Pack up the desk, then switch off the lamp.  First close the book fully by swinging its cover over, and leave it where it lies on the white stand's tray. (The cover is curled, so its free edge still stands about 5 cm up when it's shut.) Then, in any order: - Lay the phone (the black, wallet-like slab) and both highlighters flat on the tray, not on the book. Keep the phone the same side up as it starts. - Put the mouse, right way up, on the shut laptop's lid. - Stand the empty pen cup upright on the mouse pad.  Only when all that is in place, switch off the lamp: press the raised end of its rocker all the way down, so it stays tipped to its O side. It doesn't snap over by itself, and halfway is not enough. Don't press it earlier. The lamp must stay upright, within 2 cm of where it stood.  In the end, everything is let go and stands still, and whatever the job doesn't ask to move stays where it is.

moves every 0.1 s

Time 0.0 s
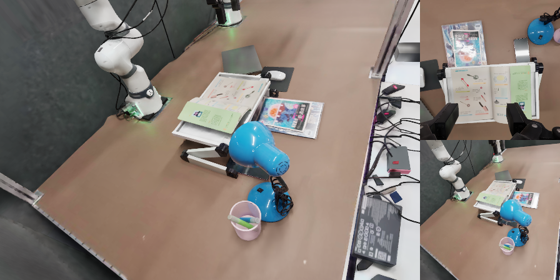C547 R503567427505600498447501415063e395515482

R499504498501500501500e501500499
R495516492504499502500e504501496
R489531484508497503500e508502492
R482545476513496503500e510503488
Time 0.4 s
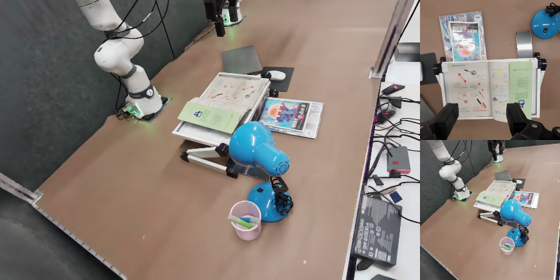C547 R500577422501600506449506414063e397516479

R477553473516496502500e512504484
R472559472519497501500e512506479
R467561474521497498500e510507475
R464560475522498494500e506508471
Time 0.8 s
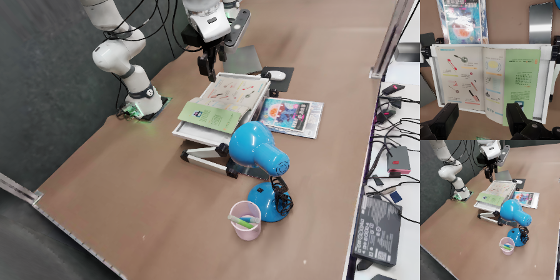C547 R486603411500594535453531417063e402518470

R462556478522500490500e500509468
R463551482520502487500e496509468
R466545485518504485500e494510469
R470538487515505484500e491510472
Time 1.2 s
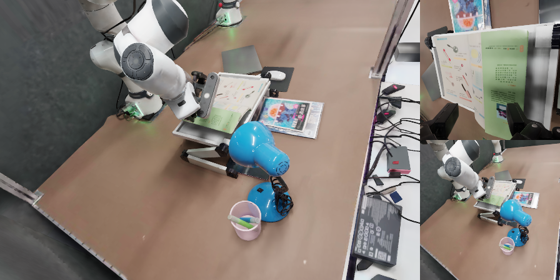C547 R470624403520577560459562433063e400522456

R475530489512505484500e490509475
R480523493509505486500e489508480
R486515496506504490500e491505487
R493507498503503494500e494503493
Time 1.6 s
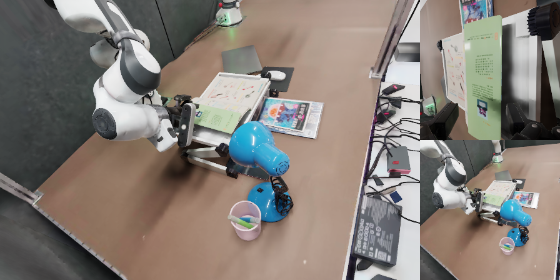C547 R461633400537564567468576444063e397526448

Re498500499
R502499501
R501499500
hold
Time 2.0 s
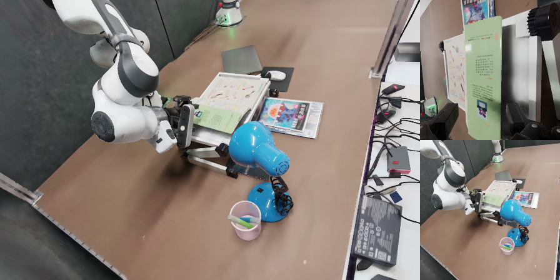C547 R461634400538564567468577445063e396526447

hold
R502510504
R504521508
R508524515
R510518516
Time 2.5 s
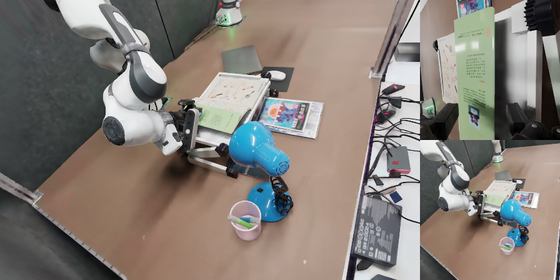C547 R463641405538563567468577445063e397526448

R511493518
R511476521
R513460524495500503482
R514456526491500505482
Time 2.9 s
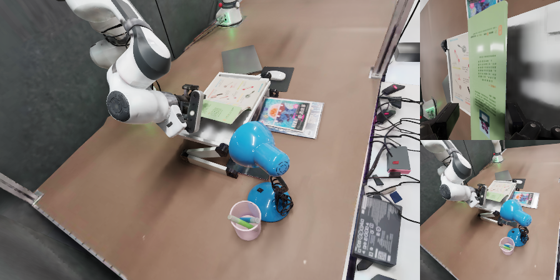C547 R469630413537567564467574441058e396521459

R514464526486500508469
R511475525485500509476
R510486523484500509482
R511488522484500509489
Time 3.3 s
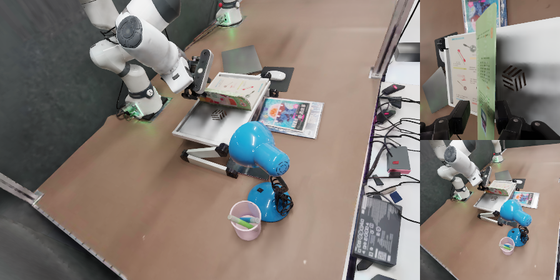C547 R474619423526584547459554427032e392515481

R511490523483500509500
R512491525483500509500
R513496526483501509500
R513498526483501510500
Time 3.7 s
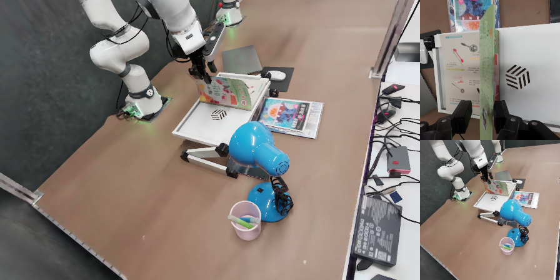C547 R480615434514596524453528416030e388514497

R514501526483500510500
R514502526483500509500
R514506526483501509500
R513509525483501509500
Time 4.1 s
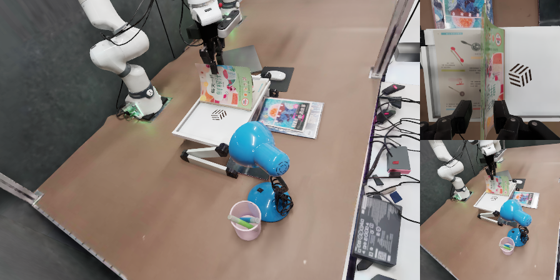C547 R487617446500600500451500413030e387516506

R515512525484500509500
R515514524484500509500
R510509512490501505500
R510508512490501505500
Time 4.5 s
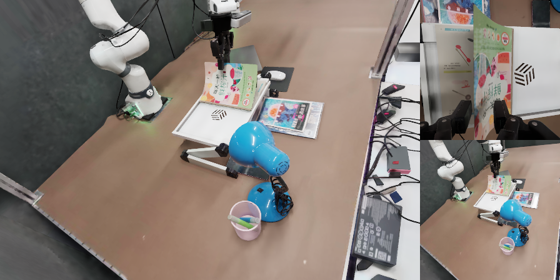C547 R492621455489597480452478415030e391516508

R510508512488500507500
R511509519490500506500
R512487520496501502533
R513467518500500501533
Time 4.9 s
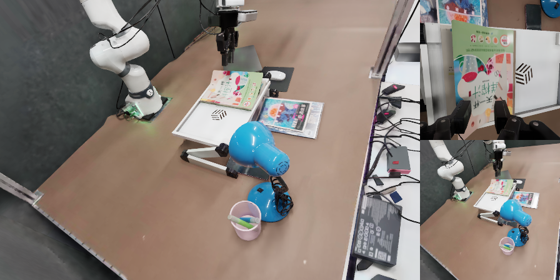C547 R497620462484594470454466418035e395516505

R511474519500500501532
R502493508500500501525
R497507495500500500519
R500502497500500499512
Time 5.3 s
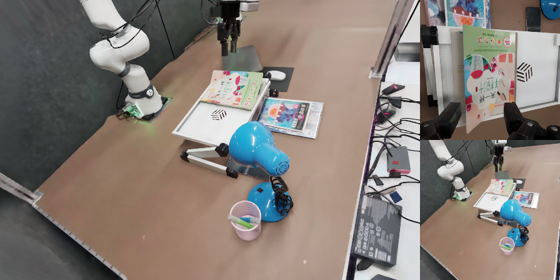C547 R498616465483594470454466418060e396516505

R501498501500500500506
hold
hold
hold
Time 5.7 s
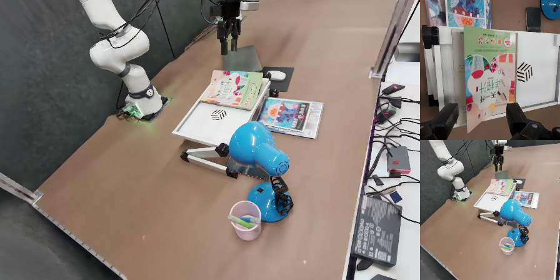C547 R498615466483594471454466418063e396516505

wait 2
R502500502501500499500e500500498
R510498507503499497500e501498492
R522497515507498494500e503497482
R531496522510499493500e507497473
R537498526513499492500e513498467
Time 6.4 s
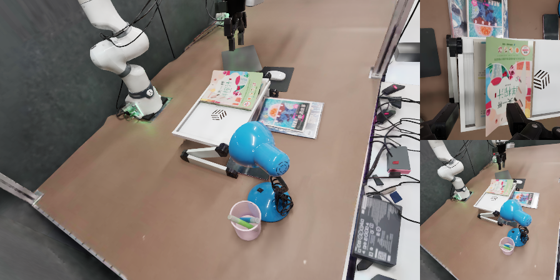C547 R509614473492598481453480414063e398516497

R542503530514499492500e519501465
R544511532514500493500e527505466
R546520533513501495500e536510470
R546529532512502497500e543516476
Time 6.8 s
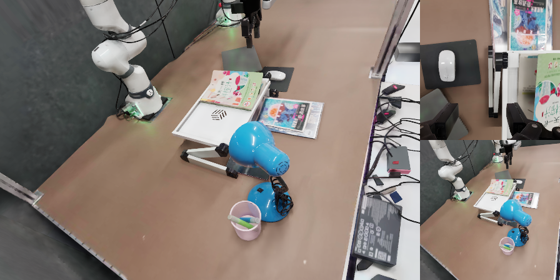C547 R528621486501600501451502413063e410519484

R544540532510503499500e548521485
R540551533507503500500e551525497
R535557532503502501500e549529508
R529559528500502501500e545530517
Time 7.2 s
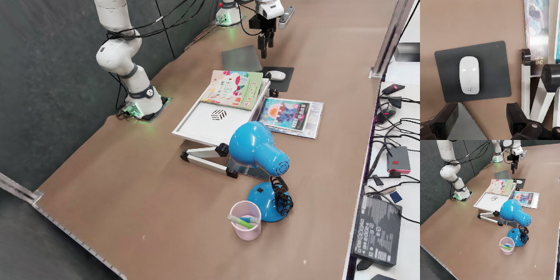C547 R543644500500600509448508415063e431530483

R525558525498501501500e540531523
R520554522496500500500e533530527
R516546518495500500500e526527528
R512536513495500499500e518522525
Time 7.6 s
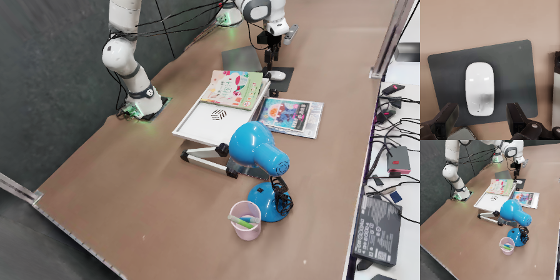C547 R550667509499600504448503415063e444542492

R509525509496500499500e512516519
R506513504497500499500e506509511
R503502501e502503505
R502497499
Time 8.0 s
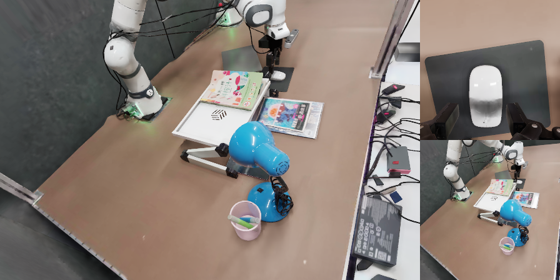C547 R552672511500600500448500415063e447546497

R500498498
hold
hold
hold
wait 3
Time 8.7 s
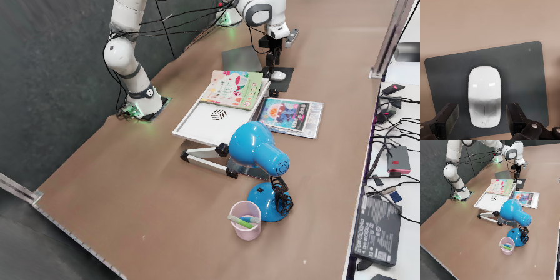C547 R552672511500600500448500415063e447546497

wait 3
R500508500
R500516500
R500519499
R501513499
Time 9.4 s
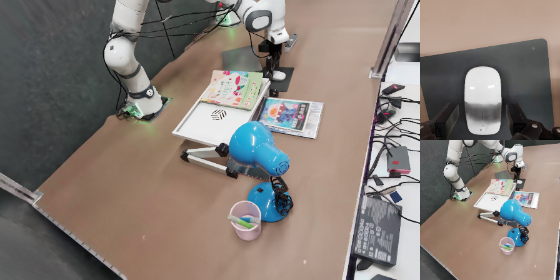C547 R551678511500600500448500415063e449548497

R501507500
R501507501
R501509501
R501509500
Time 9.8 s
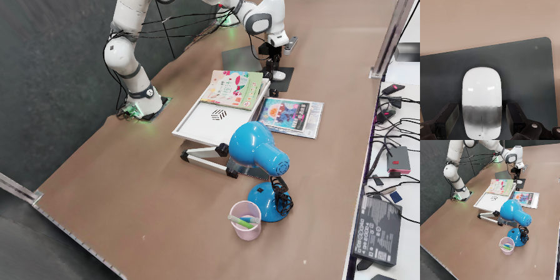C547 R551681511500600500448500415063e450549497

R502507500
R502507500
R502506500
R501503500
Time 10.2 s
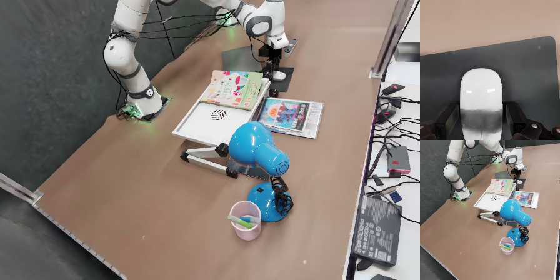C547 R551683511500600500448500415063e451551497

hold
R501500500500501500460
R501500500500501500460
R501500500500501500460
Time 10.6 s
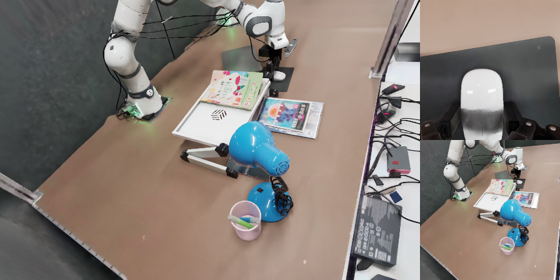C547 R552683510500600500447500415055e451551497

R500500501500500500460
R500500501500500500460
R500500501500500500460
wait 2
R499479502
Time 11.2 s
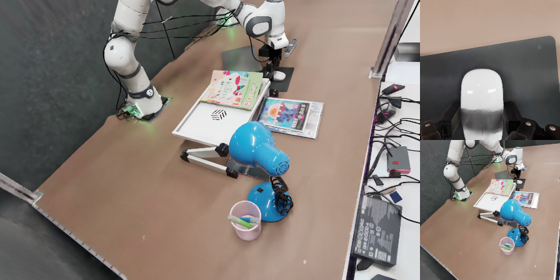C547 R552682511500600500447500415055e450550498

R497458505
R487463516
R479486525
R479507528
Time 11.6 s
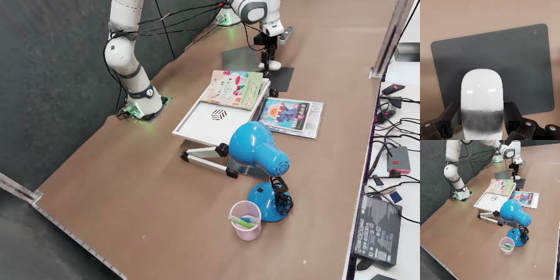C547 R546672519500600500447500415055e444542499

R482503525
R482495524
R479497527
R486501519
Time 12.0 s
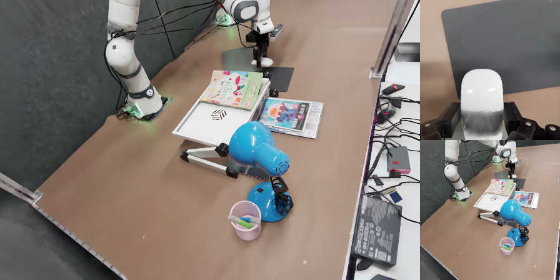C547 R538671530500600500447500415055e440539503

R487501517
R485500519
R479500529
R485500521
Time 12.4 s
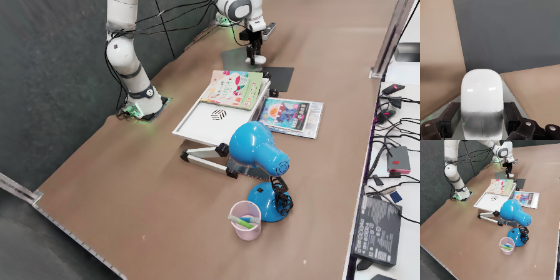C547 R531672540500600500448500415055e437537506

R488499516
R486500519
R479500530
R485500522
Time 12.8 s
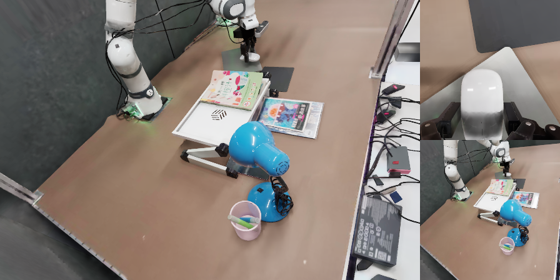C547 R524672550500600500448500415055e435536509

R488500515
R486501518
R478501530
R486500520
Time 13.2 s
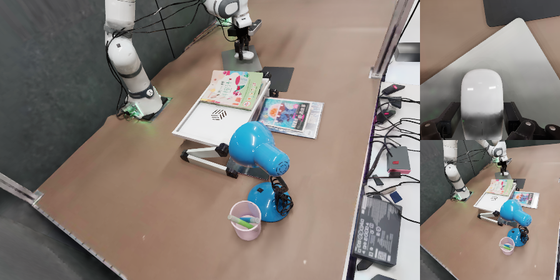C547 R517672560500600500448500415055e433535512

R496508506
R500518501
R497522505
R498517505
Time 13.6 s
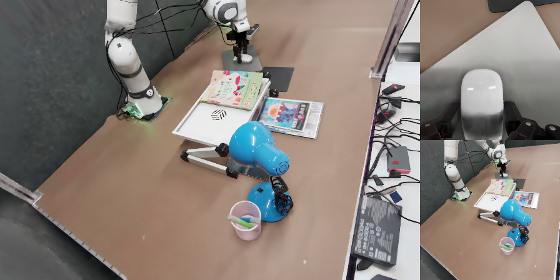C547 R516679562500600500447500415055e434537514

R502505499500500500514
R503501498500500500509
R502500500500500500509
R501500501500500500505
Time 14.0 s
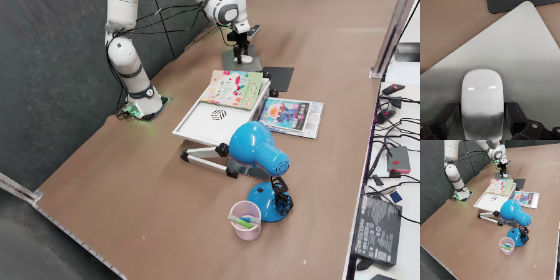C547 R516680561500600500447500415063e434537514

R500479499
R499457498
R491444489501507501500
R485450482502512502500
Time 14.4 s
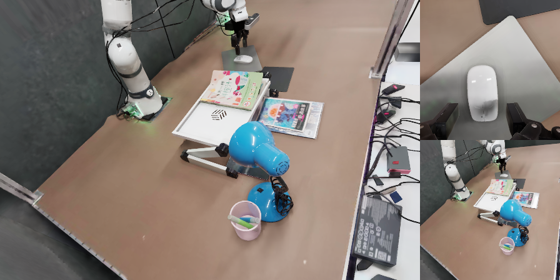C547 R515662559500600501441501419063e426529509

R484459477502513501467
R486457478501513500467
R484453480501513501469
R484454479502514501476
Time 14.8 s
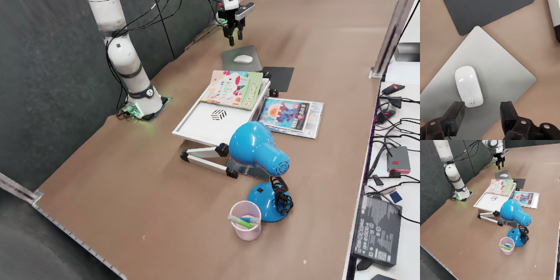C547 R509643550500600504426503433044e411520501

R485456479502514501483
R485456478502513501489
R484455480501513501500
R485455479501513500500
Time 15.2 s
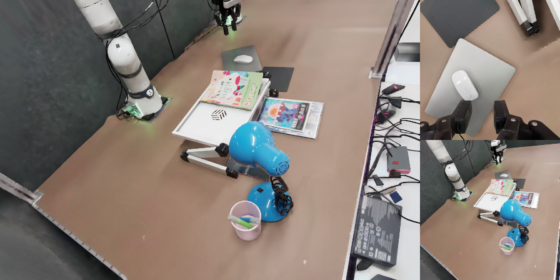C547 R503623541501600507413504450030e397515493

R485456479501513500500
R485456479502513501500
R491474487501507501500
R498493496
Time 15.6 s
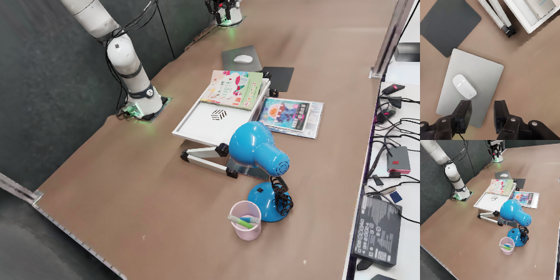C547 R497608535502600509407505463030e385514488

R502507502
R503503501
R501498499
hold
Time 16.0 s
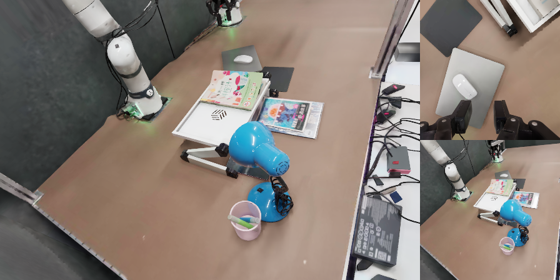C547 R498610535502600509407505463030e386514489

hold
hold
R502500496e501500501
R507502489500503500500e503500501
R515504478501506501500e507500502
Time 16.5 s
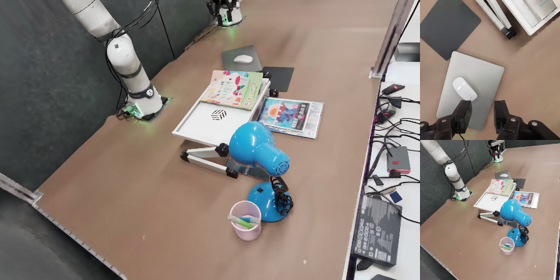C547 R500610532502600509406504466030e387514489

R523506468502509501500e512501503
R529507458502511500500e515501503
R530509447502513500500e516502501
R530510437503515500500e519502499
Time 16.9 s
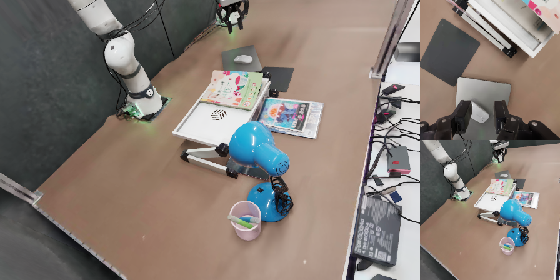C547 R511614511503599511401505485030e393514489

R530512426504517500500e522503496
R527513417504518500500e524504492
R521515410504519500500e524505488
R515515402504521499500e523506483
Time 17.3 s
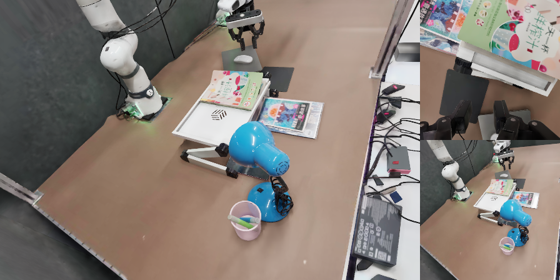C547 R520620473507599515401505516030e402516484

R507517395504522499500e521507479
R498517392504522498500e518508473
R489518391504521498500e514509468
R478518387504524497500e508510463
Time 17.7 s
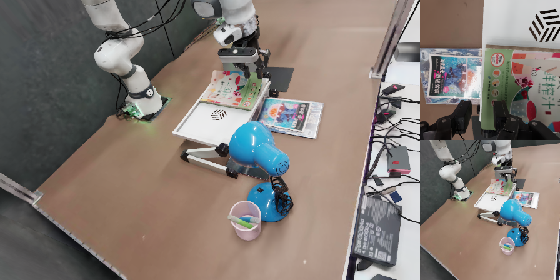C547 R517627429514598516412505547030e408519474

R465520377505525496500e504511459
R457520386504522496500e500511459
R458516409503520496500e496510466
R457513423502518496500e492509471
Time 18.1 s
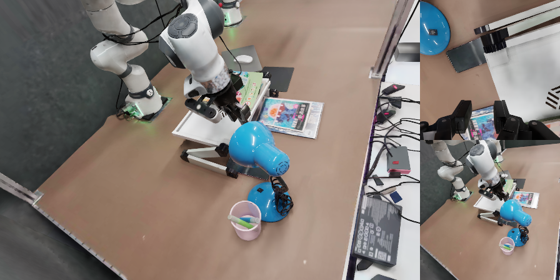C547 R497635383525596515434506575030e407524458

R450513428502517496500e488509472
R450513436502515496500e487509474
R459510450501512497500e488508479
R467508463501510498500e490506484
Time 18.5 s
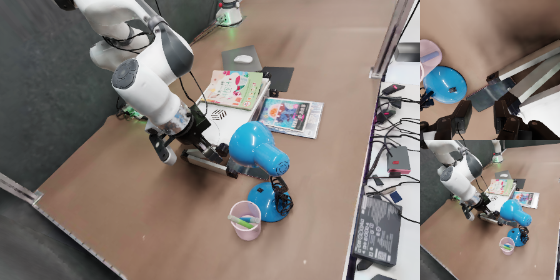C547 R475640357532594510452506588030e402527448

R476505474500507498500e491504489
R487503485500504498500e495503493
R498501495e498501498
R503500500
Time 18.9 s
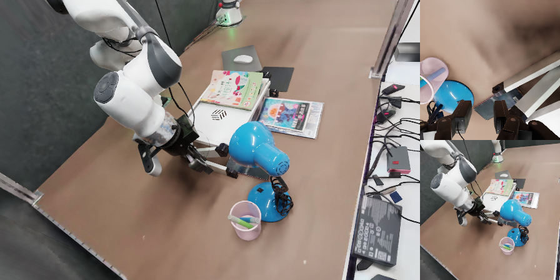C547 R469641352534594509457507590030e400528446

R502500500
hold
hold
R504501495e502503496
R511503484e506511486
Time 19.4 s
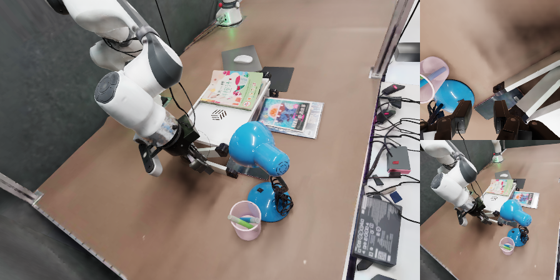C547 R471641351534594509457507590030e401529444

R520508471e512522473
R525514462e516533464
R526518458e518540462
R524519460e518543466
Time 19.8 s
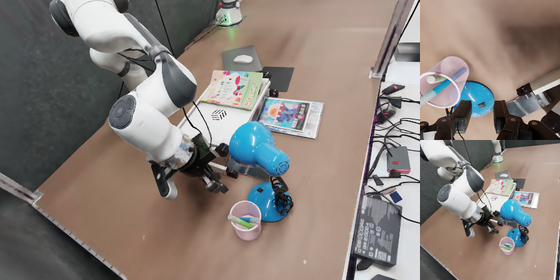C547 R480648336534593509457508590030e406541432

R521519466e517541472
R515517475e513534479
R509510485e508522488
R502502494e503508496
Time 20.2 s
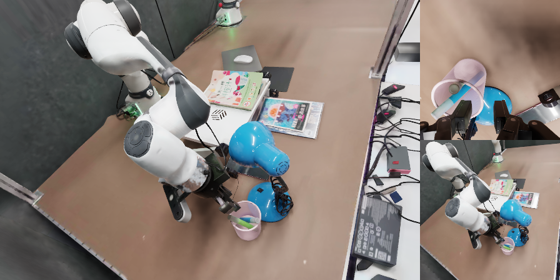C547 R486654327534594509457507590030e411554424

R499498500
hold
hold
hold
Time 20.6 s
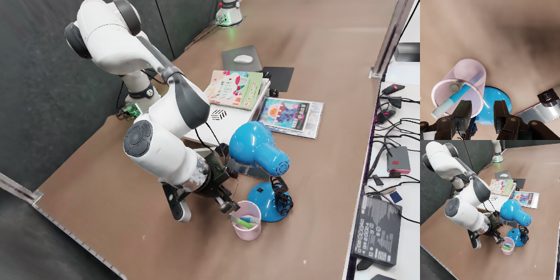C547 R486654327534594509457507590030e411554424

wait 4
R504509500
R507518500
R509522499
R508519498
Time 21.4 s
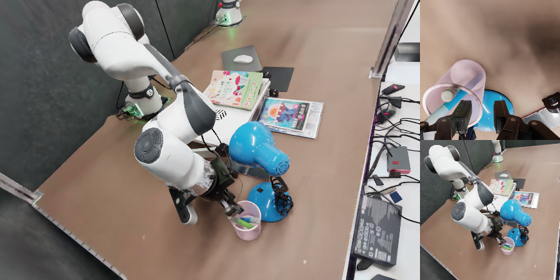C547 R488661327534594509457507590030e412557422

R506512499
R505511500
R503507499500500500470
R502502499500500500470
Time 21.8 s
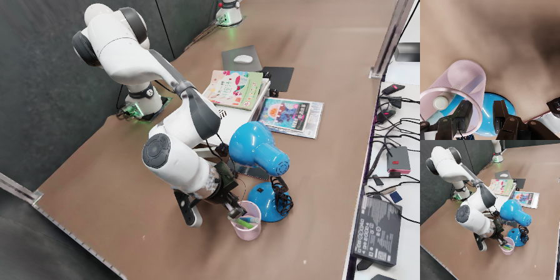C547 R490665327534594509457507590025e413559422

R500499498500500500472
R500500500500500500479
R500500500500500500486
R500500500500500500492
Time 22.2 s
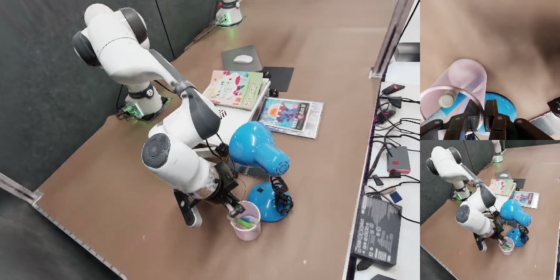C547 R490664327534594509457507590005e413559422

R497489500500500500495
R493478499500500500495
R483468511501500500495
R475468523
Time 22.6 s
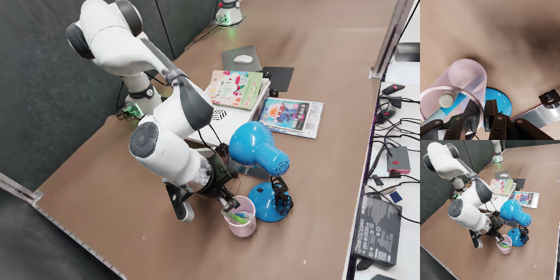C547 R485655329534594509457506590005e411552425

R471469530
R474468528
R475465523
R475464520
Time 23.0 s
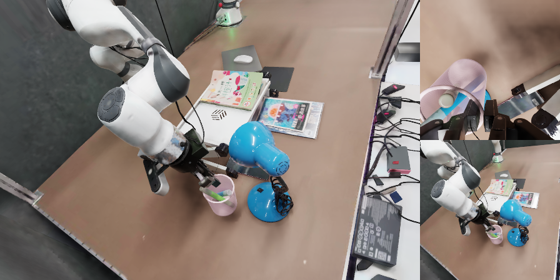C547 R474641340534594509458507590005e403535437

R475461516
R475459514
R475458512
R475459513
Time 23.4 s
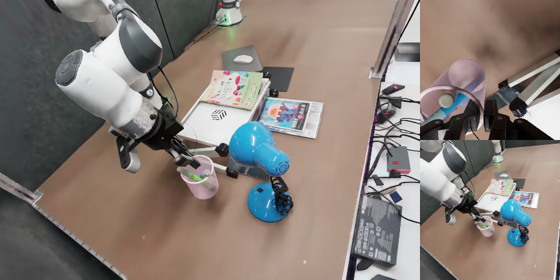C547 R463623345534594509458507590005e398527447

R486477508
R498495503
R504507499
R502503498
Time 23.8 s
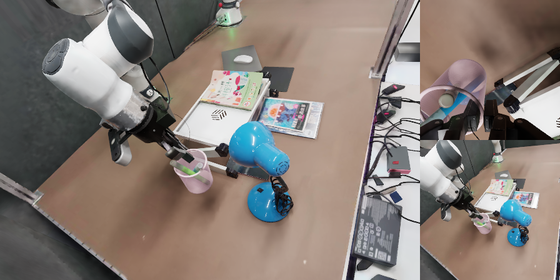C547 R461620347534594509458506590005e396525450

R500497499
R500497500
hold
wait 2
R506499503500498500495e502500500
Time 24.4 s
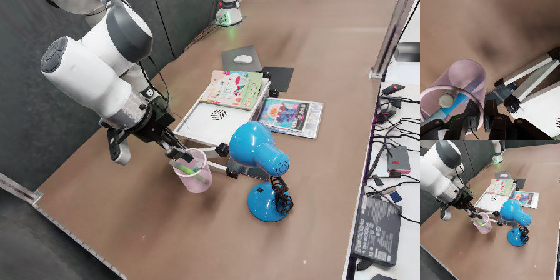C547 R461619347534594509457507590005e397524450

R523500513500495500495e506500502
R548500529500491500495e512500506
R569501546500487500495e518499510
R580500562499485500495e521499514
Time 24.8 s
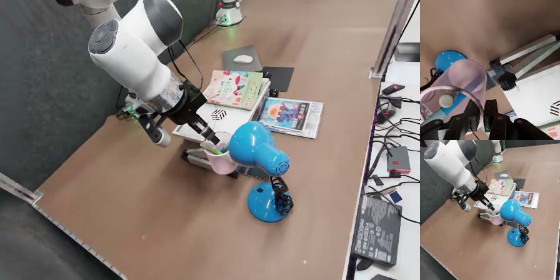C547 R484619362532593515442507581005e402524453

R584500577499483500495e523498518
R586500594499480501495e524498522
R584500609500478501495e524499524
R576501619499478500495e522499527
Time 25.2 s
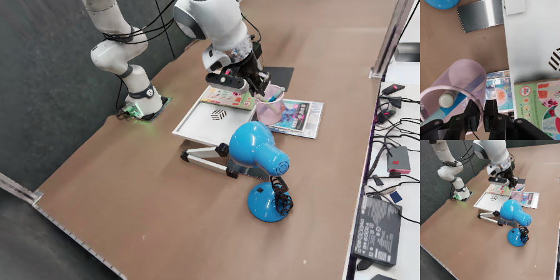C547 R521619406525594525419507558005e412524462

R563500627499478500495e518498529
R549500633499478500495e515498531
R535499633500478500495e512499531
R522499625499480500495e509499530
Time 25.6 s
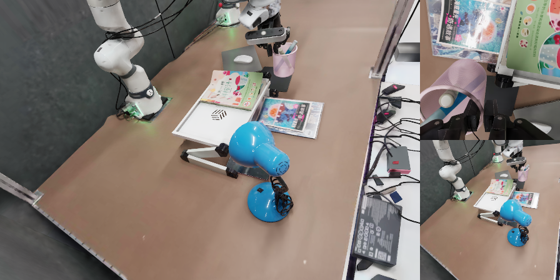C547 R541619465515594532404507527005e419523475

R510500614499482500495e506499527
R501499599499484500495e503499524
R496500579500487500495e501499519
R494500555500491500495e500499513
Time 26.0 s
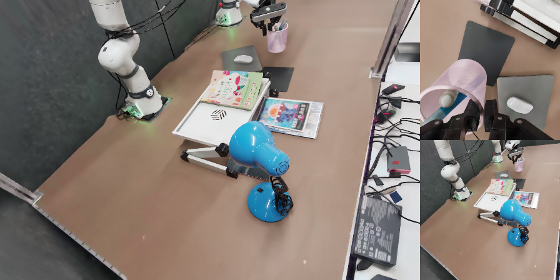C547 R542618506507594534400507503005e420523485

R496500529500495500495e499499507
R499500509e499499503
hold
hold
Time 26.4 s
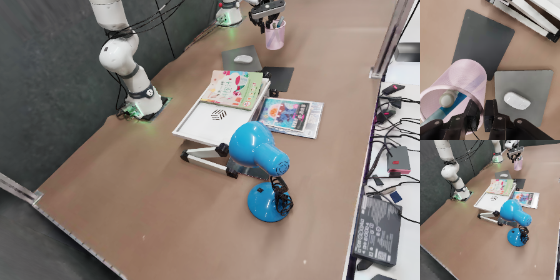C547 R542619510506594535400507501005e420523486

hold
hold
hold
hold
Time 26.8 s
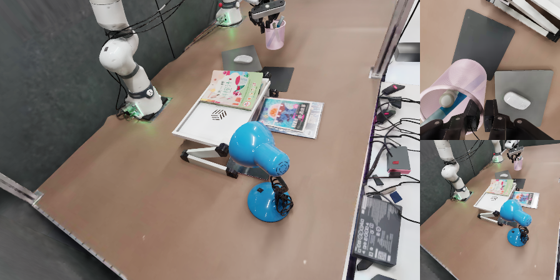C547 R542618510506594534400507500005e421523486

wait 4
R500515500
R500530500
R500540500
R501523500
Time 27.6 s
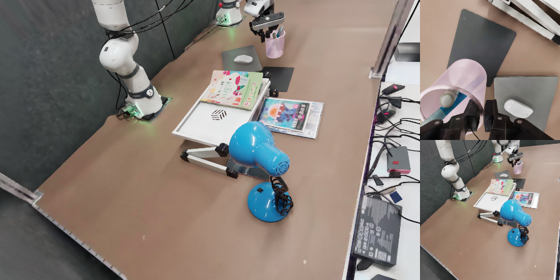C547 R542630510506594534400506501005e424525486

R500518500
R500524500
R500539500
R501525501
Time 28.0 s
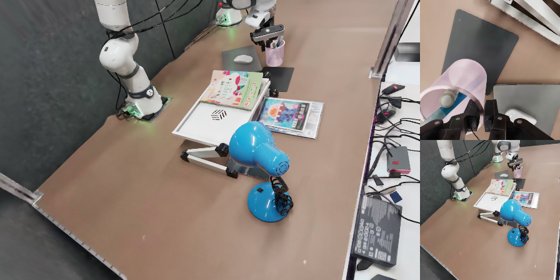C547 R542642510506594534400506501005e428527486

R501519502
R500522501
R499538500
R501526500
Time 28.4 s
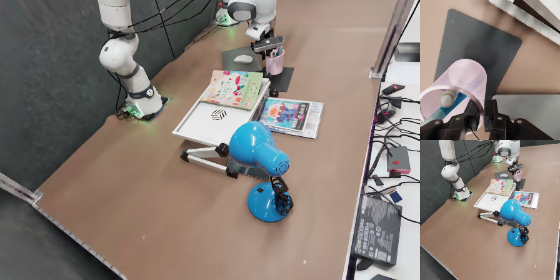C547 R541653510506594534400506501005e432530486

R501519501
R500522501
R499527501
R501520501
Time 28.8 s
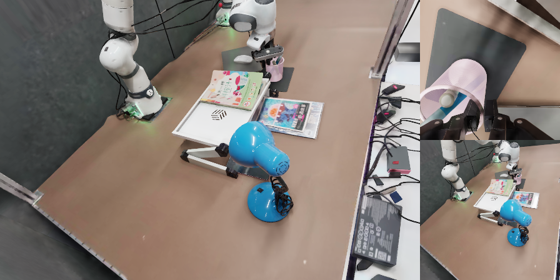C547 R541663510506594534400506501005e436534485

R501506501
R500502501500500500521
R499503500500500500521
R500501500500500499521
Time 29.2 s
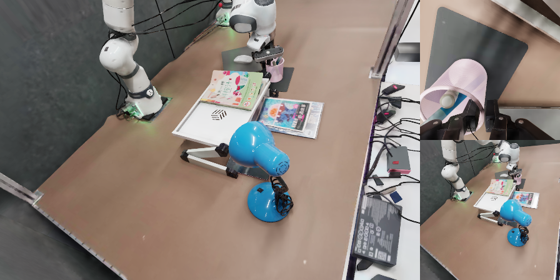C547 R542663510507594534400507501011e437534485

R500501500500500500519
R499501500500500500512
R499500500500500500506
R498489496
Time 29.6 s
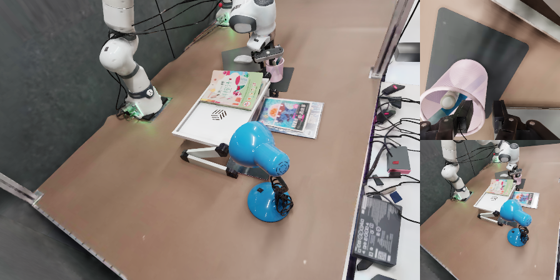C547 R542663510507594534400507501026e436533485

R497477492
R495469489
R495472489
R497488494
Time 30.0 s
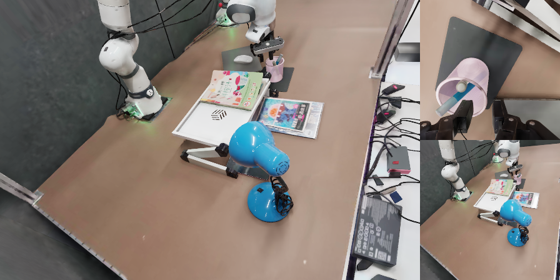C547 R541651506508594534400508501026e431529485

R498499498
R499504500
hold
hold
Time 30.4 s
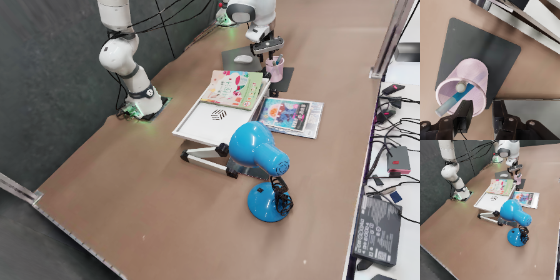C547 R541652506507594534400507501026e431529485

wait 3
R500500500500499500500e500500500
R501499500499495498500e500500501
R502497501498490497500e500500502
R503496502497487495500e500500503
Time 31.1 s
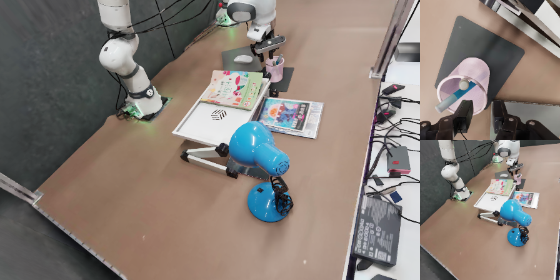C547 R542651506507594533401511490026e431529485

R504495502496483494500e499499504
R504494501494479493500e499499505
R505493502493476492500e499499505
R506492503493474491500e498499506
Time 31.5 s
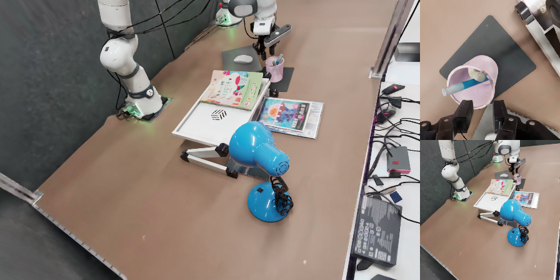C547 R544649508508596527412519457026e431529487

R507491502493473491500e499499506
R507491502493471492500e499499506
R507489503492470492500e499499506
R507490503491470492500e498499507
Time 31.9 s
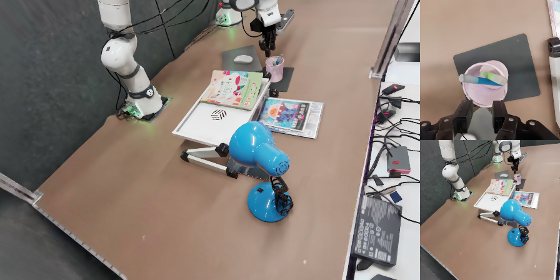C547 R547645509510598519443522420026e430529489

R507489502491470492500e498499507
R507489503492470493500e498499506
R508489502492472494500e499499505
R507490502491474495500e499499505
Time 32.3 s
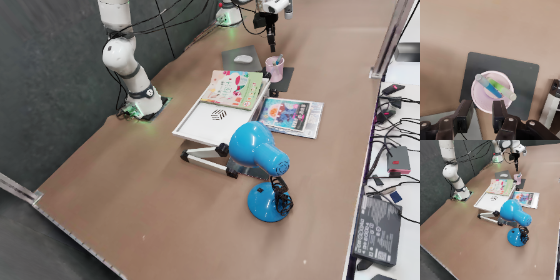C547 R551640510514598512486514402026e430529491

R506490503492475495500e498499506
R505491503493478496500e498499505
R505491501494482497500e498499504
R504493501495485497500e499499503
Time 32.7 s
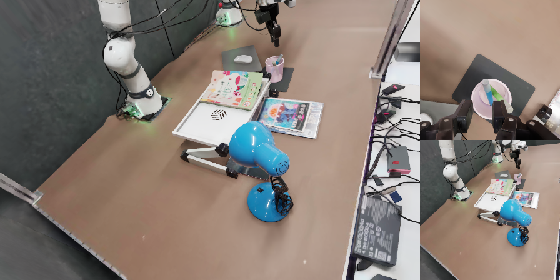C547 R553636512517598507518503402026e429528493

R502495501496489498500e499499503
R501497500497494499500e499499501
R500499499e499500501
hold
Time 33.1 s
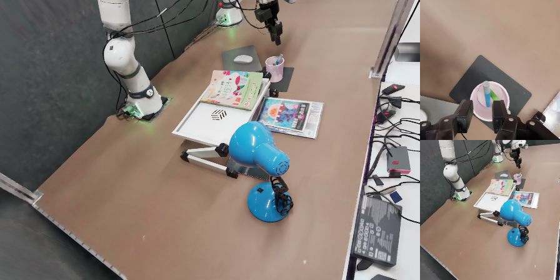C547 R554635512518598504525500403026e429528494

hold
hold
hold
hold
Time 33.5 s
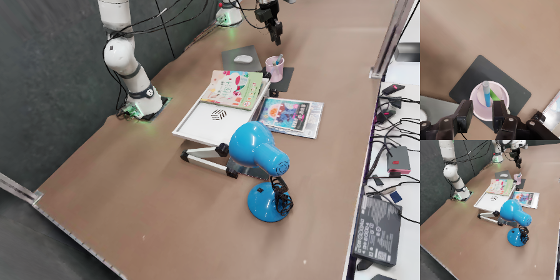C547 R554635512518598505526500403026e429529494

hold
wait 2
R507513502501499500500
R514526503500498500500
R520535503500498500500
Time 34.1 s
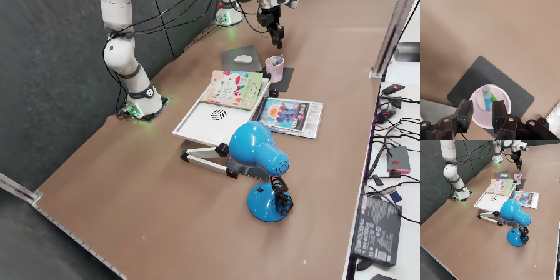C547 R557643512517598505527500404026e433531494

R513520501
R508514501
R506519501
R507525502
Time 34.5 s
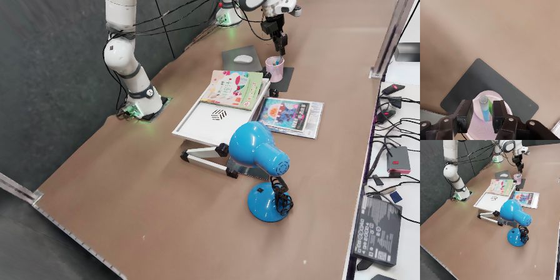C547 R560652513517598505528500404026e439536495

R507520502
R503504501
R501500501
hold
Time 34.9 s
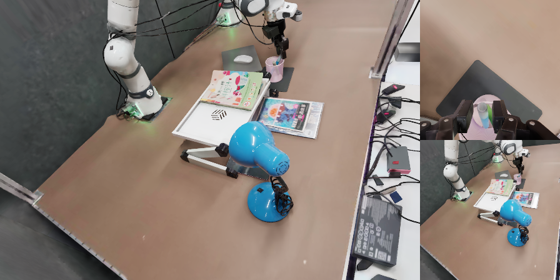C547 R561655513517598505528500404026e441538495

hold
R501501501500500500474
R501501500500500500474
R501500500500500500476
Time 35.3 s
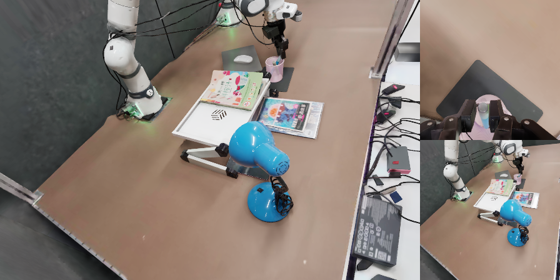C547 R561655513517598505528500404017e441539495

R501500500500500499483
R501500500500500500485
R501500500500500500485
R501486500500500500485
R501473500
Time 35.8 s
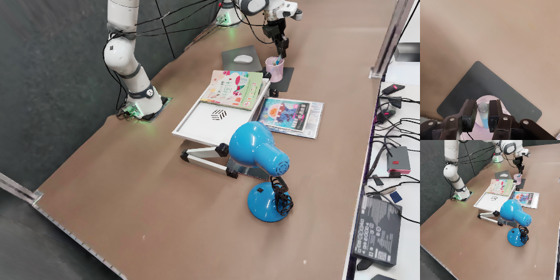C547 R562652513518598505528500404016e440538495

R499453500
R498445500
R499442500
R499444499
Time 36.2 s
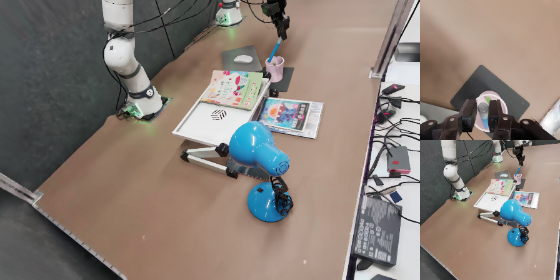C547 R562629513518598506528500404016e434532494

R500470499
R500494499
R501508499
R502503499
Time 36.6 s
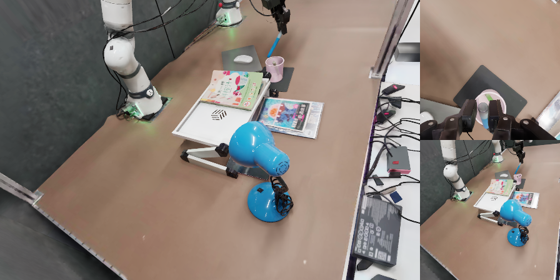C547 R562625513517598506528500404016e433531494

R500496499
hold
hold
hold
R489496490502507502490
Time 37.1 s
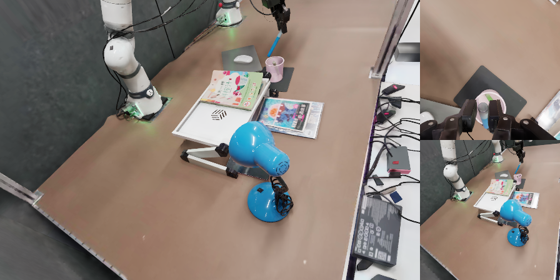C547 R561624513517598506526501403016e432530494

R478491481505513504490
R480490482504510503490
R481491485504510502490
R479494486505513504490
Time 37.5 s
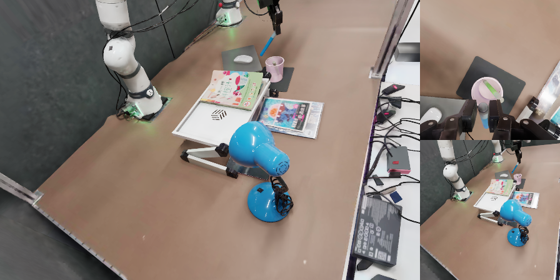C547 R553620506513599509508508401016e426526491

R481494485504510503490
R482490483504510503490
R478492486505513504490
R481494485504510503490
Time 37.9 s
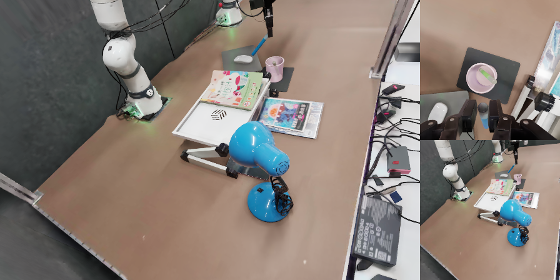C547 R544617498510599513490514402016e419522489

R481490483504510502490
R479492485505513504490
R482493485504510503490
R482491484504510503490
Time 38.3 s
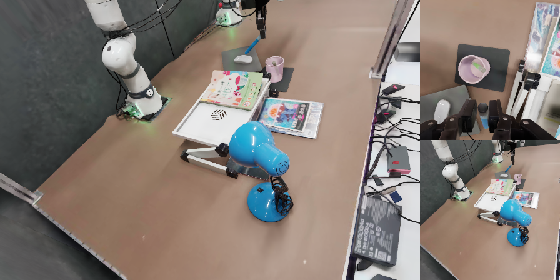C547 R536613491508598518473519406016e412519487

R479492485505514504490
R482493486504510503490
R481491485504510502490
R479492486505513504490
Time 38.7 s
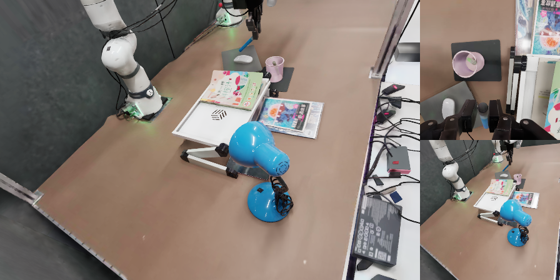C547 R528610485507597523455523414016e406517485

R481493484504510503490
R482491483504510503490
R480492485505513504490
R482493486504510503490
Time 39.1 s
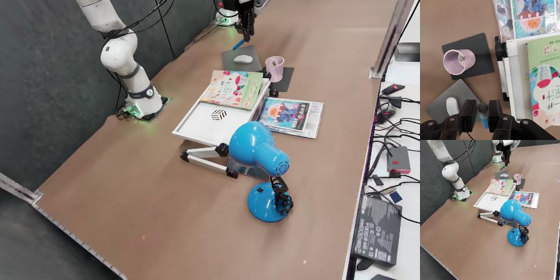C547 R520607477506596527440526424016e400516484

R480492484504510502490
R478495485505513504490
R481497484504510503490
R481497483504510502490
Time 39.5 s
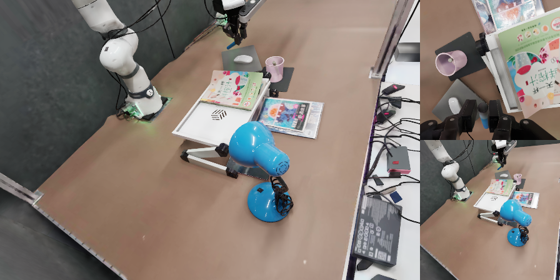C547 R511604470507594532427527437016e393514483

R479500485505512503490
R478501483504510503490
R479501481504510503490
R479503484504512503490
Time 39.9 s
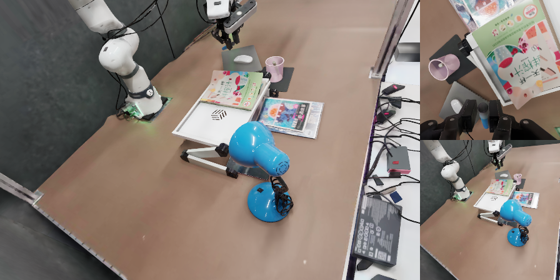C547 R502605463508593537416526452016e388514482

R478506482504511503490
R477506481504510502490
R479508482504511503490
R477510481504511503490
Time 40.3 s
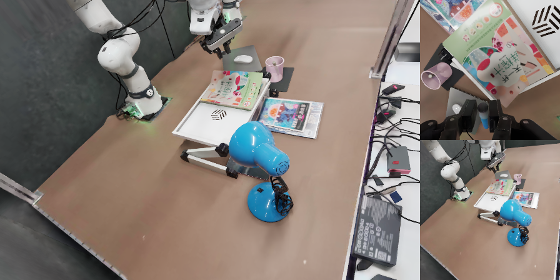C547 R492608454510591540408524469016e383514482

R476510480504511503490
R477510481504511503490
R476513480504511502490
R485508488503506501490
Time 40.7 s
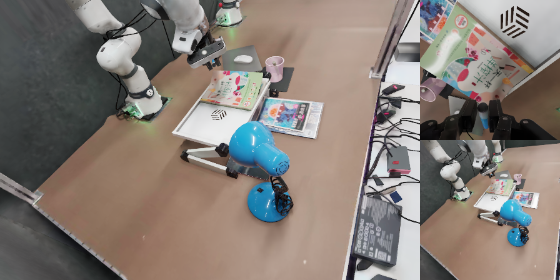C547 R482613446513589544404522485016e379514481

R486508488503506501490
R484510485503509503490
R475515477504511503490
R483510485503507501490
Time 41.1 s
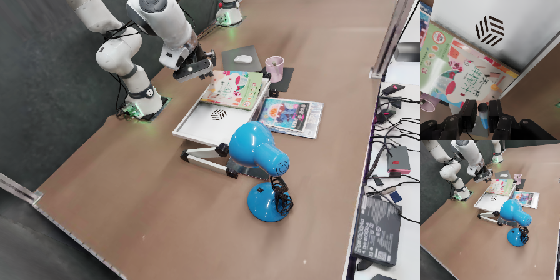C547 R474618439516587546402518498016e378514481

R486508488503507501490
R483511484503509503490
R475515477504511503490
R484510485502507502490
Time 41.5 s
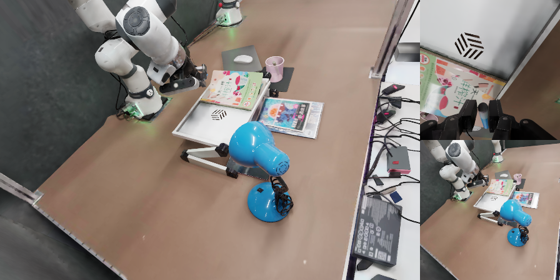C547 R465623432519586548402514512016e378514480

R486509488502506502490
R483511484503509503490
R474516476504511503490
R483510484503507501490
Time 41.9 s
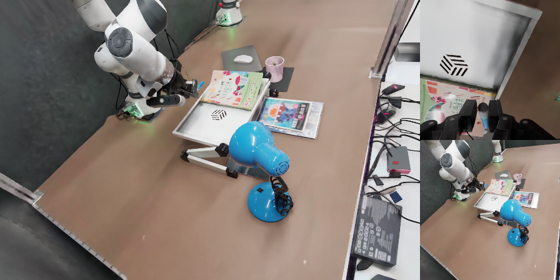C547 R457628425522584549404510526016e379514478

R487508487503506501490
R484511483503509502490
R475515477504511503490
R484509485503507502490
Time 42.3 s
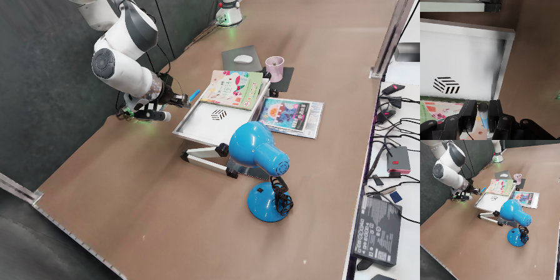C547 R449632418525583550408505539016e382515475

R488510487503506502490
R486514484503508502490
R480517482503509502490
R489509489501505501490
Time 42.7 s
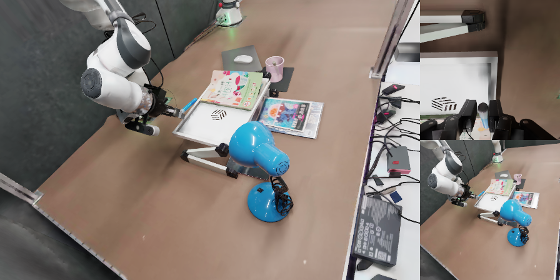C547 R442638412528581551413500549016e386516471

R500509496
R502514498
R499517498
R499513498
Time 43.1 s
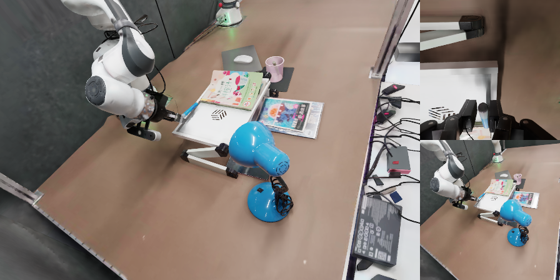C547 R442643412528582551413499549016e390516469

R500508498
R500508499
R500508499
R501507499
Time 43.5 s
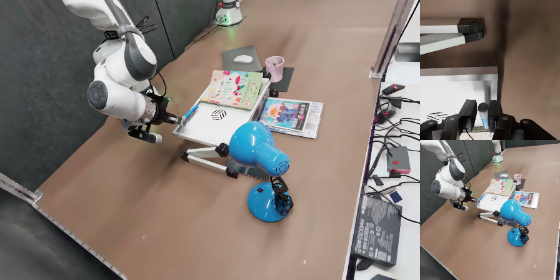C547 R441646412528582551413500549016e392517468

R501507499
R501507499
R501504499500500499514
R501501499500500499508
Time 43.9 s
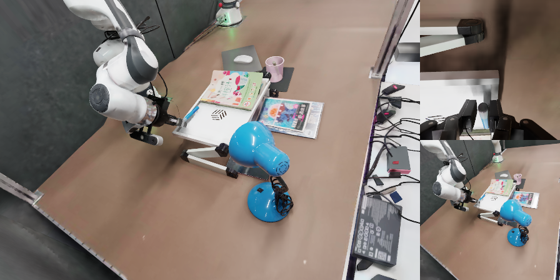C547 R442648412528581551413500549018e393517467

R500500499500500500508
hold
hold
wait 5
R500478501
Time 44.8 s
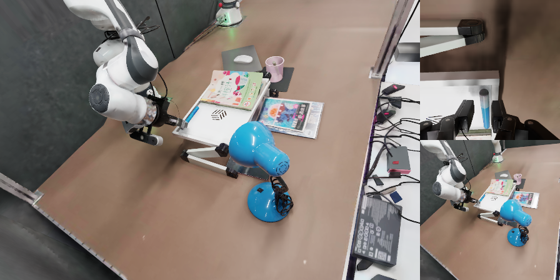C547 R442647412528581551413500549024e391517468

R500455502
R501442512498500504500
R500449522497498508500
R503458529496497511507
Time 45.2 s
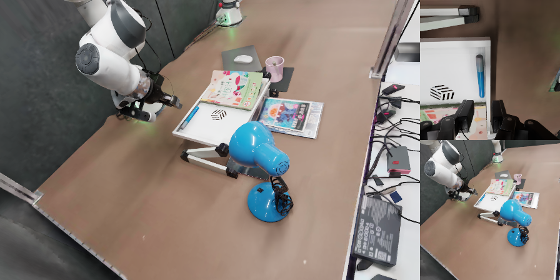C547 R442626417521585549412495547024e376515478

R503457527496497510507
R500453525496497510505
R500453526497498510500
R502454526497498510500
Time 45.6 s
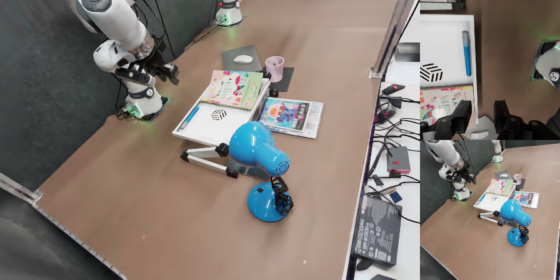C547 R443606428506589545412484544030e367515487

R503455526496497509500
R501473515497498505500
R500493504
R498507497
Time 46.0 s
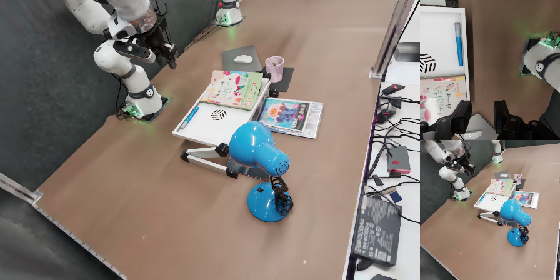C547 R443597434499590543412479543030e364516490

R500504498
hold
hold
hold
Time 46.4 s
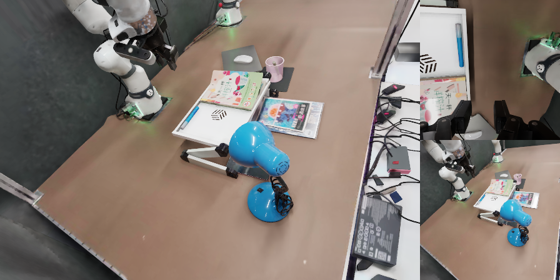C547 R443597433499591542412479542030e365516489

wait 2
R503500499500500501500e503499498
R512502496497500504500e512498492
R527505491494500508500e525495485
R543508489490500511500e539495480
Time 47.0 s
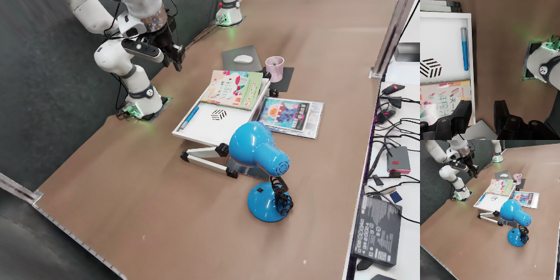C547 R451599431492593536414476544030e371515486

R556512490487500513500e550496479
R568514496484499512500e558500482
R581518506482498511500e566504487
R590523518480498509500e572510494
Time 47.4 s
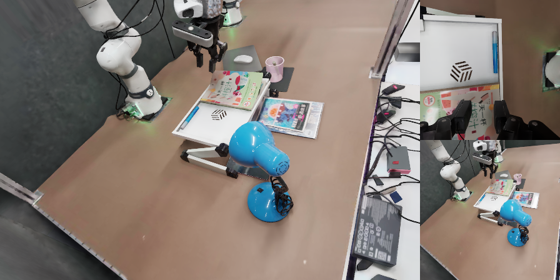C547 R482606432476596512417473549030e396516480

R596529532479497506500e574517503
R597533549479495502500e571523513
R596537564479494499500e569529525
R589543580482494497500e565535532
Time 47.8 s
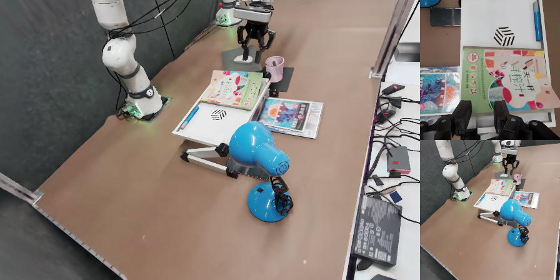C547 R522622457475595480414487549030e424525487

R572545580486495495500e554537533
R558541580489495493500e541536534
R544538581491495493500e531534534
R532535569493496494500e524531530
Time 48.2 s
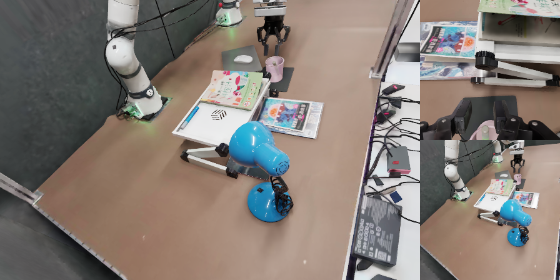C547 R545640492486592464409503542030e441539501

R521526548496497496500e517524521
R511514526498498498500e509514511
R504503508e503505503
hold
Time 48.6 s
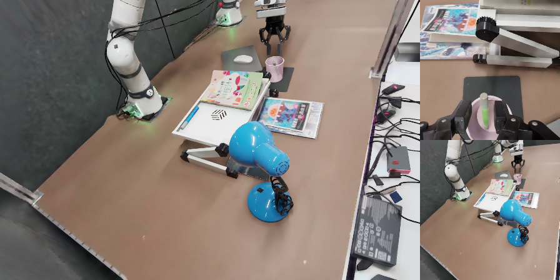C547 R550645503490591461408507540030e445545506

R500500498
hold
hold
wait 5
R499512495500502500500
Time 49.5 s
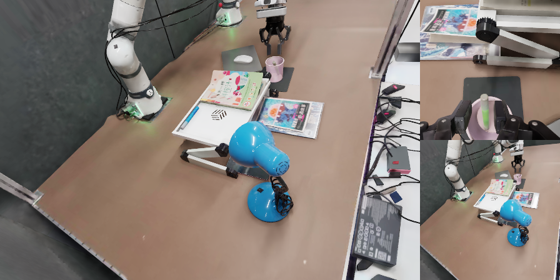C547 R550646502489591461409507540030e445545506

R497524490500503500500
R498525490
R499516494
R499503498
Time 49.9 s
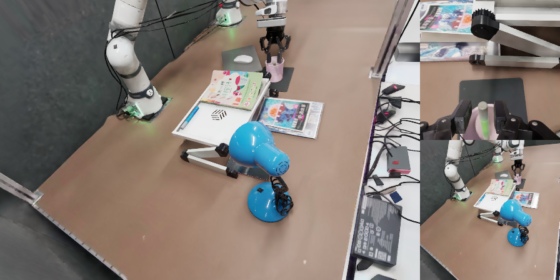C547 R549654499488591461409506542030e447547505

R499502499
hold
hold
R500500499500500499470
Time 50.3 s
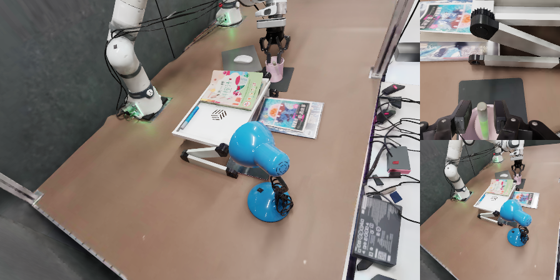C547 R549654499488591461409506542029e447547505

R500500499500500499470
R500500499500500500472
R500499499500500500479
R500499500500500500485
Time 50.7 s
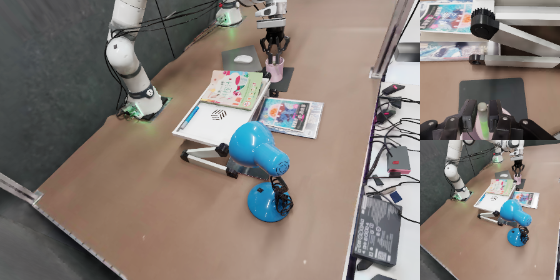C547 R549654499489592461410507542015e446546505

R500500500500500500485
R500486500500500500485
R500472500
R499452500
R498445500
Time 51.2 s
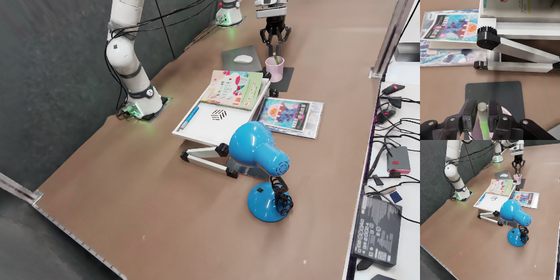C547 R549640498489592461410507542015e444543504

R498443501
R499444501
R499469501
R499493501
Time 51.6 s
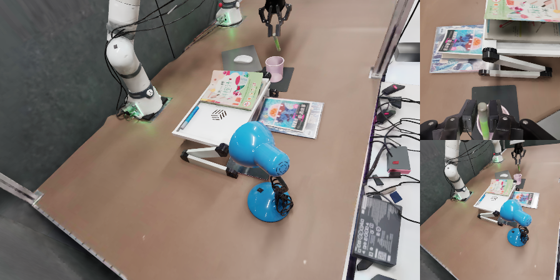C547 R549622499489592461410507542015e441539503

R500508500
R501503500
R500497499
R499498499
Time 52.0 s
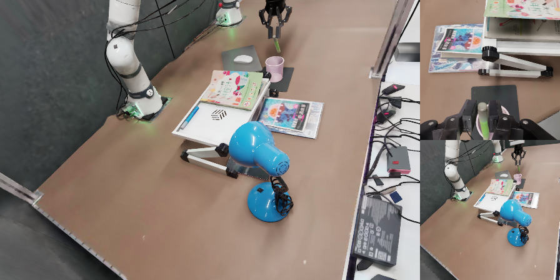C547 R549623499489592461410507542015e440539503

hold
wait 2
R490495491503500499490
R479490481506501497490
R473487475508501496490
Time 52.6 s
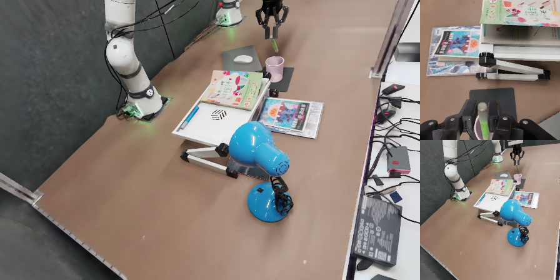C547 R543620493491594466410507543015e434533500

R483493485505500498490
R486497489504499498490
R484495486505500498490
R474488476508500497490
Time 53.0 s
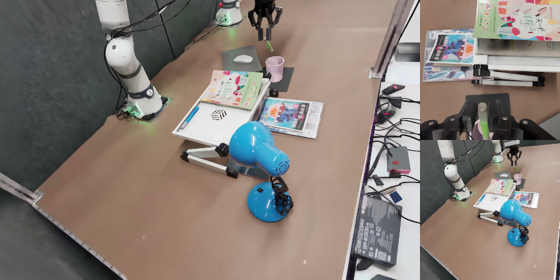C547 R536616486493596473410506544015e424525495

R483490484506500498490
R486495488505500497490
R484496486505500497490
R475488476507500496490
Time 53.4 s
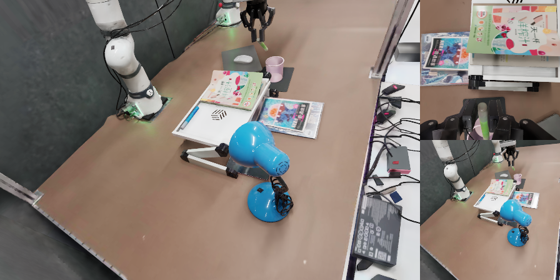C547 R528613479497598481411506545015e413519490

R482490484505500498490
R486495489505500498490
R484496486506500498490
R476490475508500496490
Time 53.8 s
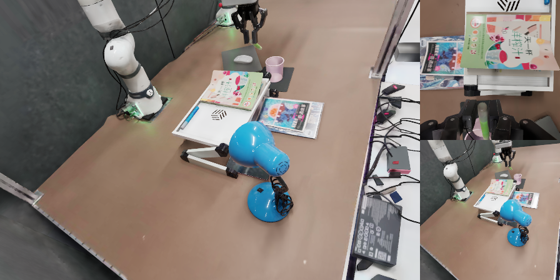C547 R520609471500599490411505546015e402516486

R483491484505500497490
R486497490504500498490
R484500486506500498490
R476495475508500496490
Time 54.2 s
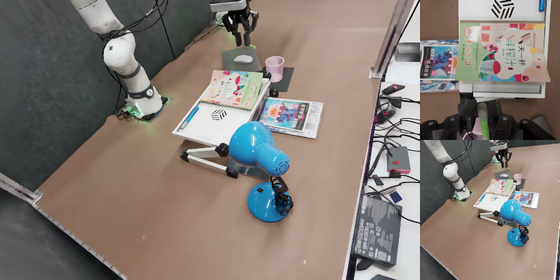C547 R511607464504600498411504546015e392514484

R473495474508500496490
R476500481507500497490
R479503480506500497490
R478504477505500497490
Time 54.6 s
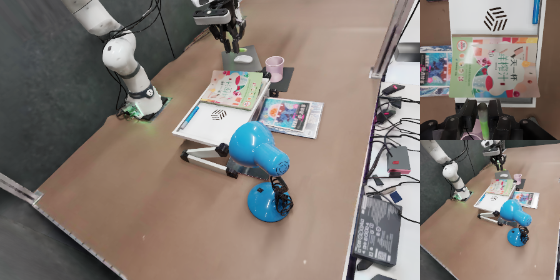C547 R501607454508599508412504547015e381514481

R476505478505500497490
R478507479505500497490
R479509479505500497490
R478511479505500498490
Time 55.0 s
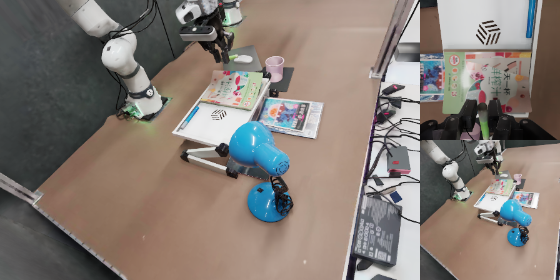C547 R490610445512598515412503547015e374515479

R478513479505500498490
R479514478505500497490
R480514479504500497490
R479516480504500498490
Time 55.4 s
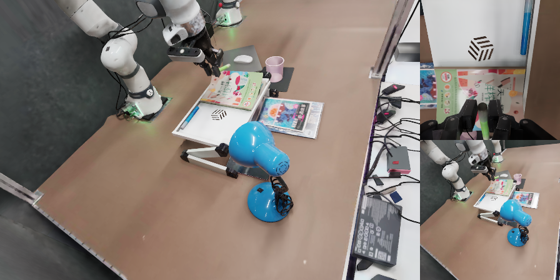C547 R480616436515596522412502548015e370515478

R488509488503500499490
R488509486503501498490
R485512483504501498490
R477518476505500497490
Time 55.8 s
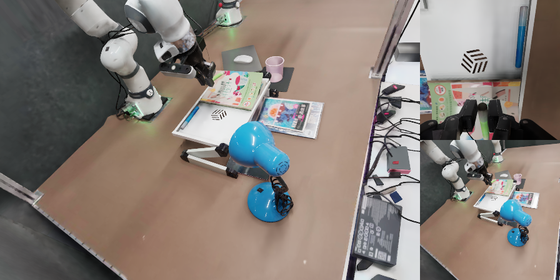C547 R473622429517594528413501548015e369516476

R487511484503500498490
R490509487502500499490
R486513484503500499490
R477518476505500498490
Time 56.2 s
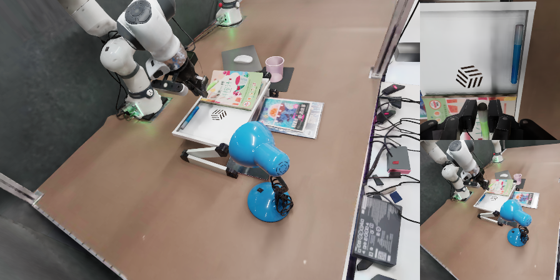C547 R466627422519593532413501549015e370516474

R485510484503500498490
R489508487503500499490
R486512483504500498490
R477518475505500498490
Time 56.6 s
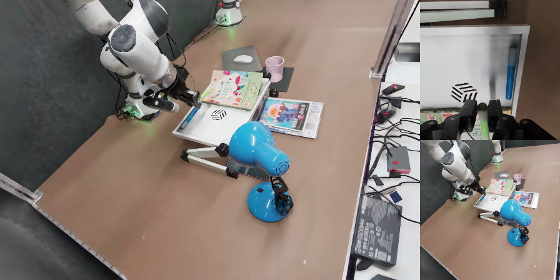C547 R458633415522590538413501549015e375516472

R486510484503500499490
R491510488503500499490
R488516485503500498490
R481520481504500498490
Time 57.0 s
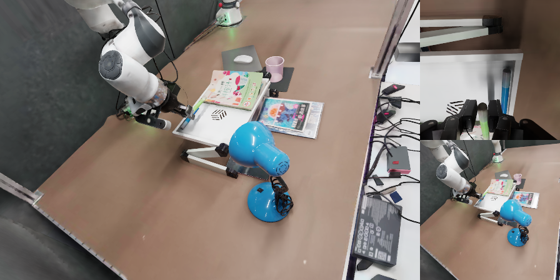C547 R451639409524588542413500549015e384516470

R492522490
R502525496
R502526498
R501519498
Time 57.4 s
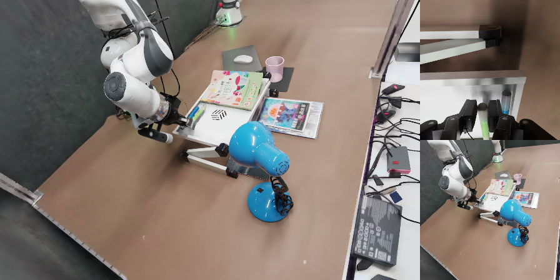C547 R450649407524587543413500549015e399518469

R502506498499500499514
R501501498499500500508
R500499499500500500508
hold
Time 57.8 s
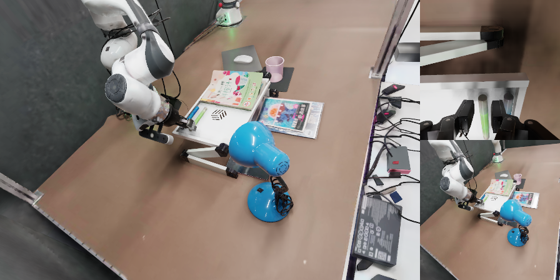C547 R450650407524587543413500549023e398518469

R500475499
R500451499499501501500
R500434499497503505500
R496439500495503510500
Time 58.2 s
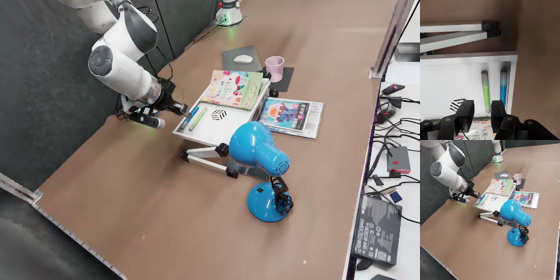C547 R450630407522589540414498551023e378516470

R499446500493503514477
R502445500493503514477
R498443499493504513479
R495441499494504512486
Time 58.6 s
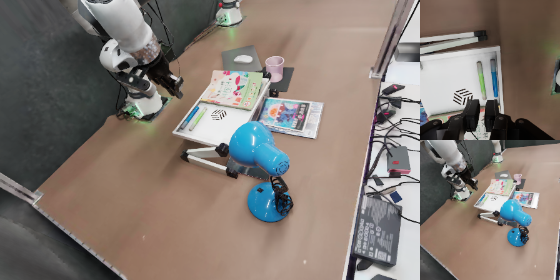C547 R450607407506595531418487556004e370516474

R498442499494503512493
R499443499494504513500
R499467498496502508500
R500491499
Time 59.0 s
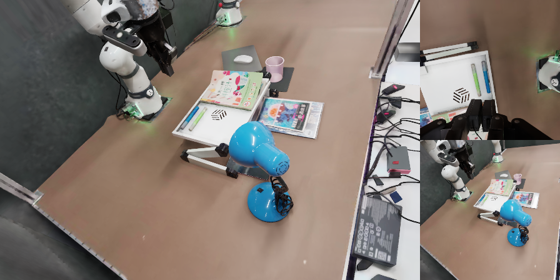C547 R450588407494597524422480560000e372515475

R498506498
R500502499
R501497500
hold
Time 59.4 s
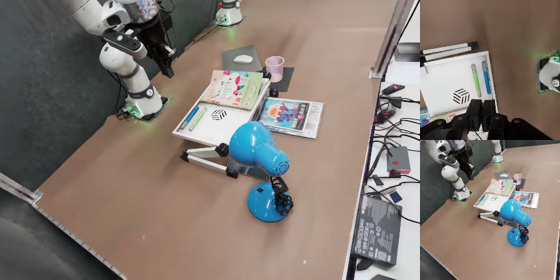C547 R450589407495597524422481559000e372515475

hold
hold
R501501497499501501500e503500500
R505501490496503503500e513499500
R513502481492506506500e527498500
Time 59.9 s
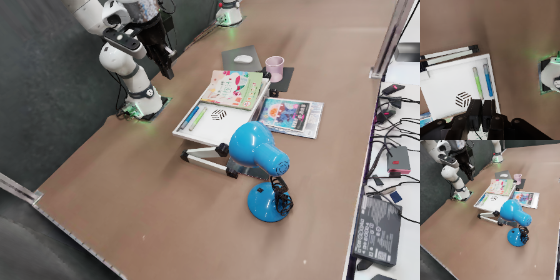C547 R450589404493598521425481563000e376515475

R521505473489508510500e542498499
R527509467487509512500e553501496
R532513462486509512500e559506493
R537520460485509512500e563512490
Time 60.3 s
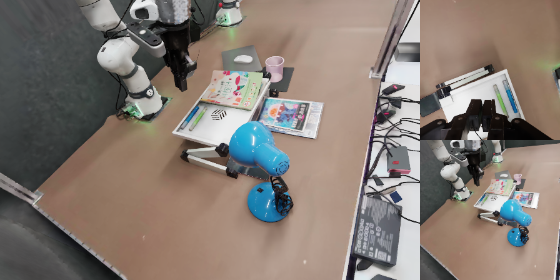C547 R462594389477597504438483576000e397517473

R541529460484510513500e565519485
R545540461484509512500e566527481
R546552463486507510500e564535477
R542562464488507508500e557542472
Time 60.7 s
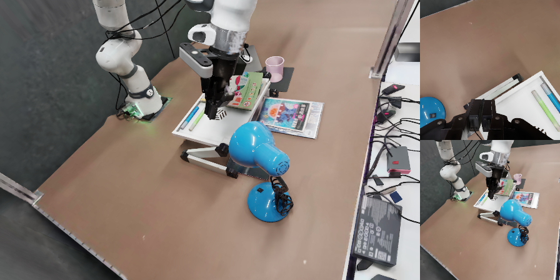C547 R480614374460591487451491587000e423529465

R538570469490507507500e551548470
R535575476492506505500e543551470
R529576481494505504500e535552472
R521573486495505502500e526549475
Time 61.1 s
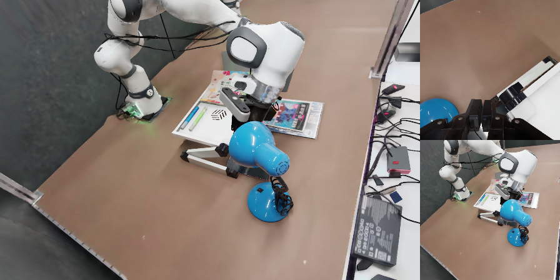C547 R493647364452585481459497591000e440550453

R515566490497505501500e518544479
R511555494498504500500e512537483
R508540496498503500500e508528487
R505522498e503515493
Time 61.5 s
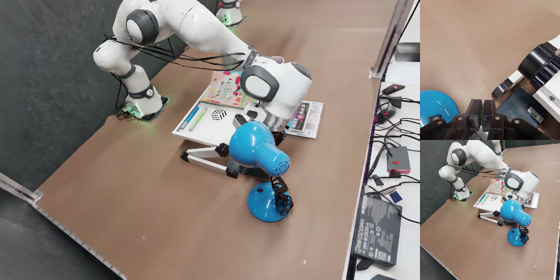C547 R496669362450584481464500593000e446564447

R502506500e501505498
hold
hold
hold
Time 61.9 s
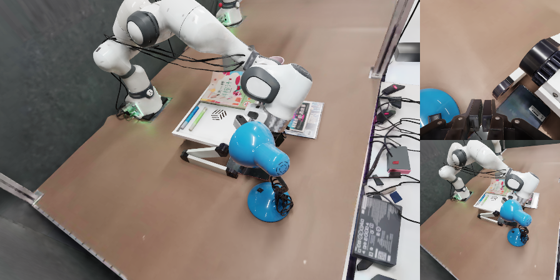C547 R497669362450584481464500593000e446565446

hold
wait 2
R500504499
R498506498
R498506498
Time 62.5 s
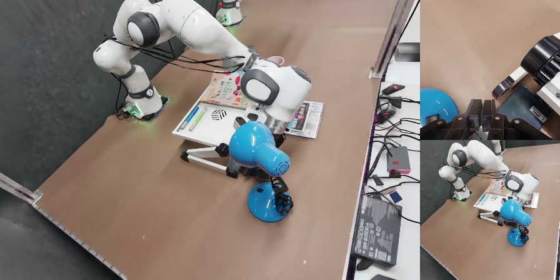C547 R496671362450584481464500593000e446565446

R498504498
R498505498
R498505498
R498506498
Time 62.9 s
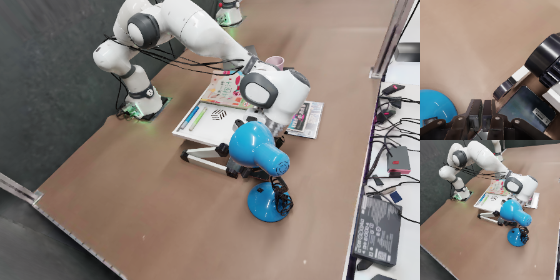C547 R495673361450584481464500593000e446566445

R498505498
R499504498
R498505498
R498505498
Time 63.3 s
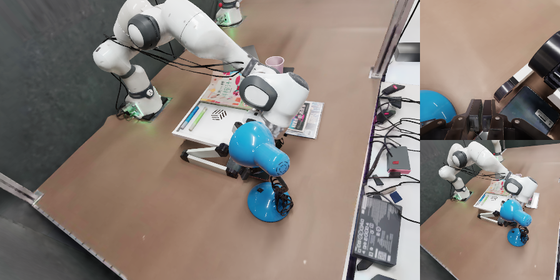C547 R495675360450584481464500593000e446567445

R499505498
R499506499
R500506499
R500505499
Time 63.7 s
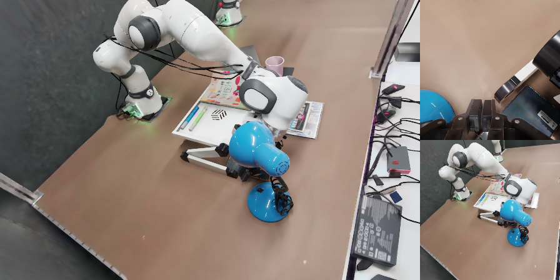C547 R494677360450584481464500593000e446568445

R500505499
R500505499
R500505500
R500504499
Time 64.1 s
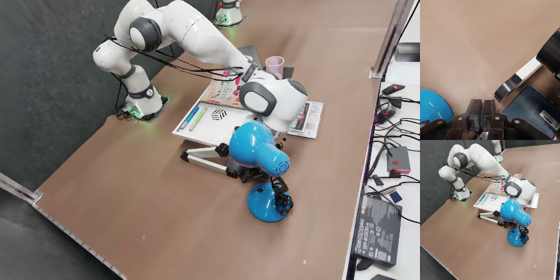C547 R494679360450584481464500593000e446569444

R500503499
R501503499
R501504500
R501504500
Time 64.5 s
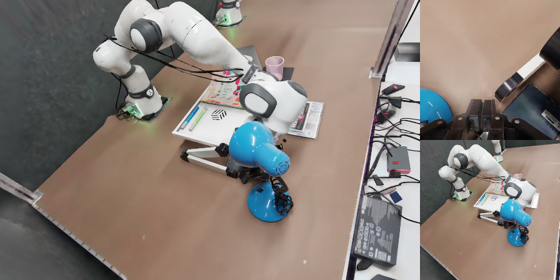C547 R494681360450584481464500593000e447570444

R500504500
R500504500
R500504500
R500503500
R500500500
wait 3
R499498501
R498496501
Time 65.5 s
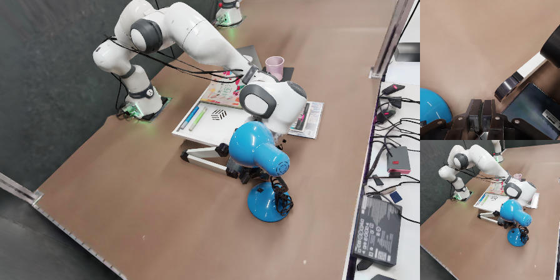C547 R494681360450584481464500593000e447569444

R496496503
R494498504
R496501503
R495501503
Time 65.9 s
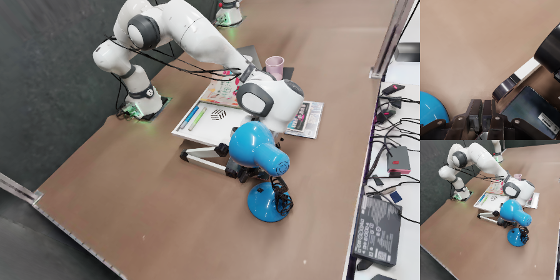C547 R493680361451585481464500593000e446567445

R495500503
R494499504
R494499504
R496500503
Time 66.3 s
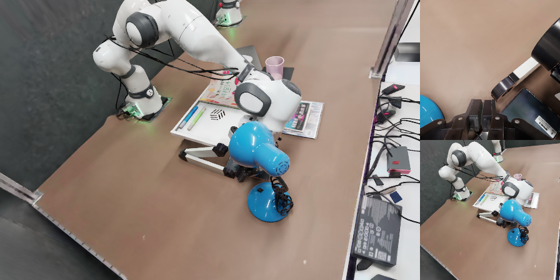C547 R491680362451585481464500593000e445565445

R498500502
hold
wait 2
R502499504
R504499507
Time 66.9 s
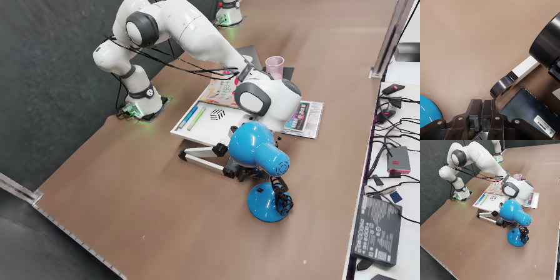C547 R491680363450585481464500593000e445565446

R507499514
R508500518
R508500520
R508500520
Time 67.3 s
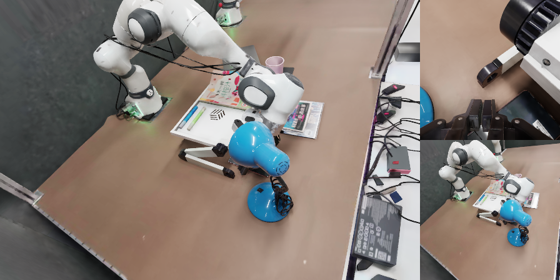C547 R495680370450584480464500593000e447563449

R509499518
R511500518
R512500518
R513500517
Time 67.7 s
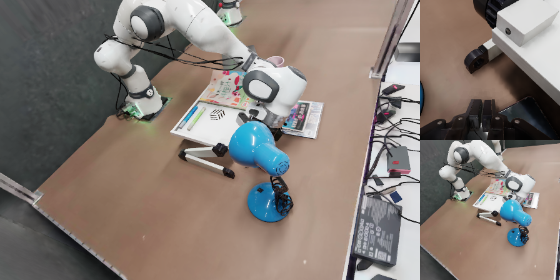C547 R499680378450584480464500593000e448562451

R515500515501501498500
R516500513501501497500
R517501511502500496500
R519501510502500496500
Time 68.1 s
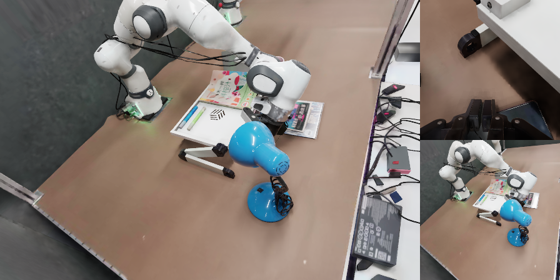C547 R506680383453587482464500593000e449563453

R521501508503500494500
R520501505503500493500
R520502502503500492500
R520501500503500492500
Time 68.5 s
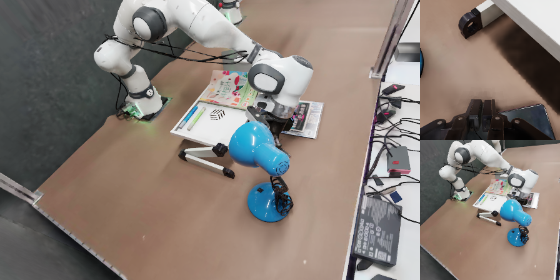C547 R514680385462591485465500594000e448563452

R522501498504500492500
R522501496504500491500
R512491495503500495500
R501480497
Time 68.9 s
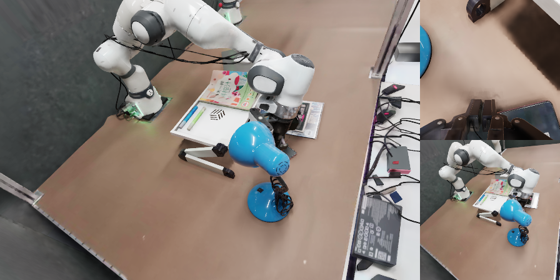C547 R520678383470595489465500594000e447563450

R513480497500499494500
R529488494499499488500
R531498491499499488500
R531500491500499490500
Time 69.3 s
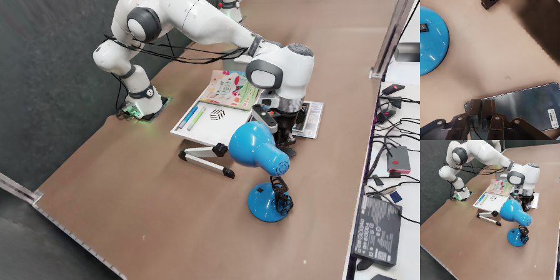C547 R530673380484598487464506593000e446561449

R536499492500499490500
R535500493500499490500
R524502494500499493500
R519501495500500495500
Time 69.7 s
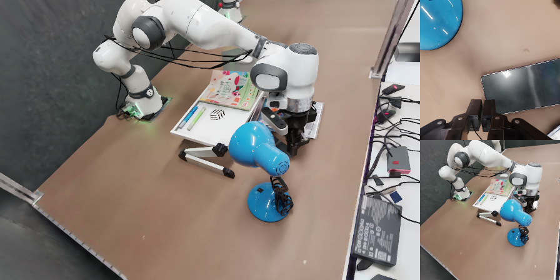C547 R542673378496599486465511593000e447567447

R519499495500500495500
R520500496500499495500
R515501496500499496500
R512500497500500496500
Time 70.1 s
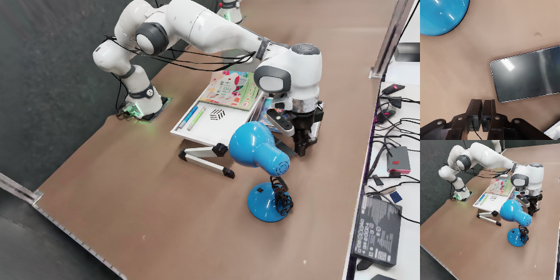C547 R549673376502599486465514593000e448571446

R510500498501500497500
R509500498501500498500
R509500497500499498500
R508500498500499497500
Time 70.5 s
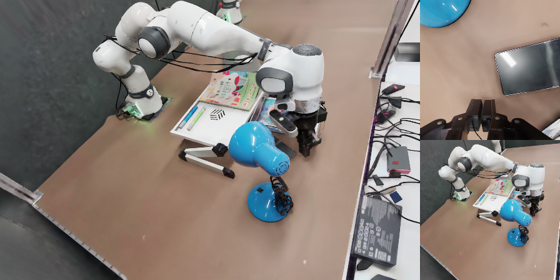C547 R552673376505599486465515592000e449574446

R508499498
R505500498
R503500499
hold
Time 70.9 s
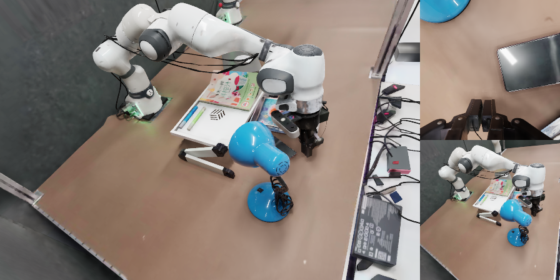C547 R554674375506599486465515592000e449575446

hold
hold
R491500511502503504500
R480501523505505508500
R479500527505505509500
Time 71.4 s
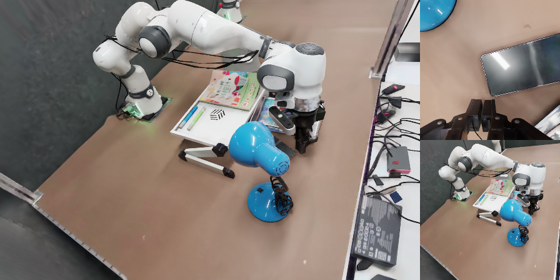C547 R549674382498600491469508595000e449573447

R480500524504505509500
R477502523505506510500
R479502523505506510500
R480499523504505509500
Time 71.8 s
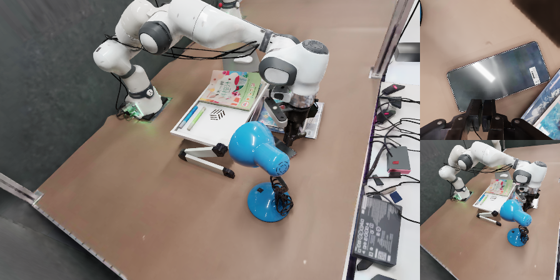C547 R540674392484599499476497597000e450571449

R479500525504506510500
R480501524504505509500
R480501523505505509500
R478501524505506510500
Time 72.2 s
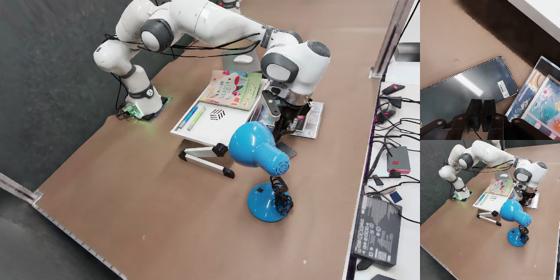C547 R530675403470595508485487598000e451571451

R480501523505506510500
R483502523505506510500
R480502524506507511500
R485501517504505508500
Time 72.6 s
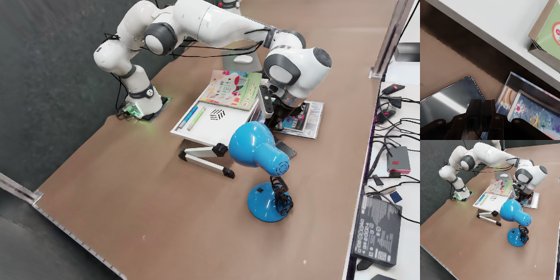C547 R522676413457588519497477597000e452574451

R486501517504504508500
R482502521505506511500
R489509513503504507500
R500514501
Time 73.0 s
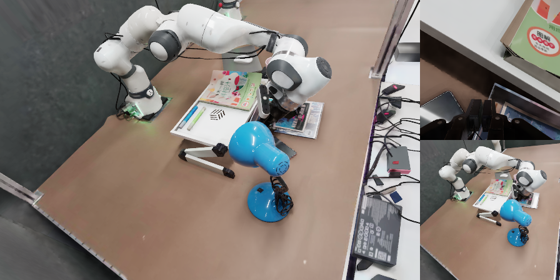C547 R517678420450582526505472596000e454579451

R504506496499500498500
R504500493498500497500e502494506
R508500487496500493500e499481508
R511501486495500490500
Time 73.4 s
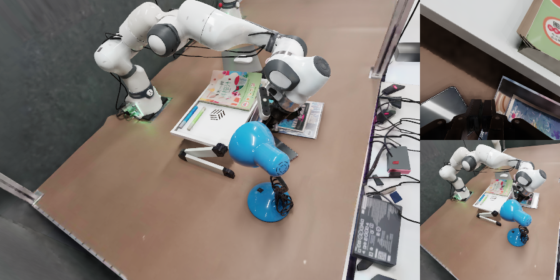C547 R520679416456587523503476597000e453576453

R511503485494500489500
R510503483494500489500
R510504484495500489500
R510503486495500490500
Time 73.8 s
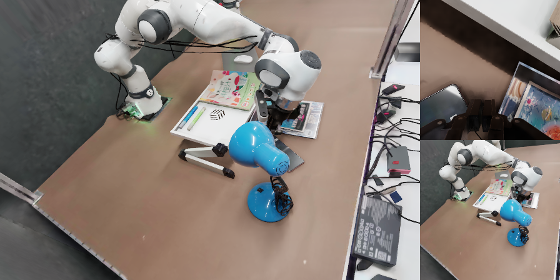C547 R525680409470594515500484599000e450565454

R504493493497500494500
R499482500
R508481493496497496500e498487510
R518488482492494493500e500492510
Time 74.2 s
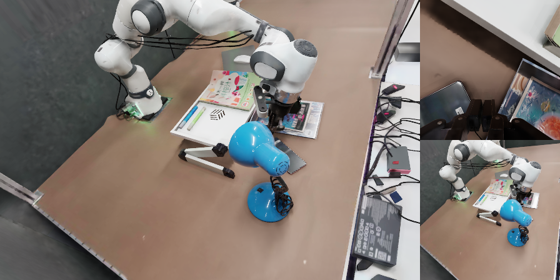C547 R528673406477597509496489599000e448559455

R522499475491493492500
R521501474492494492500
R517500475494495493500
R518502477495496494500
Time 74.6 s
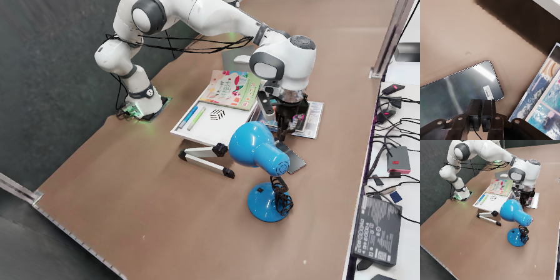C547 R536673396488599498487501599000e449560456

R522503474494495494500
R523503471493495494500
R521503472494496494500
R522502473494495494500
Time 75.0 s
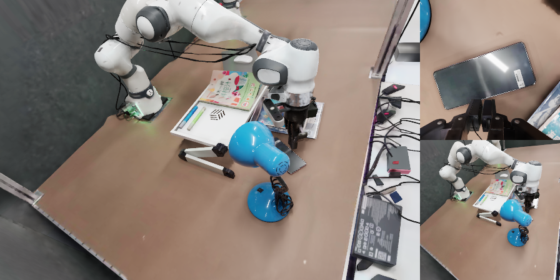C547 R545674385497599488480511597000e450565454

R520502474494495495500
R512502483496498497500
R510501487497498497500
R511500487497498497500
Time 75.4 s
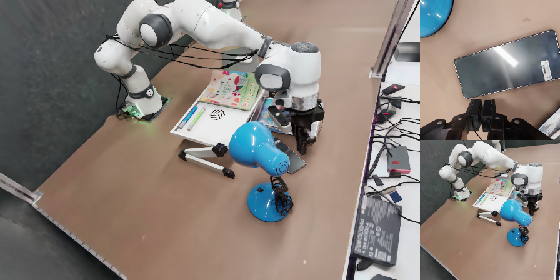C547 R551674378503598483477518596000e451570452

R511501486497498497500
R509502488498498498500
R507500491498498498500
R506500493
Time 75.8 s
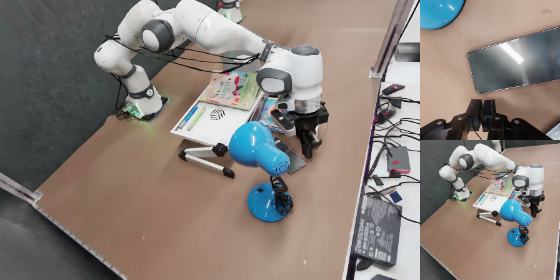C547 R554675374507598480475521595000e452574450

R505501494498499498500
R506501493
R505501493498499498500
R504501494
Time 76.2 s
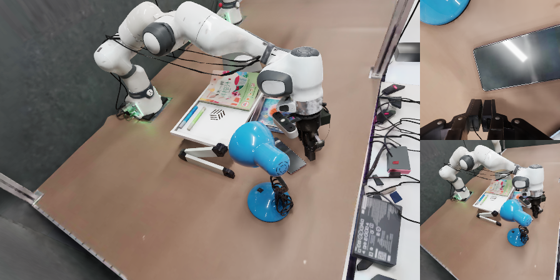C547 R556675371509597478475524594000e452576450

R502501497
R501500498
hold
hold
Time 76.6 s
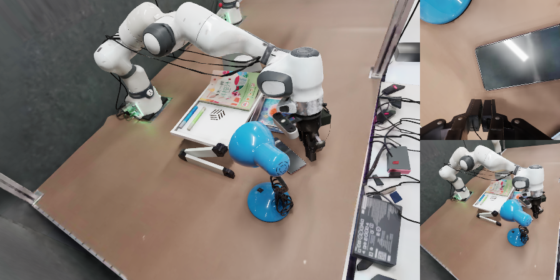C547 R556675371510597478475524594000e452576449

hold
hold
hold
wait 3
R500503502500492501500
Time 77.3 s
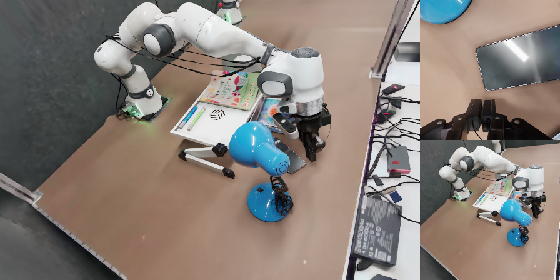C547 R556675371510597478472524593000e452576449

R500506504499485501500
R500508504500484500500
R498507505500484501500
R499508503500491501500
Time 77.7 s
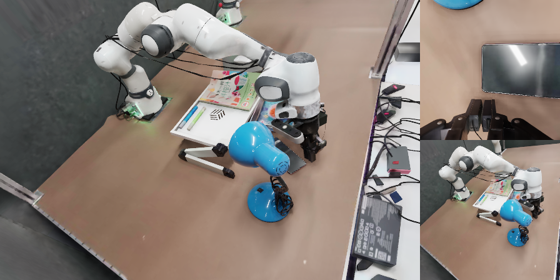C547 R556678372513597480452523584000e451575448

R500510501
R494508494
R488502487500499500500
R482498483
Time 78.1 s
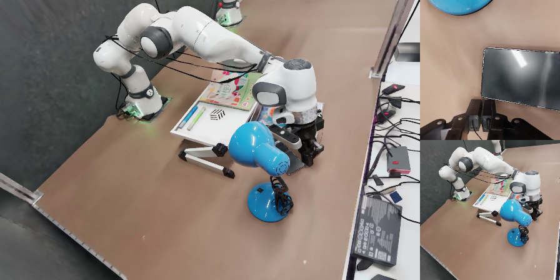C547 R553681369512597480450523584000e450575446

R481498486501498500500
R482501491502498500500
R481501493502498500500
R479500494502498501500
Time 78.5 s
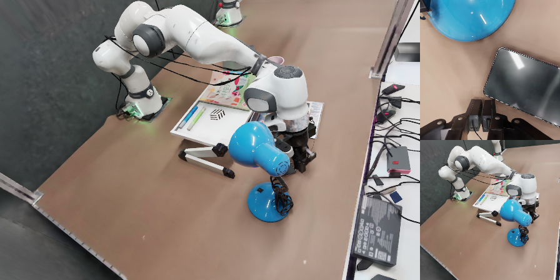C547 R544681364512598483448521583000e447571443

R478500496502498501500
R478500499503498501500
R478500499503498501500
R478500502503497501500
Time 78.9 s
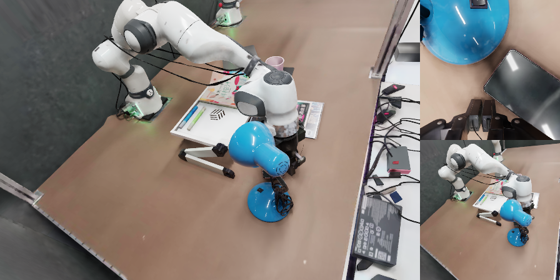C547 R535681363510599487444517581000e443566442

R478500504503497501500
R478500506503497502500
R478500507503497502500
R479500509503497502500
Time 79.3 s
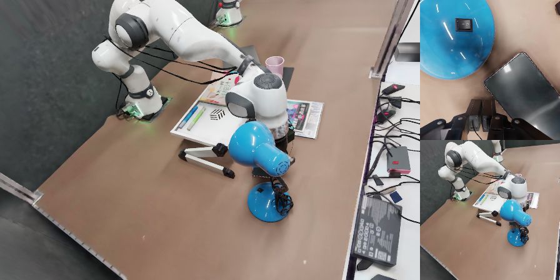C547 R526681365508599491440512579000e439560441

R478500510503497502500
R485500508
R491500506
R500492503
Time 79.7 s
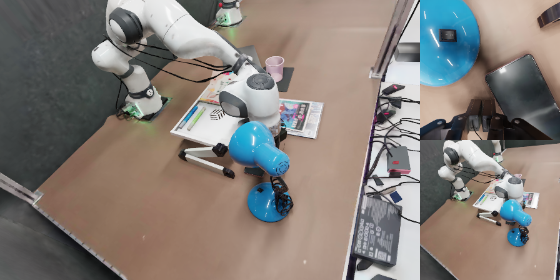C547 R521681367506600493438509578000e437556442

R503483502
R506484516502497500500
R507494531503495501500
R506502529502496501500
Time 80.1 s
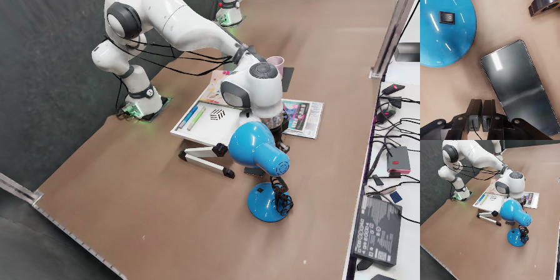C547 R525676375506600496434507575000e436552444

R505501526501496501500
R504499528501495501500
R505500536502495501500
R506501536502495501500
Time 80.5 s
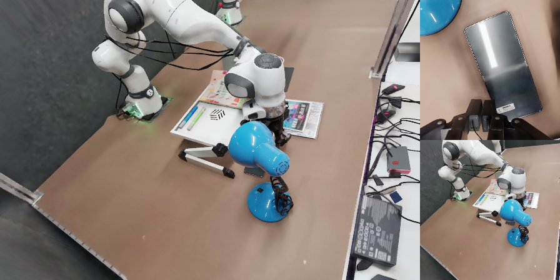C547 R528676389505600499429504570000e437550448

R506501533502495500500
R504501529502495500500
R502500519501497500500
R502500515500498501500
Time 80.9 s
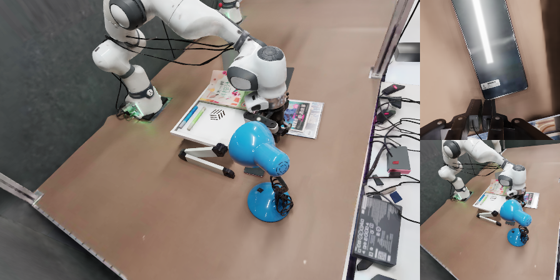C547 R530676399504600502424502565000e438548451

R502501514501498501500
R502501517501498501500
R501500513501498500500
R499500510
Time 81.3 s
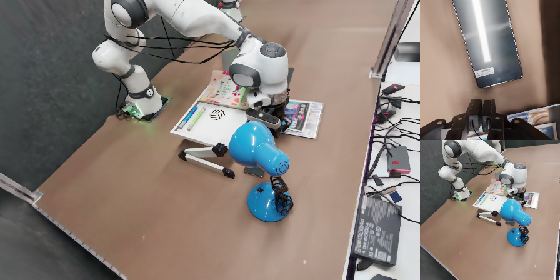C547 R532677405503600503422501563000e438547452

R500500508
R500500507500499500500
R500500507
R500500507
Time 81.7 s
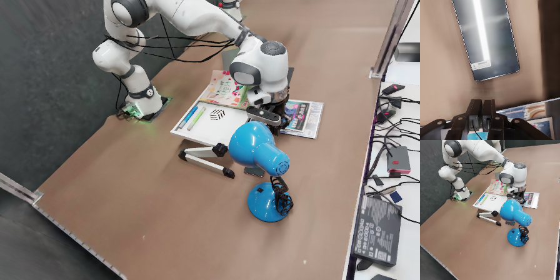C547 R532677408503600504421500561000e438547453

R500500507500499500500
R500500504
hold
R498500499
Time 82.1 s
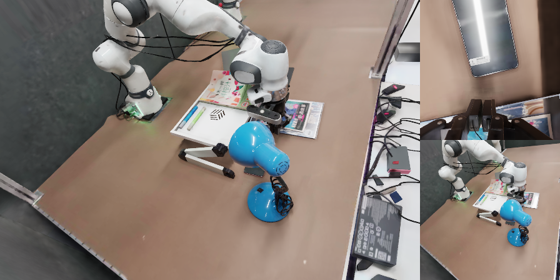C547 R533677409503600504420500561000e438547453

hold
hold
hold
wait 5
R490504496501502503500
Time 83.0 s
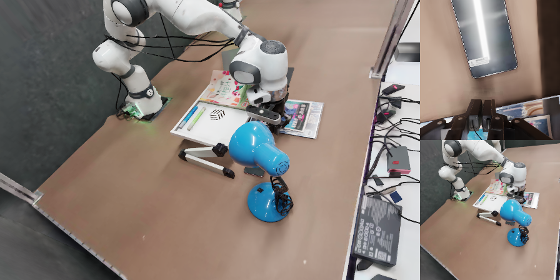C547 R531677409503600504421500561000e438547453

R481507491502504506500
R484510491502503505500
R496511496
R499508495
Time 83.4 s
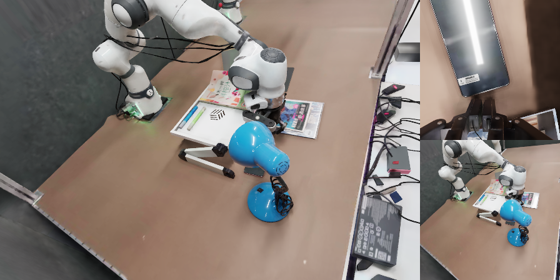C547 R526681406498600506423495563000e439548452

R499503489499500499500
R498500483498500498500
R498501485
R497501487498500498500
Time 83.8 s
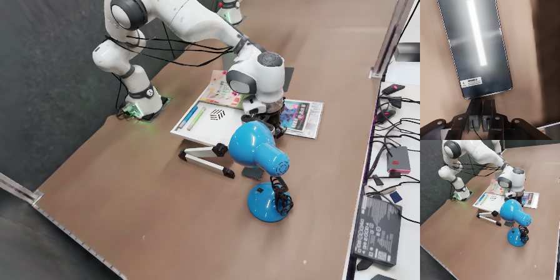C547 R525681400500600503423498564000e438549450

R498500485498500497500
R496501485
R495501486
R498500487
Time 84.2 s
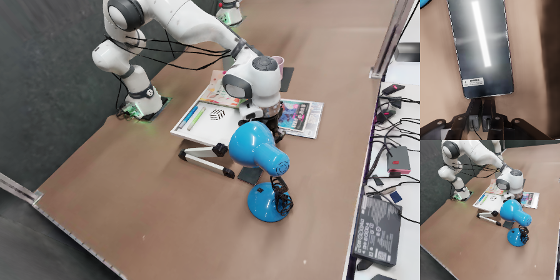C547 R523681394502600502423501563000e437549449

R499500489
R498501491
R499501495
R499501496
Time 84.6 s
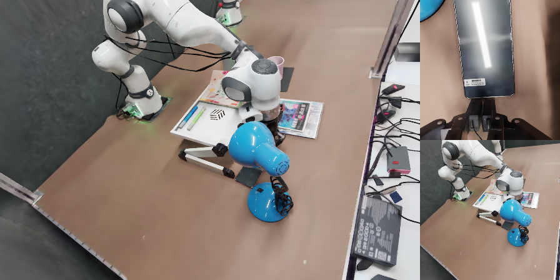C547 R523681391502600502423501563000e437550447

R499500495
R498500493
R498501492
R499501496
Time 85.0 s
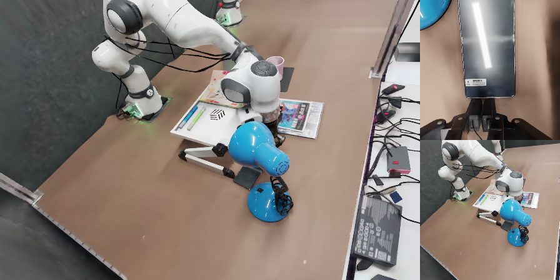C547 R522681389502600502423501563000e436550446

hold
hold
hold
hold
hold
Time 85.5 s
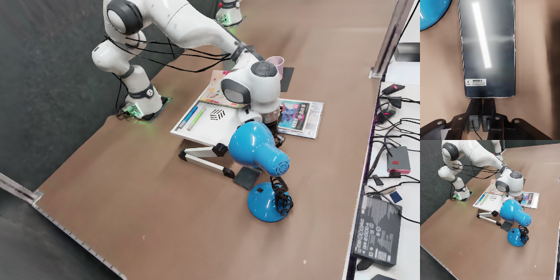C547 R522681389502600502423500563000e436550446

hold
hold
R499501497500499501500
R497500495500498501500
R496500493
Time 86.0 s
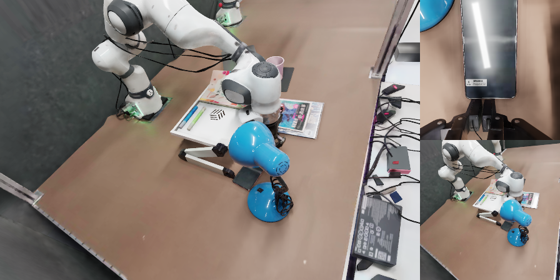C547 R521681388501600502422500562000e436551446

R495500493
R495500494
R495500495
R495500495
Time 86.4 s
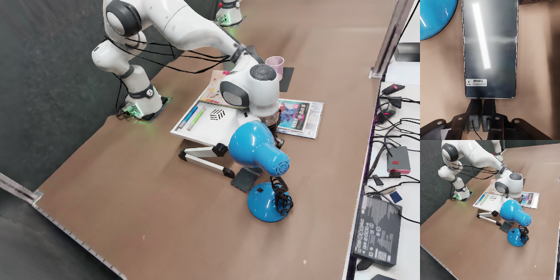C547 R520681385501600502422500562000e436551445

R495500494
R495500495
R495500494
R495500494
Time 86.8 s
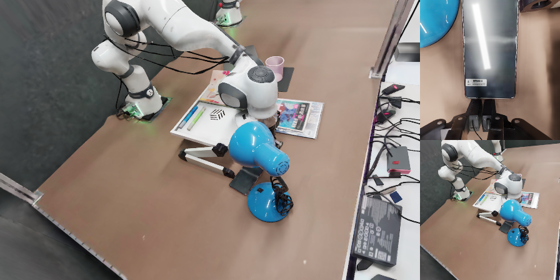C547 R518681383501600502422500562000e435551444

R495500495
R495500495
R495500495
R495500494
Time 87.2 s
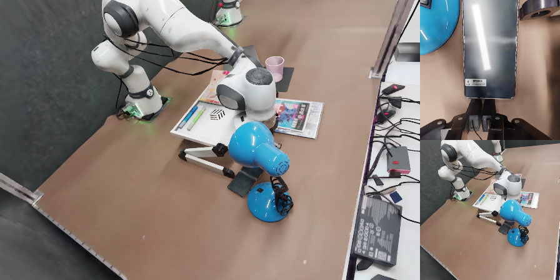C547 R516681381501600502422500562000e434551443

R495500494
R495500494
R496500495
R496500495
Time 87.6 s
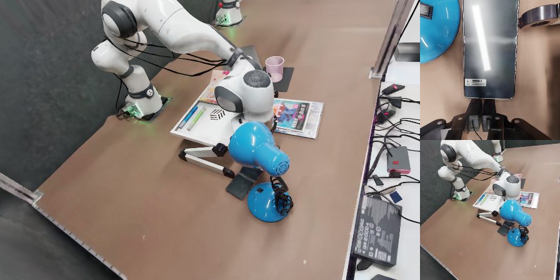C547 R515681379501600502422500562000e434551443

R496500495
R496500494
R495500494
R495501494
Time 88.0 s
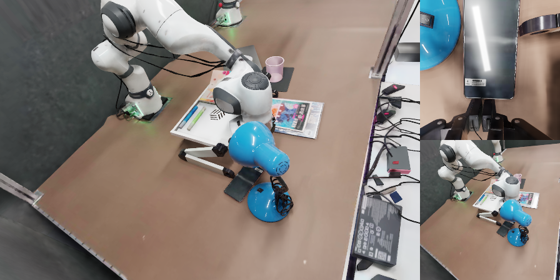C547 R513681377501600502422500562000e433551442

R496501495
R496500495
R496500494
R496500494
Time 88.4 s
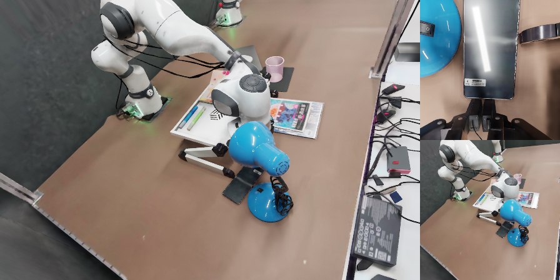C547 R512681375501600502422500562000e433551441

R496500494
R496500495
R496500495
R495500494
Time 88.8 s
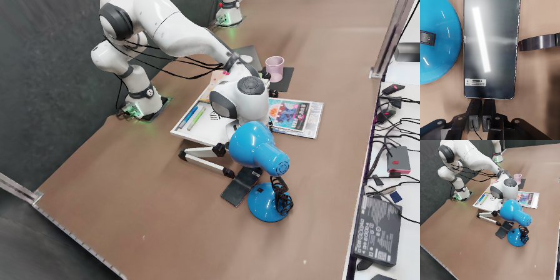C547 R510681373501600502422500562000e432551440

R495500494
R496500495
R498500497
hold
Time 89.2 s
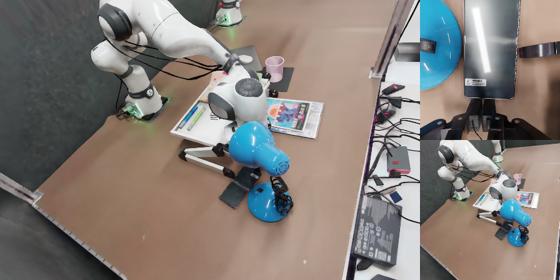C547 R509681372501600502422500562000e432551440

hold
hold
R501499502494500505500
R502497503488501510500
R503497505485502512500
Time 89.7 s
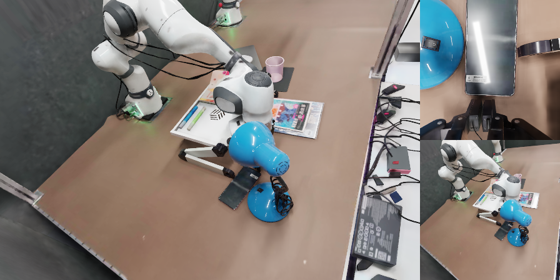C547 R510681373492599492422499563000e436551444

R500497503486502512500
R495498496486502511500
R498499497486503511500
R500499500486503512500
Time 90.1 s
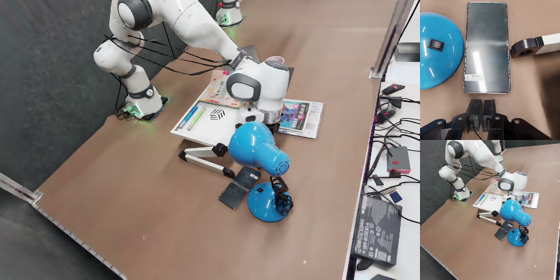C547 R509680373475593473424498565000e444554453

R498498497485502512500
R498498495485502511500
R496499496486502511500
R498499496486502511500
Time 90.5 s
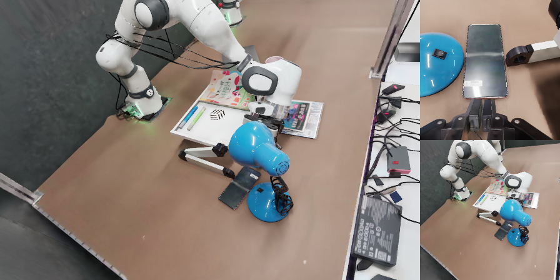C547 R508680372459580456426499568000e451561460

R499499496486502511500
R496499493492501506500
R494499489497500502500
R488497483
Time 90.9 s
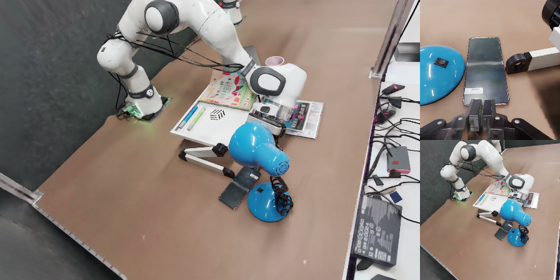C547 R506680369452572449427500569000e455566463

R487500484
R486502485
R483501482
R481500478
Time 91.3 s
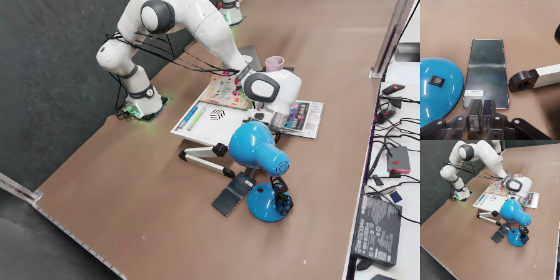C547 R499680362452571449427500569000e453565460

R482500480
R490501488
R492501492
R492499491
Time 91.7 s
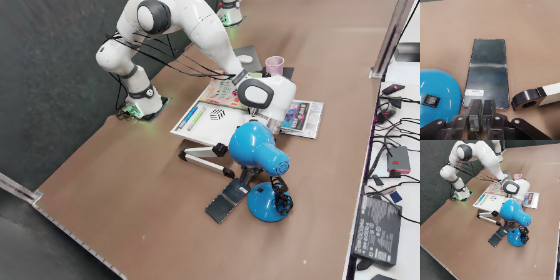C547 R494680357452572449427500569000e452564457

R490500488
R492501490
R494501494
R496500496
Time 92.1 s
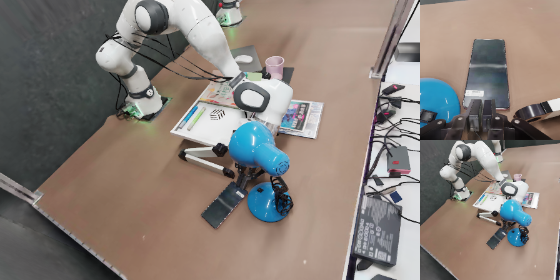C547 R491680353452572449427500569000e451564456

R495500495
R494500494
R494501494
R496501495
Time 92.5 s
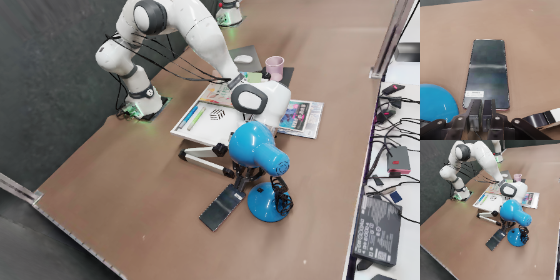C547 R489680351452572449427500569000e450563455

R498501498
hold
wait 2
R501496500501507496500
R502492500502514492500
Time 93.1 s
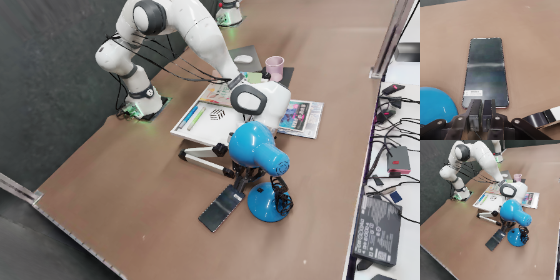C547 R489679351452574453432503573000e450563454

R503488498503516490500
R503491498502515490500
R502495499501514489500
R502496498500513488500
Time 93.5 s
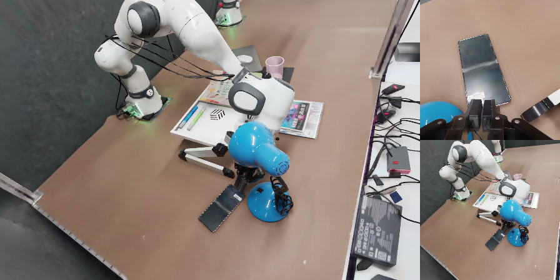C547 R490675349455582465451511587000e447562450

R501496497500512487500
R501498498500512486500
R501500499500512486500
R501500499500512487500
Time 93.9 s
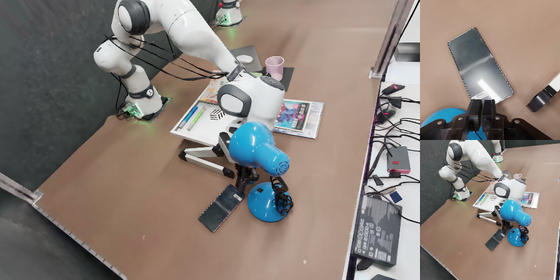C547 R491674348466590471472520594000e442557448

R501501499501512487540
R501502499501512487540
R500503499501513487540
R501503501501513488540
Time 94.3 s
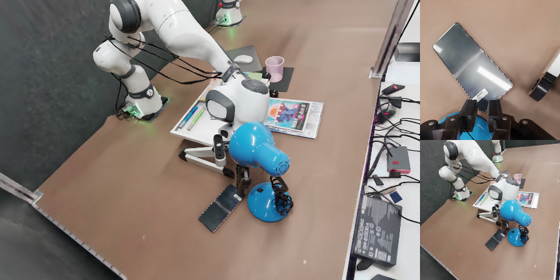C547 R491675347479595477495522597018e438554445

R502503501502514488540
R501502501502514489540
R499501498502514489536
R499501498501515489530
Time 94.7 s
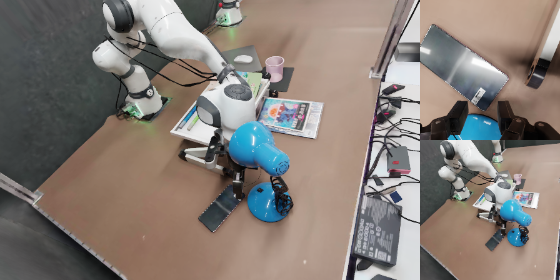C547 R491676346490598482520519596043e435551443

R499500494501514489524
R497499491501513489517
R495499483500513488511
R494499478499513487505
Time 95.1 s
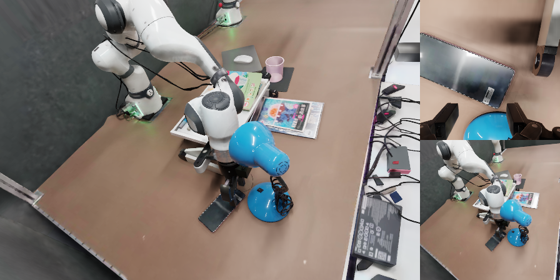C547 R488676340503598483542514589063e431550440

R494502475500512487500
R495503476501509489500
R497503479500507492500e496508489
R500502484500505494500e499508493
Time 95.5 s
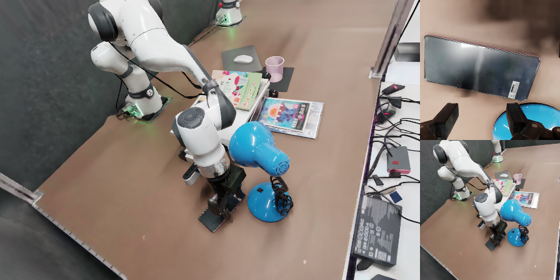C547 R485677331515597482556507583063e427552435

R502502489501504495500
R499501488501504496500
R498501489501503496500
R500501493501502497500
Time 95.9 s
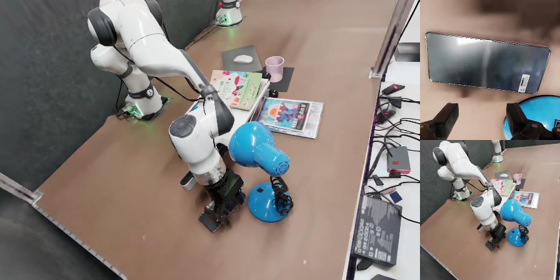C547 R485677326519596482561503579063e426554432

R501501494501502497500
R500501493500502497500
R500501493500502497500
R500501494
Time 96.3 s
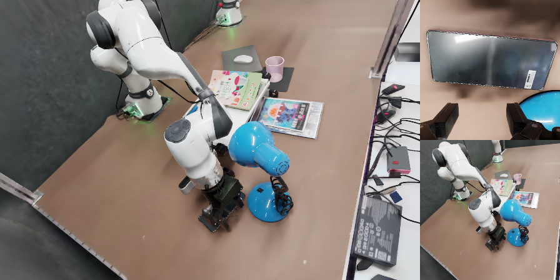C547 R484678324522596481563501578063e425556431

R502501497
R502500499
hold
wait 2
R501507500
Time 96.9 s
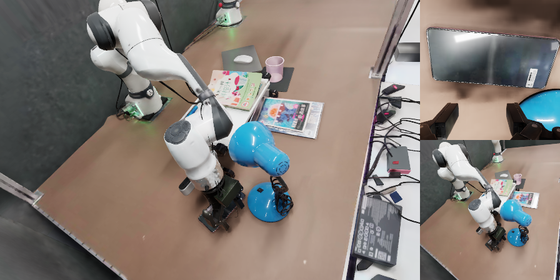C547 R484678323522596481563501577063e425556430

R500514500
R500517499
R501512498
R499504503
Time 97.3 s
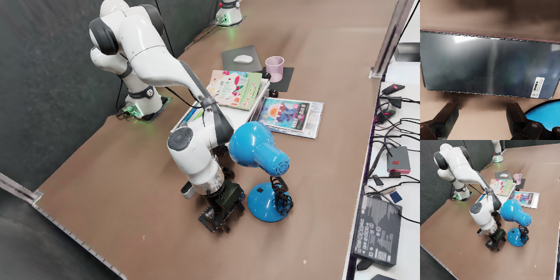C547 R484684324522596481563501578063e425559429

R496500506
R492500520501499500500
R491499531502498501500
R493499528
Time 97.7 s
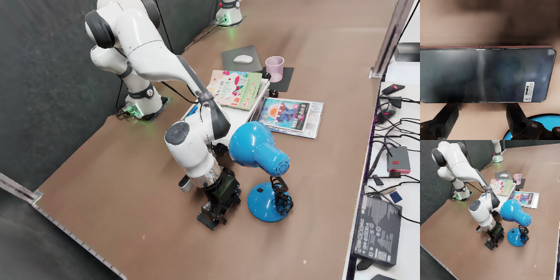C547 R481684332522596484562499579063e424554431

R492499525500491502500
R491501528501483502500
R484501528502481502500
R482498523501481502500
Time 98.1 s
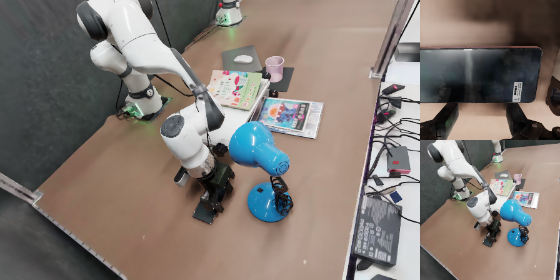C547 R477684343522597490541500591063e420547434

R480499518501482502500
R480501517501482502500
R477500514501482502500
R476500513500482502500
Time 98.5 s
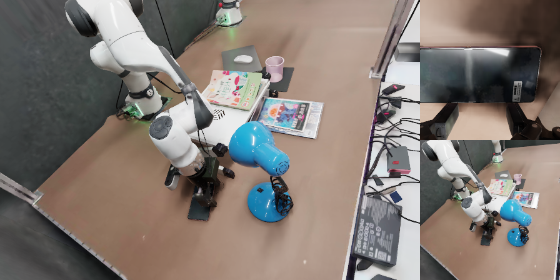C547 R468684349520598497514500599063e414543434

R476499512500481502500
R476500511500481502500
R475500507500482502500
R474500505500482502500
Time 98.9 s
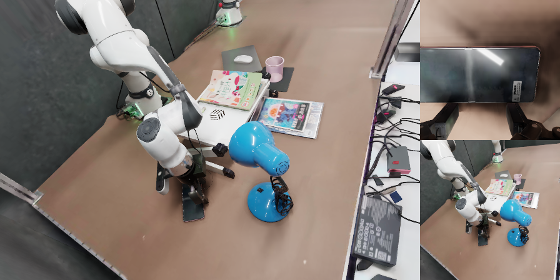C547 R457684353518598502485500599063e409540434

R474500504500482502500
R474499503500481502500
R474499501499481503500
R475500499499482503500
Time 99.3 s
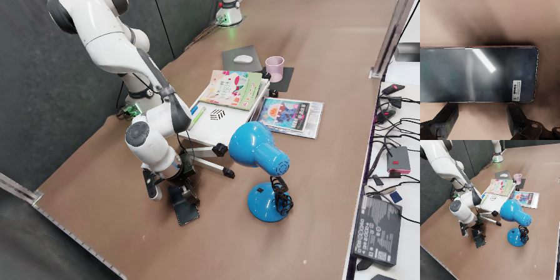C547 R446684354513599506458500591063e404539433

R475500497499482502500
R474500495499482502500
R474500492499482502500
R477500492499481502500
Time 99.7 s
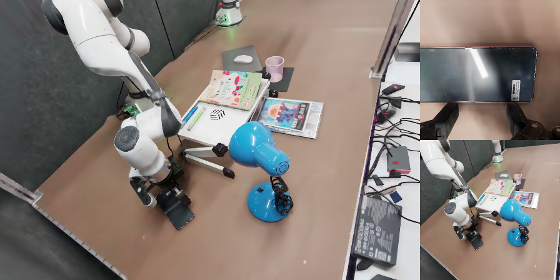C547 R436684352508599507434500575063e401539432

R478500489499481501500
R477501487499482501500
R484501477499489501500
R492500468500496500500
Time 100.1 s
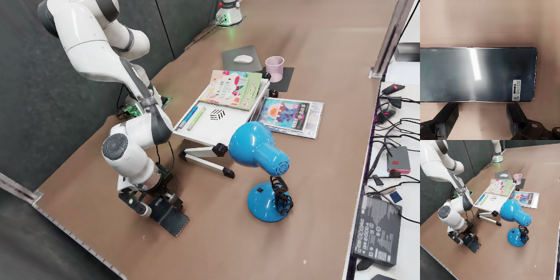C547 R428684344506600507420500560063e397541429

R498500475
R497501476
R497501476
R498500473
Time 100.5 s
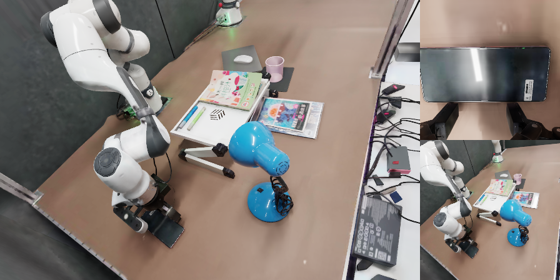C547 R426684334506600507420501559063e397547424

R497501484
R496500489
R495500489
R494500486
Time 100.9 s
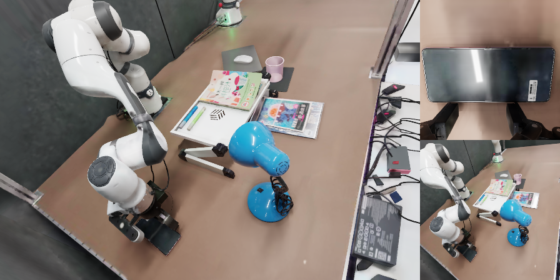C547 R425684328506600507420500559063e397550421

R495502489
R497501492
R497500493
R496500493
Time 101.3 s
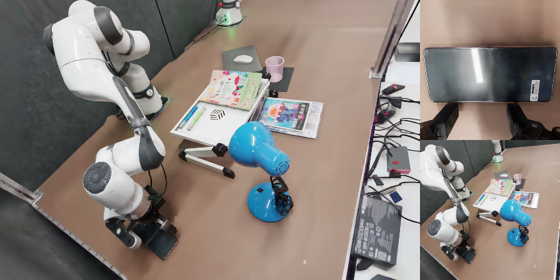C547 R424684325506600507420500559063e396553420

R496501493
R497501494
R498501496
R499500498
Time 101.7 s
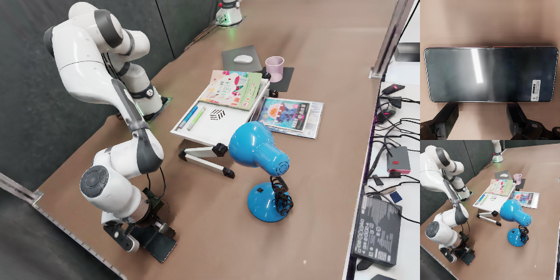C547 R423684323506600508420500559063e396555419

hold
hold
R499501489500508501500
R499501479500515501500
R495502475500517500500
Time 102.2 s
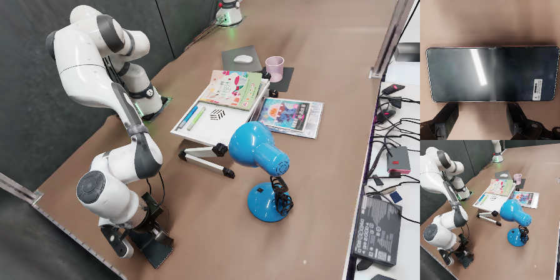C547 R422684318507600506429500571063e396558417

R492501478500517500500
R487500480500517500500
R487499480500517500500
R486500481500517500500
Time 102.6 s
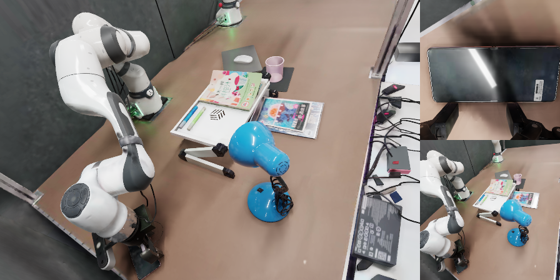C547 R417684309508600504450500587063e396564414

R484501482500517500500
R484500483500516500500
R482500484500516500500
R482500486501517500500
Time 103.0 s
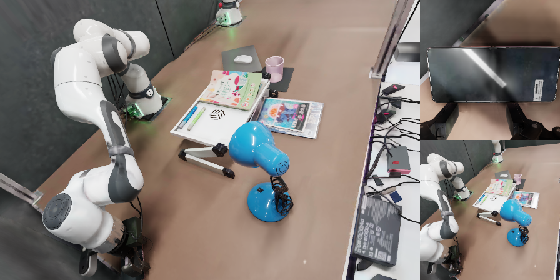C547 R409685302509600502474500597063e394569412

R481500487501517500500
R480500488500517501500
R479500489500517501500
R479500492500517500500
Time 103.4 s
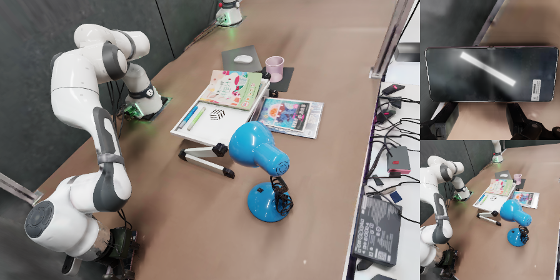C547 R400684298509600500500500600063e392572410

R478500492500517500500
R491491496500509500500
R506483497
R513465500
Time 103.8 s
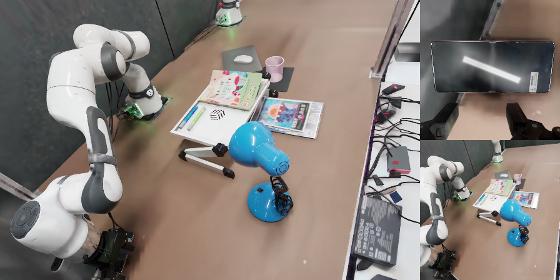C547 R398679296509600499511500599063e390572411

R506453501
R499469502
R499493502
R500511500
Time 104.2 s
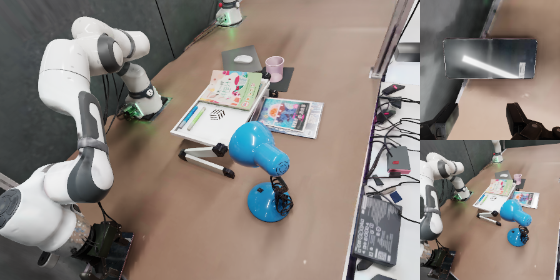C547 R399670296509600500511499599063e391566412

R500504499
R500496499
R500497500
hold
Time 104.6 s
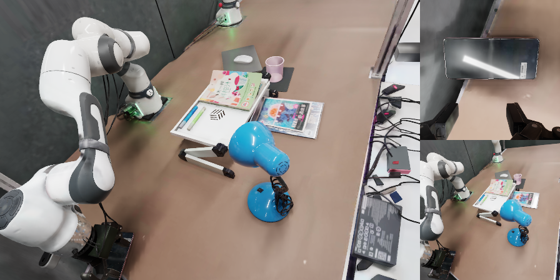C547 R399669296509600499511500599063e391567412

hold
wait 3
R500501500500501499500e500498501
R502503501500505496500e498497501
R504505501500510491500e494496501
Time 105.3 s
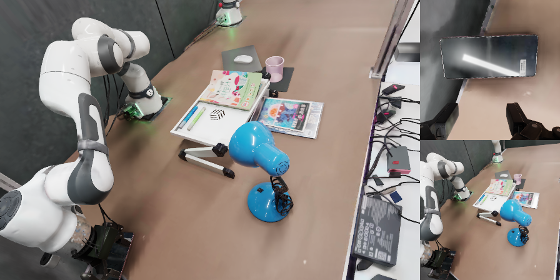C547 R400670296513599499517499599063e390567412

R504505501500514488500e491493502
R504504501500518485500e489492502
R504503500501523482500e488491503
R501503498501526480500e487491503
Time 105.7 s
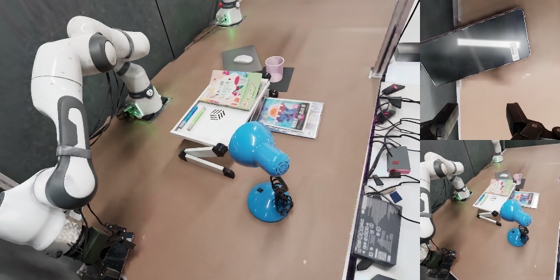C547 R401672296534594493545490589063e386564413

R496501496501528480500e485491504
R492500495502531480500e485489505
R487499495503532480500e485489505
R480500495503533481500e485490505
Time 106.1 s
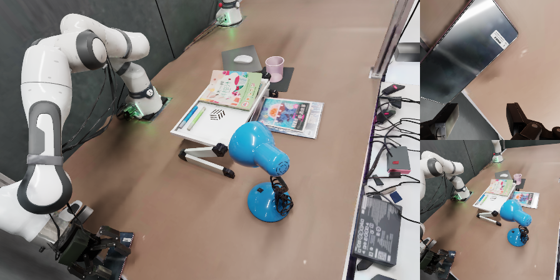C547 R396673293553581475576469558063e379561414

R475500496504533482500e485490506
R472501499505532483500e487490506
R471503501505530484500e488491506
R471505504504528486500e489492506
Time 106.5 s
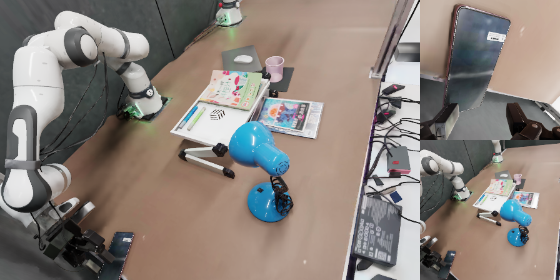C547 R383674292555570454582445515063e373558416

R473505506504524488500e491492505
R478504507504519491500e493493505
R483503505503514493500e495495504
R491502504502509496500e497496502
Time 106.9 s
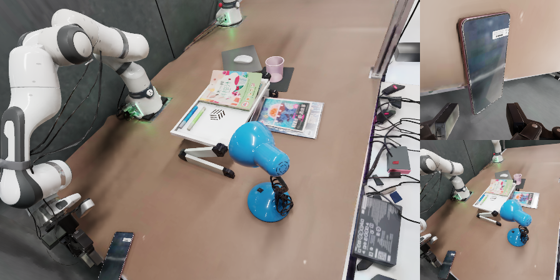C547 R374676294551566444575435491063e370556418

R498500502500503499500e499498501
hold
hold
R498500501
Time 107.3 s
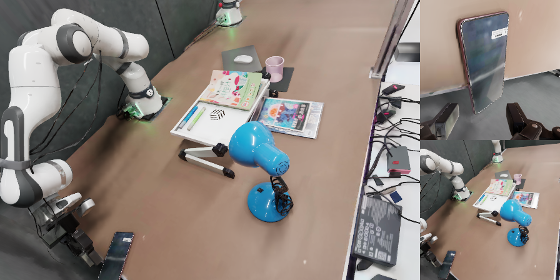C547 R374676294550565443575434490063e370556418

hold
hold
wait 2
R505507495
R509514489
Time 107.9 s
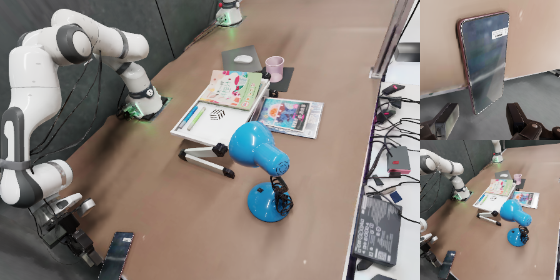C547 R375677294550565443575434490063e370557417

R511518485
R510516485
R510512486
R510513486
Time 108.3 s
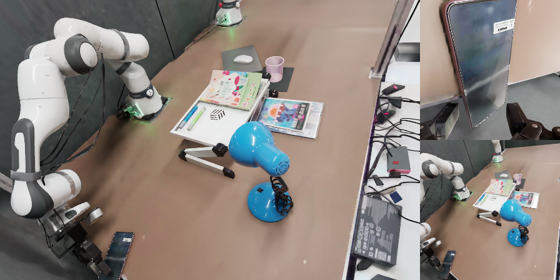C547 R380684288550565443575434491063e372564414

R506510491501501500460
R501504496501501500460
R498498500500500500460
R498499501500500500460
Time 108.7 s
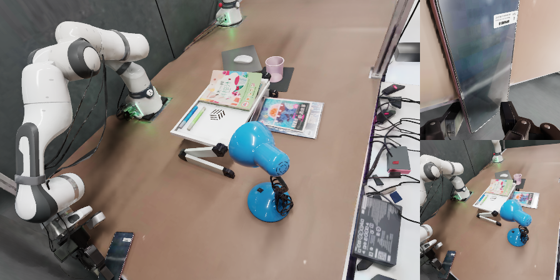C547 R380685286550566443575434489045e373567413

R500501501500499500460
R500500500500499500460
R500502501501500500464
R500506503501500501469
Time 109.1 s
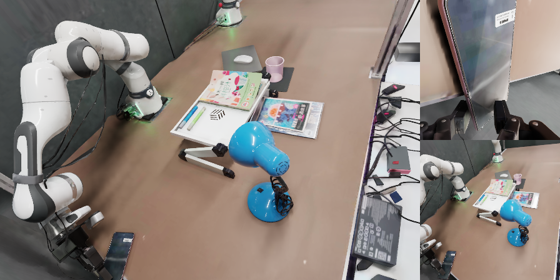C547 R380684286550565443574433490031e372566413

R500507503501500501469
R500507503501500501470
R500507503
R500507503
R500507503
R500507503
R500504503
R500501503
R500496503
R500493503501500501471
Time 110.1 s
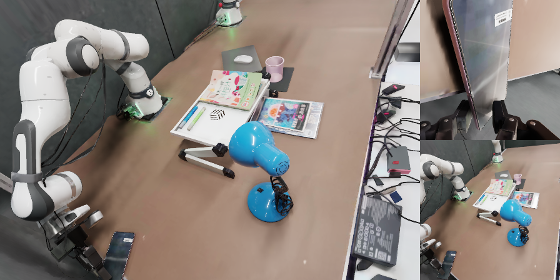C547 R380682286550565443574434490025e372565413

R500492502501500501474
R500492502501500501477
R499491502501499501480
R499490502501499501482
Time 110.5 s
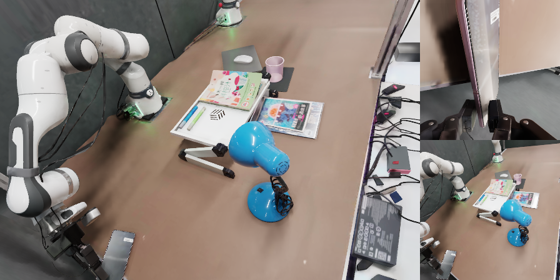C547 R381677286550565443575434490015e373561415

R499487502501500501485
R499484502501500501487
R499479502501500500489
R499476501501500500491
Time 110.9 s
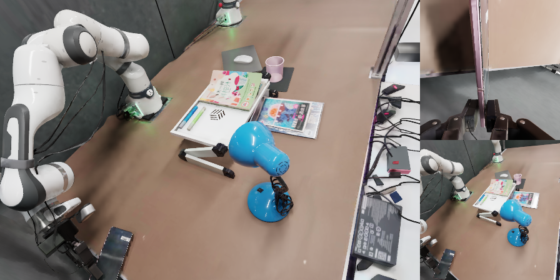C547 R380669286550565443575434490010e374556418

R503467506500500500491
R507461512501500500491
R511453520
R512450523
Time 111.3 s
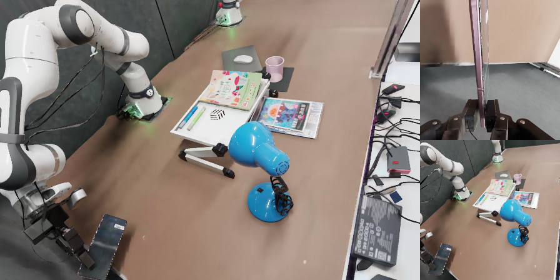C547 R383651291550565443575434490010e376545424

R507471516
R501494506
R497509498
R499503498
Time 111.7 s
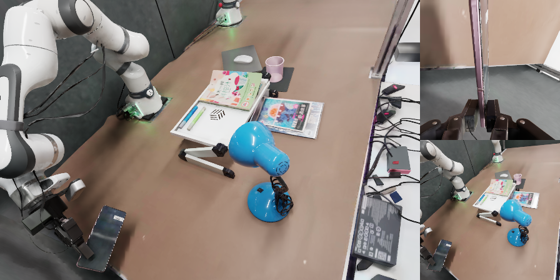C547 R384648294550566444575435489010e377540428

R501494499
R501495501
R501499501
R501499500
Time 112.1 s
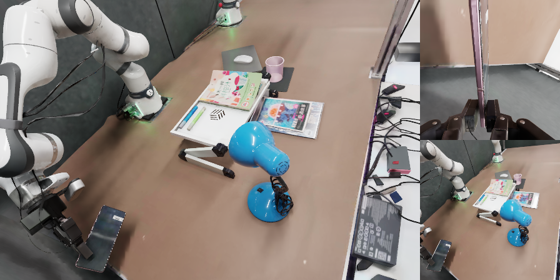C547 R384647294550566444575435490009e377540429

R501498500
R501498500
R501498500
R501498500
R501498500
R501498500
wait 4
R522496507500496499491e504495504
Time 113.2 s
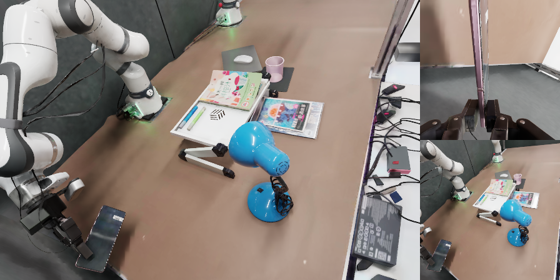C547 R386647294551566444575434490009e378539430

R580485530500484495491e513485515
R648471568501469491491e524471530
R602479552501479495491e518479523
R606476577501475495491e518477531
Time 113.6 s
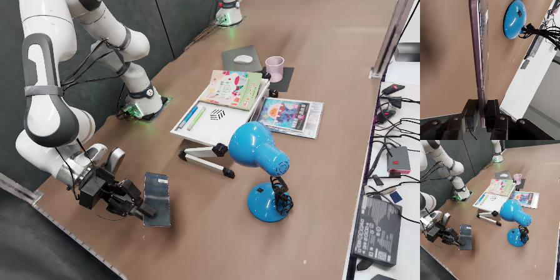C547 R434637316572560467567428515009e386530440

R635469630501458491491e517474542
R609476609503470494491e516477537
R582480610500476499491e515478544
R568481639502464493491e507484540
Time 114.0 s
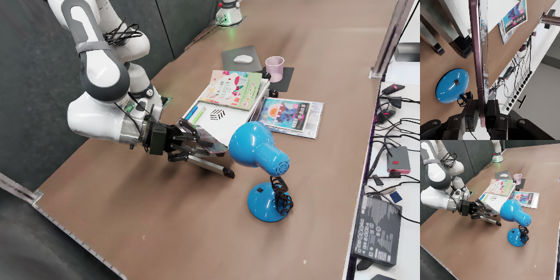C547 R480626369585552511543421543009e392522454

R550490612504474496491e506488532
R529494576499485501491e504489532
R512491554501486497491e500495516
R506500541502491499491e500497509
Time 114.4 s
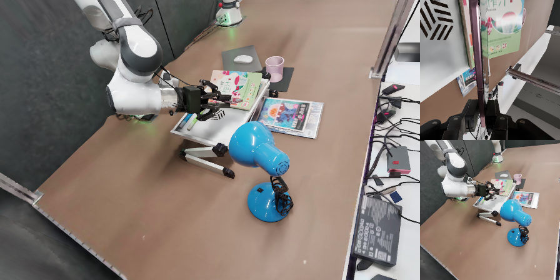C547 R493624404579550535529419551009e394518466

R502500502
R499497493
R500501498
R502501500
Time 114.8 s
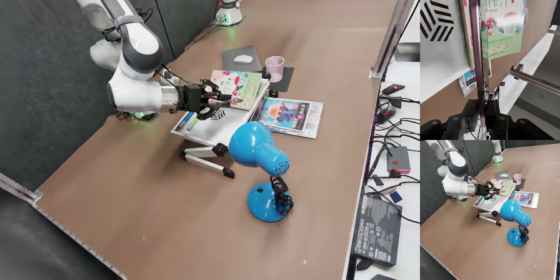C547 R493624404579551534529419551009e394517467

R502499499
R501499498
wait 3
R498515498
R496529496
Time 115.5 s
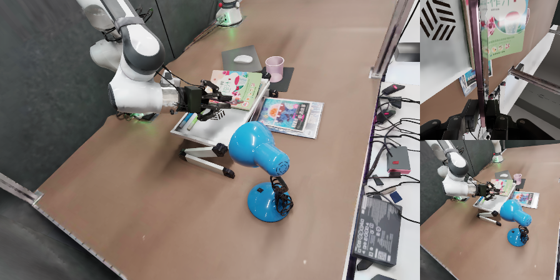C547 R493627404579551534529420552009e395518465

R494539495
R497533496
R500527498
R502520500
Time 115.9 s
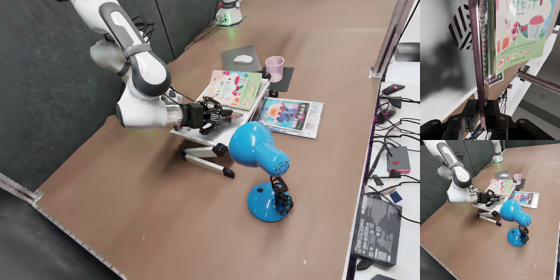C547 R491641402579550534529419551009e396522456

R501516500
R501506499500500499516
R501501500500500500516
R500499501500500500516
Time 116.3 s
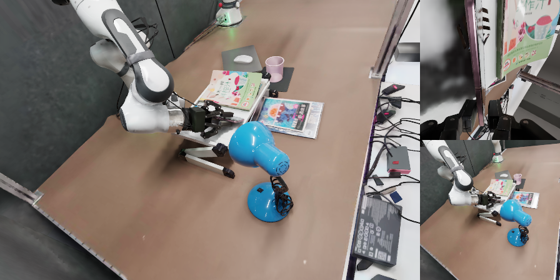C547 R491643402580550534529419551019e397523453

R500500501500500500509
hold
hold
R493500498
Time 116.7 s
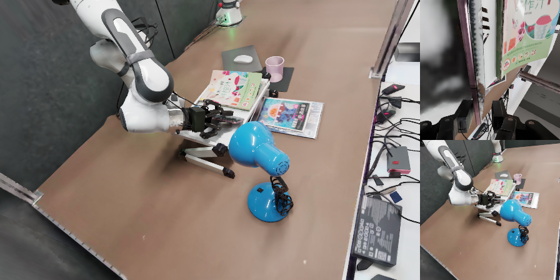C547 R491643402580550534529419551025e397523453

R487498494
R482497491
R483496492
R485497493
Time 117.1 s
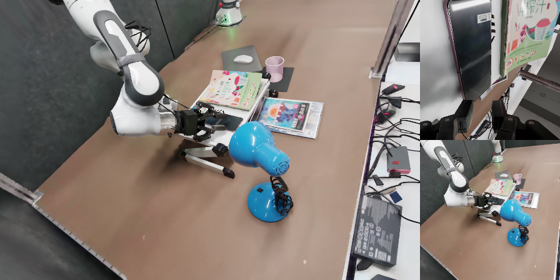C547 R485642398580550533529419551025e395523453

R485498493
R483488492
R483478492
R483461492500499501475
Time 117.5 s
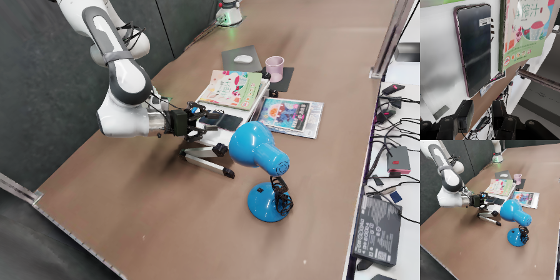C547 R479635395580550533529419552024e393521456

R483453493500499501475
R490471497501499501477
R496494501501500500484
R501509502501500500491
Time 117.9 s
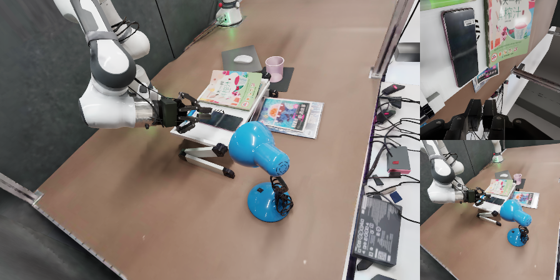C547 R475625393580550534529419551002e391518462

R500504500
hold
hold
hold
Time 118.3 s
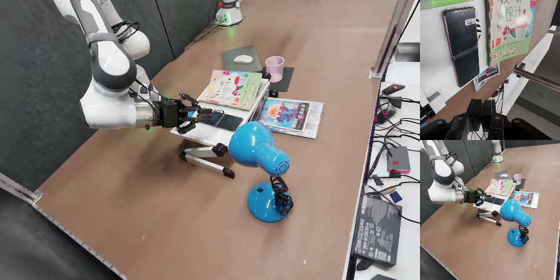C547 R475625393580550534529419551000e391519460

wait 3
R507504488504502502500
R515508475507505503500
R518509472507505502500
R517509475507505502500
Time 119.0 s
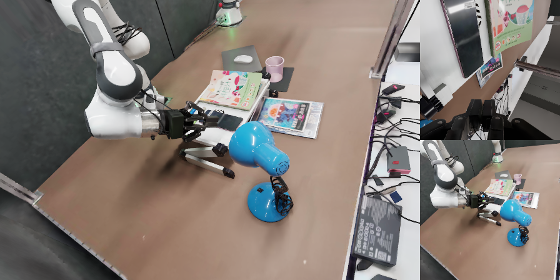C547 R480629385580549534535416541000e393523452

R517507474508506503500
R517506474507505502500
R517509474507505502500
R514510472508506503500
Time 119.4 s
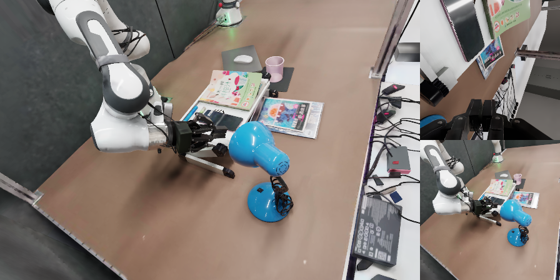C547 R486632374581548532541413528000e395528443

R514507474506505502500
R514512475506504502500
R512515474508506503500
R511514475507505502500
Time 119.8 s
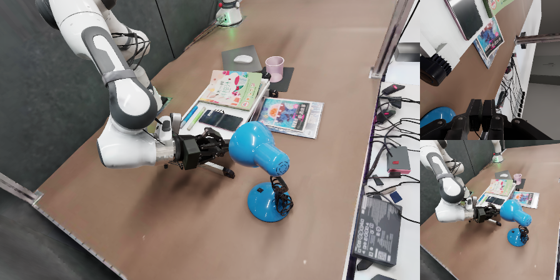C547 R492637364582548531545412515000e397536434

R511516476507505502500
R510518475508506503500
R510517477507505503500
R510519478507504502500
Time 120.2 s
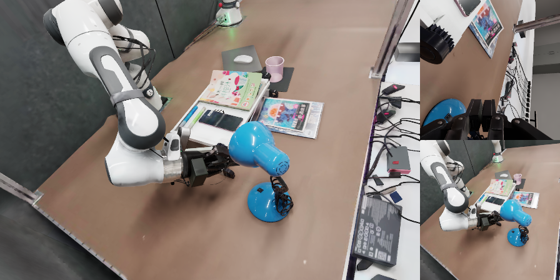C547 R496644354583547530549413501000e400545426

R508518478507505502500
R507519478506505502500
R505511488503502502500
R505506491502501501500
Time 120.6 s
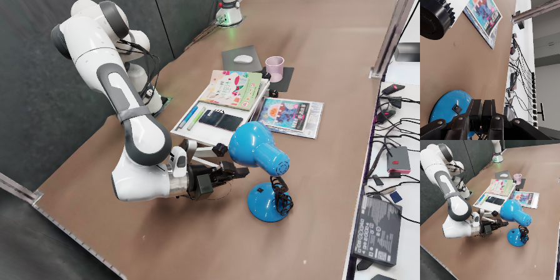C547 R498651347583547529551414492000e402553421

R505507491
R503511489e510515494
R503510492501500500500e511513496
R504504493
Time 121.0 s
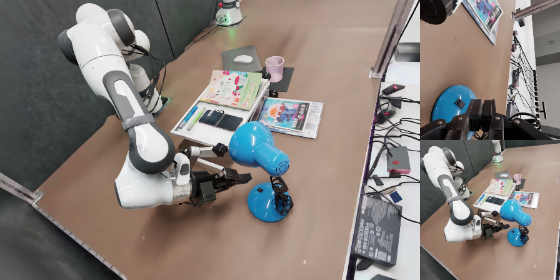C547 R499654344583547529551415490000e405558419

R504503494501501500500
R501506494
R502506494
R503504494501501500500
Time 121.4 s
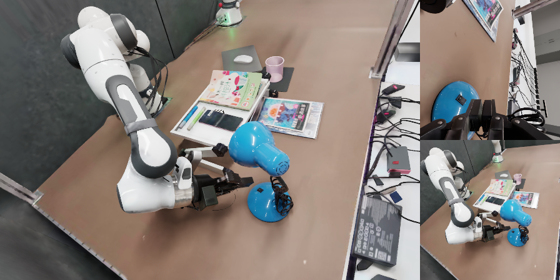C547 R500656342584547528551415489000e406560418

R502502496
hold
Re506501502
Re506501502
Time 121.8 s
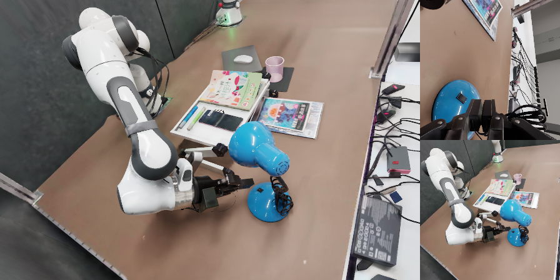C547 R500657341584547528552415488000e406561418

hold
hold
hold
hold
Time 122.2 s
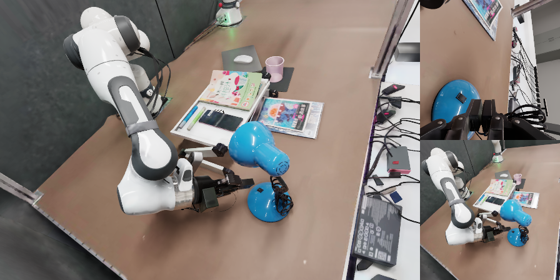C547 R500657341584547528552415488000e407561418

hold
hold
R506508504
R512515508
R515520510
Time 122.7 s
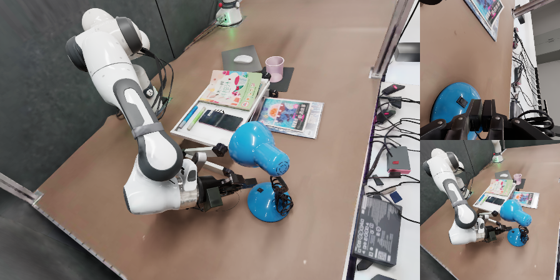C547 R503661344584547529551415488000e409563418

R514518509
R510515507
R509515506
R506513503
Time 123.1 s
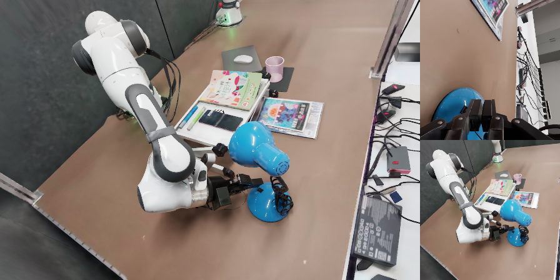C547 R508667347584547529551415488000e411566418

R502510500e508506501
R500506498e507505501
R500506499
R501506500
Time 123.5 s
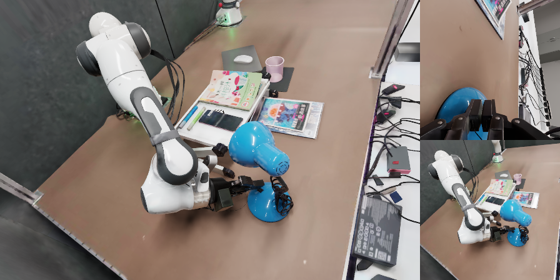C547 R508670347584546528551415488000e413568418

R499507499
R499508499
R499508499
R499509499
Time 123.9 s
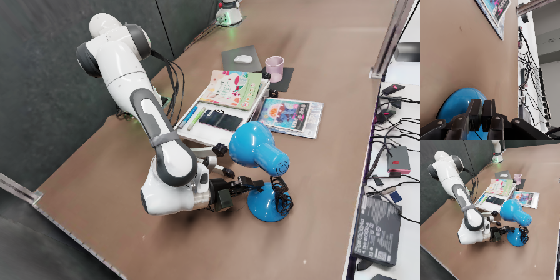C547 R508670347584546529551415488000e413568418

R499509499
R499498499
R499486499
R492477494e501485507
R485473490e498486505
R480477488
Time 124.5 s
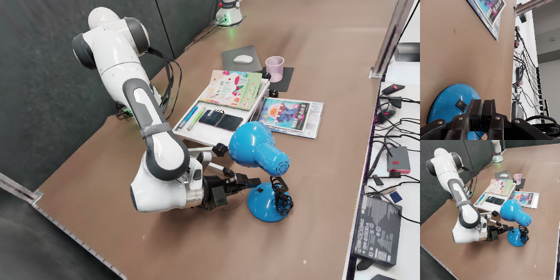C547 R504661343584547528551415488000e412563419

R480479488
R488487494
R497496499
R502504502
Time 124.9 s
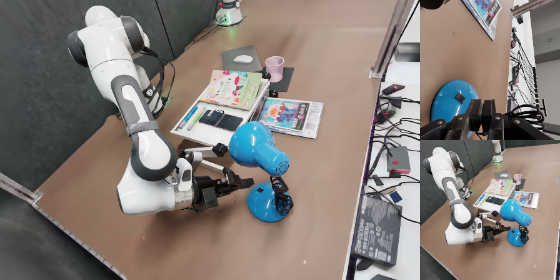C547 R500656341584546528551415488000e410561419

R501503500
R499499499
hold
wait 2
R487493495496497499500
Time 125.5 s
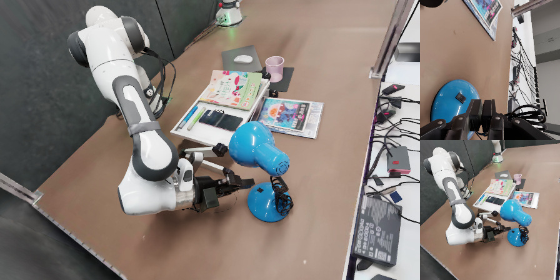C547 R500657341584547528551415490000e410561419

R475487489493494498500
R474486489494495498500
R477488490494495498540
R483491493493495498540
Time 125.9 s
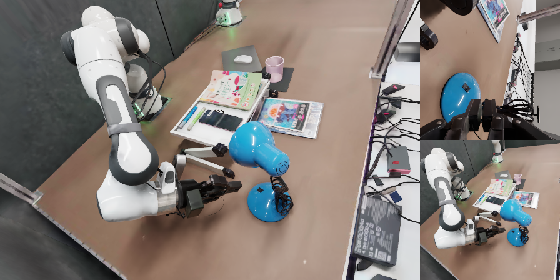C547 R490651337583547530549413503005e406561418

R482488491494495498540
R486492494497497499540
R482490492494495499540
R476485488490493497540
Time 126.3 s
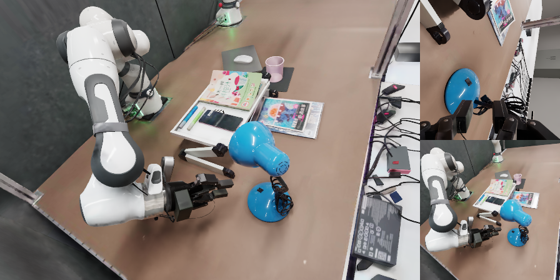C547 R483646333582548531546412515030e403560417

R479486490495496498536
R490496497500499499530
R505505503500499501524
R506504501499499501517
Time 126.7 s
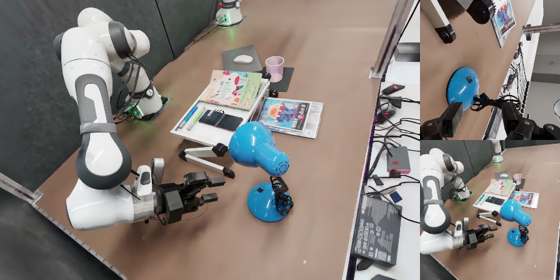C547 R480644332582548532544412518055e401561417

R499500498499500500511
R496500498500501500505
hold
hold
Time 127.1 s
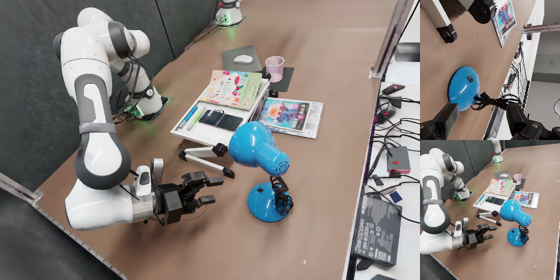C547 R479644332582548531544412518063e401561417

hold
hold
hold
hold
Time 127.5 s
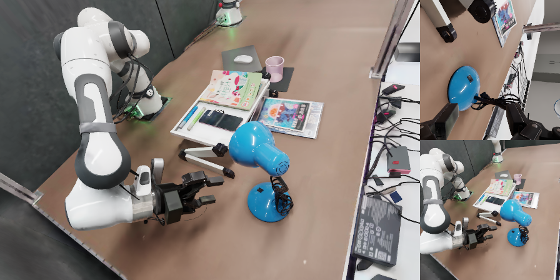C547 R479644332582548531544412518063e401561417

hold
hold
hold
hold
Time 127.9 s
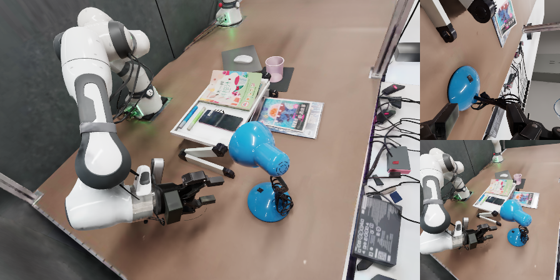C547 R479644332582548531544412518063e401561417

hold
hold
hold
hold
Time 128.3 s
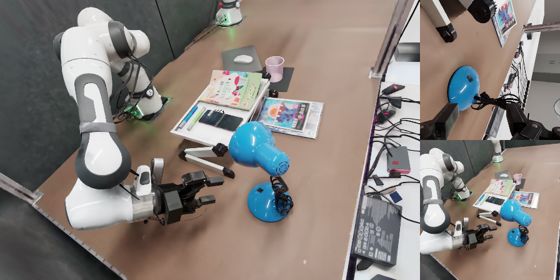C547 R479644332582548531544412518063e401561417

done
